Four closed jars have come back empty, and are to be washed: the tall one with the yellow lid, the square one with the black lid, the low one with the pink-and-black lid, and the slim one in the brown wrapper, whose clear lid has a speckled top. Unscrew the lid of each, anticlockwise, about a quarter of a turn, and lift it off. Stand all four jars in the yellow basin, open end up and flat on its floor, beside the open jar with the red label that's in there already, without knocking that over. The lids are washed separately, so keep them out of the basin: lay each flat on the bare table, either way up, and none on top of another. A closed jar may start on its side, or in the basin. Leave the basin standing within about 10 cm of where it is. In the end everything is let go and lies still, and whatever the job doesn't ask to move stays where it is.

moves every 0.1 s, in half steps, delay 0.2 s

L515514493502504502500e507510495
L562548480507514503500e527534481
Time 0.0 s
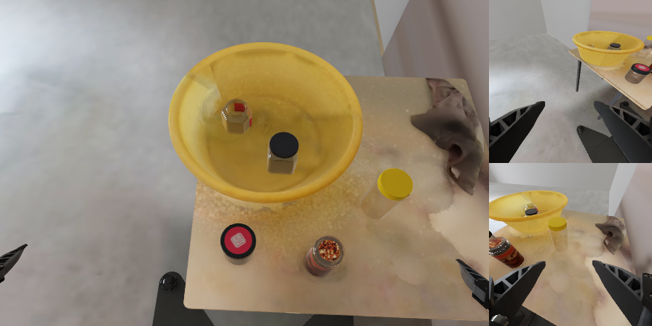C563 R611669285471558576594501534083e579646179 L388668295544557569584501446083e404614185

L627580473514528502500e552562473
L687584479526538498500e571582474
L718560495534542494500e580588483
L706526509535538492500e574576494
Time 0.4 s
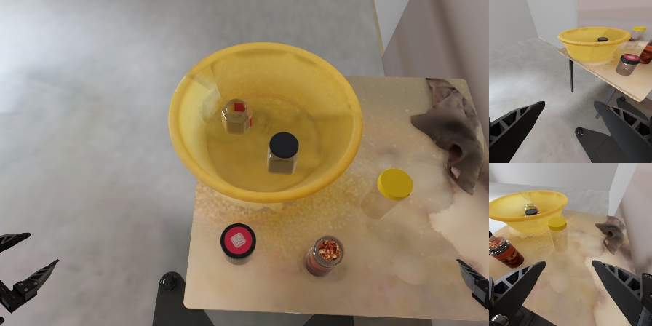C563 R611669285471558576594501534082e579646179 L405680290552553567576507435083e411622182

L642498513527526493500e549550502
L560494508512510496500e521520503
L513496504
hold
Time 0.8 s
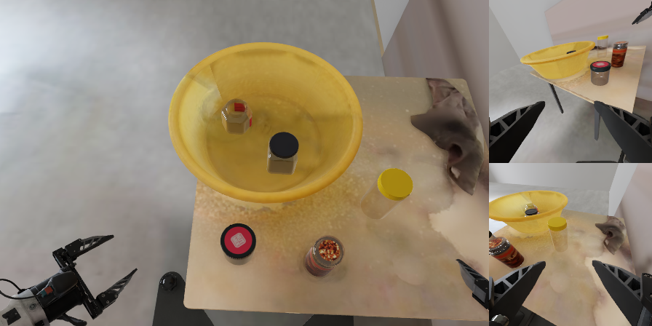C563 R611669285471558576594501534082e579646179 L439685290568538562561519423083e424634180

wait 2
L510508500e504502499
L535530500499494494500e517508495
L571556499496486488500e535514488
L607570497493482485500e550518484
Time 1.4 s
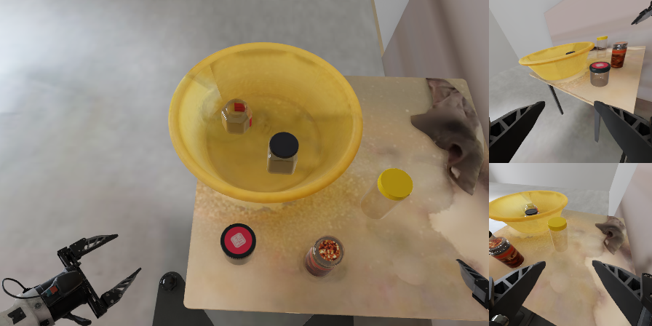C563 R611669285471558576594501534082e579646179 L441687291568538563561518423083e425635179

L635564494495482481500e558520484
L651548495499482480500e564520485
L654528499501484480500e563518488
L644506501501486482500e557514491
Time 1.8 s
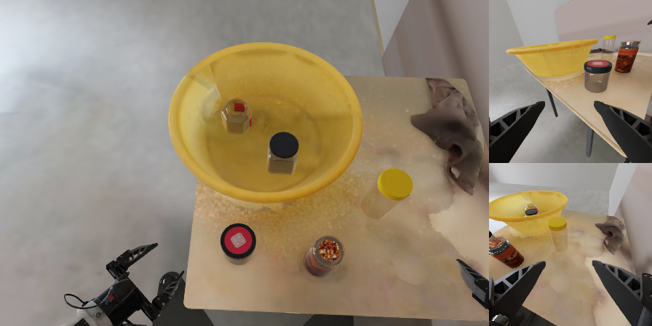C563 R611669285471558576594501534082e579646179 L464700290563533571573509432083e435639176

L614494502504488485500e546510495
L571490502502494489500e528506497
L529496501e510502500
L504500501
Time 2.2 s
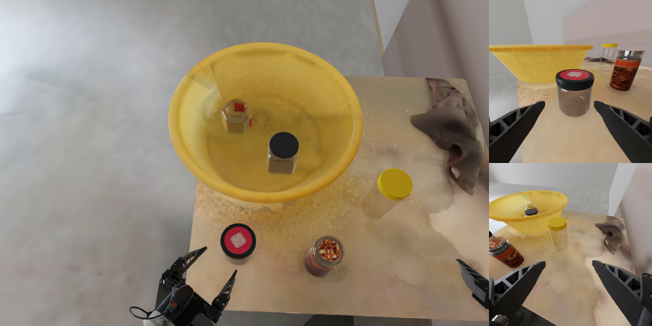C563 R611669285471558576594501534082e579646179 L489701290559525577579501439083e445641174

hold
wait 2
R500498500e504498499
R502496502497496496500e514494500
R505490503496490490500e532486499
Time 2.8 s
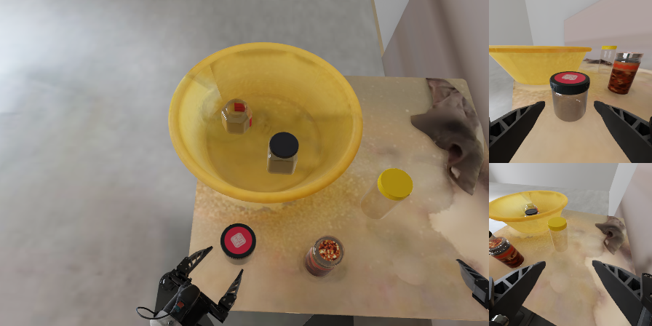C563 R611669285471558576594501534082e579646179 L491701291559524577580500439083e446641175

R507484505493486485500e548478498
R507480507491480481500e561468498
R504476512490476477500e573460502
R502476514488472476500e580450507
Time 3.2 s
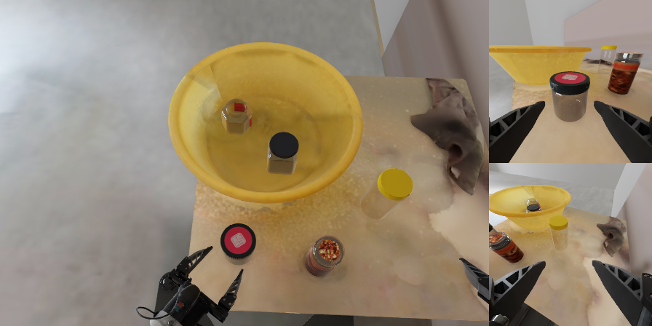C563 R612666286470563572591496541082e586643179 L491701291559524577580500439083e446641175

R494474515488468474500e585442514
R489474518485466472500e589432524
R479476522483462470500e591424536
R469480523483458470500e589418548
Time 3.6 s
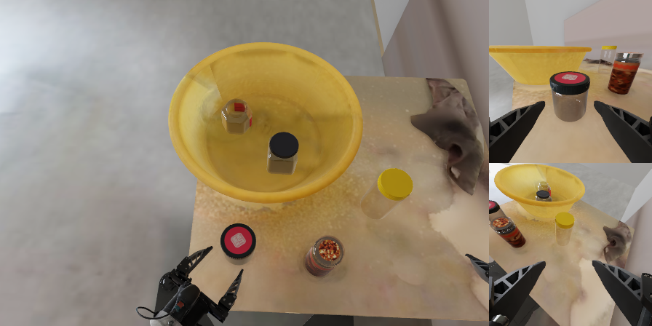C563 R612661289469574560579485560082e602632181 L491701291559524577580500439083e446641175

R461484523481454471500e583414561
R451490522479452471500e575412575
R442496520479452471500e565412587
R436504515479450473500e552414595
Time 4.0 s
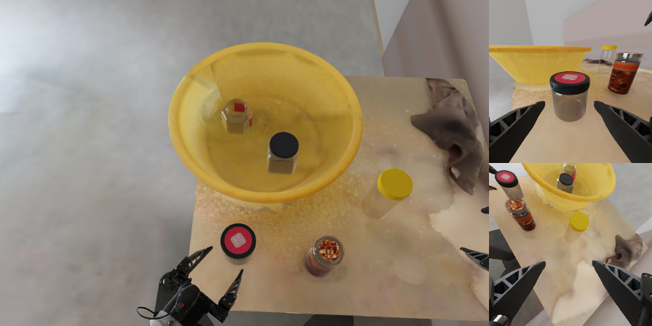C563 R605657294471587540553480582082e620616192 L491701291559524577580500439083e446641175

R428510508478450475500e540420605
R423514502478450475500e526426611
R420520497478450477500e513434615
R421524489479452481500e501444615
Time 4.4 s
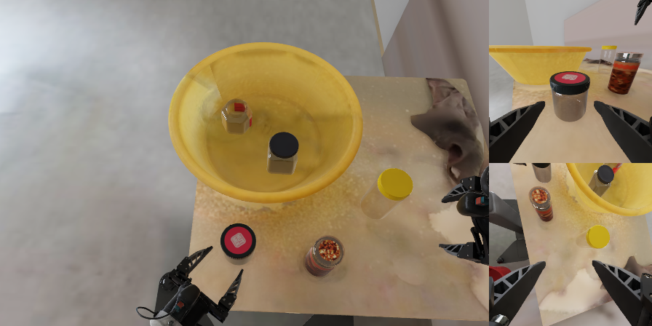C563 R592658297478596518517486597082e630599212 L491701291559524577580500439083e446641175

R422528480479454483500e488456611
R427526477481454483500e479460607
R429526473481458485500e472470602
R436528468482462489500e468480590
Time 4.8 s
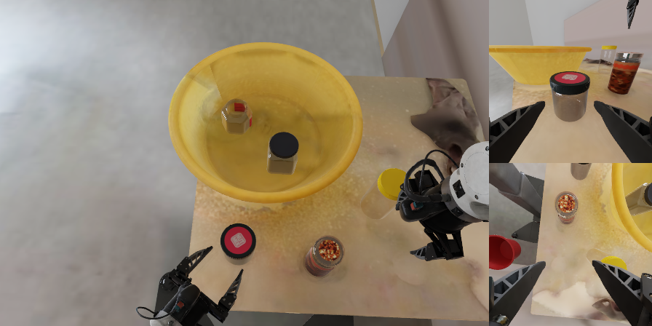C563 R577662295490599498483500599082e630588234 L491701291559524577580500439083e446641175

R445524471486466490500e468486576
R455520471489472492500e470490564
R463516474489478494500e472494551
R472512478491484495500e478498538
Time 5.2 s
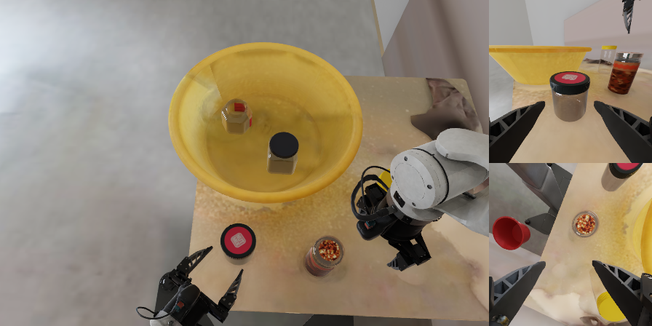C563 R564667290500599486459513590082e624584252 L491701291559524577580500439083e446641175

R484508488495490497500e487500522
R493504495e495500509
hold
hold
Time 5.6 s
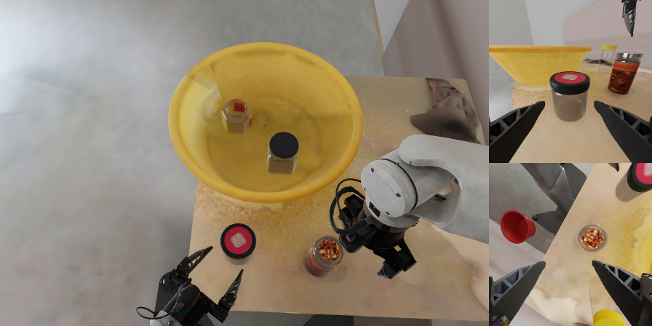C563 R560669287505598482451518585082e620583259 L491701291559524577580500439083e446641175

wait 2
R494502501e498500502
R479504506499500504500e488496516
R455508511497502509500e475490532
R436512519497504509500e461486549
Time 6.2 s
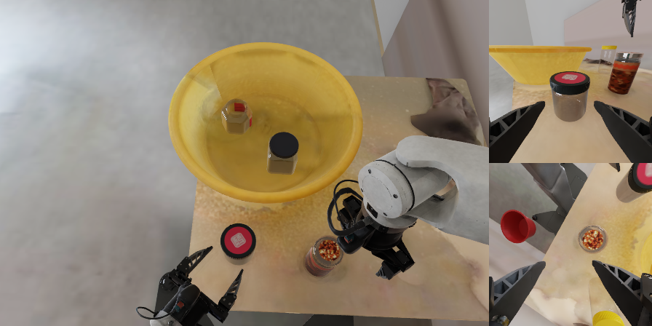C563 R558670286504598482450518585082e619583261 L491701291559524577580500439083e446641175

R420516521499504508500e445484562
R409522523499506506500e430482568
R400526522501508504500e417482572
R395530525503510504500e404482568
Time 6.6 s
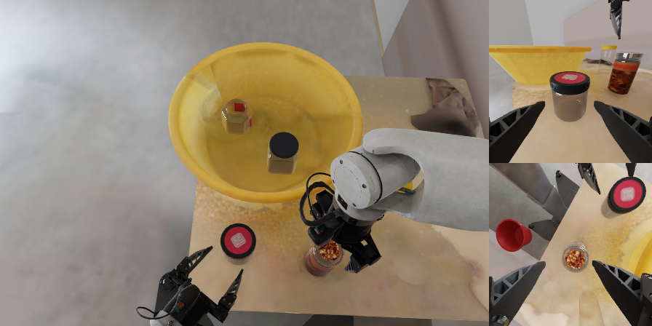C563 R543672290497598480451516586082e610580270 L491701291559524577580500439083e446641175

R394534521504512501500e395484564
R398536523508512499500e387486555
R402538520510512496500e382488546
R410538521511512494500e382492534
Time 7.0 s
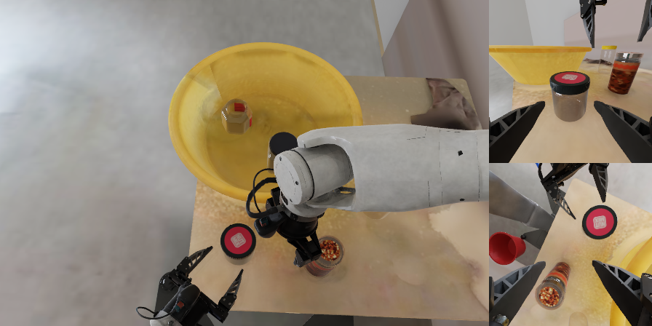C563 R521679294493598483458513590082e590577284 L491701291559524577580500439083e446641175

R418536520513510492500e386496523
R430532516515508491500e395498513
R441528510515508491500e408500505
R455524507513506492500e425502500
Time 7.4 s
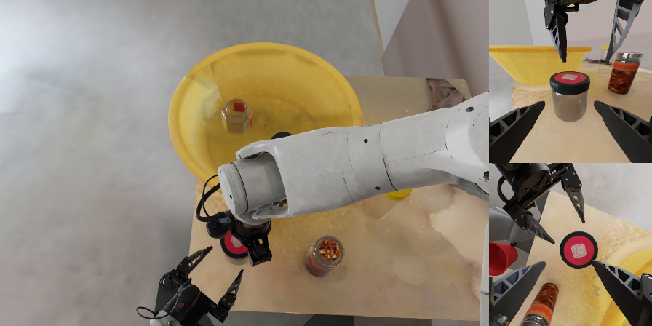C563 R502686297495600491465507594082e567575290 L491701291559524577580500439083e446641175

R467516507509504494500e445502497
R481510505506502497500e469500497
R493504505e488500498
hold
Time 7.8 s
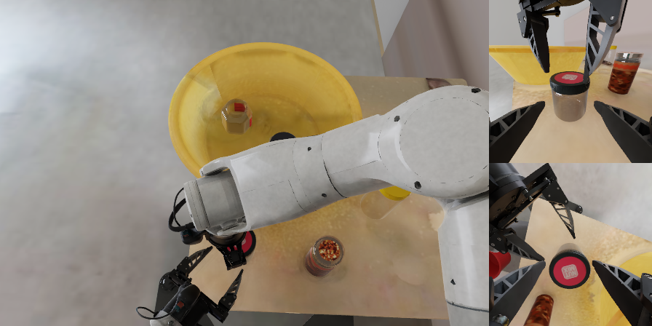C563 R494690297500600499469501595082e553576291 L491701291559524577580500439083e446641175

hold
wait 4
R504504501 L508502509
R509508503 L515506518
R508508501 L513504516
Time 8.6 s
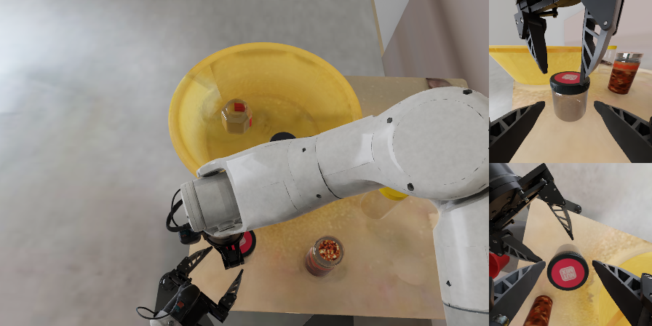C563 R493691298500600500469500595082e551576290 L492701291559524577579500439083e447642175

R508510501e478476491 L511504516
R510512500e474472490 L513506520
R513506508 L511502516
R511506502 L512504514
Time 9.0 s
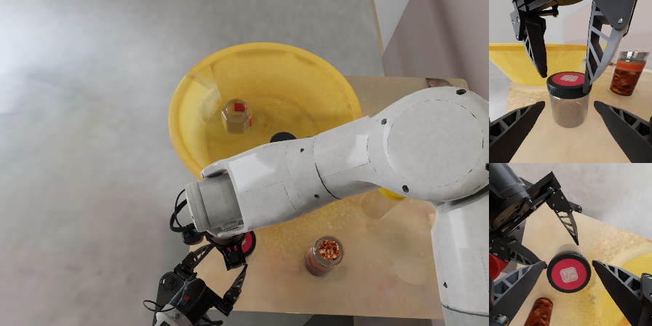C563 R494693298500600499470500595082e550574290 L494702294559524577579500439083e448644177

R506508499 L515506518
R506508499 L513504518
R506508499e491492497 L511506516
R506508501e491492495 L511506516
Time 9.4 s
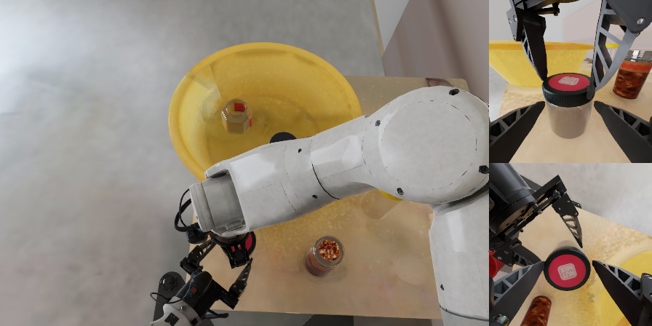C563 R496694299500600500469500595082e548573289 L497703298559524577579500439083e449647180

R509506505 L513506516
R507504503 L508504511
R504504501 L505502507
R504506501 L505502505
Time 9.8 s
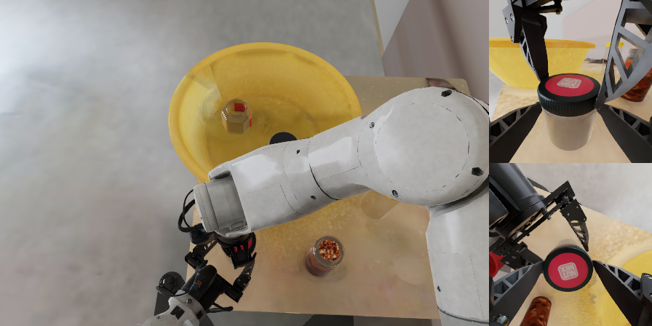C563 R497695299500600500469500595082e547572289 L499704301559524577579500439083e451649182

R504504501 L505502503
L502502502
R502502500500500502460 L500500502500500500460
R500502500500500502460 L500500502500500500460
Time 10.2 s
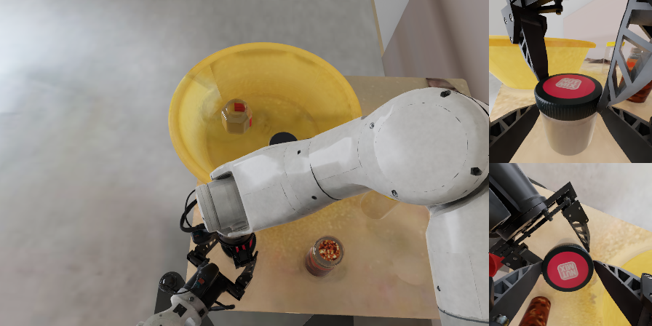C563 R498696299500600500469500595082e548573289 L500704302559524577579500439083e451650183

R500500500500500500460e493496497 L500500500500500500460
R500500500500500500460e493496497 L500500500500500500460
R500500500500500500460 L500500500500500500460
R500498500500486500490 L500498500
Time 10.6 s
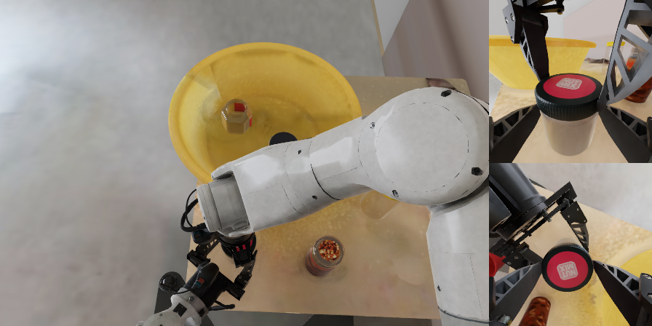C563 R498696300500600500469500595080e548572289 L500705302559524577579500439078e451650183

R500494500500472500490 L500494500
R502494500500454500490 L500494500
R502496498500440500490
R502498498500434498490
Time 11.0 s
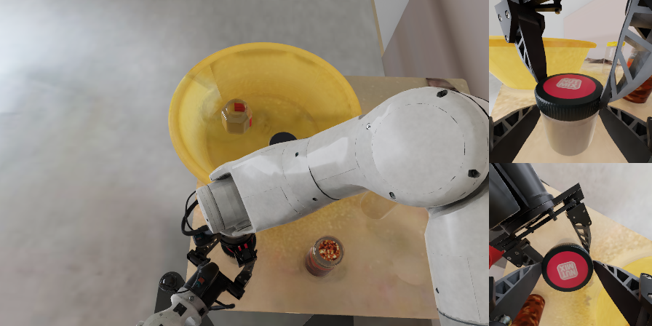C563 R498696300500600500456500590080e546571288 L500704302559524577580500439078e451650183

R500498498500434498490
R500498500500436500490e498496498
R500498500500436500490e506498501
R500498498500436500490
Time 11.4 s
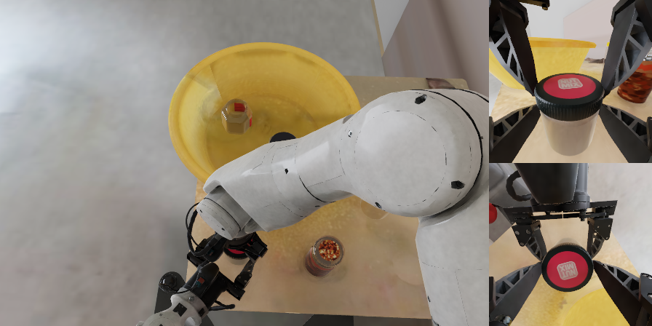C563 R498696300500600500419500559080e541567286 L500704302559524577579500439078e451650183

R502498498500436500490
R502498500500436500490
R502500500500436498490e509502503
R502500500502436498490e515506508
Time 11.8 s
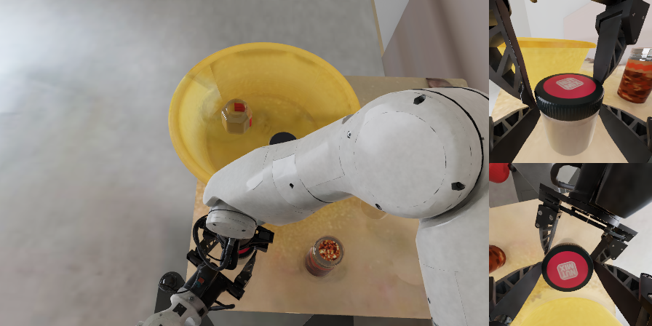C563 R498696300499600500401499515080e541566285 L500704302559524577580500439078e451650183

R500500498500436500490
R502494498500464500490
R502488500500492500490
R502488500e523504506
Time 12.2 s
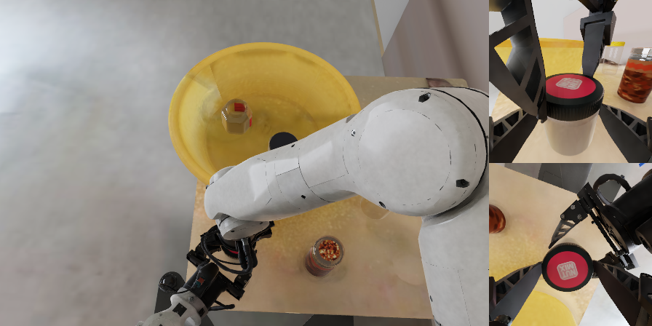C563 R498696300500600500404500471080e542567286 L500704302559524577579500439078e451650183

R500488500e528508510
R500492498
R500492498
R500490498
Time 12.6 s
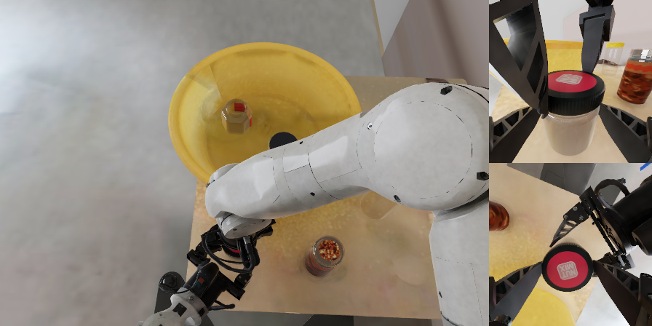C563 R498694300499600500405500469080e545567287 L500704302559524577579500439078e451650183

R500488500
R500488500e515502504
R500490498e517504505
R499492496
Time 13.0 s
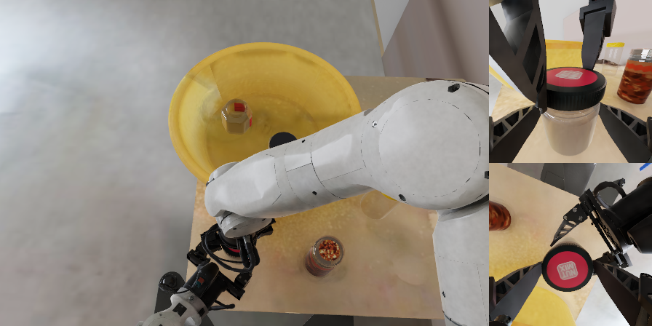C563 R498692300500600500405500469080e546566287 L500704302559524577579500439078e451650183

R499492496
R500490498
R500490498
R500490498
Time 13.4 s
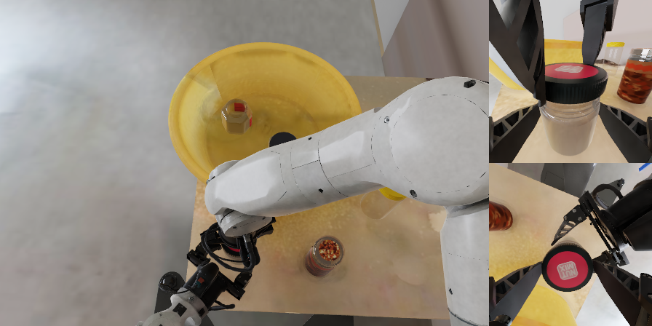C563 R498691300499600500405500469080e549566287 L500704302559524577579500439078e451650183

R502490500
R502492500
R500496498
R500498498
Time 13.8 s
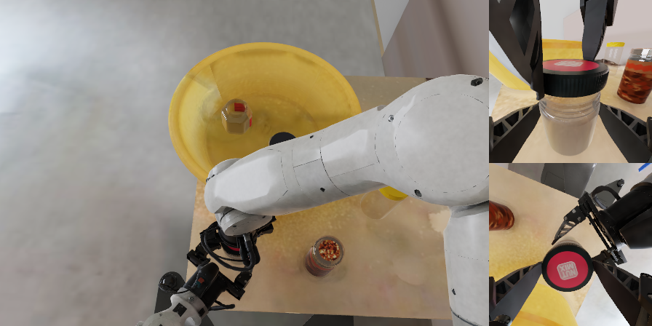C563 R498689300499600500405500469080e549565287 L500704302559524577579500439078e451650183

hold
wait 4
R506498501500494500490e500494498
R527498502500482500490e505480491
R557496503500468500490e510464484
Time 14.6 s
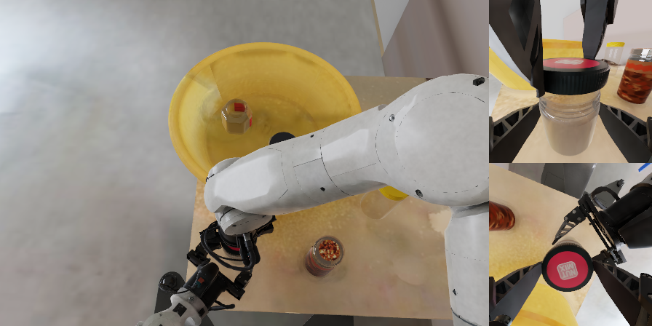C563 R498689299499600500405499469080e549564286 L500704302559524577579500439078e451650183

R584492492496460499490e517454479
R598488482491462493490e518452477
R595486472489470492490e515458477
R567488479491482493490e510472484
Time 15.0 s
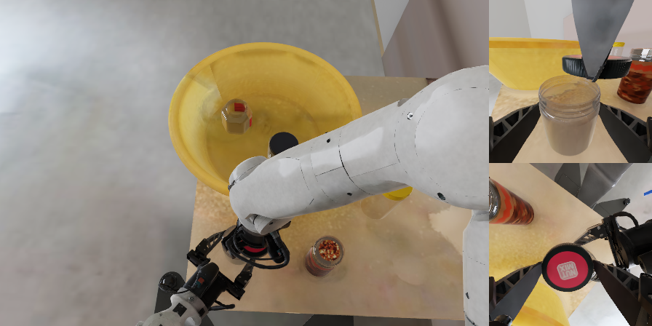C563 R509688298499600497416498446080e551558283 L500704302559524577579500439078e451650183

R533494493495494497490e505488493
R508500501
hold
hold
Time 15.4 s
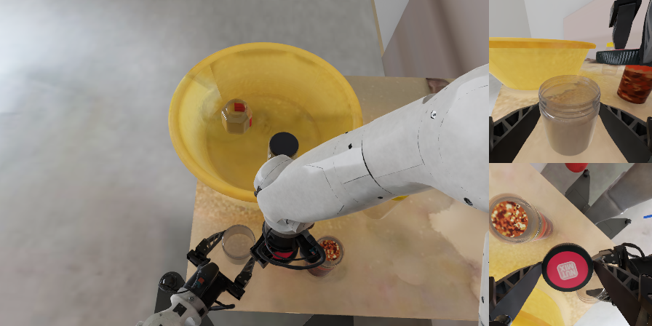C563 R520686294503600492422498437080e552553281 L500704302559524577579500439078e451650183

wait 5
R504516501502496500490e495510505
R510554496508482499490e483534519
R511596482510468498490e469564531
R505614459507458503490e463584534
R496604448501460508490e464580528
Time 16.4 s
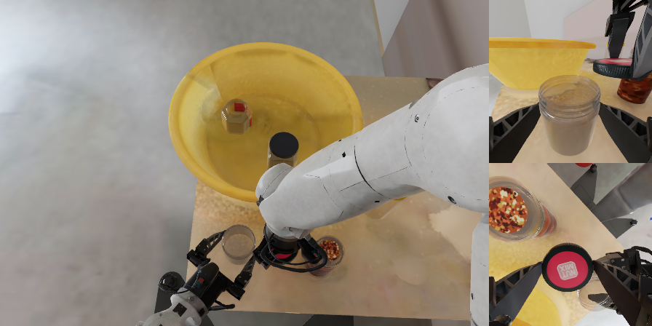C563 R521693295504600497428501430080e550557283 L500704302559524577579500439078e451650183

R495570454499474506490e474556516
R498530478498488502490e489526506
R501506494
hold
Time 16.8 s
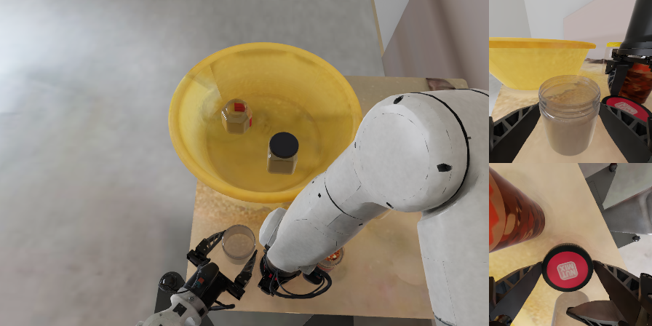C563 R520710287500600500446500416080e545570288 L500704302559524577579500439078e451650183

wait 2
R500506500
R500510500
R500514500
R500514500e516520510
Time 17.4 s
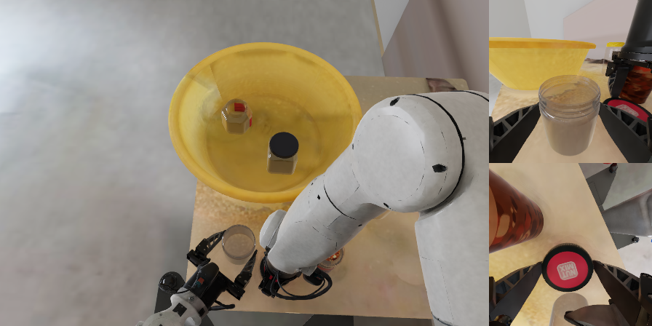C563 R520711287500600500447499415080e545571288 L500704302559524577579500439078e451650183

R500510500500500500514e515516508
R495504497
R496500499
hold
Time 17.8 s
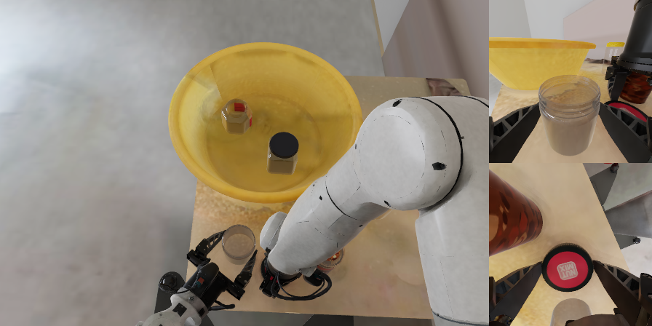C563 R521713287500600500447500415081e546574289 L500704302559524577579500439078e451650183

hold
hold
R498488500
R498476500
R500468500
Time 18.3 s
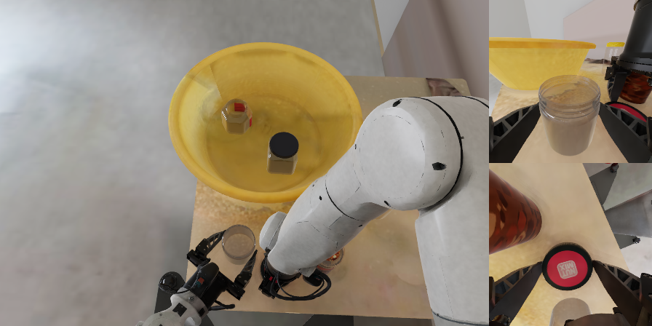C563 R520713287500600500447499415081e546573289 L500704302559524577579500439078e451650183

R500468500
R502474500e520482497
R500486500e518494501
R500496498
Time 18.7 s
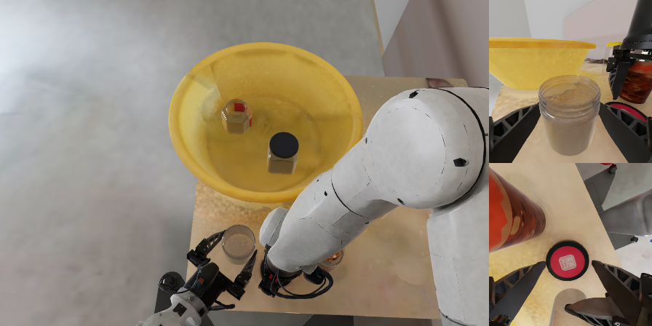C563 R520708287500600500447499415081e547569288 L500704302559524577579500439078e451650183

hold
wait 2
R498482511507498507500e515484495
R483440533521492527500e550450486
R466400542527488542500e578426471
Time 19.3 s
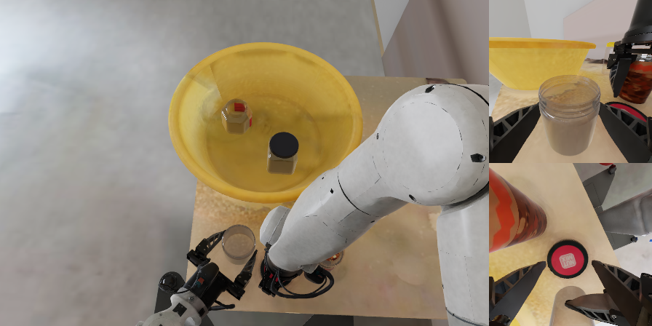C563 R520706287499600500447500415081e551567287 L500704302559524577579500439078e451650183

R468408526522490537500e568436471
R485454507511496516500e532470483
R498488498
hold
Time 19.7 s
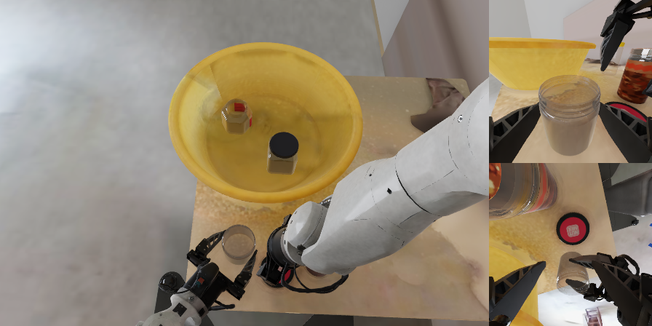C563 R514691294475596515453501412081e562557284 L500704302559524577579500439078e451650183

hold
hold
R483500507503500508500e503508504
R446504519510500523500e507530515
R421504527516500534500e508548523
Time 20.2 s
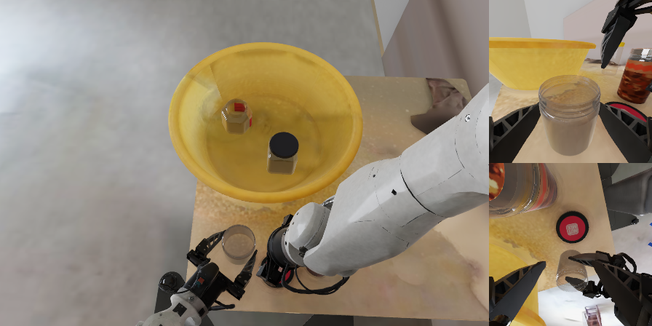C563 R513690294474595516453501412081e563557284 L500704302559524577579500439078e451650183

R435502521513500530500e505542519
R471502507504500513500e502522510
R496504501
hold
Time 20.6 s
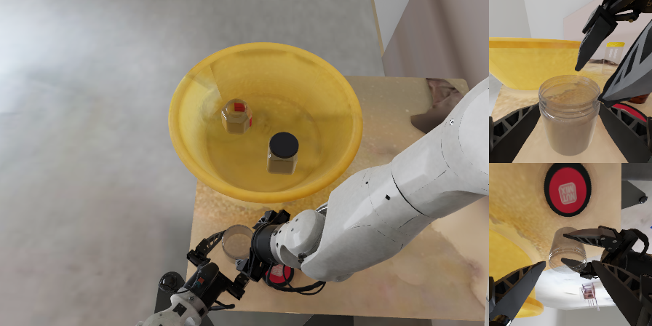C563 R501690298456587523453500412081e564563287 L500704302559524577579500439078e451650183

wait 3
R495506505
R489514508
R487518508
R489518506
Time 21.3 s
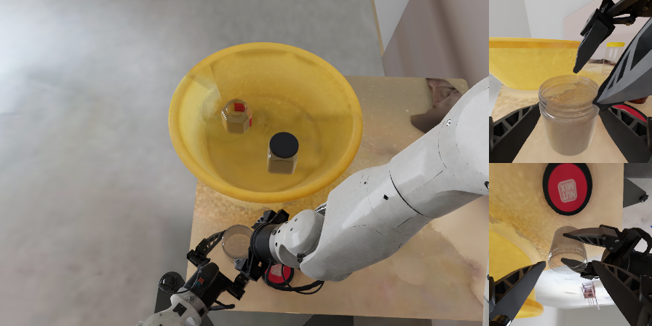C563 R501691298456587524453500412081e563565287 L500704302559524577579500439078e451650183

R488516504
R490516502
R490518504
R490518504
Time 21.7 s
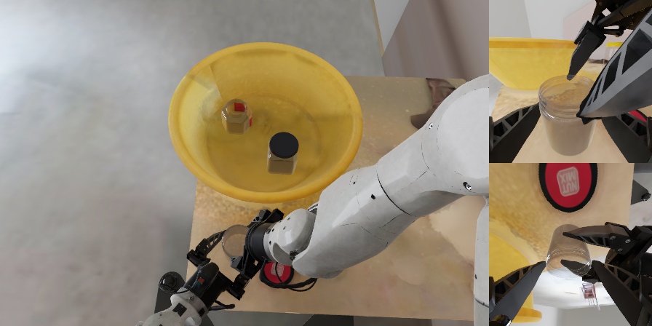C563 R498694300456587524453500412081e561568289 L500704302559524577579500439078e451650183

R492514503
R496510501
R498506500
R498504498e484496499
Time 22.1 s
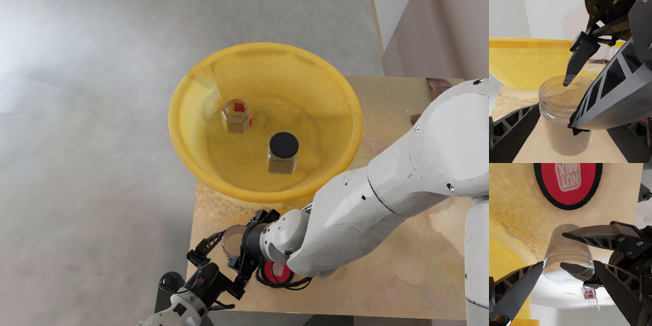C563 R497697301456587524453500412081e560571290 L500704302559524577579500439078e451650183

R498502498500500500460e484496499
R502500500500500500460
R502500500500500500460
R502500500500500500460
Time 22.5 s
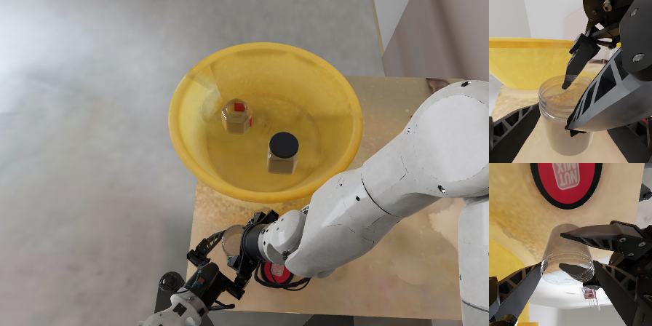C563 R496698301456587523453500412075e558571290 L500704302559524577579500439078e451650183

R502500500500500500460
L500500500500500500514
L500500500500500500505
hold
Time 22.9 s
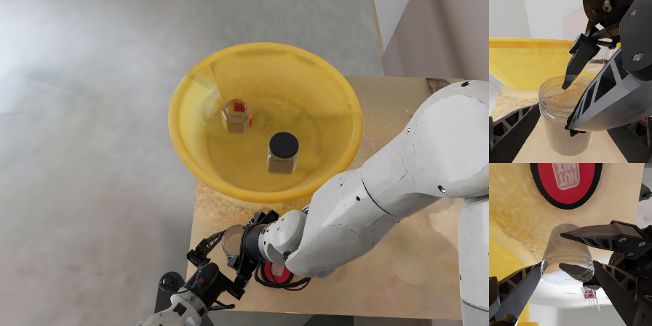C563 R496698301456587523453500412075e558571290 L500704302559524577579500439078e451650183

hold
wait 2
R498486500 L495494493
R498474500 L490488486
R498470500 L484488478
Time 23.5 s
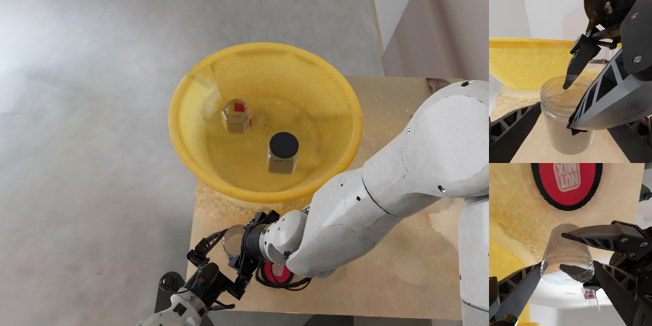C563 R497698301456587523453500412075e558570289 L500703302559524577579500439082e451649182

R498470500 L484486478
R498470500 L487486480
R500470502 L487486480
R500470502 L486486478
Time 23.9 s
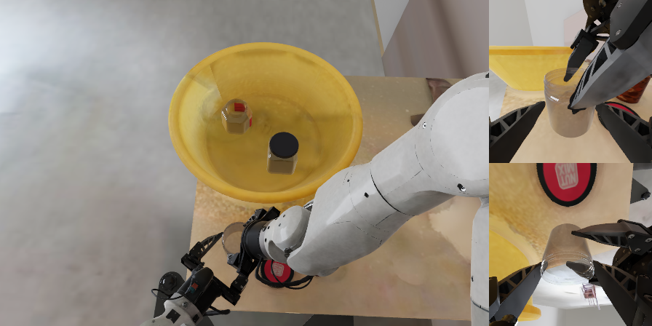C563 R497692300456587523453500412075e559566288 L497700298559524577580500439082e449646179

R498470500 L486486478
R496468501 L486486478
R498470500 L487486480
R498482502 L494494487
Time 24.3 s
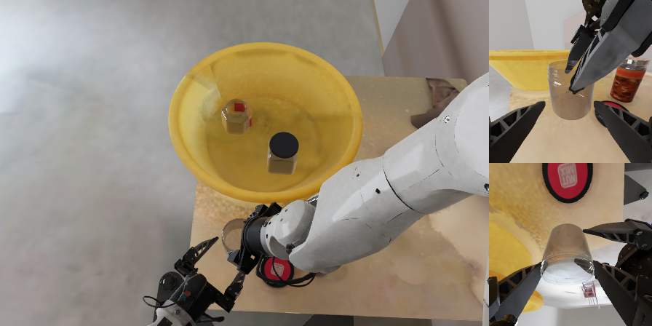C563 R497686301456587523453500412075e561561286 L494697295559524577580500440082e448643176

R498494500 L499500494
L501502496
L501502496
L501502496
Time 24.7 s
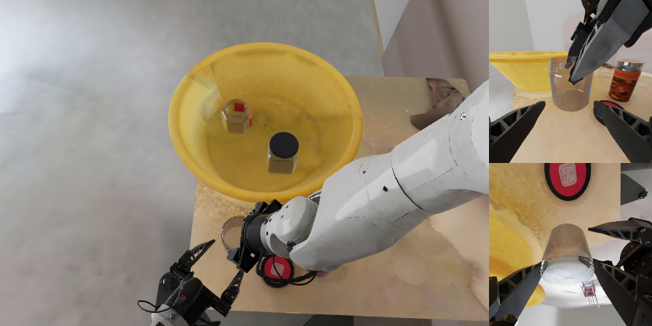C563 R497684301456587524453500412075e562558284 L493696293559524577580500439082e447641174

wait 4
R499488508498500498490e501488494
R498456527495504497490e502460475
R490412550491510497490e505430455
R480382552490512502490e506418438
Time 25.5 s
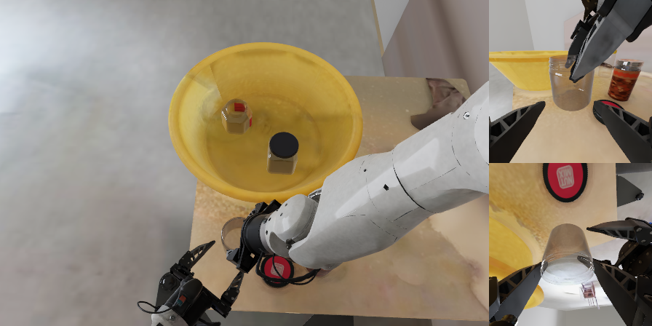C563 R497682301457588521452498412075e562556283 L493696293559524577580500439082e447641174

R470376539491510506490e506424436
R475408522493506505490e504450453
R486456514e502478477
R497488509
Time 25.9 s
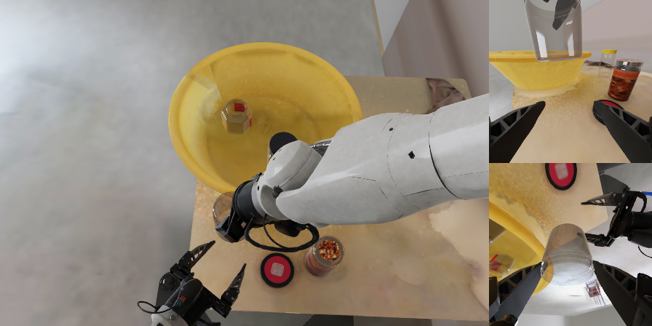C563 R493662307458589516446489416075e563543273 L493696293559524577579500439082e447641174

R501498504
R501498504
R501498504
R501498504
hold
R501496532506506499490e494500501
R508486596515518495490e478502504
R513474644523526492490e464504504
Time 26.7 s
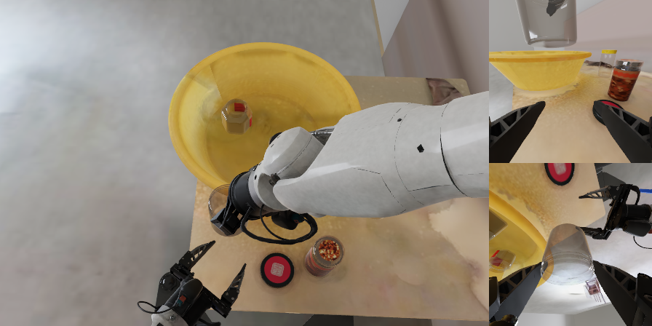C563 R492658309457589516445489417075e563541271 L493696293559524577579500439082e447641174

R512474622519522495490e468504503
R505488558510510496490e484502503
R502502512
R500504498
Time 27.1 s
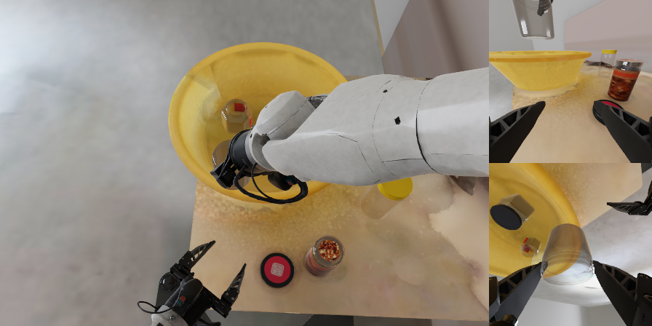C563 R494653331463587533434500425075e558541271 L493696293559524577579500439082e447641174

hold
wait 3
R501506508e499506506
R501522530498508502490e491522520
R503544556498516500490e482542537
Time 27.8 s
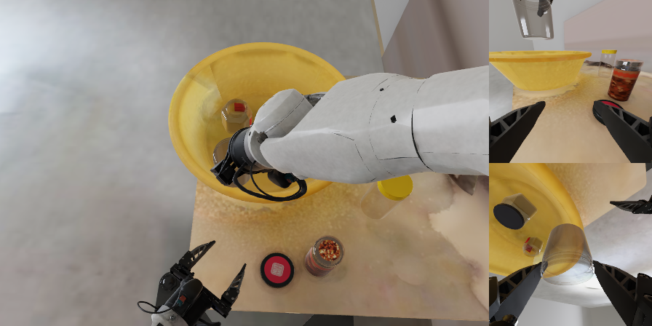C563 R494654332464587533434501425075e557542272 L493696293559524577579500439082e447641174

R504566576500522500490e472564549
R504584586500524500490e466582554
R504598588498524500490e462596555
R501604581500524500490e459604547
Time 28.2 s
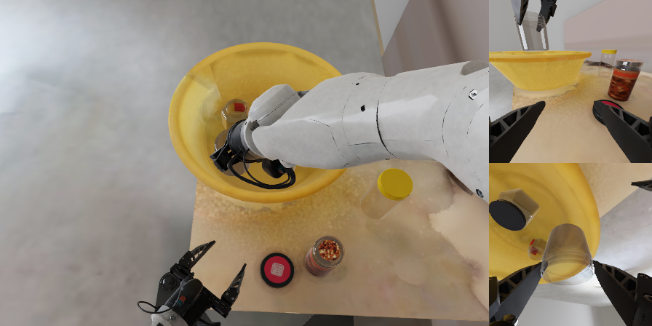C563 R494663344468587537425500434075e553551279 L493696293559524577579500439082e447641174

R497604569500524500490e459606537
R490598552500520500490e462602527
R488582538502516500490e468590515
R487564522502510500490e475568508
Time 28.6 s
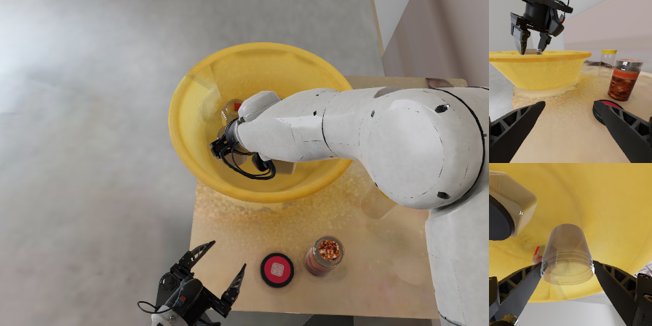C563 R493683359474587542415500447075e546571288 L493696293559524577579500439082e447641174

R492538513500506502490e484542503
R499516508e494518501
R503502506
hold
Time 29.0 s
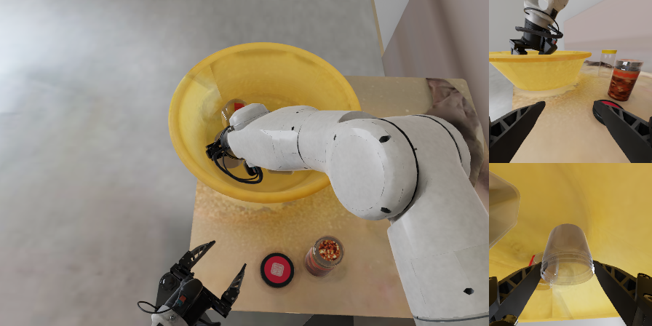C563 R491694363476587544412499453075e541583290 L493696293559524577579500439082e447641174

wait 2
R502506500
R502510500
R500514500
R500514502
R500508500502500500514
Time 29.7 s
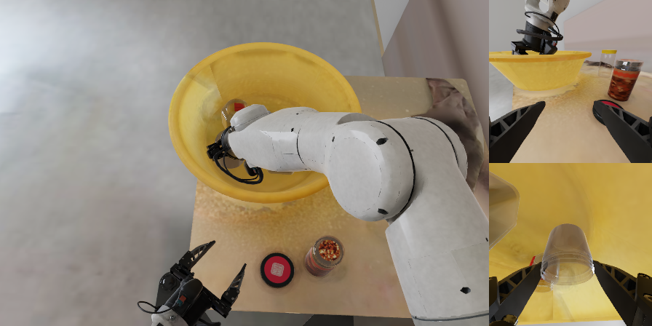C563 R491695363476587544411499454075e541584290 L493696293559524577579500439082e447641174

R500504500502500500507
R500502498500500498506
hold
hold
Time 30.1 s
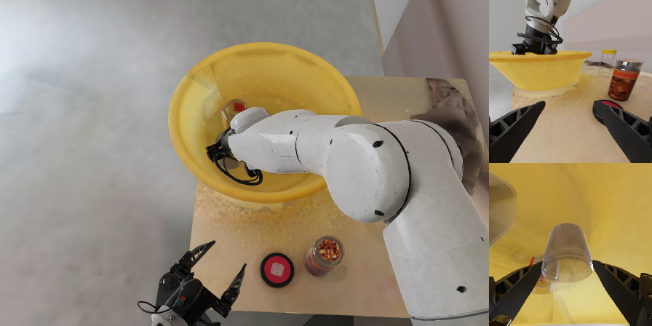C563 R491696364476586545411500454081e541586290 L493696293559524577579500439082e447641174

hold
R502490498
R502478498
R500468502
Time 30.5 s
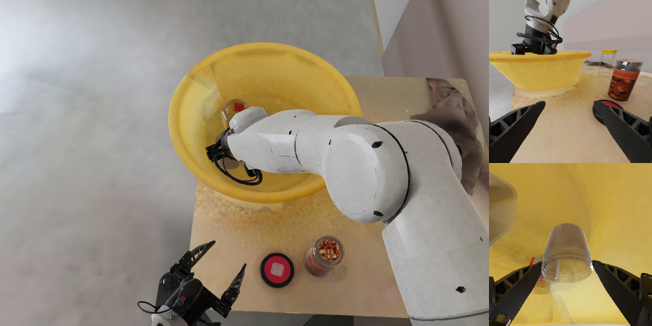C563 R491696364477587544411500454081e541585290 L493696293559524577579500439082e447641174

R500468502e516478501
R500468500e518478501
R500478498
R500490500
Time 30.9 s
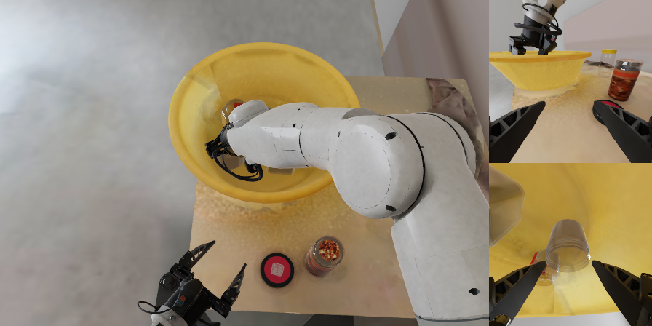C563 R491691364477587544411500454081e542581290 L493696293559524577579500439082e447641174

hold
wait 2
L515496504502504498500e495506507
L559490513503514491500e483524529
L610484518506528487500e467544558
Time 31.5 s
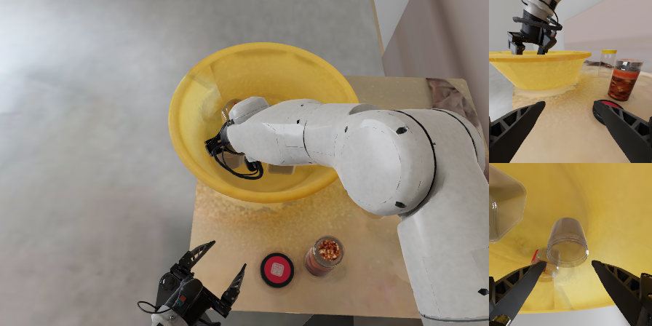C563 R491689364477587544411500454081e543580290 L494696293559524577579500439082e446642175

L642484511508538487500e455554584
L647494494507544491500e450552601
L632510474504548497500e449544608
L598524466503544506500e452530601
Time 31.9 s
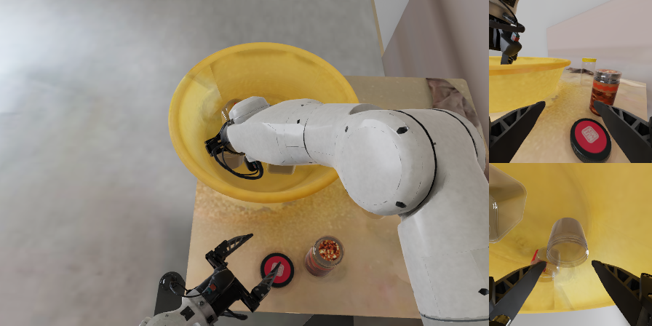C563 R491689364477587544411500454081e543580290 L517693294576515563564497423082e439649187

L562532468501534508500e461516583
L531526481501520506500e476508553
L511514494501508504500e491502522
L502504502
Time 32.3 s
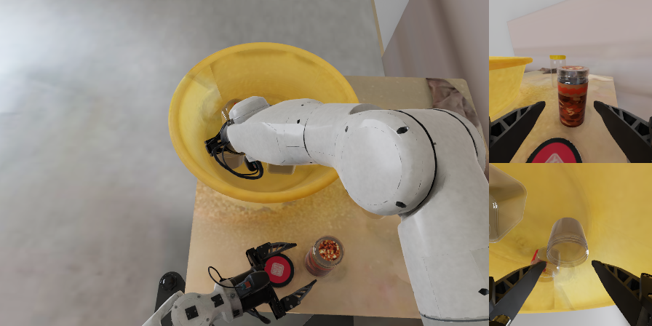C563 R491689364477587544411500454081e543580290 L535697288590516540540500408082e431655204

hold
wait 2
R503498495e502494500
R516490485496504499500e506478497
R532482470491508497500e511458492
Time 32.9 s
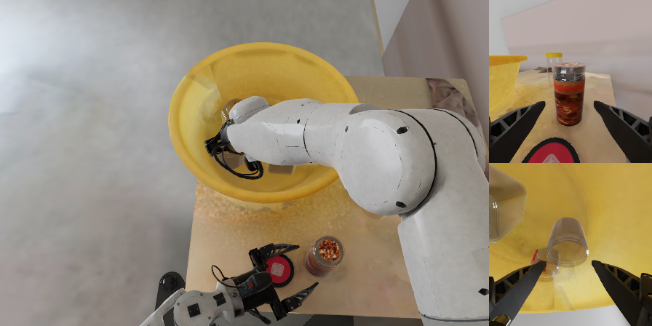C563 R491689364477587544411500454081e543579290 L536698287591517538538500408082e430655207

R549472455491512493500e514438488
R565466441489516492500e517424479
R577460425486518490500e519416470
R587458415486520488500e520412464
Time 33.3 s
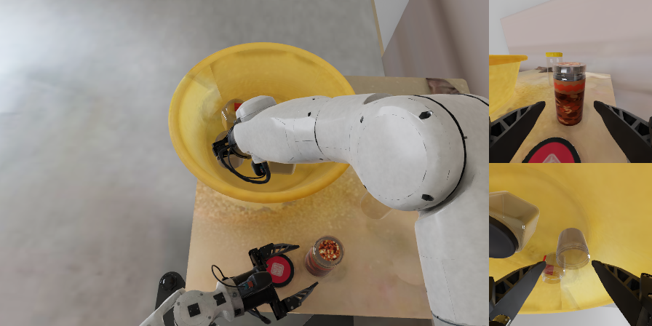C563 R498685356482590540408500460081e545570288 L536698287591517538538500408082e430655207

R588458407484522488500e519414456
R587458401486522488500e519420452
R581462404488520488500e518428450
R571470411488516490500e515442455
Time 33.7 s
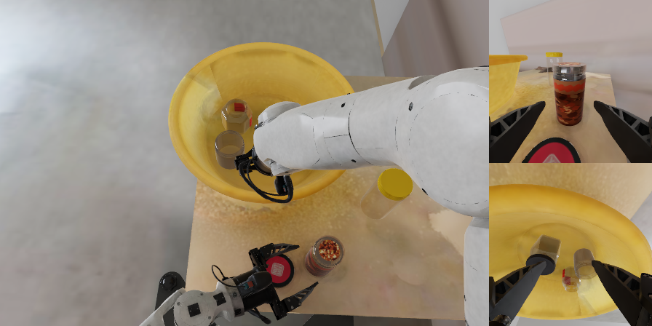C563 R515677339494595532403503474081e549554280 L536698287591517538538500408082e430655207

R555476430490514491500e512458464
R536486458495510495500e506474477
R515496481e502490489
R505500495
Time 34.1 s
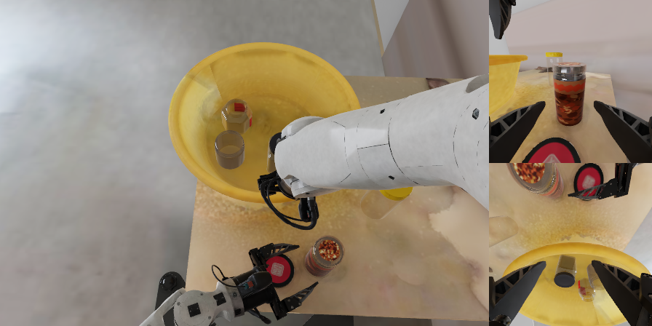C563 R527671323503597525401507485081e552543273 L536698287591517538538500408082e430655207

hold
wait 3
R531514469490508502500e525500502
R585544389473522507500e578504507
R610564316457534511500e619512507
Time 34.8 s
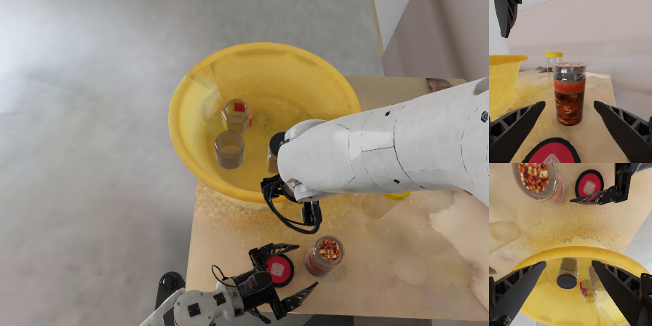C563 R529671321504597524401507486081e555542272 L536698287591517538538500408082e430655207

R578552323459528511500e600516504
R529524408479512506500e547510500
R506506477
hold
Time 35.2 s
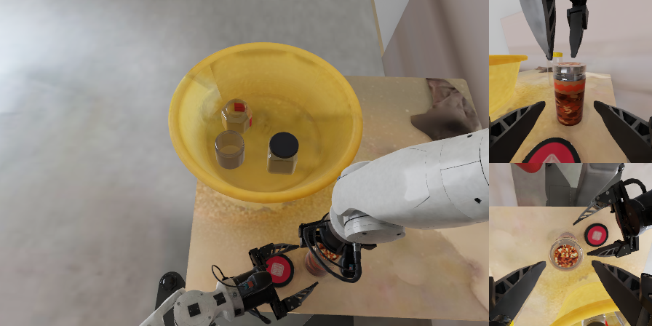C563 R545680293500600501400500503081e571543272 L536698287591517538538500408082e430655207

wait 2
R500510498 L509502505
R500518498 L520504509
R500516500 L517504507
R502516502 L517504507
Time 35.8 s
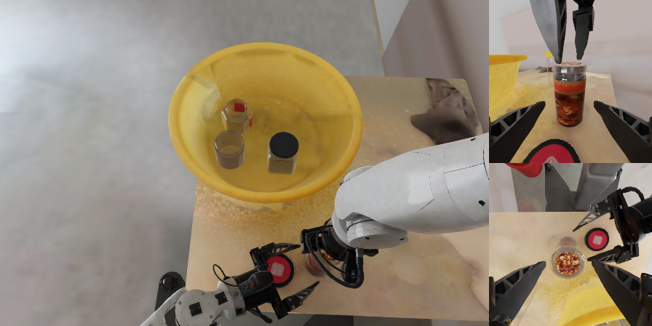C563 R545681291499600500400499504081e572544273 L537698288591517538538500408082e431656207

R500520502 L522506511
R500516502 L520504509
R500508502 L517506507
R501504504 L520506509
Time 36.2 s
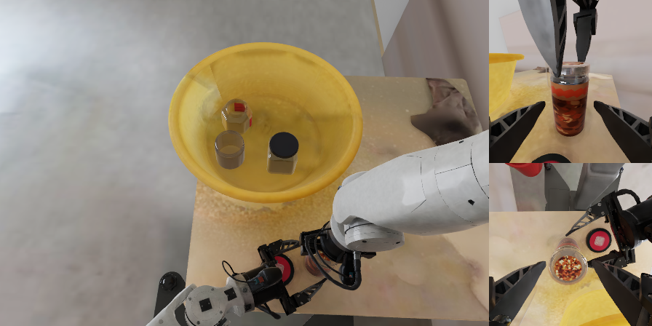C563 R545684291499600499400499504081e571547275 L541699290591517538538500408082e434658209

R500504502 L522504509
L520504509
L517504507
L515504508
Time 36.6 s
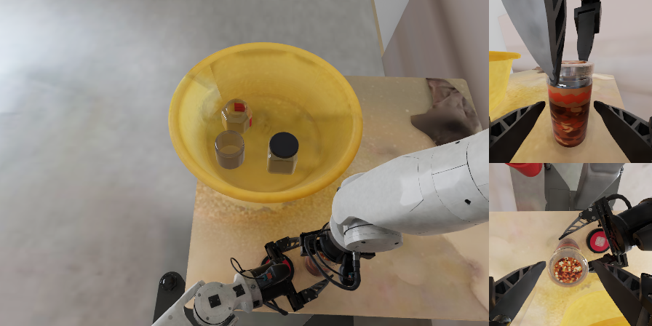C563 R545685291499600499400499504081e571548276 L545700291591517538538500408082e438659211

L515504506
L511504504
L504502501
R500500502500500500460 L500502500500500500460
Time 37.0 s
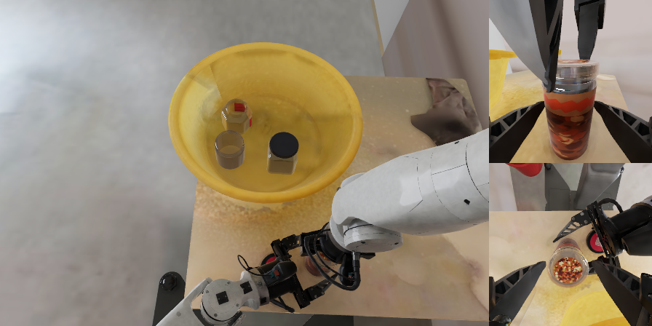C563 R545685291499600500400499504081e571548276 L549700293591517538538500408082e440660213

R500500500500500500460 L500500500500500500460
R500500500500500500460 L500500500500500500460
R500500500500500500460 L500500500500500500460
R500500500500500500460 L500500500500500500460
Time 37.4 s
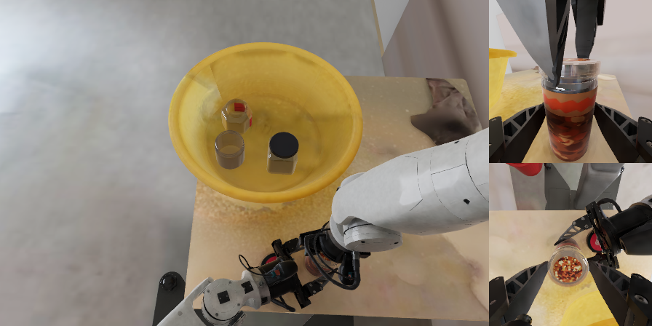C563 R545685292499600500400499504065e571548276 L549701293591517538539500408064e441660213

R500500500500500500460 L500500500500500500460
R500496500500486500490 L500496500
R500494500500472500490 L500494500
R500494500500454500490 L500494500
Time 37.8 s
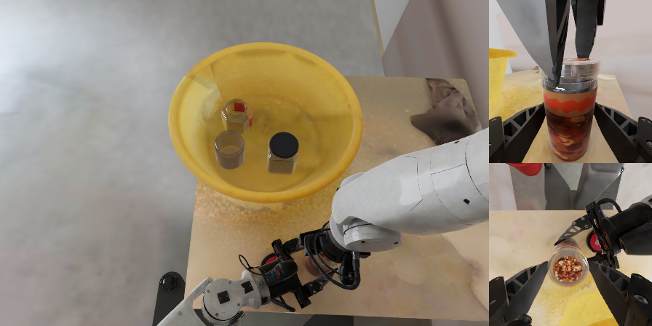C563 R545685292499600500400499502065e571548276 L549701293591517538539500408064e441660213

R500496498500440500490
R500498498500436500490
R500498498500436500490
R500498498500436500490
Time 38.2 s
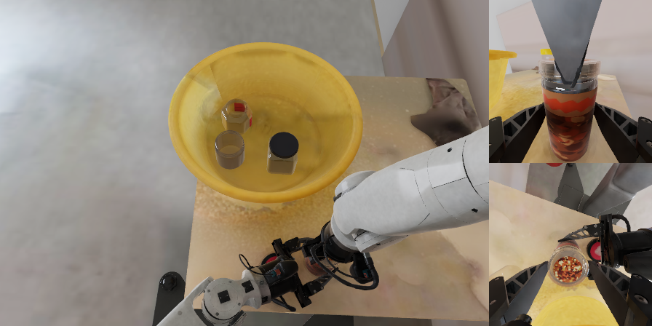C563 R545685292500600500406500466065e569546275 L549700293591517538539500408064e441660213

R500498500500436500490
R500498500500438500490
R500498500500438500490
R500498502500436500490
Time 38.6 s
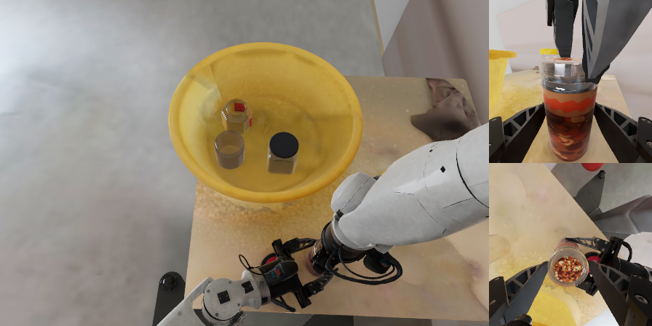C563 R545685291500600500433499426065e566546275 L549700293591517538538500408064e440660213

R500500502502436500490
R500500502502436500490
R502498500500436498490
R502492500500464498490
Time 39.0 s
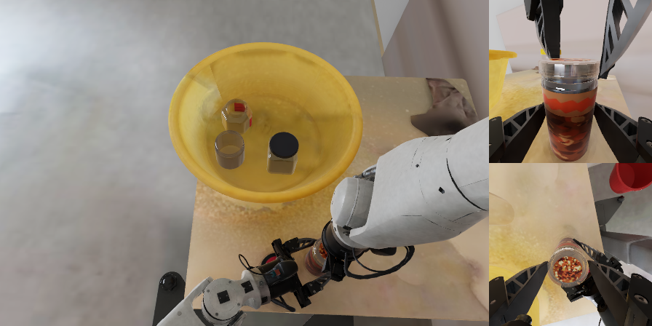C563 R545685291500600500475500403065e563545275 L549700293591517538539500408064e440660213

R502490502500492500490
R502490502
R502490502
R502490502
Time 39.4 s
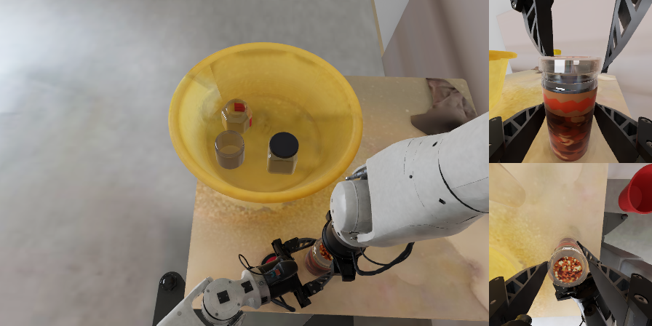C563 R545684291500600500497500400065e560544274 L549700293591517538539500408064e440660213

R502490502
R500490502
R500490500
R500490500
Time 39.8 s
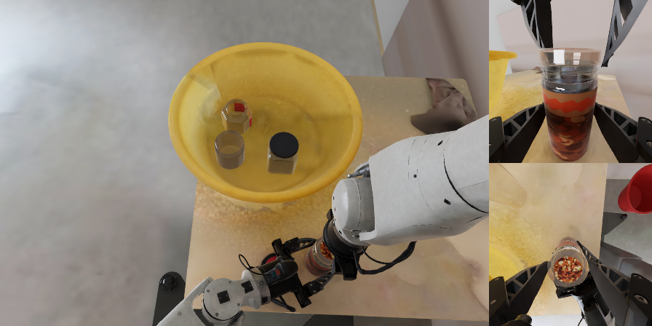C563 R545682291500600500497500400065e560542273 L549700293591517538539500408064e440660213

R500490500
R498492500
R498492498
R498490498
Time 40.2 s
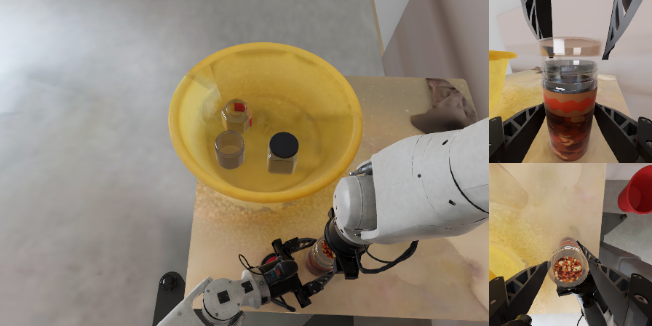C563 R546680292500600500497500400065e560541271 L549700293591517538539500408064e440660213

R498490500
R498490500
R498494500
hold
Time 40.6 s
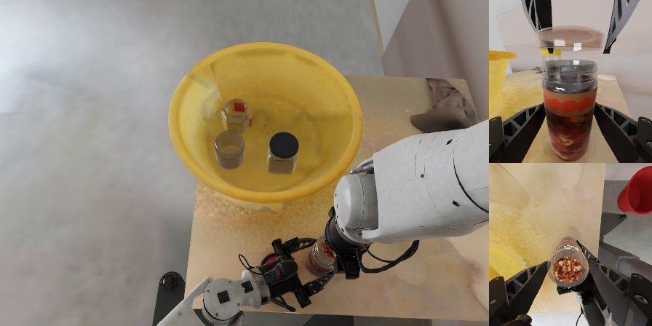C563 R546679291500600500497500400065e561540270 L549700293591517538539500408064e440660213

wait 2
R529494526500506500490e524502500
R597488563498516498490e565508501
R627488570497520496490e575510500
R577496538500514498490e540508499
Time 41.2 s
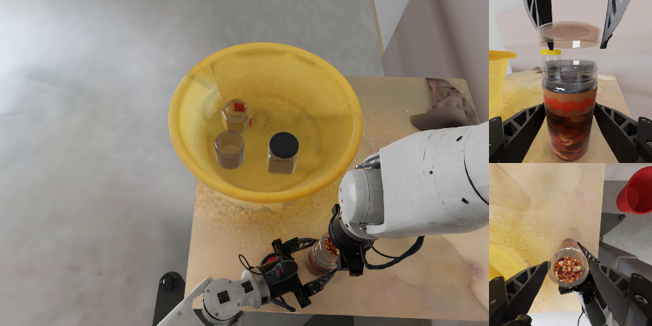C563 R550678294500600498495498400065e564540270 L549700293591517538539500408064e440660213

R520500511
hold
hold
hold
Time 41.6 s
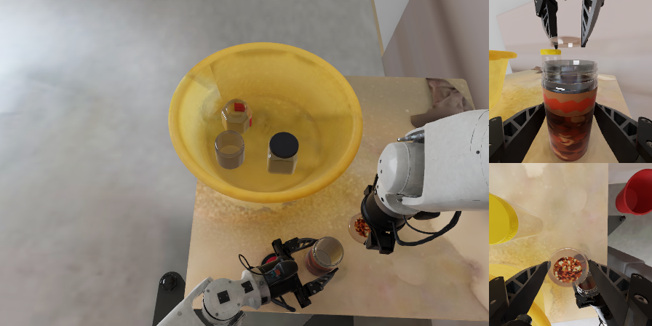C563 R563677301501600498487498401065e572542271 L549700293591517538539500408064e440660213

R507516503502498498490e498510512
R517556503502492498490e496538537
R528602497502484498490e494574564
R534634482500480498490e494602576
R529640465498478500490e494614572
R519624456496480503490e493604554
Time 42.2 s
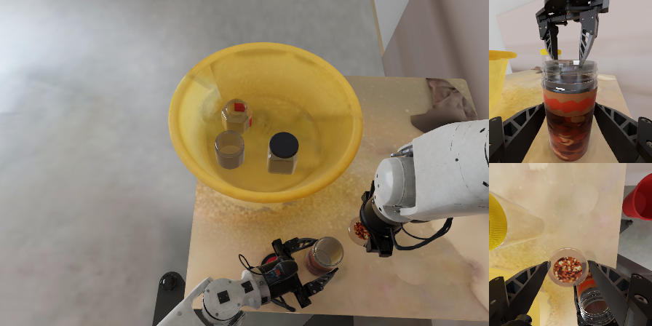C563 R566690302502600501495501400065e571551278 L549700293591517538539500408064e440660213

R512582464496488503490e495572533
R507536481e498532512
R503508495
hold
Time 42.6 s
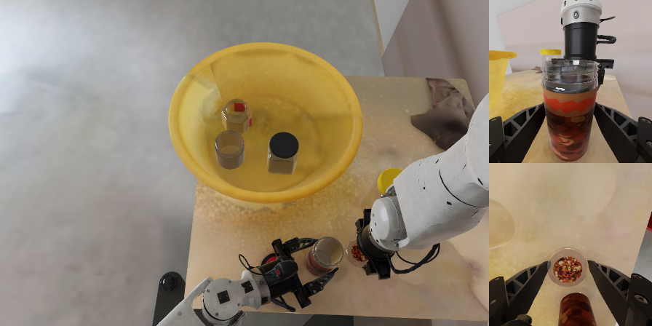C563 R570711296500600500506500400065e570568288 L549700293591517538539500408064e440660213

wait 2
R500504502
R500510502
R500512500
R498512500
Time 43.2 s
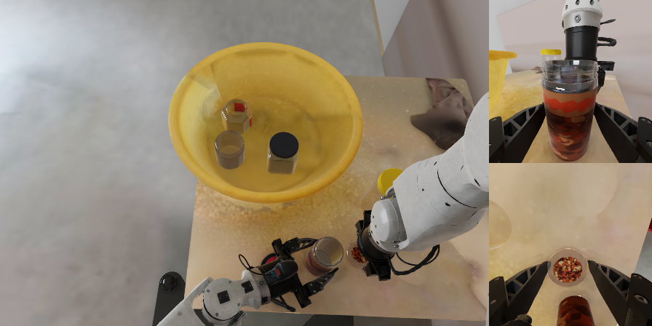C563 R570712296500600500506500400065e570569288 L549700293591517538539500408064e440660213

R498508500500500500518
R498504500500500500518
R498500500500500500516
hold
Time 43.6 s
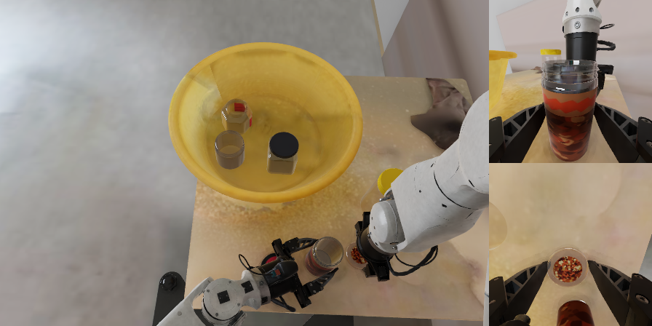C563 R570713296500600500507500400073e570571289 L549700293591517538539500408064e440660213

hold
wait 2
R500488500
R500476500
R500470500
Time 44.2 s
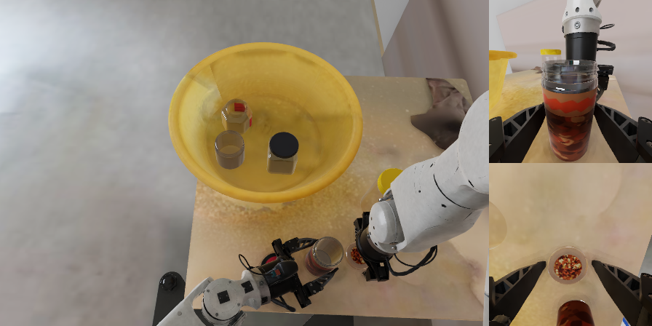C563 R570713296500600500507500400081e570570288 L549700293591517538539500408064e440660213

R502470500
R502480498
R502490498
R501498496
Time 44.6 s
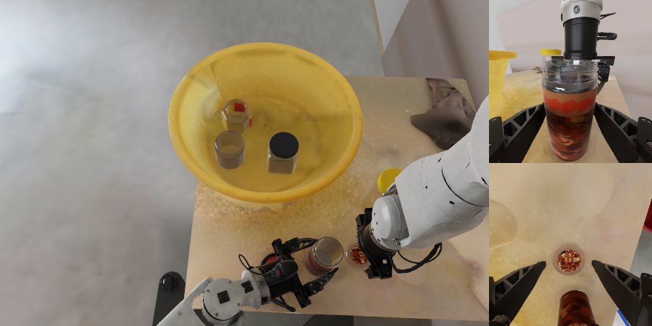C563 R570708296500600500507500400081e570566287 L549700293591517538539500408064e440660213

hold
R502500498
R502500498
hold
R498482488499506508500e514482490
R481438469499520529500e541444465
R461404458501530544500e559418440
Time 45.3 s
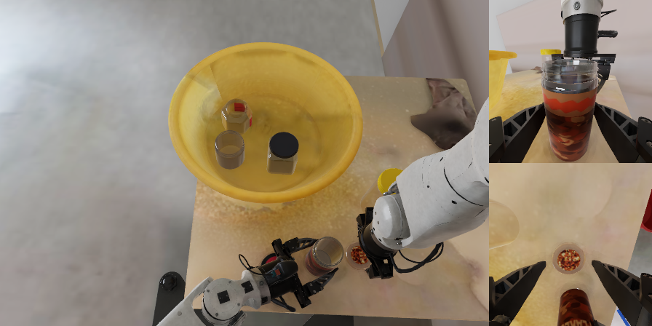C563 R569707295499600500506500400081e571563285 L549700293591517538539500408064e440660213

R460414468504524538500e549432443
R479458485503512516500e523468470
R496490499
hold
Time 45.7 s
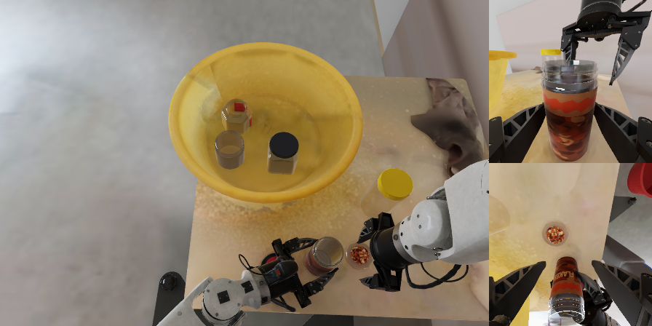C563 R563692289475597502491500400081e579552278 L549700293591517538539500408064e440660213

hold
hold
R470478503503510516500e522492484
R419434511507530545500e556476456
R407420515510534551500e562474447
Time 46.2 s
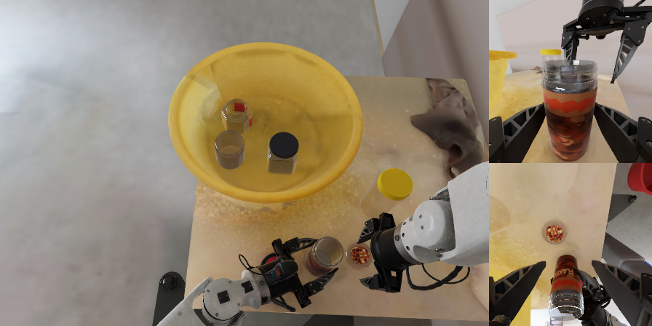C563 R561691289473596503489500401081e580551276 L549700293591517538539500408064e440660213

R453454508506518525500e534486470
R488488502501504506500
hold
hold
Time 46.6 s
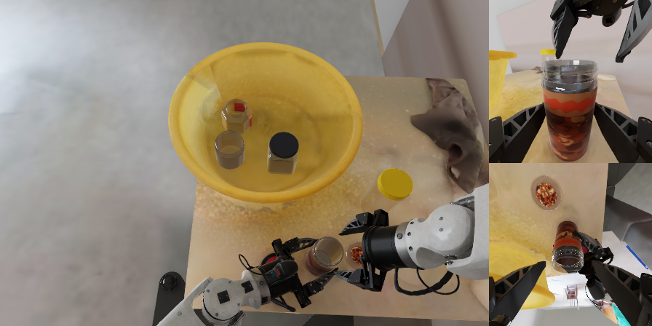C563 R548680290452587513473500404081e589548269 L549700293591517538539500408064e440660213

hold
R496506503
R492512503
R488518504
R488518504
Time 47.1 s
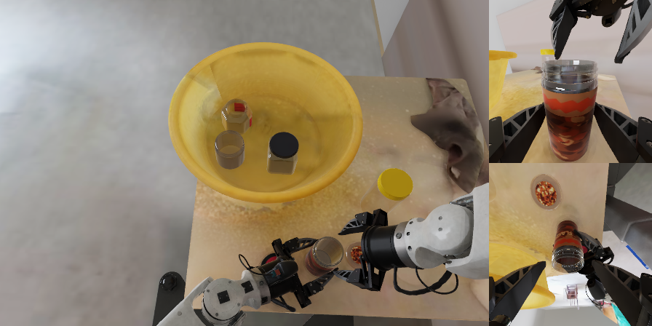C563 R548681291452587513473500404081e589548270 L549700293591517538539500408064e440660213

R490518504
R490520504
R490520504
R490520502
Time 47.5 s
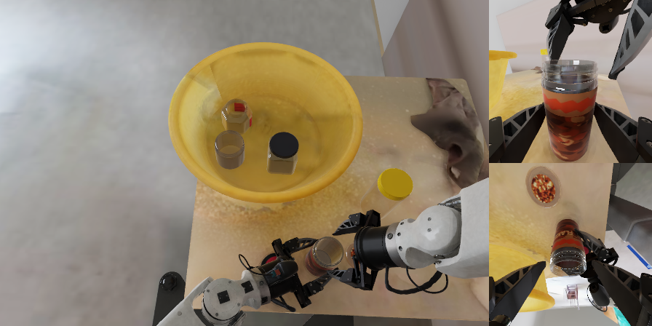C563 R546684292452587513472500404081e588552273 L549700293591517538539500408064e440660213

R494514501
R496508501
R498504500502500500460
R500502500502500500460
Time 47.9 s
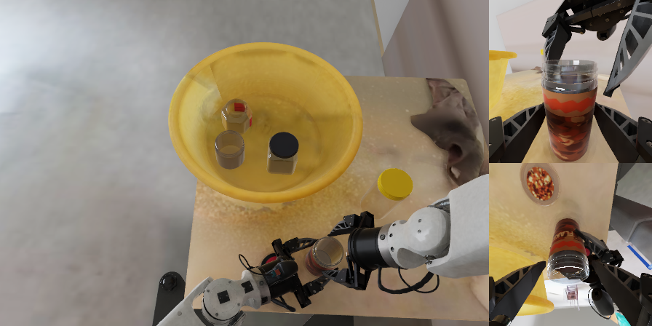C563 R544687292452587513473499404081e588555275 L549700293591517538539500408064e440660213

R499500496500500500460
R502500500500500500460
R502500500500500500460
R502500500500500500460
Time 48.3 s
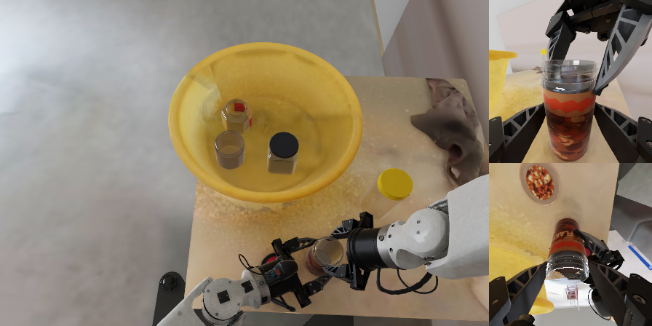C563 R544688292452587514473500404062e588555276 L549700293591517538539500408064e440660213

L500500498500500500519
L500500500500500500519
L500500500500500500517
hold
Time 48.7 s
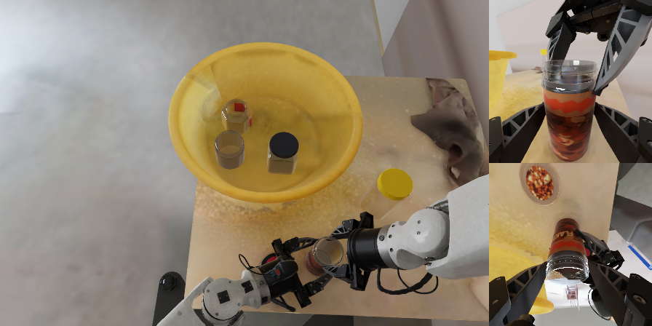C563 R544688292452587514472500404062e588555276 L549700293591517538539500408072e440660213

hold
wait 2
R498488502 L491496495
R498476500 L482490491
R500470498 L476486490
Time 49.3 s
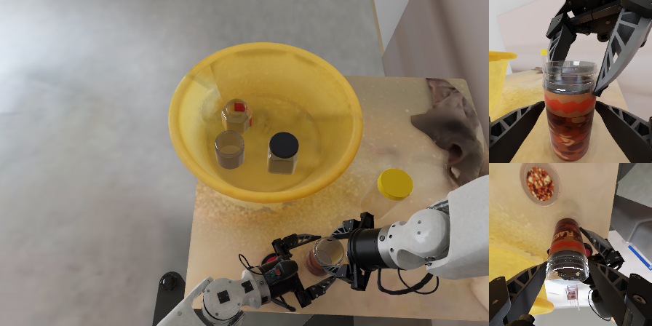C563 R544687292452587514473500404062e588554275 L549699293591517538539500408081e440660213

R500470498 L476482492
R500472500 L479484493
R500472498 L481484493
R500472498 L478484491
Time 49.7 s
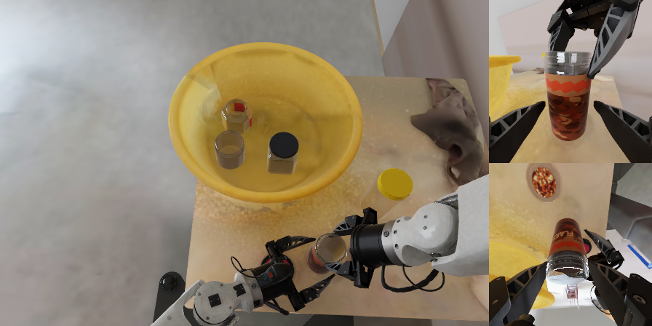C563 R544682292452586514473500404062e588550271 L545697291591517538538500408081e436659210

R500470498 L476484492
R500470498 L476484492
R500472498 L480484491
R500484498 L489490494
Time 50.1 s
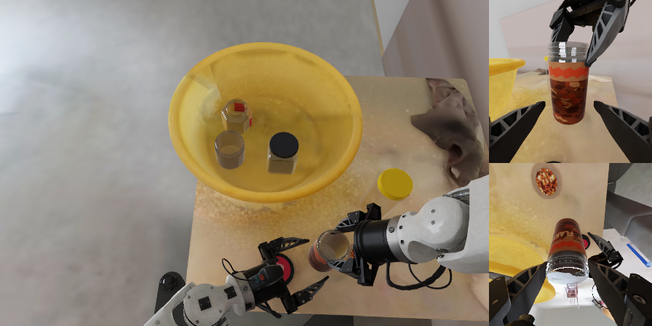C563 R544676292452586514473500404062e587545267 L540694289591517538539500408081e432657208

R500496498 L496496499
hold
hold
hold
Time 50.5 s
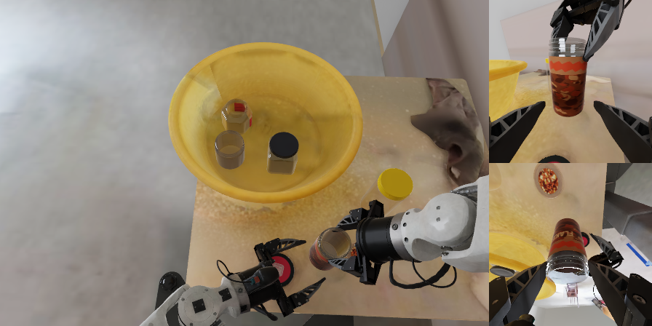C563 R544673292452586514473500404062e586542264 L538692288591517538539500408081e430655207

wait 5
R507492515499502496490e493492493
R517466552500506488490e476472480
R518424598503508483490e459450458
R503380619504512485490e446438442
R482354612505516491490e442440432
R464356587504514499490e449452435
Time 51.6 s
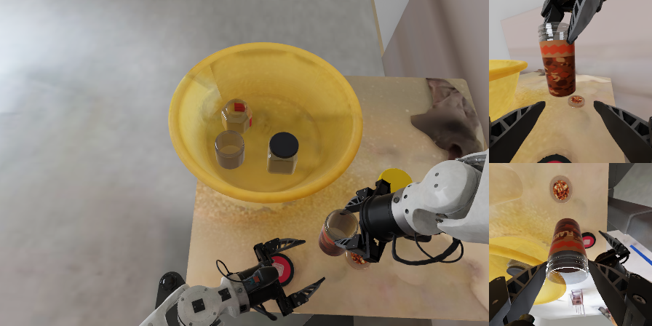C563 R547664302460591513467499406062e581536260 L538692289591517538539500408081e430655207

R466396552505508503490e466470455
R484452525e486488478
R495486507
R499496504
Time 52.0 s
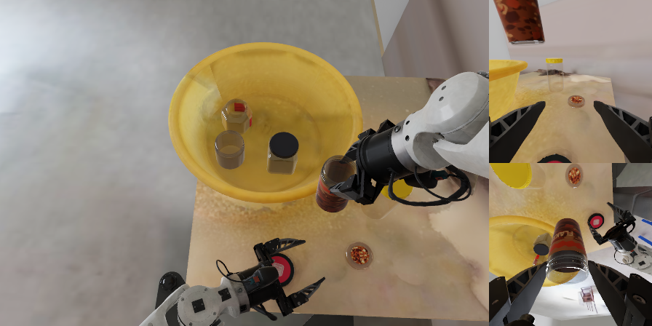C563 R542642316463591518458500409062e572528250 L538692289591517538539500408081e430655207

R499496504
R499496504
R498496502
R498496502
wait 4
R500502510500502500490e497502507
R502506538502510500490e494510523
R504514576506520499490e491520544
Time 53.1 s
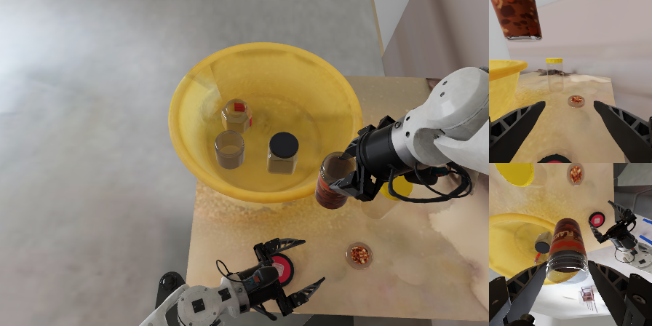C563 R541641317463591518458501409062e572528250 L538692289591517538539500408081e430655207

R506524610510528500490e488532565
R506536633510534500490e483546580
R508548645510540500490e480562590
R504560649509542503490e479576595
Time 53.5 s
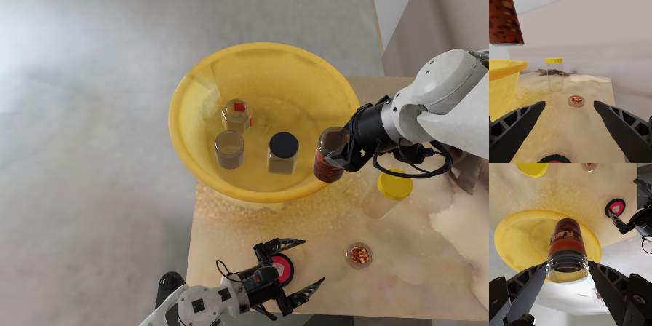C563 R542643335466589529444506417062e570533259 L538692289591517538539500408081e430655207

R501572640507544505490e477588593
R499584628505544505490e475598585
R493594607503542506490e476606575
R490598585499542506490e476608565
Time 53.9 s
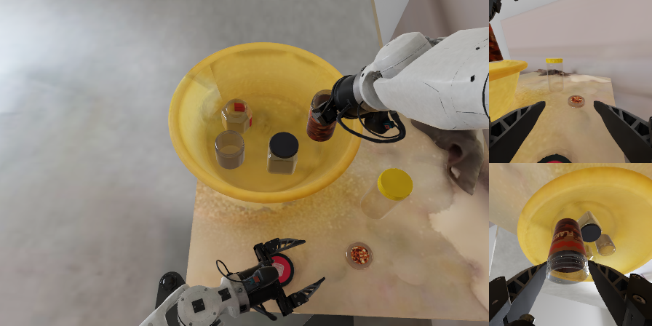C563 R544654365476586545420509440062e566548276 L538692289591517538539500408081e430655207

R486600561495538509490e476604551
R483592543495532509490e480596538
R486582525495526507490e484582527
R486564514495520505490e486562516
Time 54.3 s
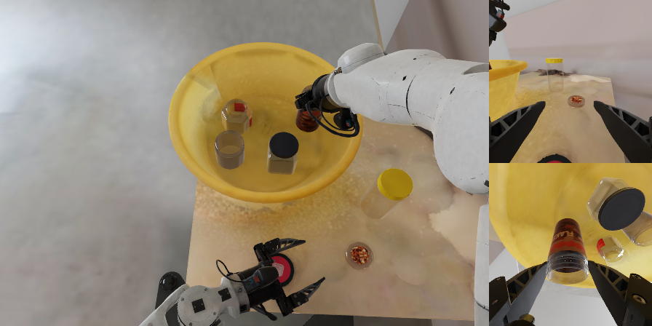C563 R542673381486586550406504466062e561567288 L538692289591517538539500408081e430655207

R491540506496512503490e491540510
R494516503e496516503
R500504500
hold
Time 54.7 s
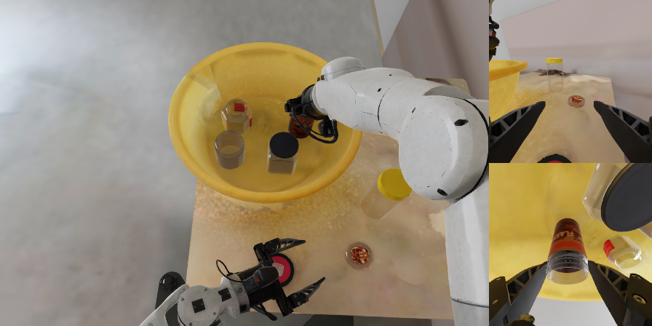C563 R540683384489587549403500478062e559578291 L538692289591517538539500408081e430655207

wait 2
R500508500
R500512498
R500516498
R502514500
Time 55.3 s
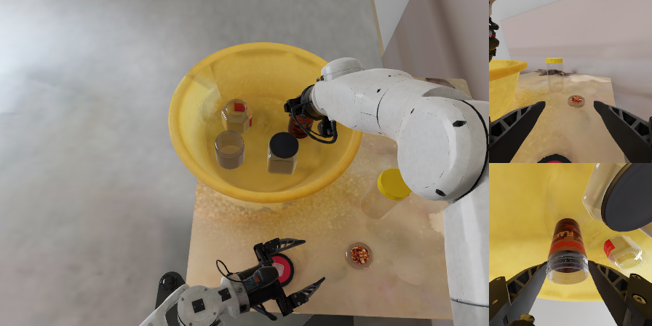C563 R540684384489587549402500478062e559579292 L538692289591517538539500408081e430655207

R502510502500500500520
R502504502500500500520
R502502502500500500517
R502504498
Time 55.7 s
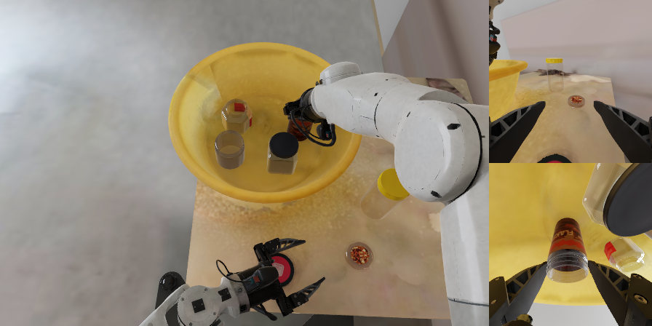C563 R540686384489587549402500478072e559581292 L538692289591517538539500408081e430655207

R502504498
R503504495
R502504498
R502492498
R502478500
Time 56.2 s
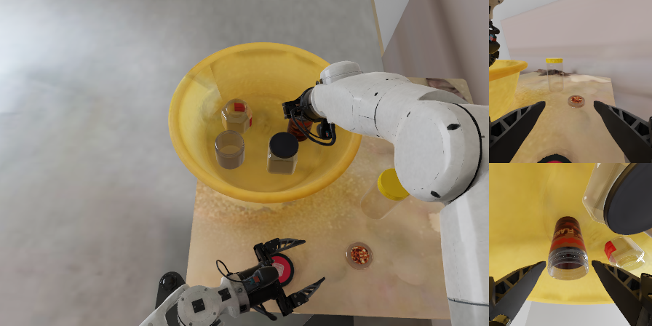C563 R540686384489586549402500478081e559580292 L538692289591517538539500408081e430655207

R502466500
R500466500
R498468500
R498478500
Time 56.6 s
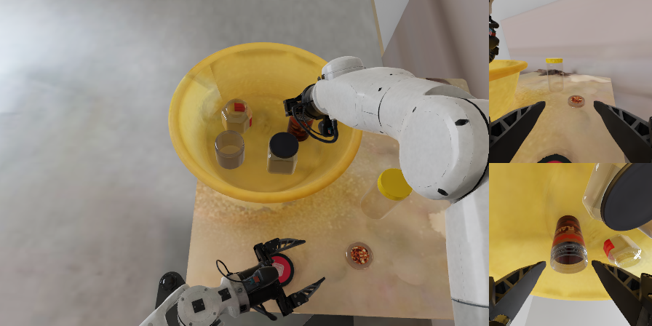C563 R540682384489587549403500478081e559578291 L538692289591517538539500408081e430655207

R500490500
hold
hold
hold
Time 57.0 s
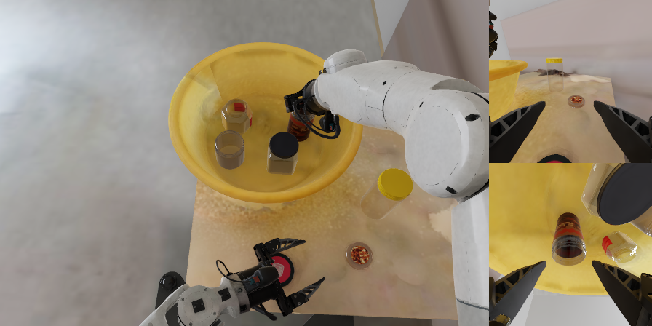C563 R540679384489587549402500478081e559574291 L538692289591517538539500408081e430655207

R488490486491488497500e491490497
R472476452474468490500e476472492
R474456429463460484500e465460485
R491454443471472484500e469464487
R503472479489490492500e485482492
R504492497
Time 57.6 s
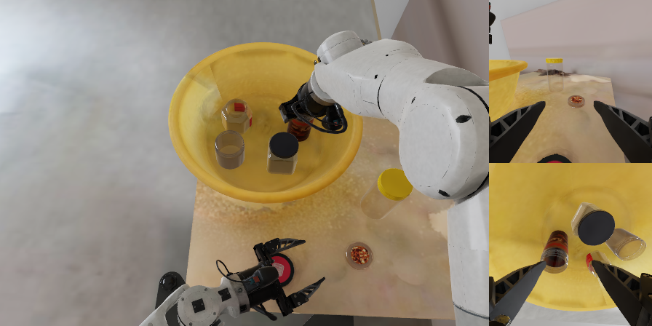C563 R535674372487595527409499459081e555570289 L538692289591517538539500408081e430655207

hold
hold
hold
R488520486491490495500e487518504
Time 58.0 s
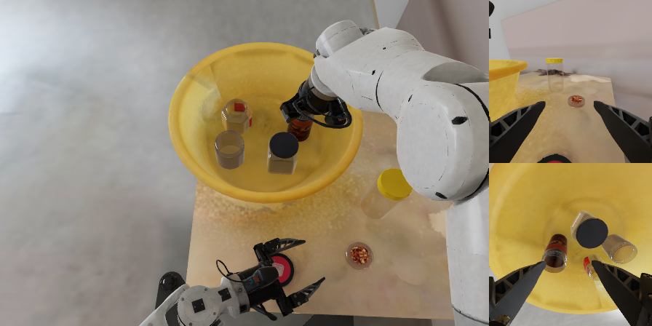C563 R536672371488596524410500456081e553569289 L538692289591517538539500408081e430655207

R462560452473472484500e460560513
R441586425459464474500e437594512
R445570434468474479500e444584507
R471532474489490492500e474540502
R497508496
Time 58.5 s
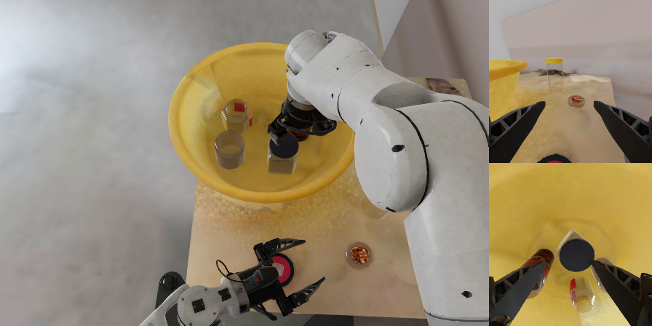C563 R528683360498600503419500441081e546579290 L538692289591517538539500408081e430655207

R504500501
hold
hold
R502508500500490500500
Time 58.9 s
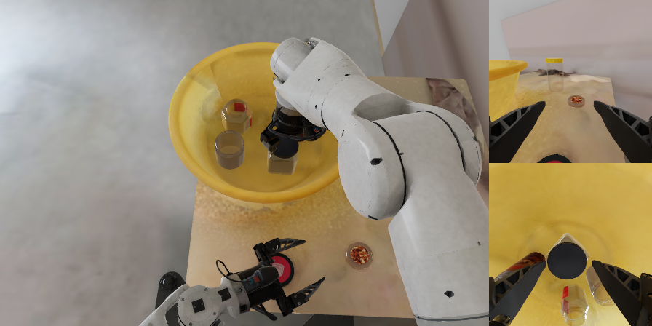C563 R526685358500600500421500439081e543583290 L538692289591517538539500408081e430655207

R504514499500482500500
R504514497498486500500
R500512500
R500512502
R500512500
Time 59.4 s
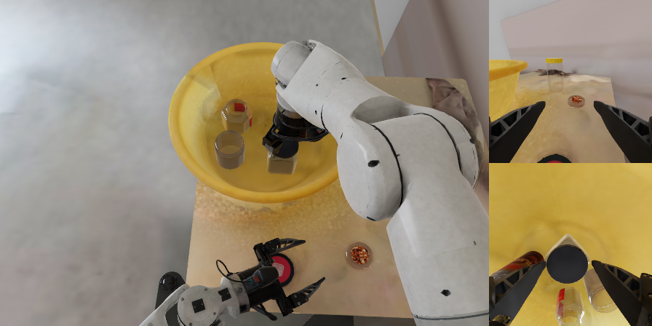C563 R526687358500600500427499432081e543585290 L538692289591517538539500408081e430655207

R500510500
R502508502
R502506500
R502506500
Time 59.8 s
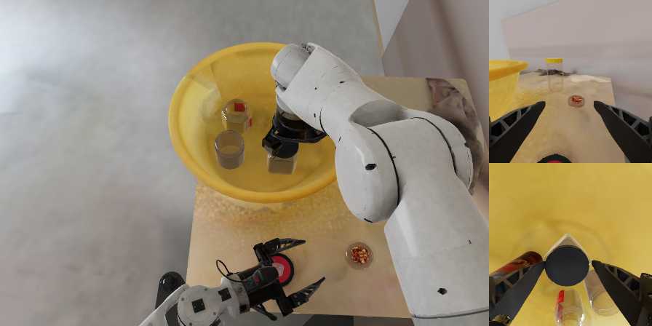C563 R526689358499600499427499432081e543587291 L538692289591517538539500408081e430655207

R500504500500500500460
R500504500500500500460
R500500500500500500460
R500500500500500500460
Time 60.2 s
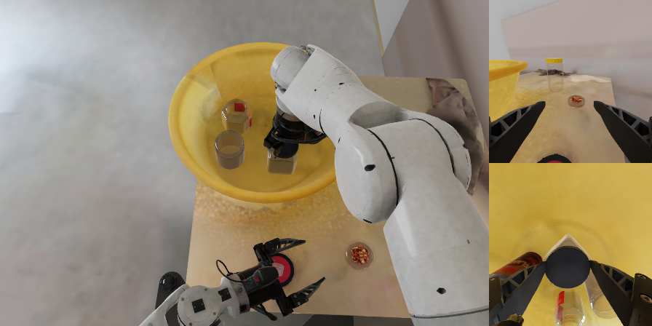C563 R526690358500600500427500432071e543587291 L538692289591517538539500408081e430655207

R500500500500500500460
R500488500
R500476500
R498472502
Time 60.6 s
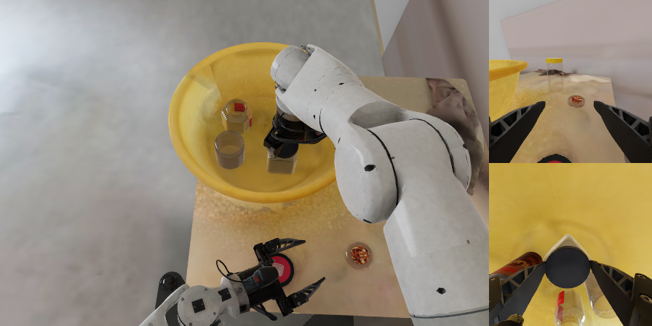C563 R526690358500600499427499432071e543587291 L538692289591517538539500408081e430655207

R498484502
R498494500
hold
R498498500
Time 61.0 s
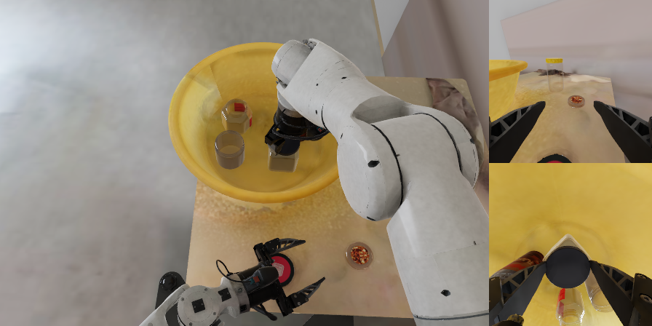C563 R527687358500600500427500432071e543584290 L538692289591517538539500408081e430655207

hold
R498496500
R498496502
hold
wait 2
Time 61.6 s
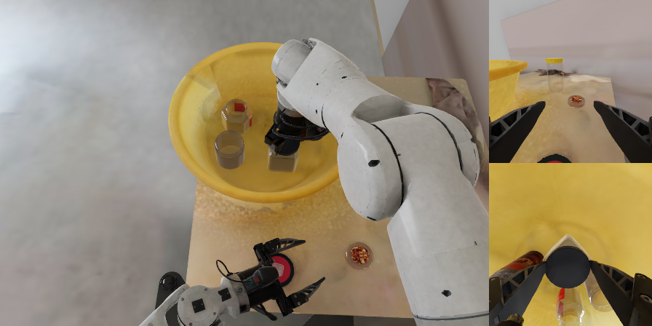C563 R527686358500600500427500432071e543584290 L538692289591517538539500408081e430655207

hold
R500498500502502500490e500494500
R503488504505506503490e506480499
R508472509507512507490e514460498
R518454513510522509490e523442494
R518442509512528510490e528426487
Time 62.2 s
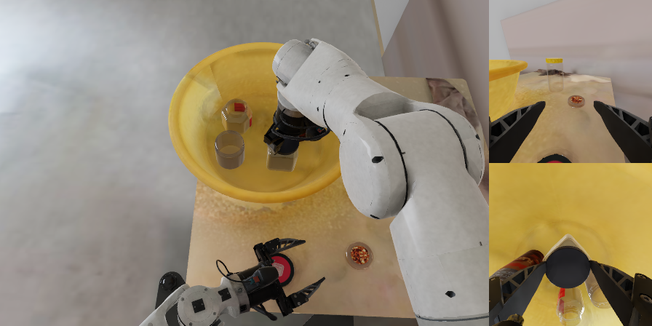C563 R526685358498600502425500434071e544581290 L538692289591517538539500408081e430655207

R518432501514532512490e531412479
R516424487512536512490e534404470
R518420475510540511490e538400459
R514420459510540511490e539402451
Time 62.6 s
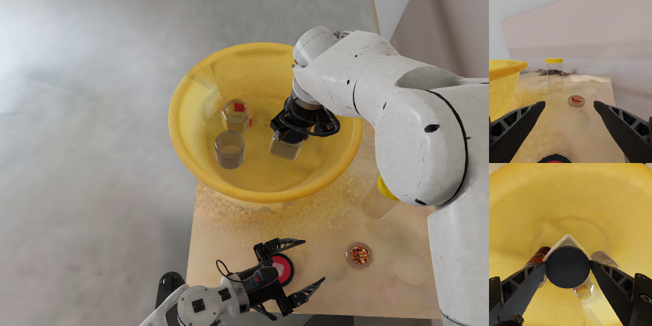C563 R530674360492599511413499451071e549567287 L538692289591517538539500408081e430655207

R513422441505540507490e537404441
R512430425501538504490e534414438
R509440417498534502490e532424436
R508452414496528501490e530438438
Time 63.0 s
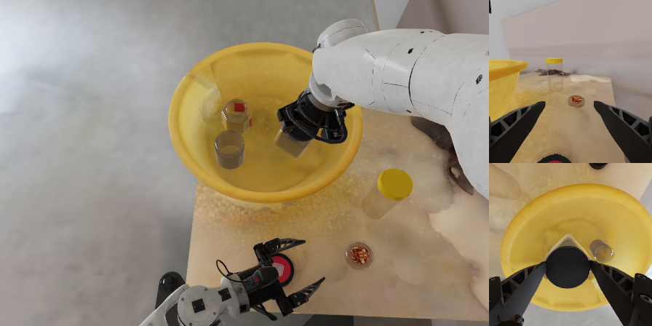C563 R533659351491598519402495479071e557549278 L538692289591517538539500408081e430655207

R507462420494522499490e525450445
R507472434496516499490e519464456
R505482457498508498490e512478472
R503492479e506490487
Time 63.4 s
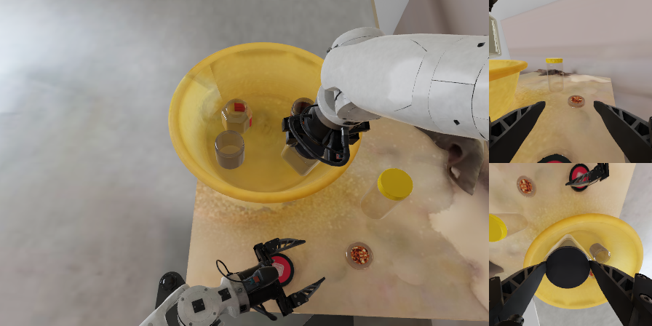C563 R535650336494598518400495498071e562537267 L538692289591517538539500408081e430655207

R501498494
hold
hold
hold
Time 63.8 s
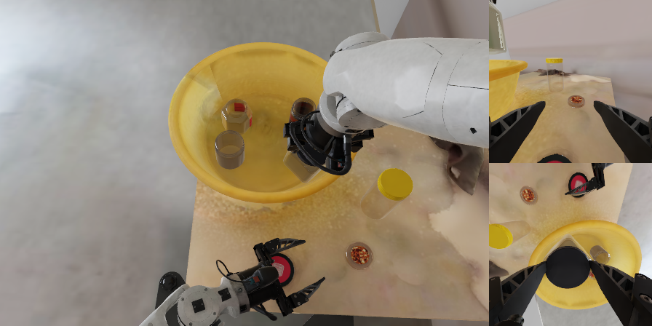C563 R535648332495598517400495500071e563535264 L538692289591517538539500408081e430655207

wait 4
R504500501500506502490e504500499
R518500501505522503490e517498495
R542502495507542503490e537496490
R561508478503558504490e550496486
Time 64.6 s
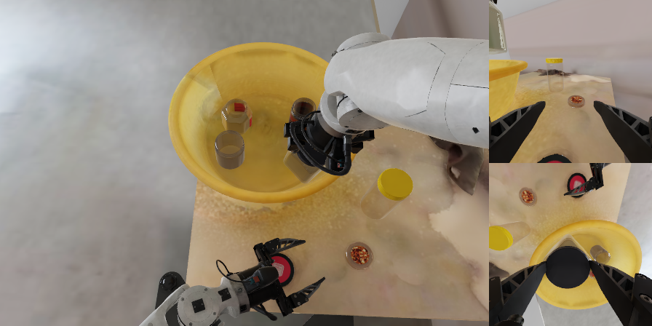C563 R536648332495598518400494505071e565535264 L538692289591517538539500408081e430655207

R571514454496568503490e558498482
R579518426488576500490e561500478
R573520401480574499490e561502478
R555520392475566498490e553504479
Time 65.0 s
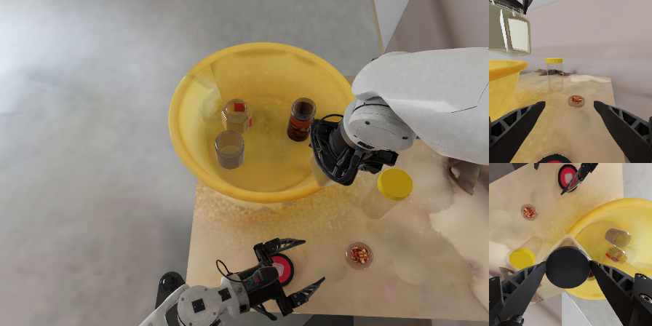C563 R549650326502598520412493548071e574534261 L538692289591517538539500408081e430655207

R538514400475552498490e542506483
R520508434484530499490e525504490
R508504474494510499490e509502494
R503502493
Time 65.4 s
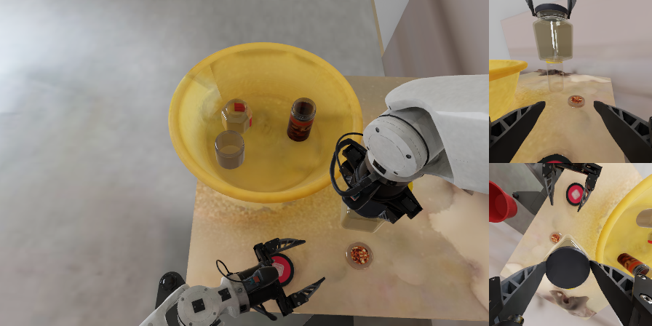C563 R559653306509600501441504580071e584535257 L538692289591517538539500408081e430655207

hold
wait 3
R492510501501506504490e501506508
R467536507502518512490e505522530
R441570514503536520490e507546558
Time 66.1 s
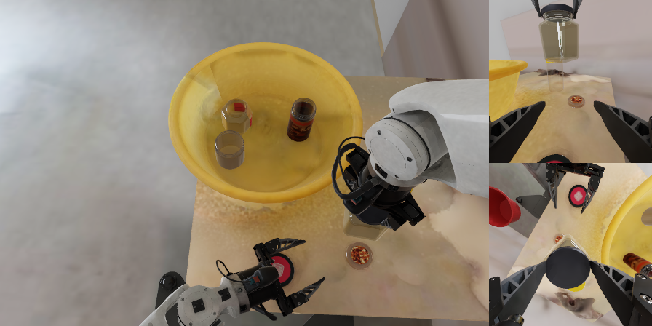C563 R560653305508600500443505582071e585536258 L538692289591517538539500408081e430655207

R432596517503548520490e508568576
R443610509500556514490e509584582
R463614494497556507490e510592575
R485606480494550499490e510590561
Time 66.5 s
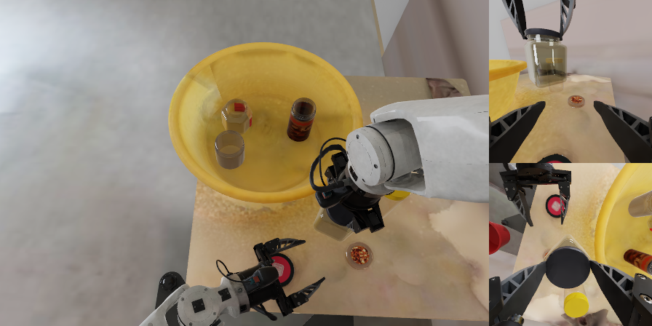C563 R549668308497600503469496595071e587545267 L538692289591517538539500408081e430655207

R497586472493540493490e507576545
R500554478495524495490e505550528
R498522488496508499490e502522510
R498504500
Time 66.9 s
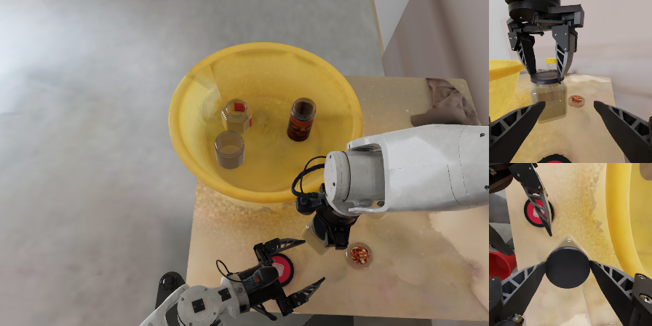C563 R547686305500600501502499600071e588560279 L538692289591517538539500408081e430655207

R498500502
R498502502
hold
hold
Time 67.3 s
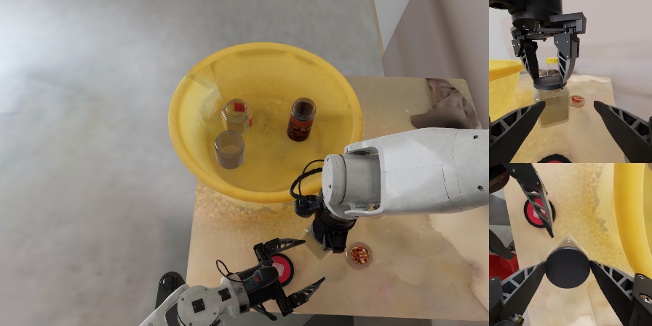C563 R547688304500600500504500600071e588563280 L538692289591517538539500408081e430655207

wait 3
R500502500
R500506500
R500508500
R500508500
R500508500
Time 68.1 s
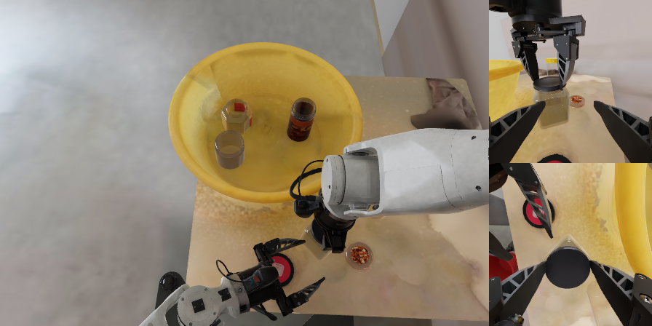C563 R547689304500600500504500600071e588563280 L538692289591517538539500408081e430655207

R500508498
R500508498
R500504500
hold
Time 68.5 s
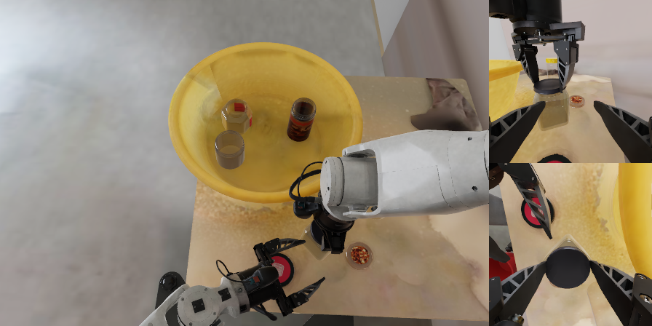C563 R547690304500600500504500600071e588564281 L538692289591517538539500408081e430655207

hold
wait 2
Le496500503
L503498504500496500500e486496514
L503496508500492500500e472494529
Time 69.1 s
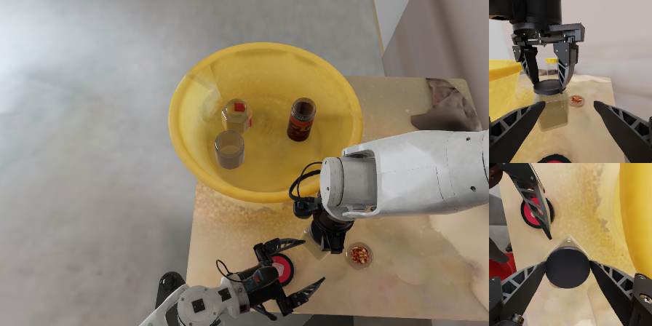C563 R546691304500600500504500600071e588564281 L538692288591517538539500408081e430655207

L501498504498488502500e462488541
L490508502497486505500e455484546
L482516499497488507500e457480546
L474522500495488509500e462480541
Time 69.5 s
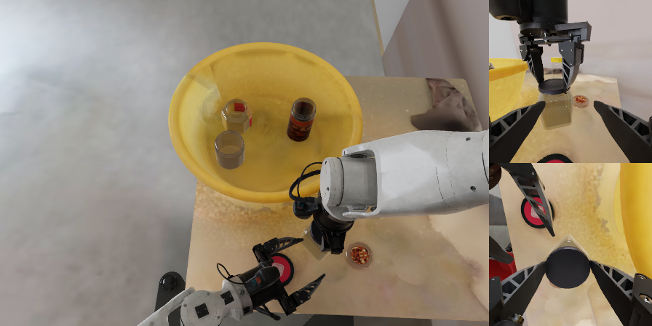C563 R547691304500600500504500600071e588564281 L538692290587519545546499411081e424653213

L473522498495488509500e471482531
L483516497497492507500e481488519
L494506499e493496509
hold
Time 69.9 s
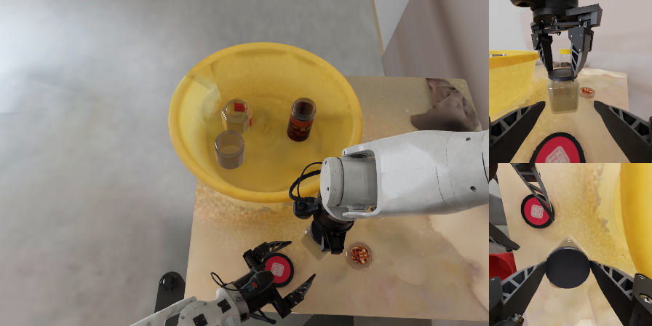C563 R547691304500600500504500600071e588564281 L533697290582525552554500416081e417650220

hold
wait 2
L505498505500498500500e502502510
L517498515496492501500e507506531
L526502524492486501500e513510555
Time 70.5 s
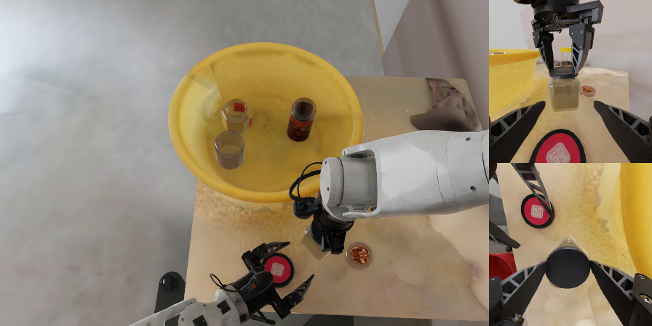C563 R547691304500600500504500600071e588564281 L532697290581526553555500416082e417650222

L530506523491484506500e518510572
L521518519492486513500e519504578
L512520512496490515500e515500568
L505514507498494512500e511498545
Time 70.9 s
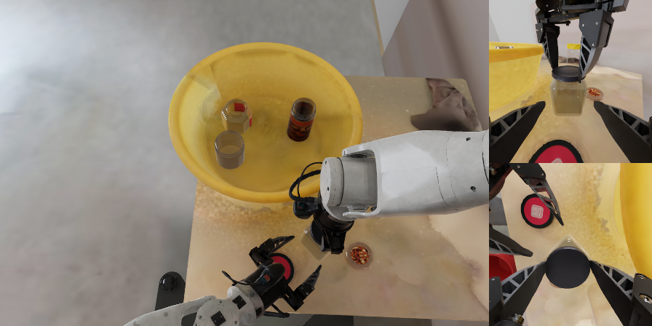C563 R547691304500600500504500600071e588564281 L536699295574532559563497423082e419651232

L502508502499498506500e505498519
hold
hold
hold
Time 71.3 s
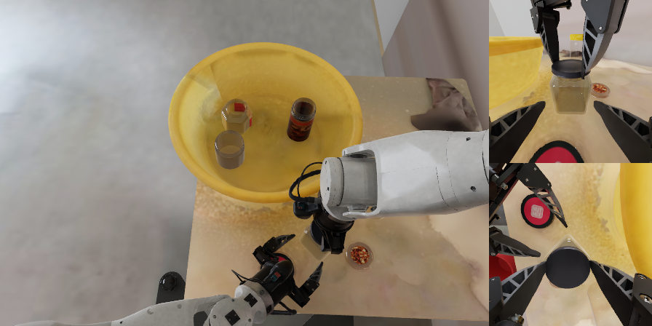C563 R547691304500600500504500600071e588564281 L537701296569538562566500425082e421651240

hold
L509504507
L516510514
L517512517
L515512518
L515510518
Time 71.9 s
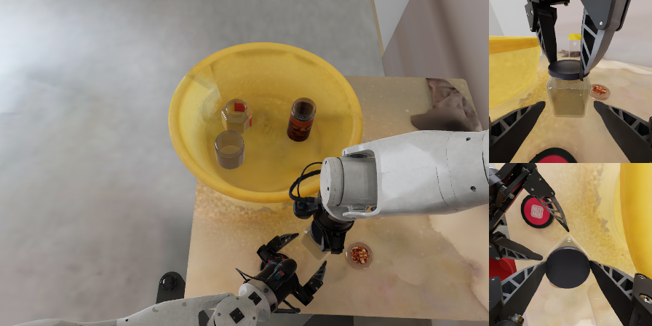C563 R547691304500600500504500600071e588564281 L540702297569537561566500425082e423652241

L515510516
L510510513
L508508513
L508508513
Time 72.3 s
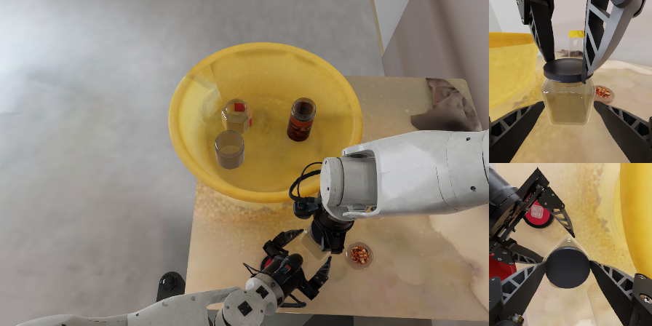C563 R547691304500600500504500600071e588564281 L543704300569537561566500425082e427653243

L510506513
L508506511
L508506511
L506506511
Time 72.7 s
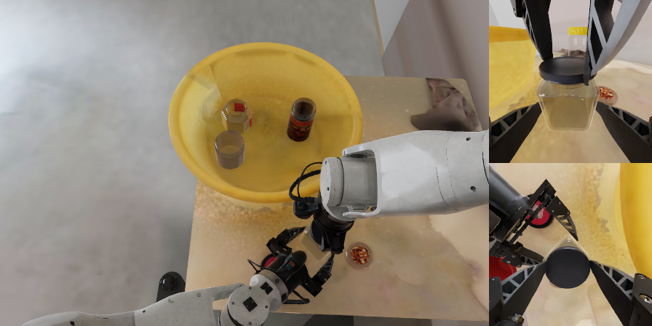C563 R547691304500600500504500600071e588564281 L545705302569538561566500425082e429654244

L503504508
L503502508
L505502507
L505504507
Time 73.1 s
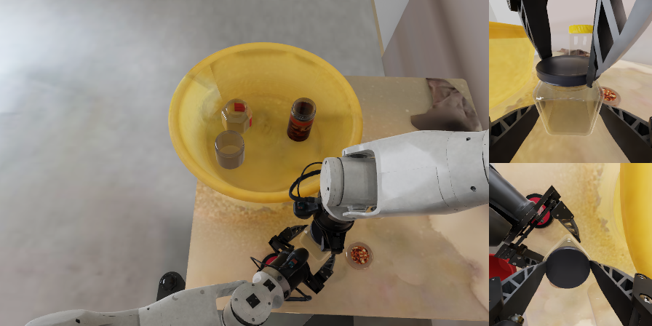C563 R547691304500600500504500600071e588564281 L546706303569538561566500425082e431655245

L505506507
L506504509
L506504509
L506504509
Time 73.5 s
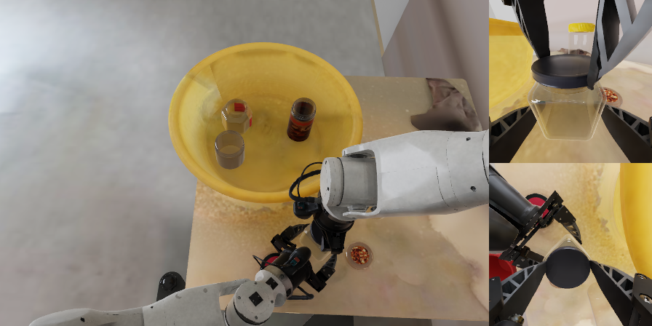C563 R547691304500600500504500600071e588564281 L548707304569538561566500425082e432655245

L505504507
L506502509
L503502508
L503502506
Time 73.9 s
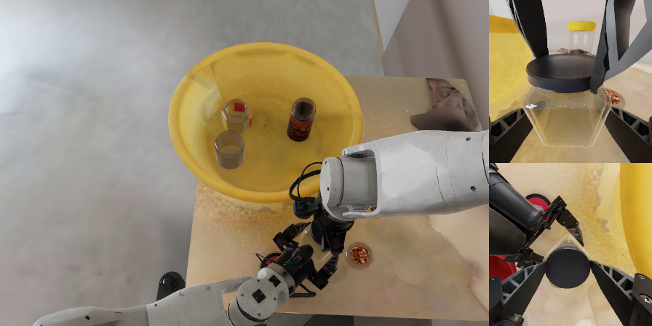C563 R547691304500600500504500600071e588564281 L549707306569538561566500425082e434656246

L501504504
L501502504500500500460
L498500502500500500460
L500498502500500500460
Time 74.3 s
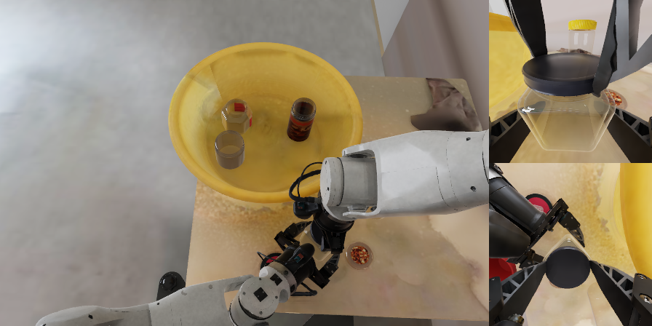C563 R547691304500600500504500600071e588564281 L550708306569538561566500425078e434656246

L500498502500500500460
L500498502500500500460
hold
hold
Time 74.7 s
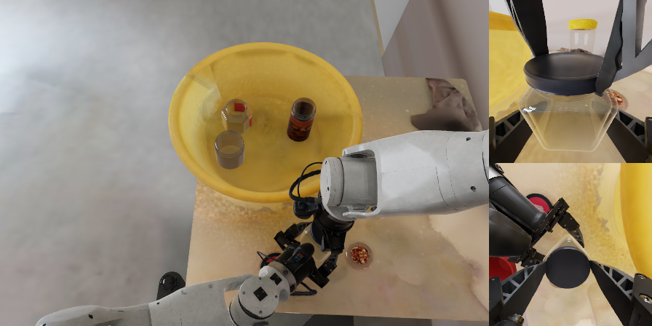C563 R547691304500600500504500600071e588564281 L550708307569538561566500425075e434656246

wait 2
R500498498500486500490 L500496500
R500494498500472500490 L500494500
R500496498500454500490 L502496498
R500498498500440500490
R501500496500434500490
R501500496500436500490
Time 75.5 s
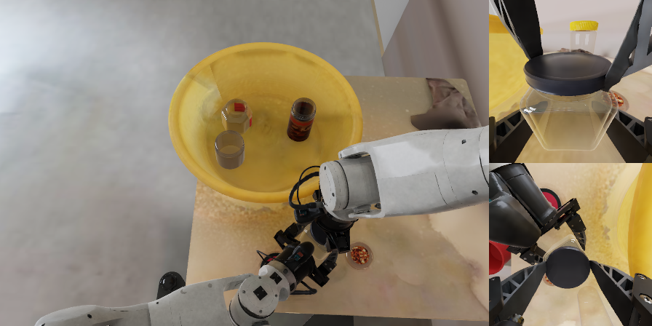C563 R546690304500600500478500598071e585562281 L549707307569538562567500425074e434656246

R501500496500436500490
R502500498500436498490
R502500498500436498490
R500500498500436500490
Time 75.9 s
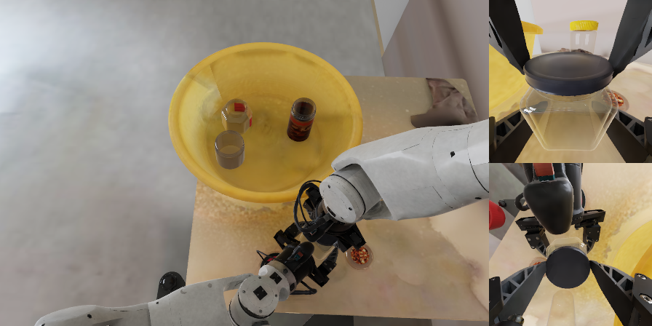C563 R547690304500600500435500576071e579558281 L549707307569538562567500425074e434656246

R500500498500436500490
R500500500500436500490
R500500500500436500490
R498500500500436500490
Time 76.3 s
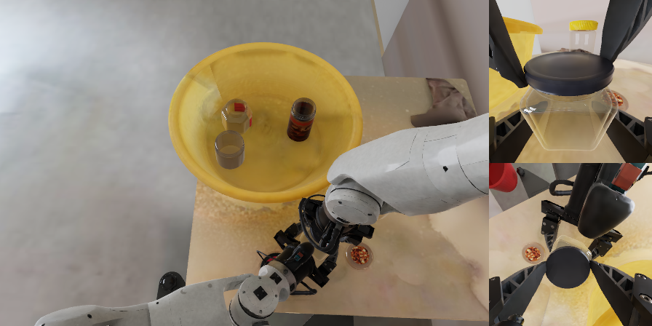C563 R547690304500600500407500537071e574555281 L549707307569538562567500425074e434656246

R498494500500464502490
R498490500500492502490
R498490500
R498492500
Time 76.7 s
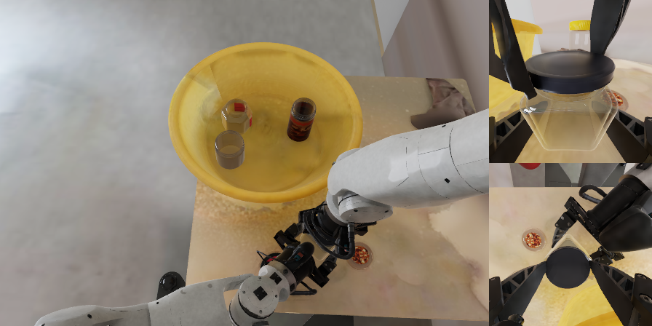C563 R547689304500600500400500504071e572554280 L550707307569538562566500425074e434656246

R496490501
R496490501
R498492500
R499494496 L495502505
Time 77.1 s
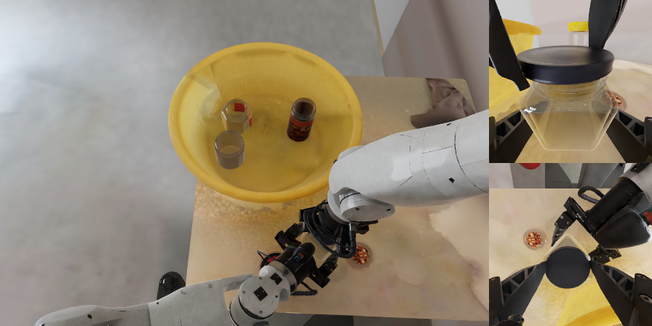C563 R547687304500600500400500504071e572552279 L550707306570538561566500425074e434656246

R499494496 L497502505
R499494496 L497502505
R502492498 L497500505
R502492498
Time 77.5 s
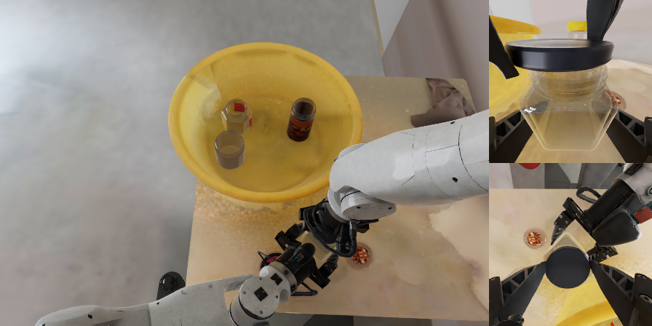C563 R546686304500600500400500504071e572551279 L550707306570538561566500425074e434656246

R502494498
R499494496
R499496496
hold
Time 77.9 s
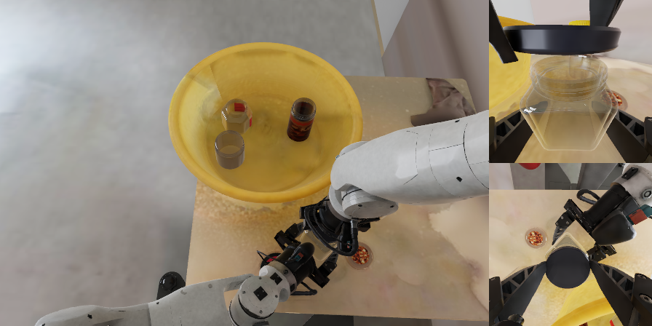C563 R547685304500600500400500504071e572550278 L550707307569538561566500425074e434656246

hold
hold
hold
hold
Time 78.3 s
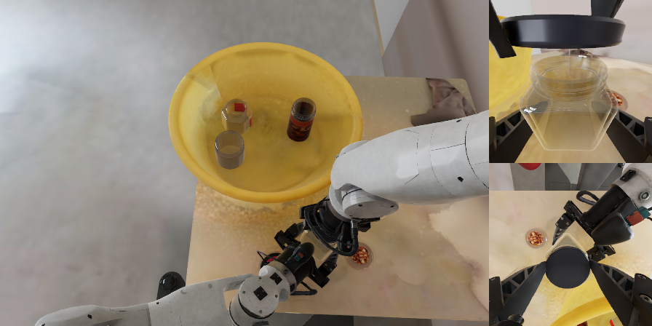C563 R546684304500600500400500504071e573550277 L550707307569538561566500425074e434656246

hold
R545492515500520498490e523496490
R626482528501558494490e566492473
R651482528501568494490e577492465
R585490512501536496490e543496479
R523496504500508498490
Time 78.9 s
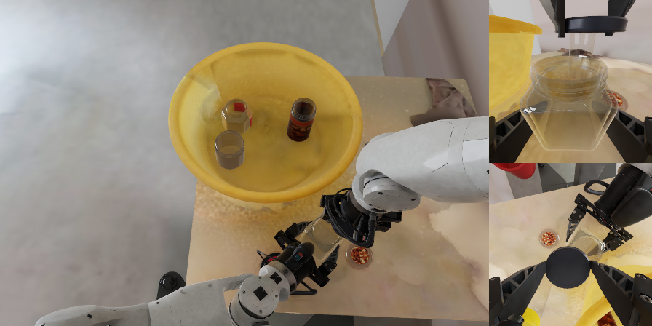C563 R561682306502600499404502528071e579549275 L550707307569538561566500425074e434656246

hold
hold
hold
hold
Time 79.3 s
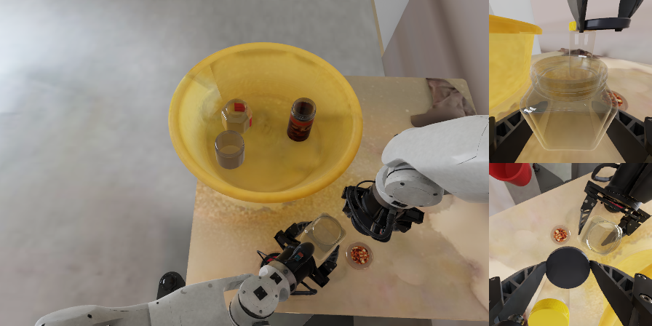C563 R568681307503600499407503537071e584549272 L550707307569538561566500425074e434656246

hold
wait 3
R509520494501510504490e509512505
R537566480499532508490e531542517
R583618450500554510490e553576528
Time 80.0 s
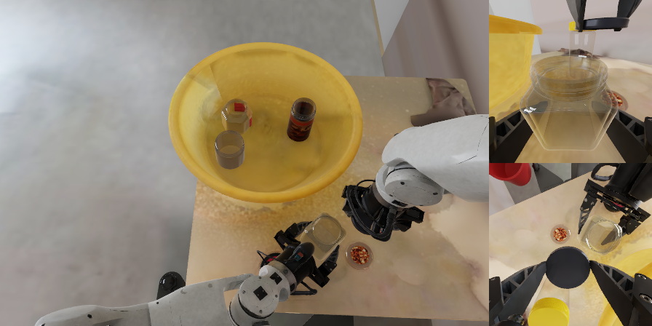C563 R568682308502600499408502538071e585550273 L550707307569538561566500425074e434656246

R621644419499564504490e563596524
R631630399495558495490e557592515
R598588419495538493490e537564506
R546538458497514494490e514528502
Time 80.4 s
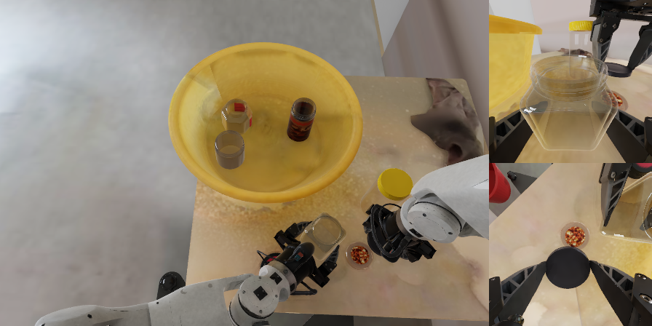C563 R584704298497600501428497569071e594562277 L550707307569538561566500425074e434656246

R513508490
hold
hold
hold
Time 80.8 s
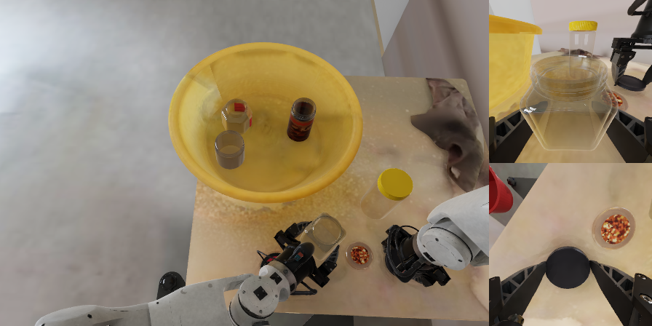C563 R593711291500600500436500577071e598570277 L550707307569538561566500425074e434656246

R500504498
R500508500
R500510500
R500510502
R500506502500500500514
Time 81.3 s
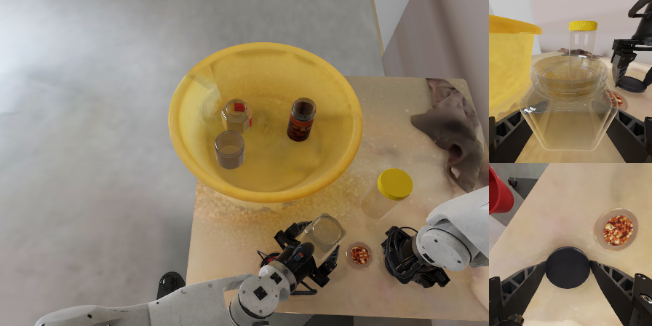C563 R593712290500600500436500577071e598570278 L550707307569538561566500425074e434656246

R501502504500500500512
R499500504500500500510
R498502502
hold
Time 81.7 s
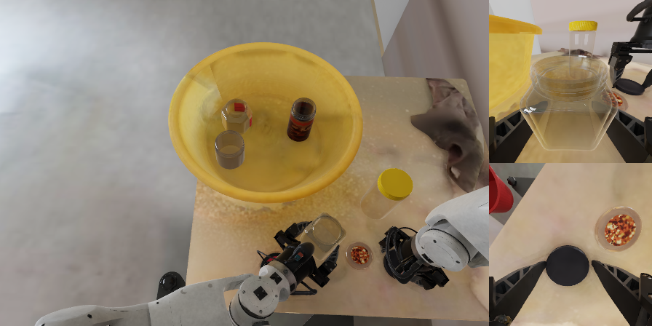C563 R593713290500600500436500577081e598571278 L550707307569538561566500425074e434656246

hold
hold
R500488500
R500476500
R502468500
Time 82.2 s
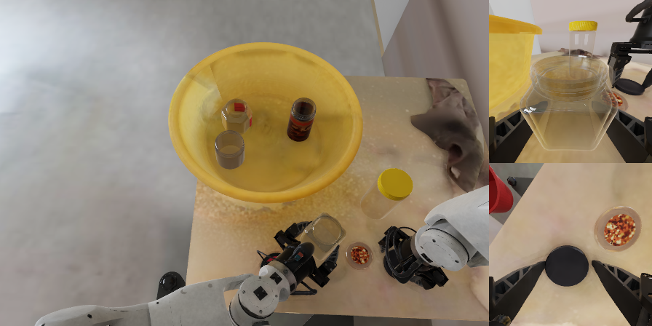C563 R593713291500600500436500577081e598571278 L550707307569538561566500425074e434656246

R502470498
R500482498
R500494498
hold
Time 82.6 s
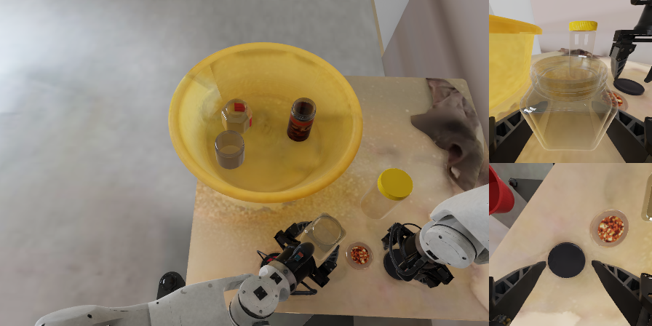C563 R593708291500600500436500577081e598566276 L550707307569538561566500425074e434656246

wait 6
R481488517504502501500e498492498
R430458554511506502500e487472494
R373420588515506506500e476452490
R338392589514504510500e469440485
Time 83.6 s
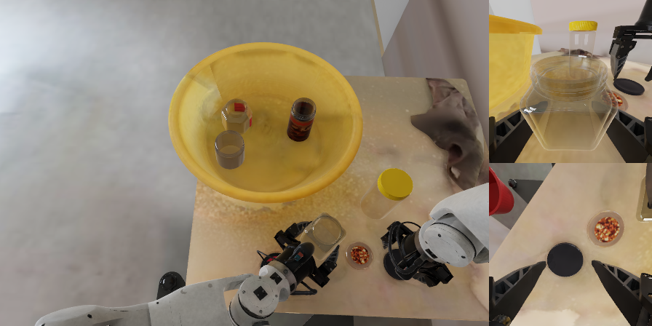C563 R590706293500600501437499578081e597564275 L550707307569538561566500425074e434656246

R348392563511504508500e469444483
R396422533507500505500e477460485
R453466512e491484493
R489492506
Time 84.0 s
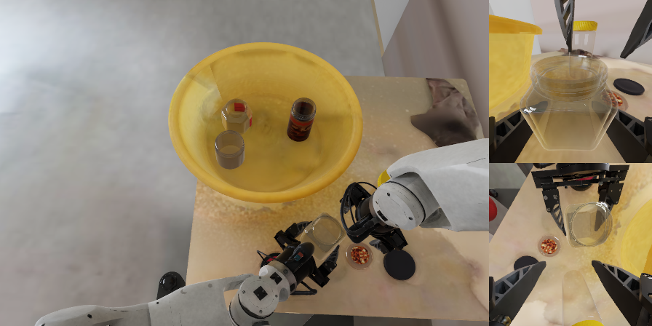C563 R563687306497600508441491581081e592555273 L550707307569538561566500425074e434656246

hold
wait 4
R475502498495496497500e482504513
R425508486487486492500e441512538
R405510479483480493500e428516544
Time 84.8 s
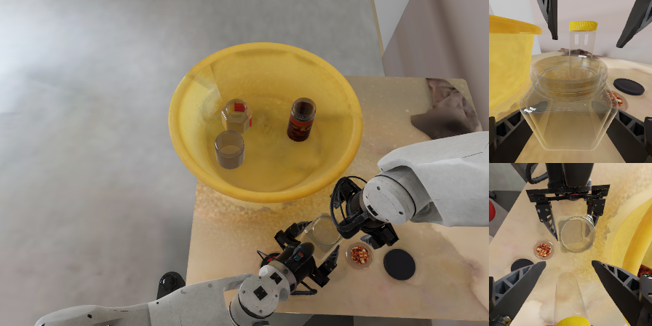C563 R559685307496600508440491580081e589553273 L550707307569538561566500425074e434656246

R443506487491488497500e459512525
R483502497
hold
hold
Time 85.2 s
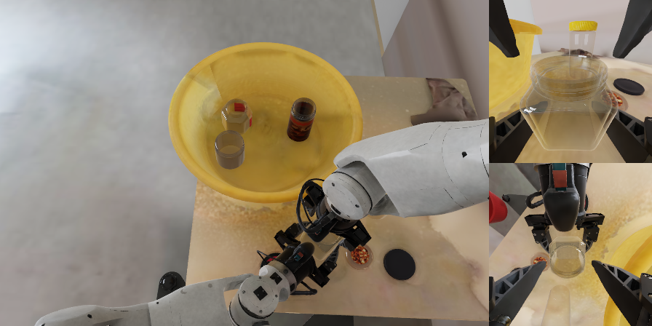C563 R547686304500600500434500575081e581555279 L550707307569538561566500425074e434656246

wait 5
R500508502
R502514502
R505516505
R507516505
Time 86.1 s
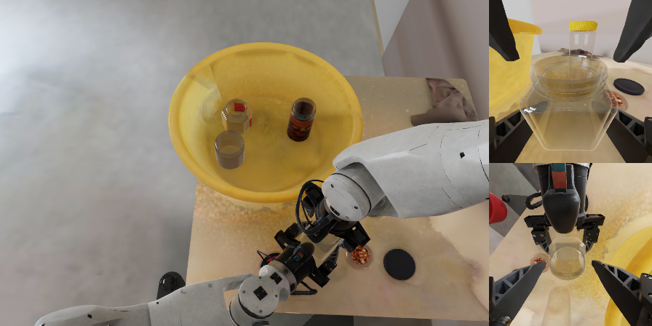C563 R546687304500600500434500575081e580556279 L550707307569538561566500425074e434656246

R505516505
R505518503
R505518503
R505520503
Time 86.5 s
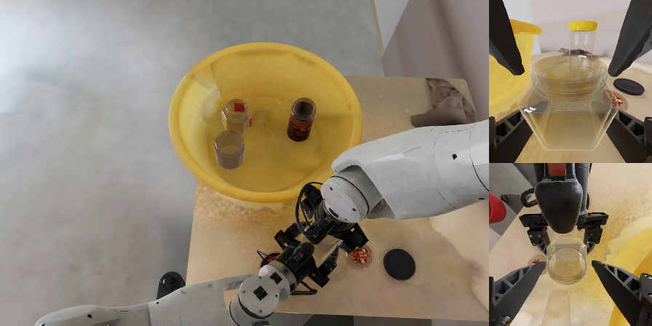C563 R547690304499600500434499575081e580558281 L550707307569538561566500425074e434656246

R503514504
R505508503
R505502503500500500460
R505500503500500500460
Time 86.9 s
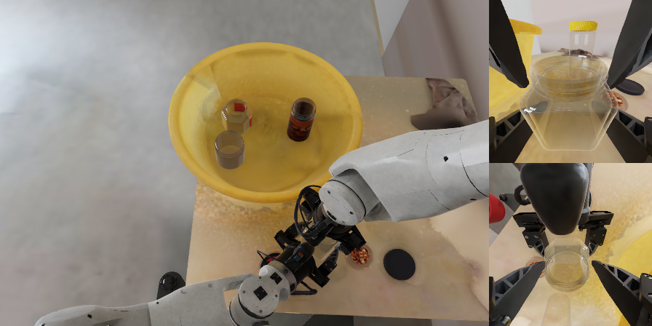C563 R547693304500600500434500575081e579560282 L550707307569538561566500425074e434656246

R503500504500500500460
R503500504500500500460
R503500504500500500460
R503500504 L502500498500500500514
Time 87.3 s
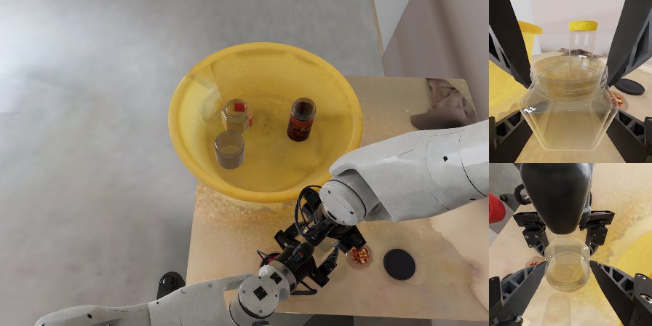C563 R547693304499600500434500575071e579561282 L550707307569538561566500425074e434656246

R503500504 L502500498500500500508
R503500504 L502500498500500500508
hold
hold
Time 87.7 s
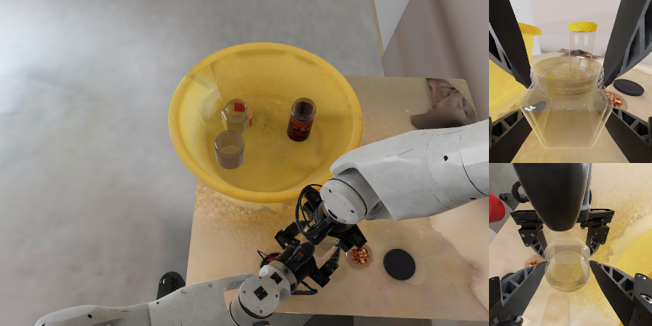C563 R547693305500600500434500575071e580561282 L550707307569537561566500425081e434656246

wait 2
R498488498 L491496493
R498478500 L484490486
R498472500 L481484483
R498472500 L483482481
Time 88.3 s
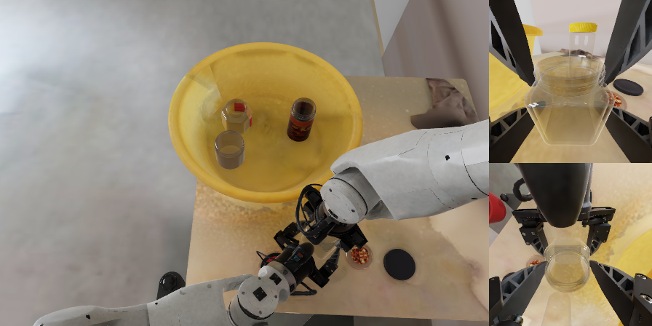C563 R548692305500600500434500575071e580560282 L549706306569538562567500425081e433656246

R498470498 L483482483
R496476501 L488486486
R496476501 L488486486
R496474499 L483484483
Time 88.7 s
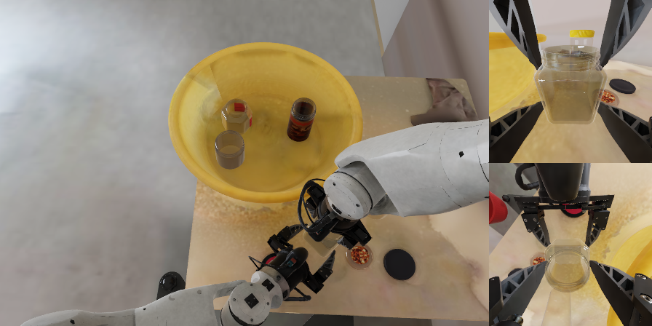C563 R548687305500600500434500575071e581556279 L545703303569538562567500425081e429654244

R496472501 L483484481
R498472500 L483482483
R498472500 L483482483
R496476499 L486486486
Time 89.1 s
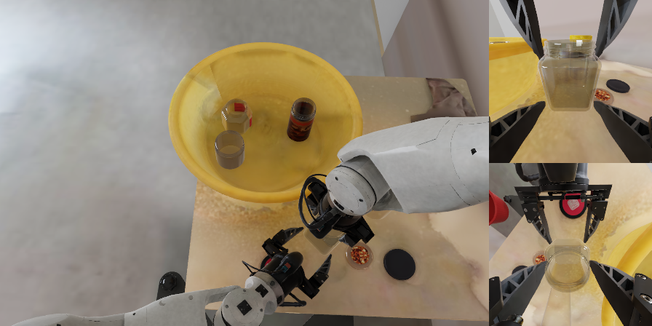C563 R548682305500600500434500575071e582553277 L542700300569538562567500425081e425652243

R496488499 L494494491
R498496498
hold
hold
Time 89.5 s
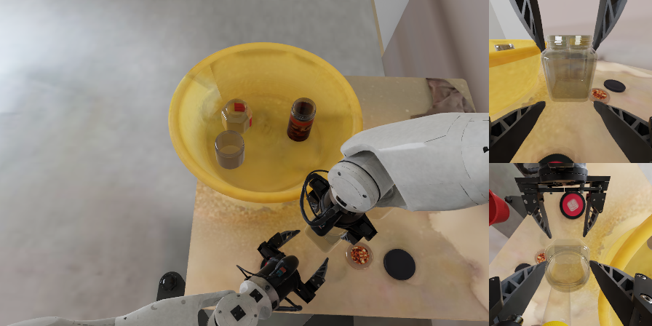C563 R547679305500600500434500575071e582550274 L540698298569538562567500425081e422651242

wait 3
R509470515497502496490e490480487
R525402542495504493490e471438458
R536338569496504490490e456410428
R529348564503502491490e462426431
R514422538505500495490e482466464
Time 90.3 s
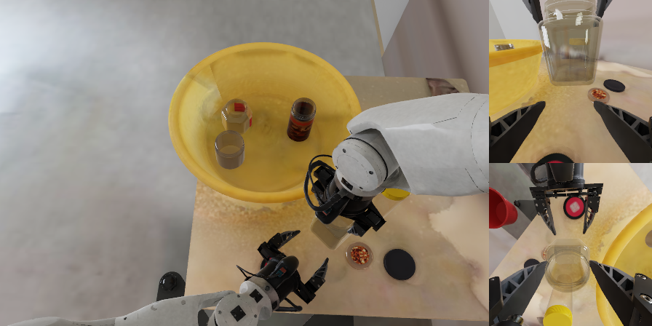C563 R550667307502600494435506575071e579544270 L540698298569538562566500425081e422651242

R506480509
R504500501
hold
hold
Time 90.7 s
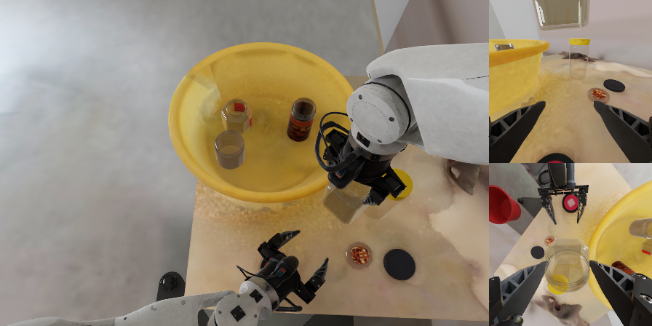C563 R552652314505600495435507576071e575537264 L540698298569538562566500425081e422651242

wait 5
R491498518502492502490e493504507
R464498565508472501490e472514527
R427496609514448502490e447528549
R398496620513436504490e434540557
R397498598509442505490e437542551
R423502561507462503490e457532533
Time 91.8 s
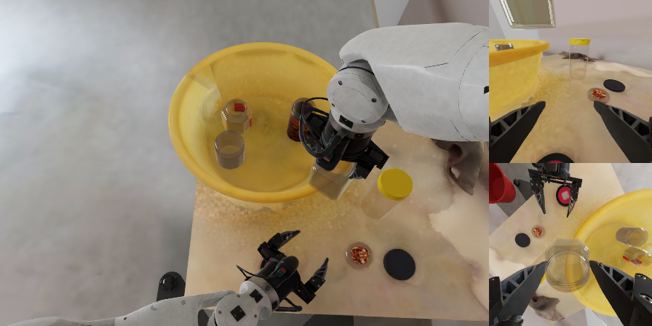C563 R543652328504600502417502556071e569540269 L540698298569538562566500425081e422651242

R464502526504484501490e482514515
R491500506
hold
hold
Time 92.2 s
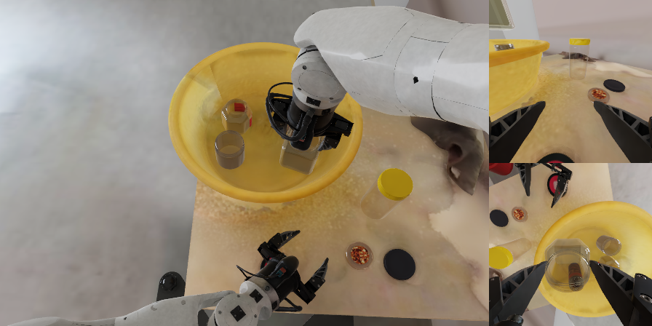C563 R531652339502600507407500536071e561545275 L540698298569538562566500425081e422651242

hold
R495506507500498500490e497508507
R487528522498492500490e485528523
R476558540498486500490e472556541
R469586548498480498490e462580553
R459606545496476499490e456600556
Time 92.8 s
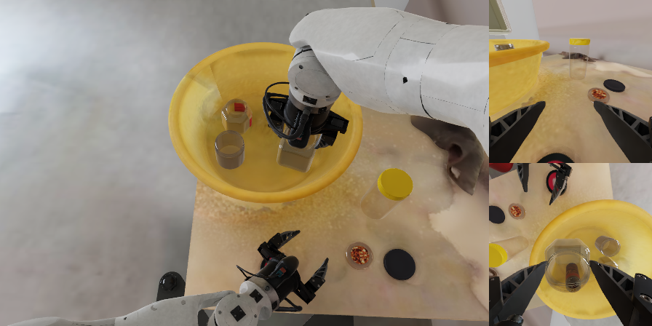C563 R529655342502600506405499532071e559549278 L540698298569538562566500425081e422651242

R449618535494474501490e454612550
R445618521492476501490e454614538
R448606506492478501490e458604525
R455584499496482503490e468582513
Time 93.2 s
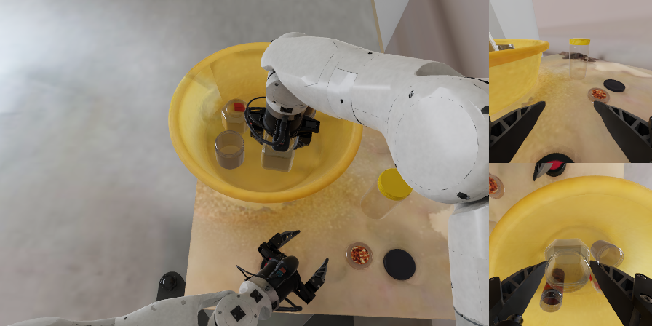C563 R520676350501600504401500515071e550567288 L540698298569538562566500425081e422651242

R473552496498490502490e481552505
R489522498e490524502
R498504502
hold
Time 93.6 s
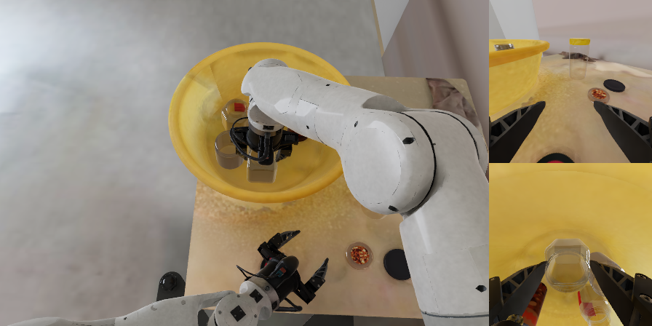C563 R512690350499600501400499504071e545582290 L540698298569538562566500425081e422651242

hold
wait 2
R500506500
R500512500
R500514500
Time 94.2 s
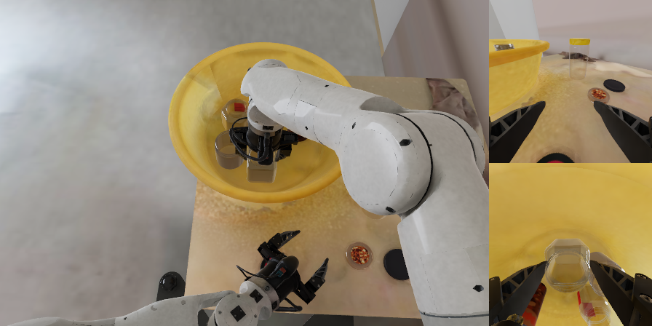C563 R512690350499600501400499504071e544583290 L540698298569538562566500425081e422651242

R500514502
R500508502500500500514
R500504500500500500511
R500500502500500500510
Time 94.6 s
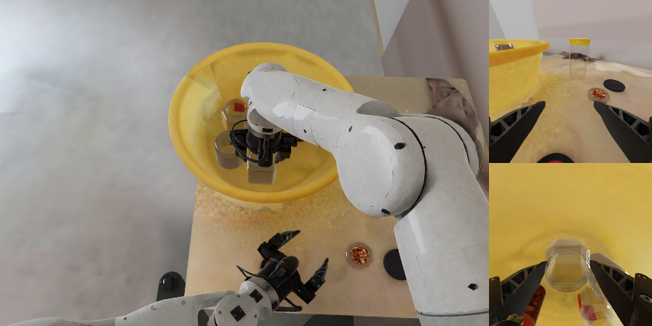C563 R512693350499600501400499504071e544584291 L540698298569538562566500425081e422651242

hold
hold
R501502496
hold
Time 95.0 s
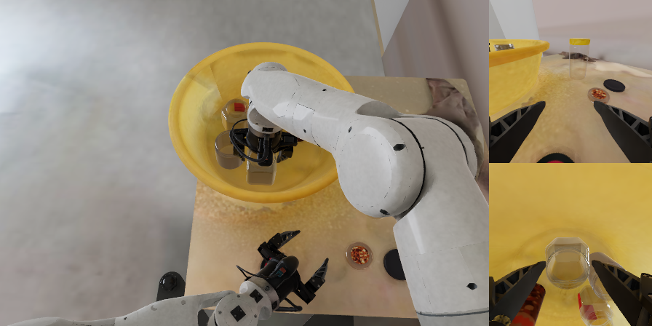C563 R512692351499600501400499504081e544585291 L540698298569538562566500425081e422651242

R500488498
R500474502
R500468502
R500468500
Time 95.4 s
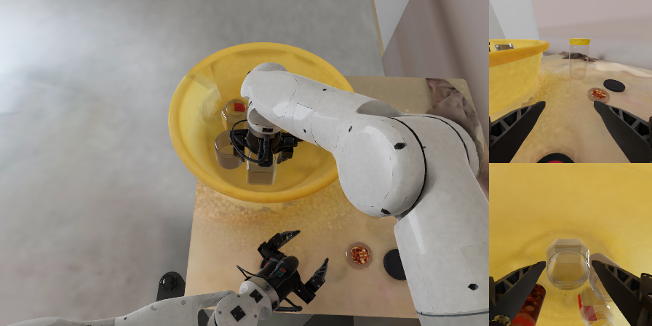C563 R512691350499600501400499504081e544584291 L540698298569538562566500425081e422651242

R500468500
R500480500
R500494500e512500502
Re511504502
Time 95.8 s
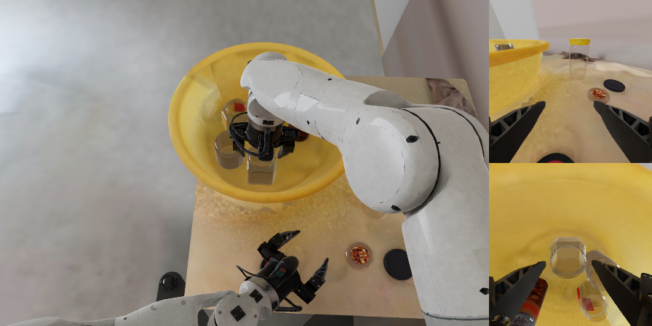C563 R512686350499600501400499504081e545580290 L540698298569538562566500425081e422651242

hold
hold
hold
hold
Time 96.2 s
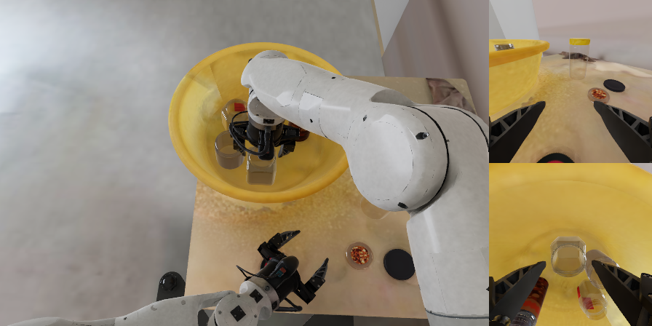C563 R512685350499600501400499504081e546579290 L540698298569538562566500425081e423651242

hold
L507502507502500498500e507502505
L530508521503504495500e525510518
L559516541505506491500e551516536
L579516560506508489500e571518551
L593514570508510489500e585514559
L597504575510510488500e593506562
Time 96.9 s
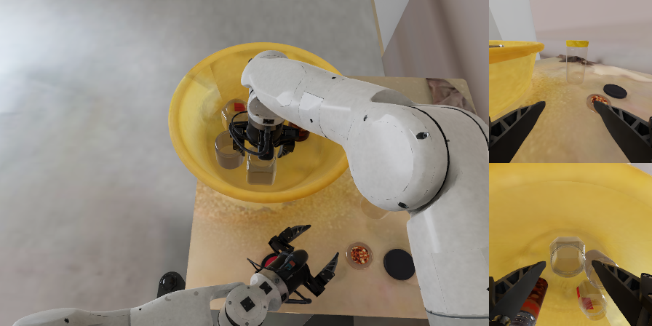C563 R512685350499600501400499504081e546579290 L549700302573532560564498423081e429653247

L597494573511512490500e593498560
L584486567513510492500e584490553
L564482554511508494500e568488542
L538490532508506497500e540490524
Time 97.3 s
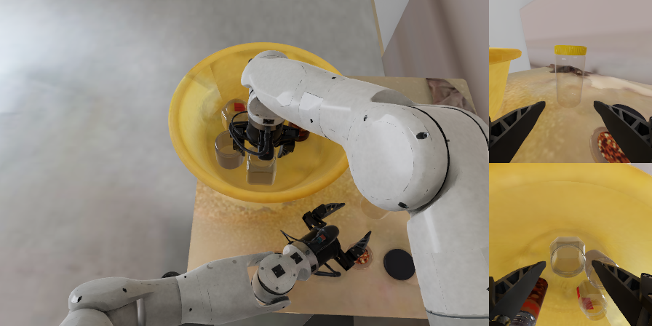C563 R512685350499600501400499504081e546579290 L569698316581521555557498418081e447655258

L513496518e516496510
L503502506
hold
hold
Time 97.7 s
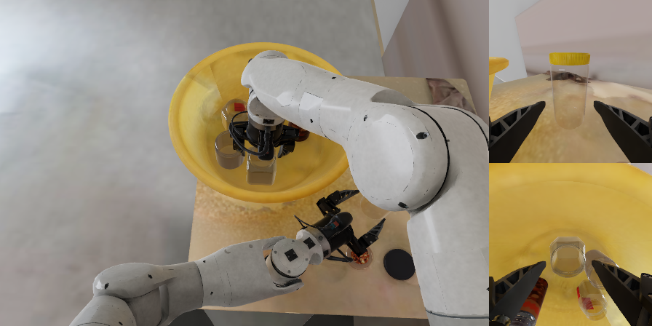C563 R512685350499600501400499504081e546579290 L576697321583517553554500416081e455653262

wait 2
R518492499499500496500e506490499
R564476494498502490500e522464496
R617454487497508484500e541432489
R654438475497512480500e553412479
R654434461495514483500e554408471
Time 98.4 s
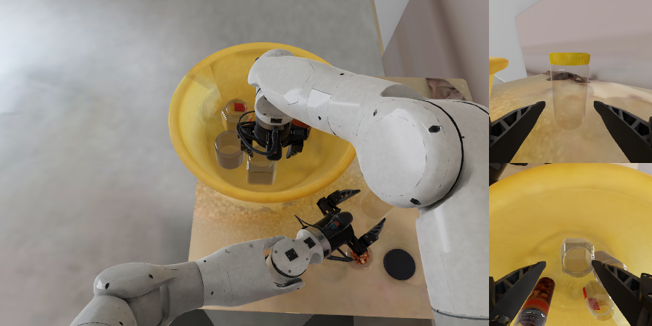C563 R521683349504600499400504505081e549575290 L576697321583517553554500416081e455653262

R628442453494514489500e547422468
R581462462495510493500e533448476
R534482482e512478488
R506494497
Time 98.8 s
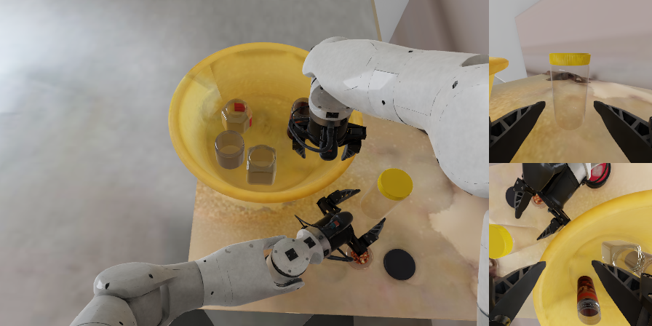C563 R548672341514599495402514514081e558560285 L576696322583517553554500416081e455653262

hold
hold
hold
hold
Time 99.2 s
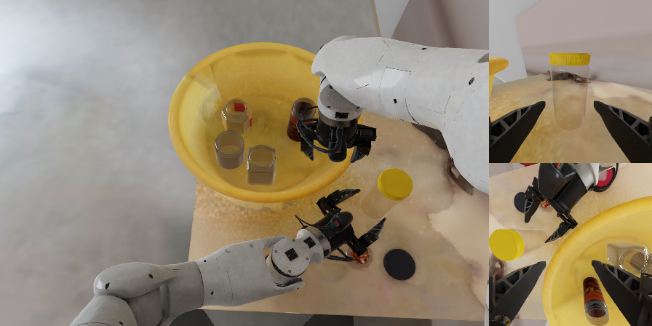C563 R550671340514599494402515515081e562557283 L576696322583517553554500416081e455653262

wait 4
R552502494505514503500e529486491
R657510466510548513500e588464469
R727520424513572520500e635454445
R682524413511560518500e615464447
R576514443504526510500e552484471
R515504481498506502500
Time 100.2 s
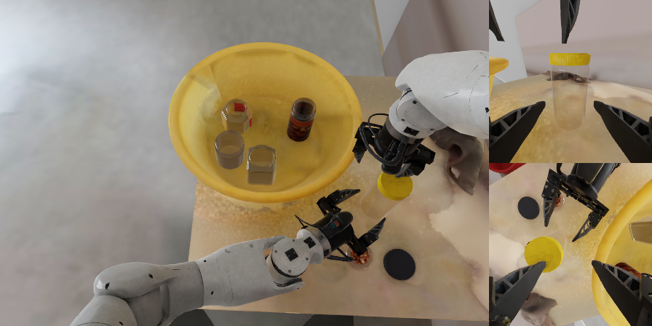C563 R579673332502600500412502547081e576552278 L576696322583517553554500416081e455653262

hold
hold
hold
hold
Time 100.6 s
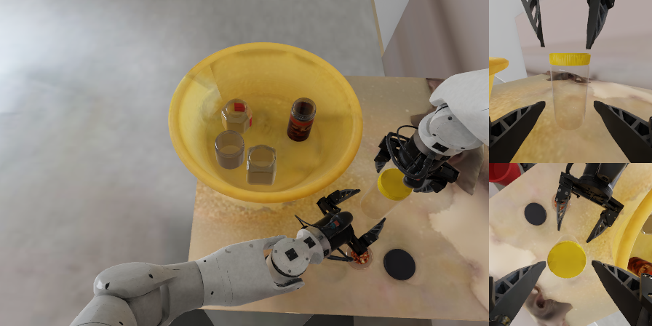C563 R585674328500600500415500553081e581550275 L576696322583517553554500416081e455653263

R499512496 L509502507
R499520496 L520504513
R499518496 L516502512
R498518498 L512504512
R498522502 L517506515
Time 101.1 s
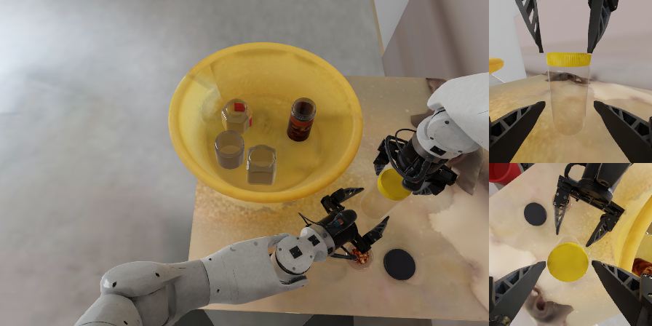C563 R585676327500600500415500553081e581551276 L579697323583517553554500416081e458653263

R498518500 L516504512
R498508500 L514506512
R498504502 L516508514
L518504513
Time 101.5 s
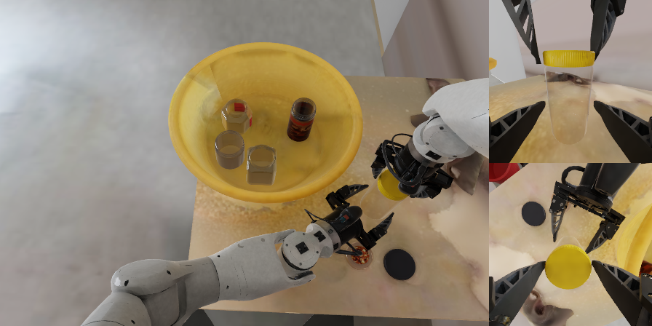C563 R585679327500600499415500553081e581553277 L582697325583517553554500416081e463653264

L514508514
L514506514
L514506514
L510504511
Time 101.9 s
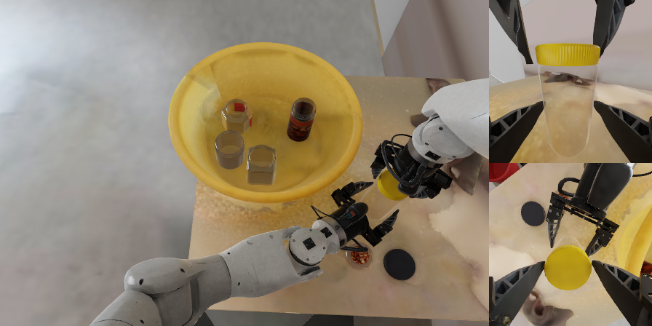C563 R585680327500600499415500553081e581554277 L586698327583517553554500416081e468652264

L505504507
L503504504
R500500500500500500460 L502502502498498502460
R500500500500500500460 L500500500498500500460
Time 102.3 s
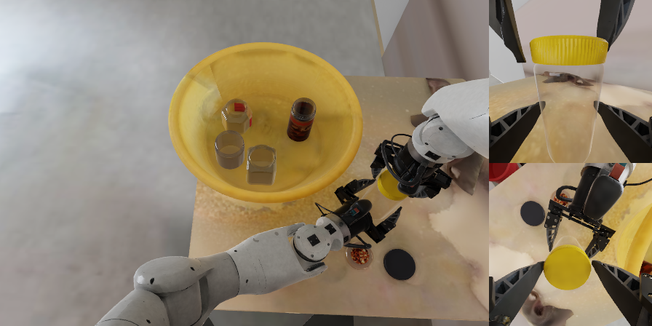C563 R585680327500600500415500553081e582554277 L588699329583517553554500416081e471651264

R500500500500500500460 L500498500500500500460
R500500498500500500460 L500498500500500500460
R500500498500500500460 L500498500500500500460
R500498498500486500490 L500496498
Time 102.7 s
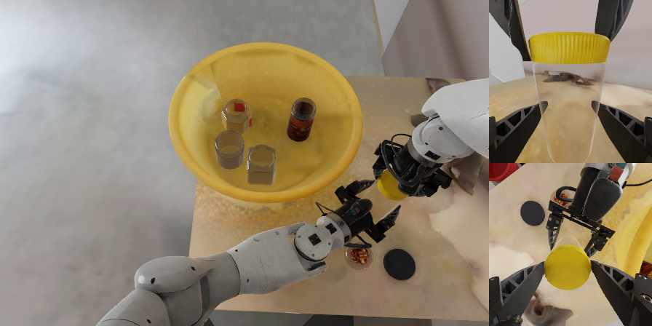C563 R585680327500600500415500553072e582554277 L588699329583518553554500416074e471651264

R500494498500472500490 L500494500
R502494500500454500490 L502494500
R500496500500440500490 L502496500
R500498500500436500490
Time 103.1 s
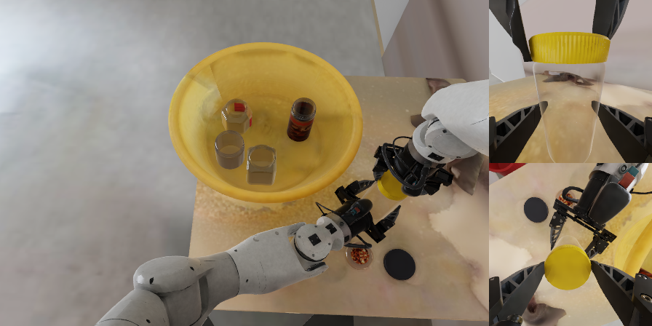C563 R585680327500600500408500540072e582554277 L588699329583518553554500416074e471651265

R500498500500436500490
R500498500500438500490
R500498500500436500490
R500498500500436500490
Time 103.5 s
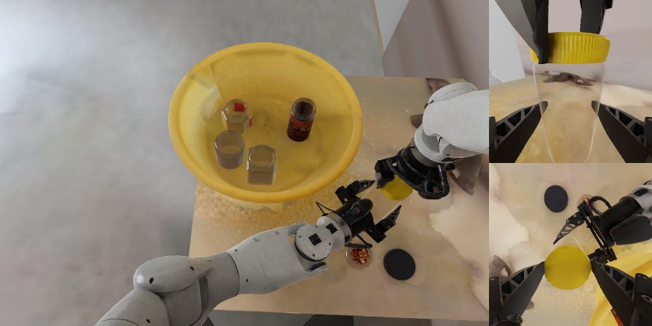C563 R585679327500600500400500493072e586554276 L588698329583518553554500416074e471651265

R498500500500436500490
R498500502500436500490
R500500500500438500490
R500500500500436500490
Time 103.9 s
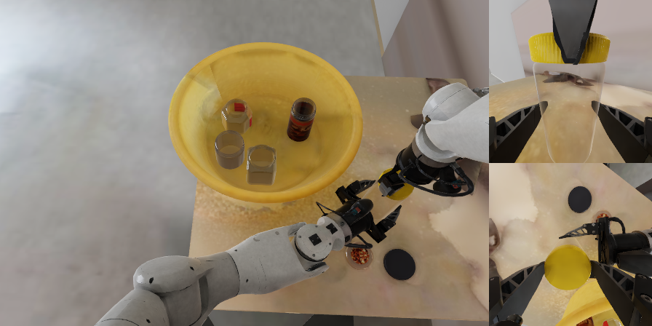C563 R585679327500600500415500447072e588555275 L588698329583518553554500416074e471651265

R502500500500436500490
R502494500500464500490
R502490500500492498490
R500490500
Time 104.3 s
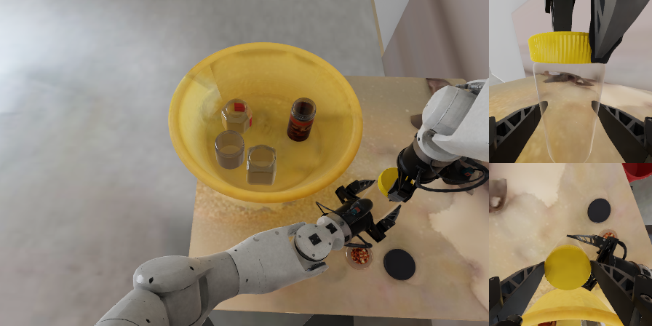C563 R585679327500600500445500416072e587554276 L588698329583518553554500416074e471651265

R500490500
R500488500
R502488500
R502490500
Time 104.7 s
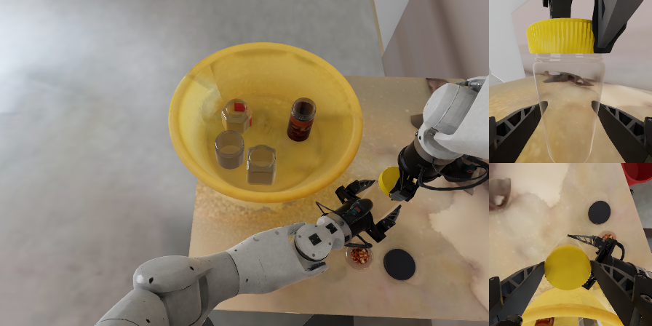C563 R585677327500600500447500415072e586553275 L588698329583518553554500416074e471651265

R500492500
R500492500
R500490500
R502490500
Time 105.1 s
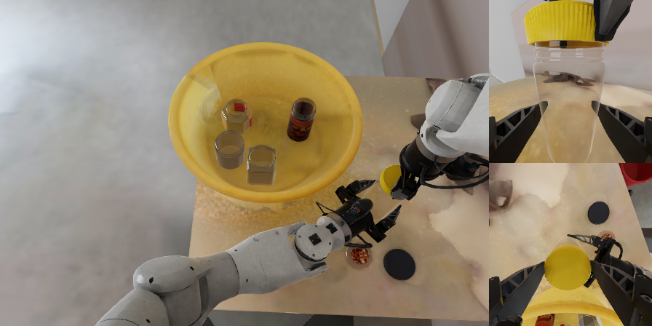C563 R585676327500600500446500416072e586552274 L588698329583518553554500416074e471651265

R502492500
R502492498
R502492498
R502490500
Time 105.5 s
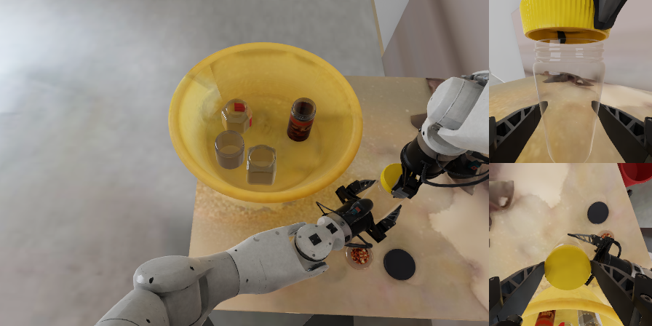C563 R585674327500600500446500416072e586551274 L588698329583518553554500416074e471651265

R502492500
R504494499
R504498497
hold
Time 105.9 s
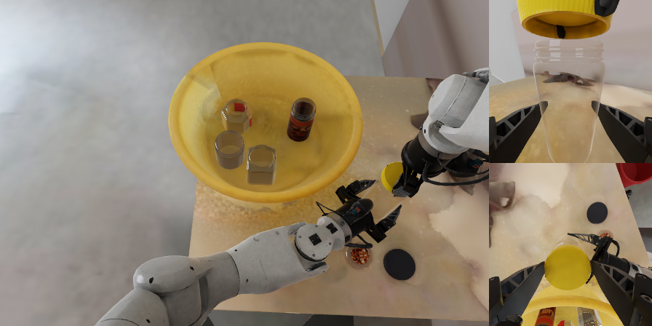C563 R585673327500600500446500416072e586551273 L588698329583518553554500416074e471651265

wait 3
R549492504500514502490e521504492
R636482500499538504490e561514476
R663480495501546504490e570518470
R596490494502526500490e538510482
R522496500500508500490
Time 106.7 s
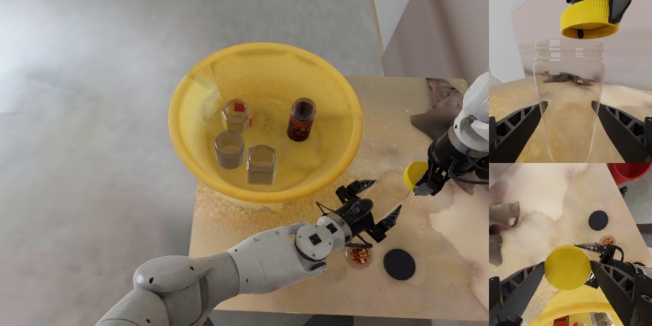C563 R601671326498600499434498425072e591552271 L588698329583518553554500416074e471651265

hold
hold
hold
hold
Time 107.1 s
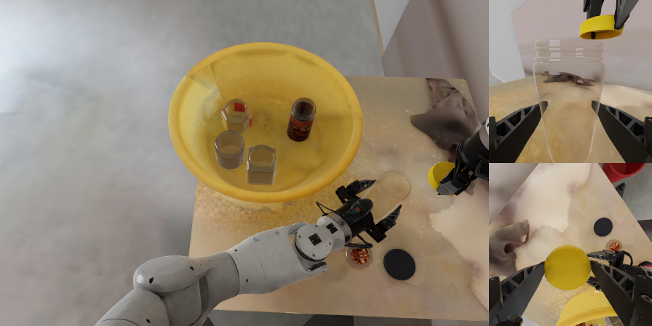C563 R608670326498600499429498430072e595553269 L588698329583518553554500416074e471651265

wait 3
R505526495500492498490e503512508
R513588482499472492490e510544525
R511658458498452490490e517582542
R491692433498446498490e518604546
R472678417495450507490e516602536
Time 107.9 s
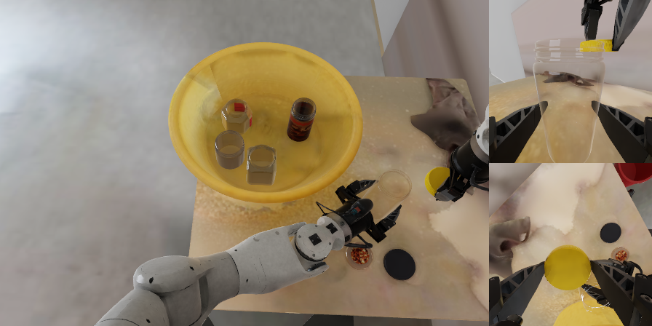C563 R610681325503600501440502420072e596558272 L588698329583518553554500416074e471651265

R473620432495468507490e511572520
R484552466497488505490e505532507
R494510491
hold
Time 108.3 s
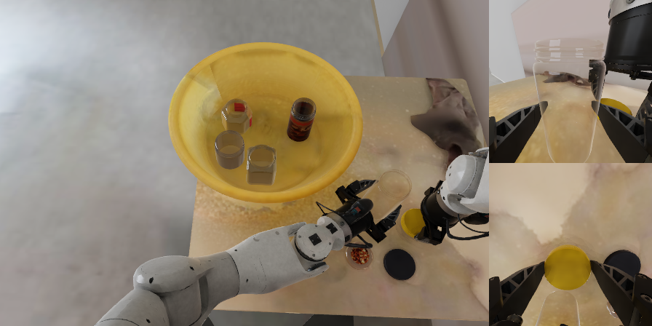C563 R607710313500600500465500406072e599575279 L588698329583518553554500416074e471651265

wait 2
R500506500
R500510500
R500514500
R500514500
R500510500500500500514
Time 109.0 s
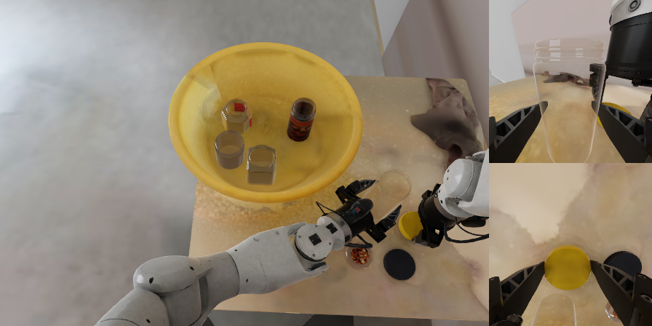C563 R606711313500600500466500406072e599576279 L588698329583518553554500416074e471651265

R500504500500500500511
R500502502500500500509
R498500500
R498500500
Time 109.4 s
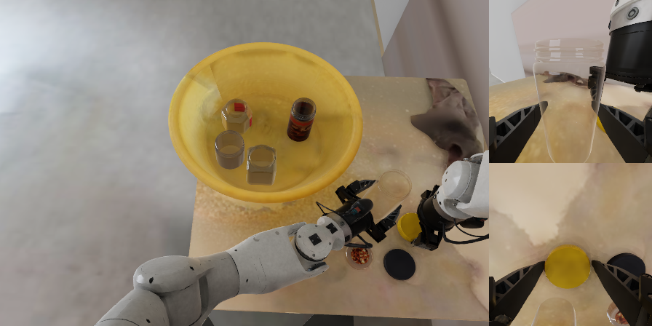C563 R606713313500600500466500406081e599578279 L588698329583518553554500416074e471651265

hold
R498488500
R498476500
R502470500
R504470499
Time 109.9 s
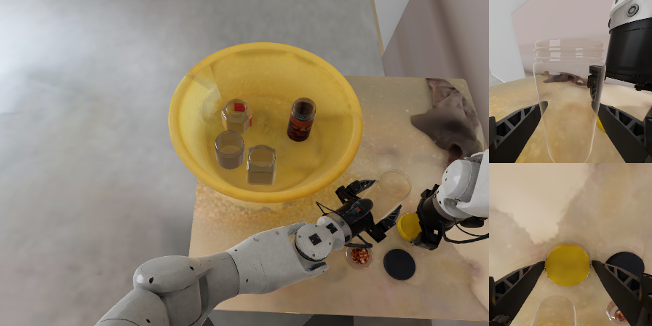C563 R606712313500600500466500406081e599577279 L588698329583518553554500416074e471651265

R504476497
R504486497
R503496495
R504500497
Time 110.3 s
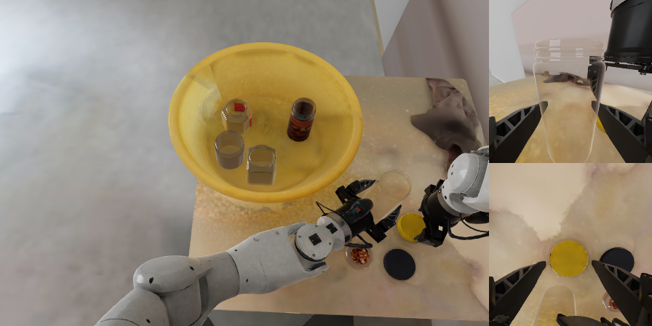C563 R606706313500600500466500406081e599572278 L588698329583518553554500416074e471651265

R504500497
R504500497
hold
hold
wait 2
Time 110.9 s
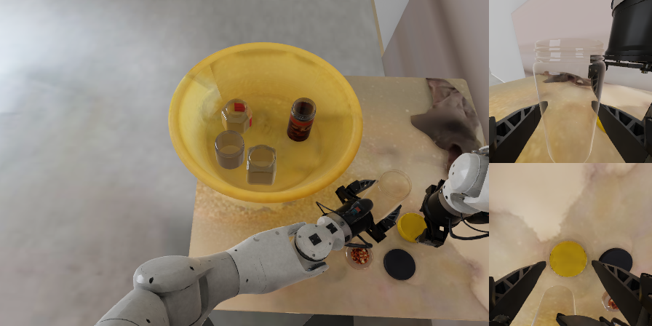C563 R606706313500600500466500406081e599571277 L588698329583518553554500416074e471651265

R484468515502506512500e502480489
R451390547508512539500e509438466
R427320575518512558500e513408443
R446332568520506547500e511424445
R479416534513502520500e505464471
R499480508
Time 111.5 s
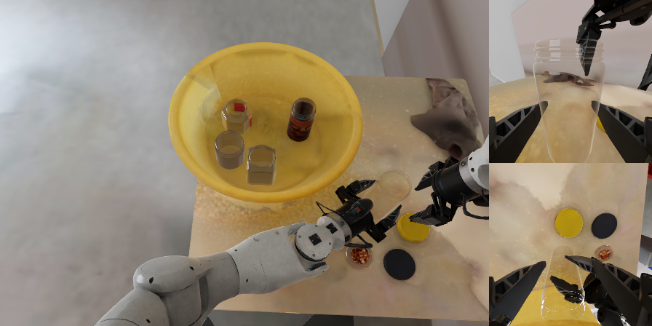C563 R595683321471596506461494408081e601561271 L588698329583518553554500416074e471651265

hold
hold
hold
hold
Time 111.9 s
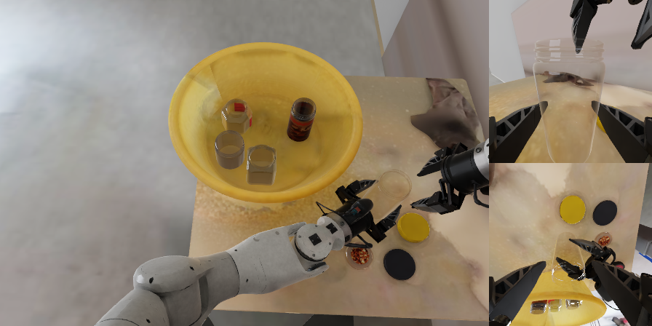C563 R594677324467594510460496408081e602557267 L588698329583518553554500416074e471651265

R487496504506506509500e513502490
R463488512518514523500e535502466
R458484513522516525500e540504461
R472488505512508514500e522500476
R490494502
hold
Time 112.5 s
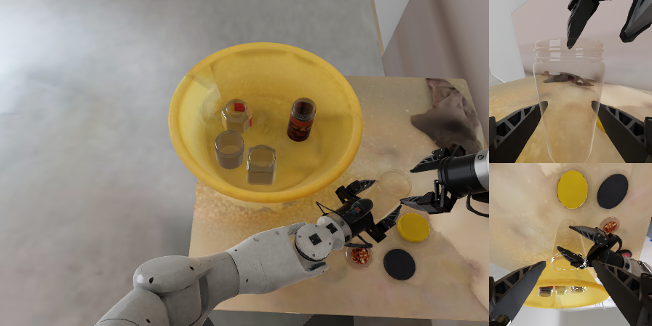C563 R589675325457587523453500412081e607558263 L588698329583518553554500416074e471651265

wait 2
R494506503
R491512506
R489518506
R489518506
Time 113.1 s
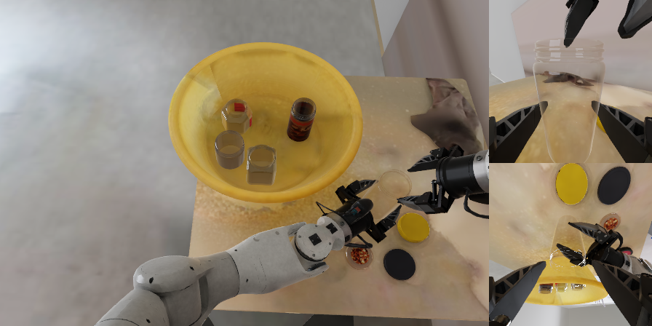C563 R587675326456587524453500412081e607558262 L588698329583518553554500416074e471651265

R489518506
R489518506
R491520506
R491520506
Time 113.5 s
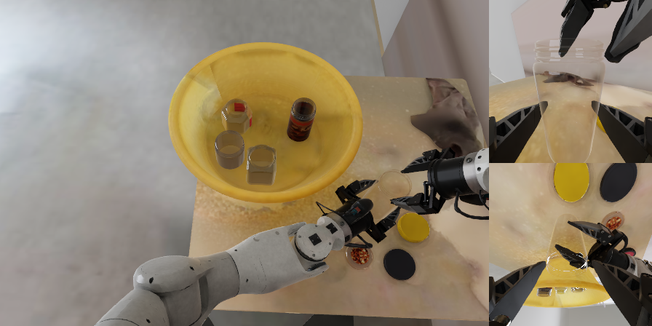C563 R585678327456587524453500412081e607560265 L588698329583518553554500416074e471651265

R493514505
R494506503
R498502502500500500460
R498500502500500500460
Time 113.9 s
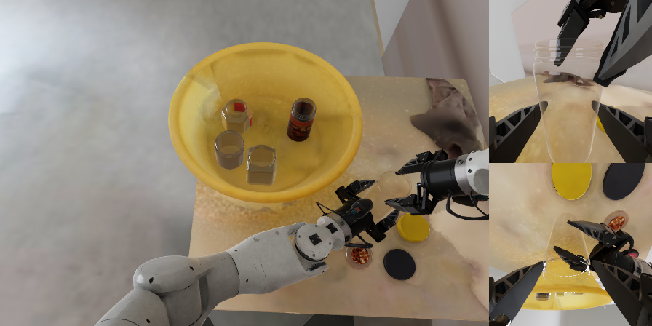C563 R584682327456587524453500412081e606562267 L588698329583518553554500416074e471651265

R498500500498500500460
R498500500498500500460
R498500500500500500460
L500500500500500500514
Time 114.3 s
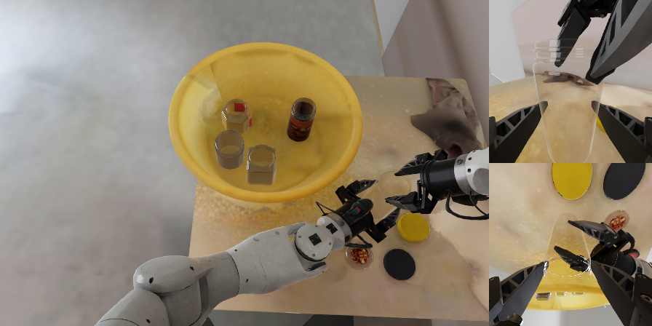C563 R584682328456587524453500412072e606563267 L588698329583518553554500416074e471651265

L500500500500500500509
L500500500500500500508
hold
hold
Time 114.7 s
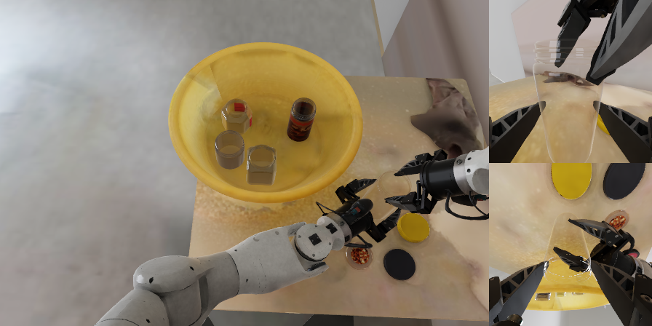C563 R584682328456587523453500412072e606563267 L588698329583518553554500416081e471651265

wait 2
R500488500 L491498495
R500478500 L484496490
R502474502 L482500489
R502476502 L487502484
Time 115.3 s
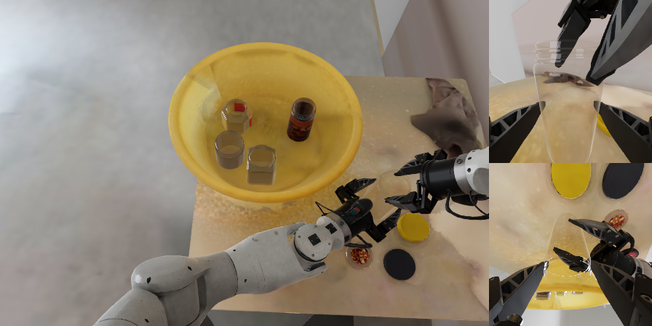C563 R583680327456587523453500412072e606562266 L587697329583517553554500416081e470651265

R502478502 L488502486
R502480500 L486504488
R502484500 L490504489
R502486500 L490504489
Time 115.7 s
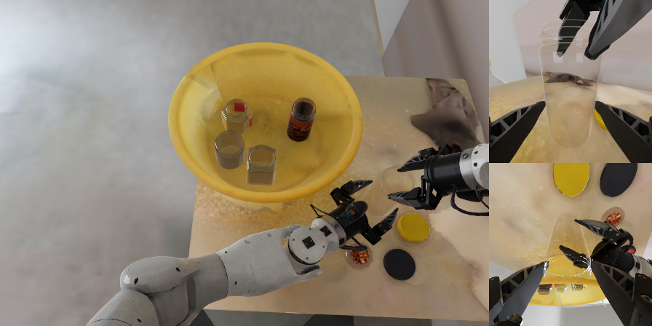C563 R583676328456587524453500412072e606559264 L584696327583517553554500416081e465652264

R502486500 L490504489
R502486500 L490504491
R500488500 L492504489
R500490500 L492504491
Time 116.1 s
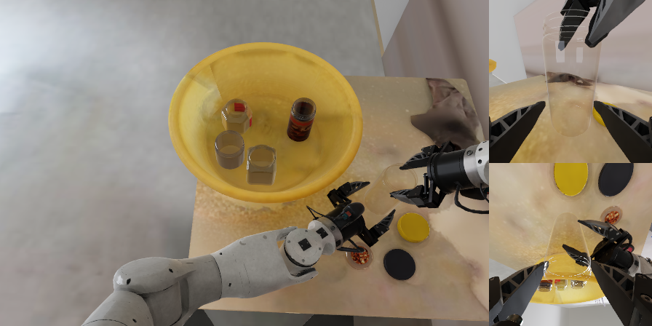C563 R583673328456587524453500412072e606557263 L582696326583517553554500416081e463652264

R502490500 L492506491
R502490500 L493506493
R502490500 L492506491
R502492500 L493506493
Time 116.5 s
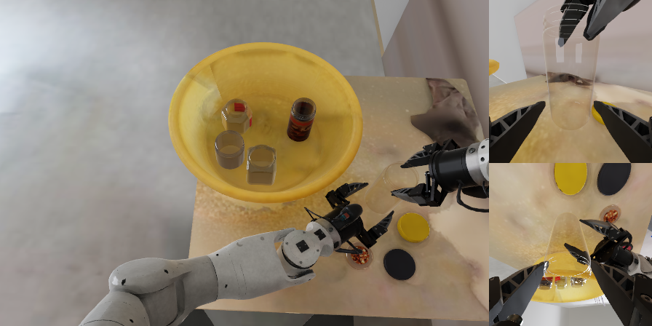C563 R583671328456587524453500412072e606556262 L581696325583517553554500416081e461652264

R502492500 L495506493
R502492500 L495506493
R502492500 L492506491
R502492500 L492504491
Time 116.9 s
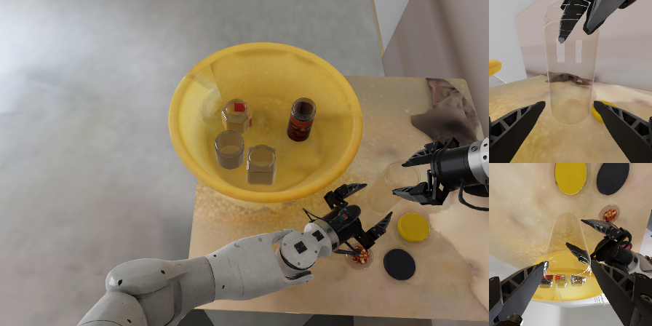C563 R583670328456586524453500412072e606555262 L580696325583517553554500416081e460653264

R502492500 L493504493
R502490502 L495504493
R502492500 L493506493
R502494500 L495506493
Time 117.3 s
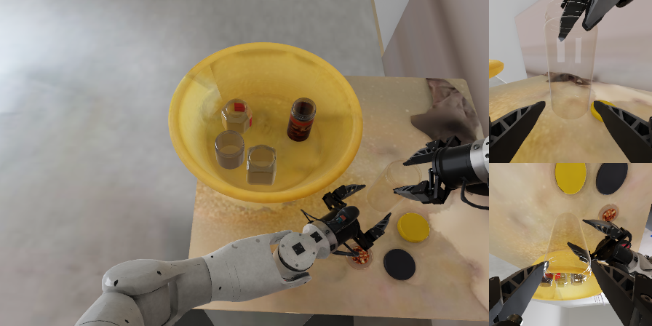C563 R583668328456586524453500412072e605554261 L579695324583517553554500416081e458653264

L497508494
L499506496
L497506496
L497506496
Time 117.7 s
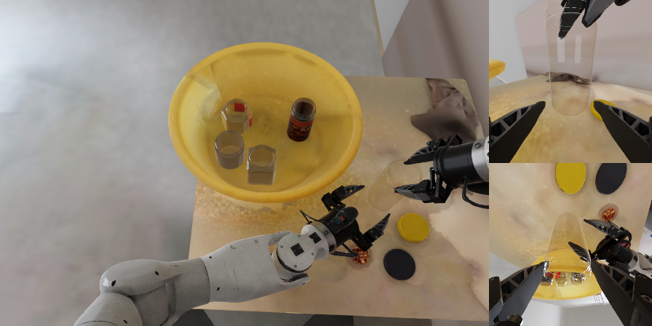C563 R583667328456587524453500412072e605554260 L579695324583517553554500416081e457653263

L499506496
L499506496
hold
hold
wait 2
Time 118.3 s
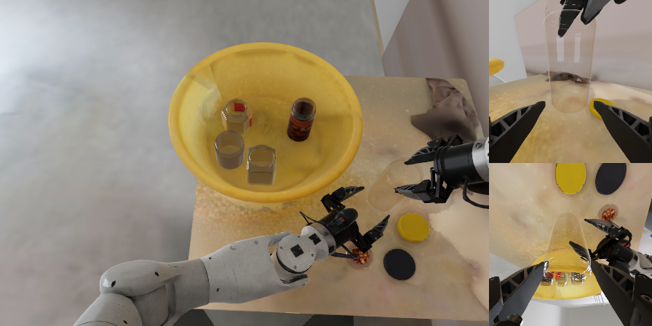C563 R584667328456587524453500412072e604553261 L579696323583518553554500416081e457653263

R503486516500500498490e487494508
R504450552497500494490e458480525
R494400598499498492490e420466542
R456358629505494493490e393462550
R412344628510488496490e384468545
R389360601508482501490e394480536
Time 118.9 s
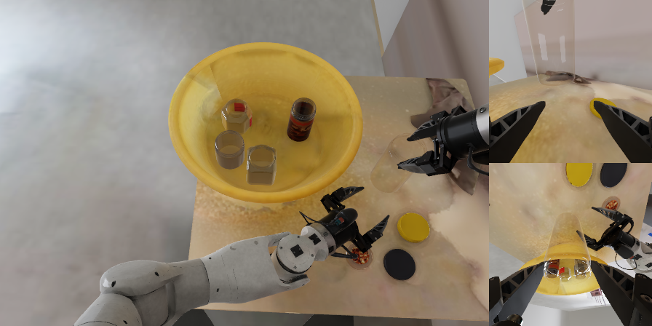C563 R581653340457588521453499412072e594549266 L578696323583518553554500416081e457653263

R411408561506484501490e429492522
R462464527504494499490e471498509
R495496505
hold
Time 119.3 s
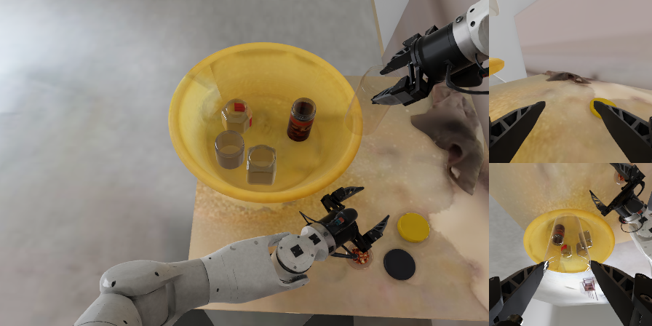C563 R563630357455587521462503408071e576545272 L578696323583518553554500416081e457653263

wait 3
R487520508e491508510
R451572522500506502490e467528534
R408636531498510502490e436556557
R383690517494514503490e416580569
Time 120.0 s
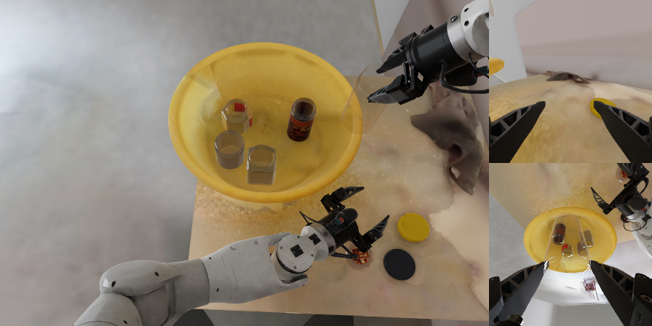C563 R561632359455586523460504408071e574547274 L578696323583518553554500416081e457653263

R383708493492516501490e413592561
R404686473492516499490e422586545
R441624471492510499490e449560525
R477554484e479528509
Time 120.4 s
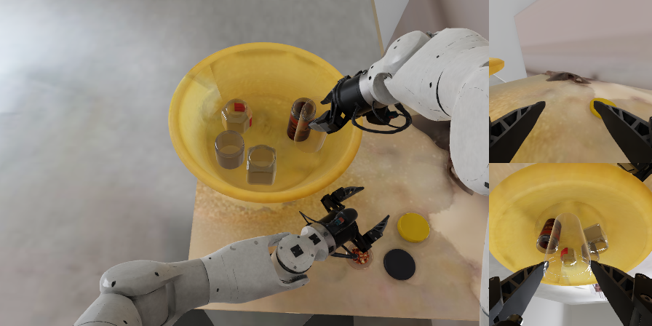C563 R539666363456586527450502414071e560560285 L578696323583518553554500416081e457653263

R500512498
R501498506
hold
hold
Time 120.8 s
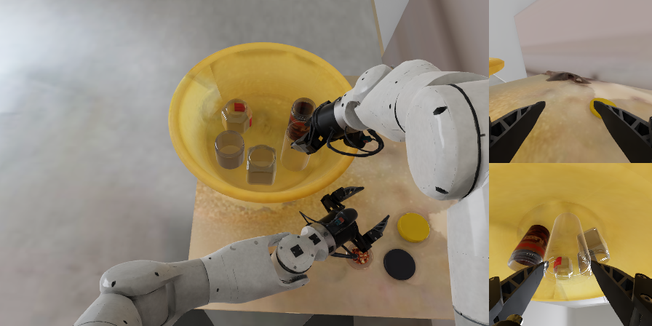C563 R534678360457587526447499415071e554567288 L578696323583518553554500416081e457653263

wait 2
R500506500
R500510500
R500514500
R500514500
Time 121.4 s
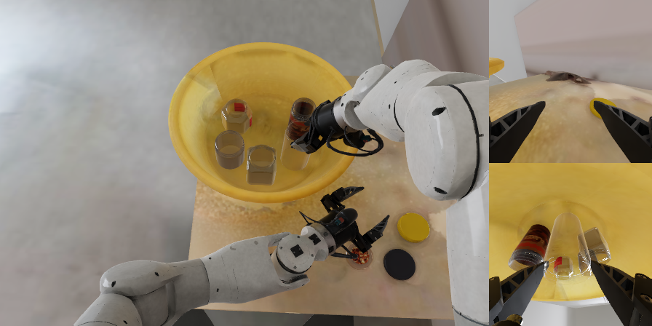C563 R534678360457587526447499415071e554567288 L578696323583518553554500416081e457653263

R500508500502500500514
R500502500500500500511
R500500498500500500510
hold
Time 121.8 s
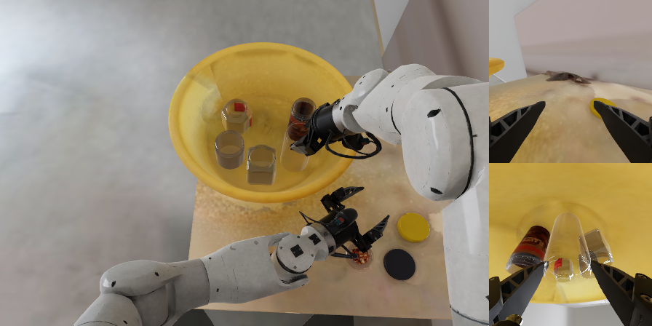C563 R534680360457587527447500415076e554569289 L578696323583518553554500416081e457653263

hold
hold
hold
R500488498
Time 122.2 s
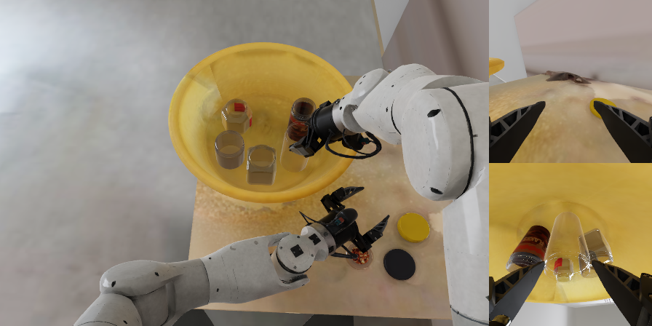C563 R533680360457586527447500415081e554568288 L578696323583518553554500416081e457653263

R500476500
R500470502
R500470500
R500470498
R500480498
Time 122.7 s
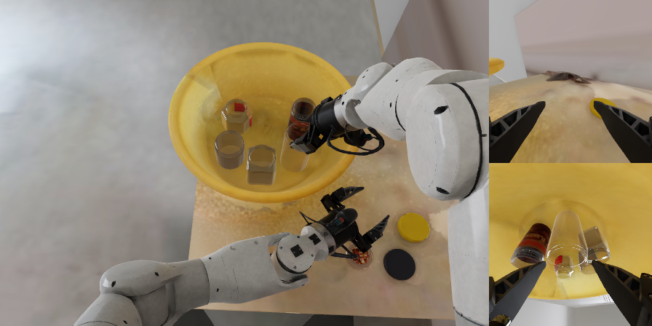C563 R534676360458587527447500415081e554566287 L578696323583518553554500416081e457653263

R500492498
hold
hold
hold
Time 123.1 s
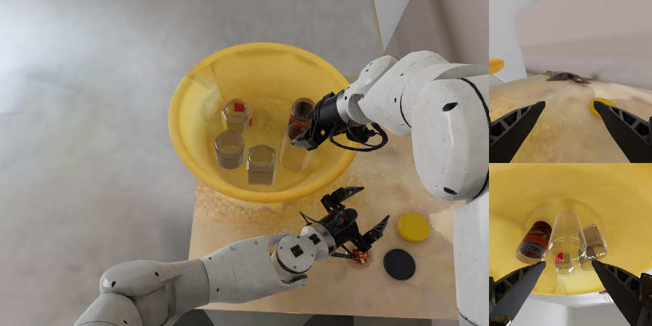C563 R534672360458586527447500415081e554562286 L578696323583518553554500416081e457653263

R501492494e503490495
R505472479498502500500e514464484
R508446460e527434467
R499430447e535418452
R489432445e532424450
R485452460502498502500e522450462
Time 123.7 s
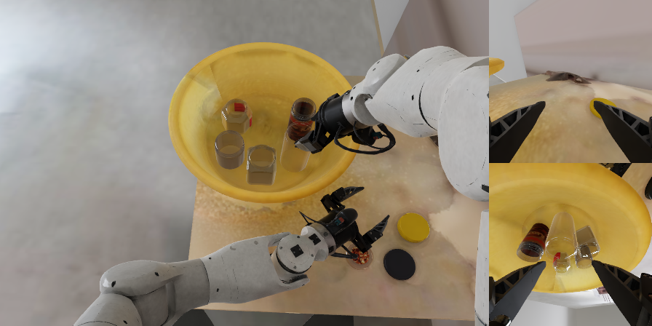C563 R535666354458587526446500416081e557555282 L578696323583518553554500416081e457653263

R491478481e509478482
R497494494
hold
hold
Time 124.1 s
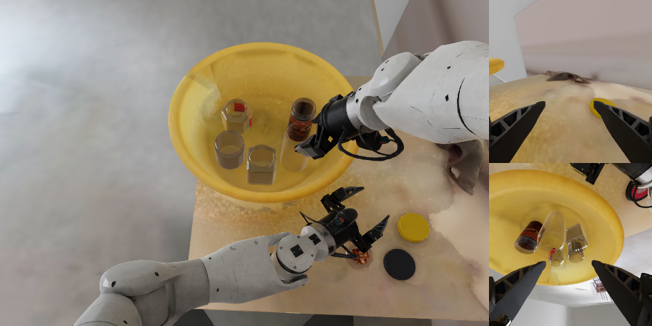C563 R533658347458587526447500415081e560546276 L578696323583518553554500416081e457653263

hold
hold
hold
hold
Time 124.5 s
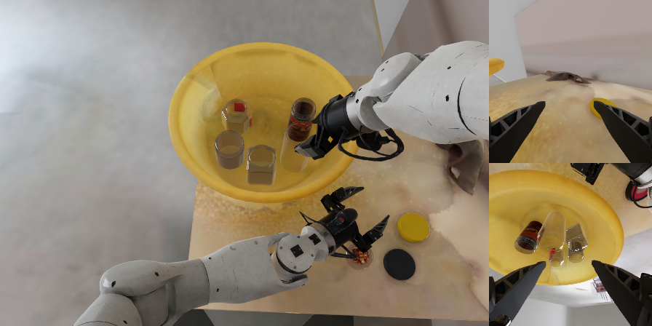C563 R533658347458587526447500415081e561546276 L578696323583518553554500416081e457653263

hold
hold
hold
hold
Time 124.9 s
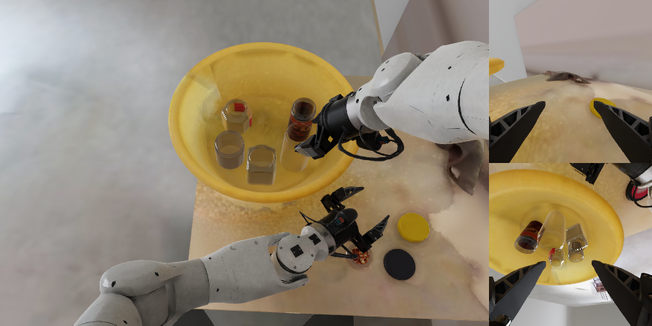C563 R533658347458587527447500415081e561546276 L578696323583518553554500416081e457653263

hold
hold
hold
hold
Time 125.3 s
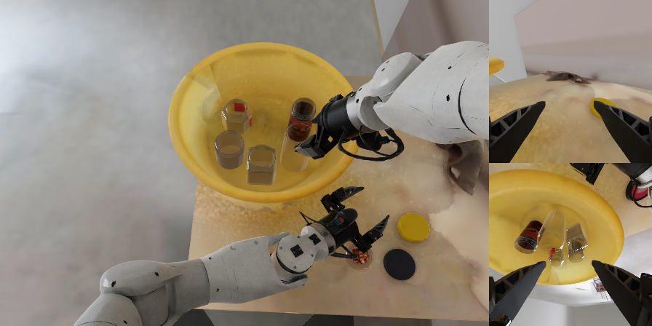C563 R533658347458587527447500415081e561546276 L578696323583518553554500416081e457653263

done
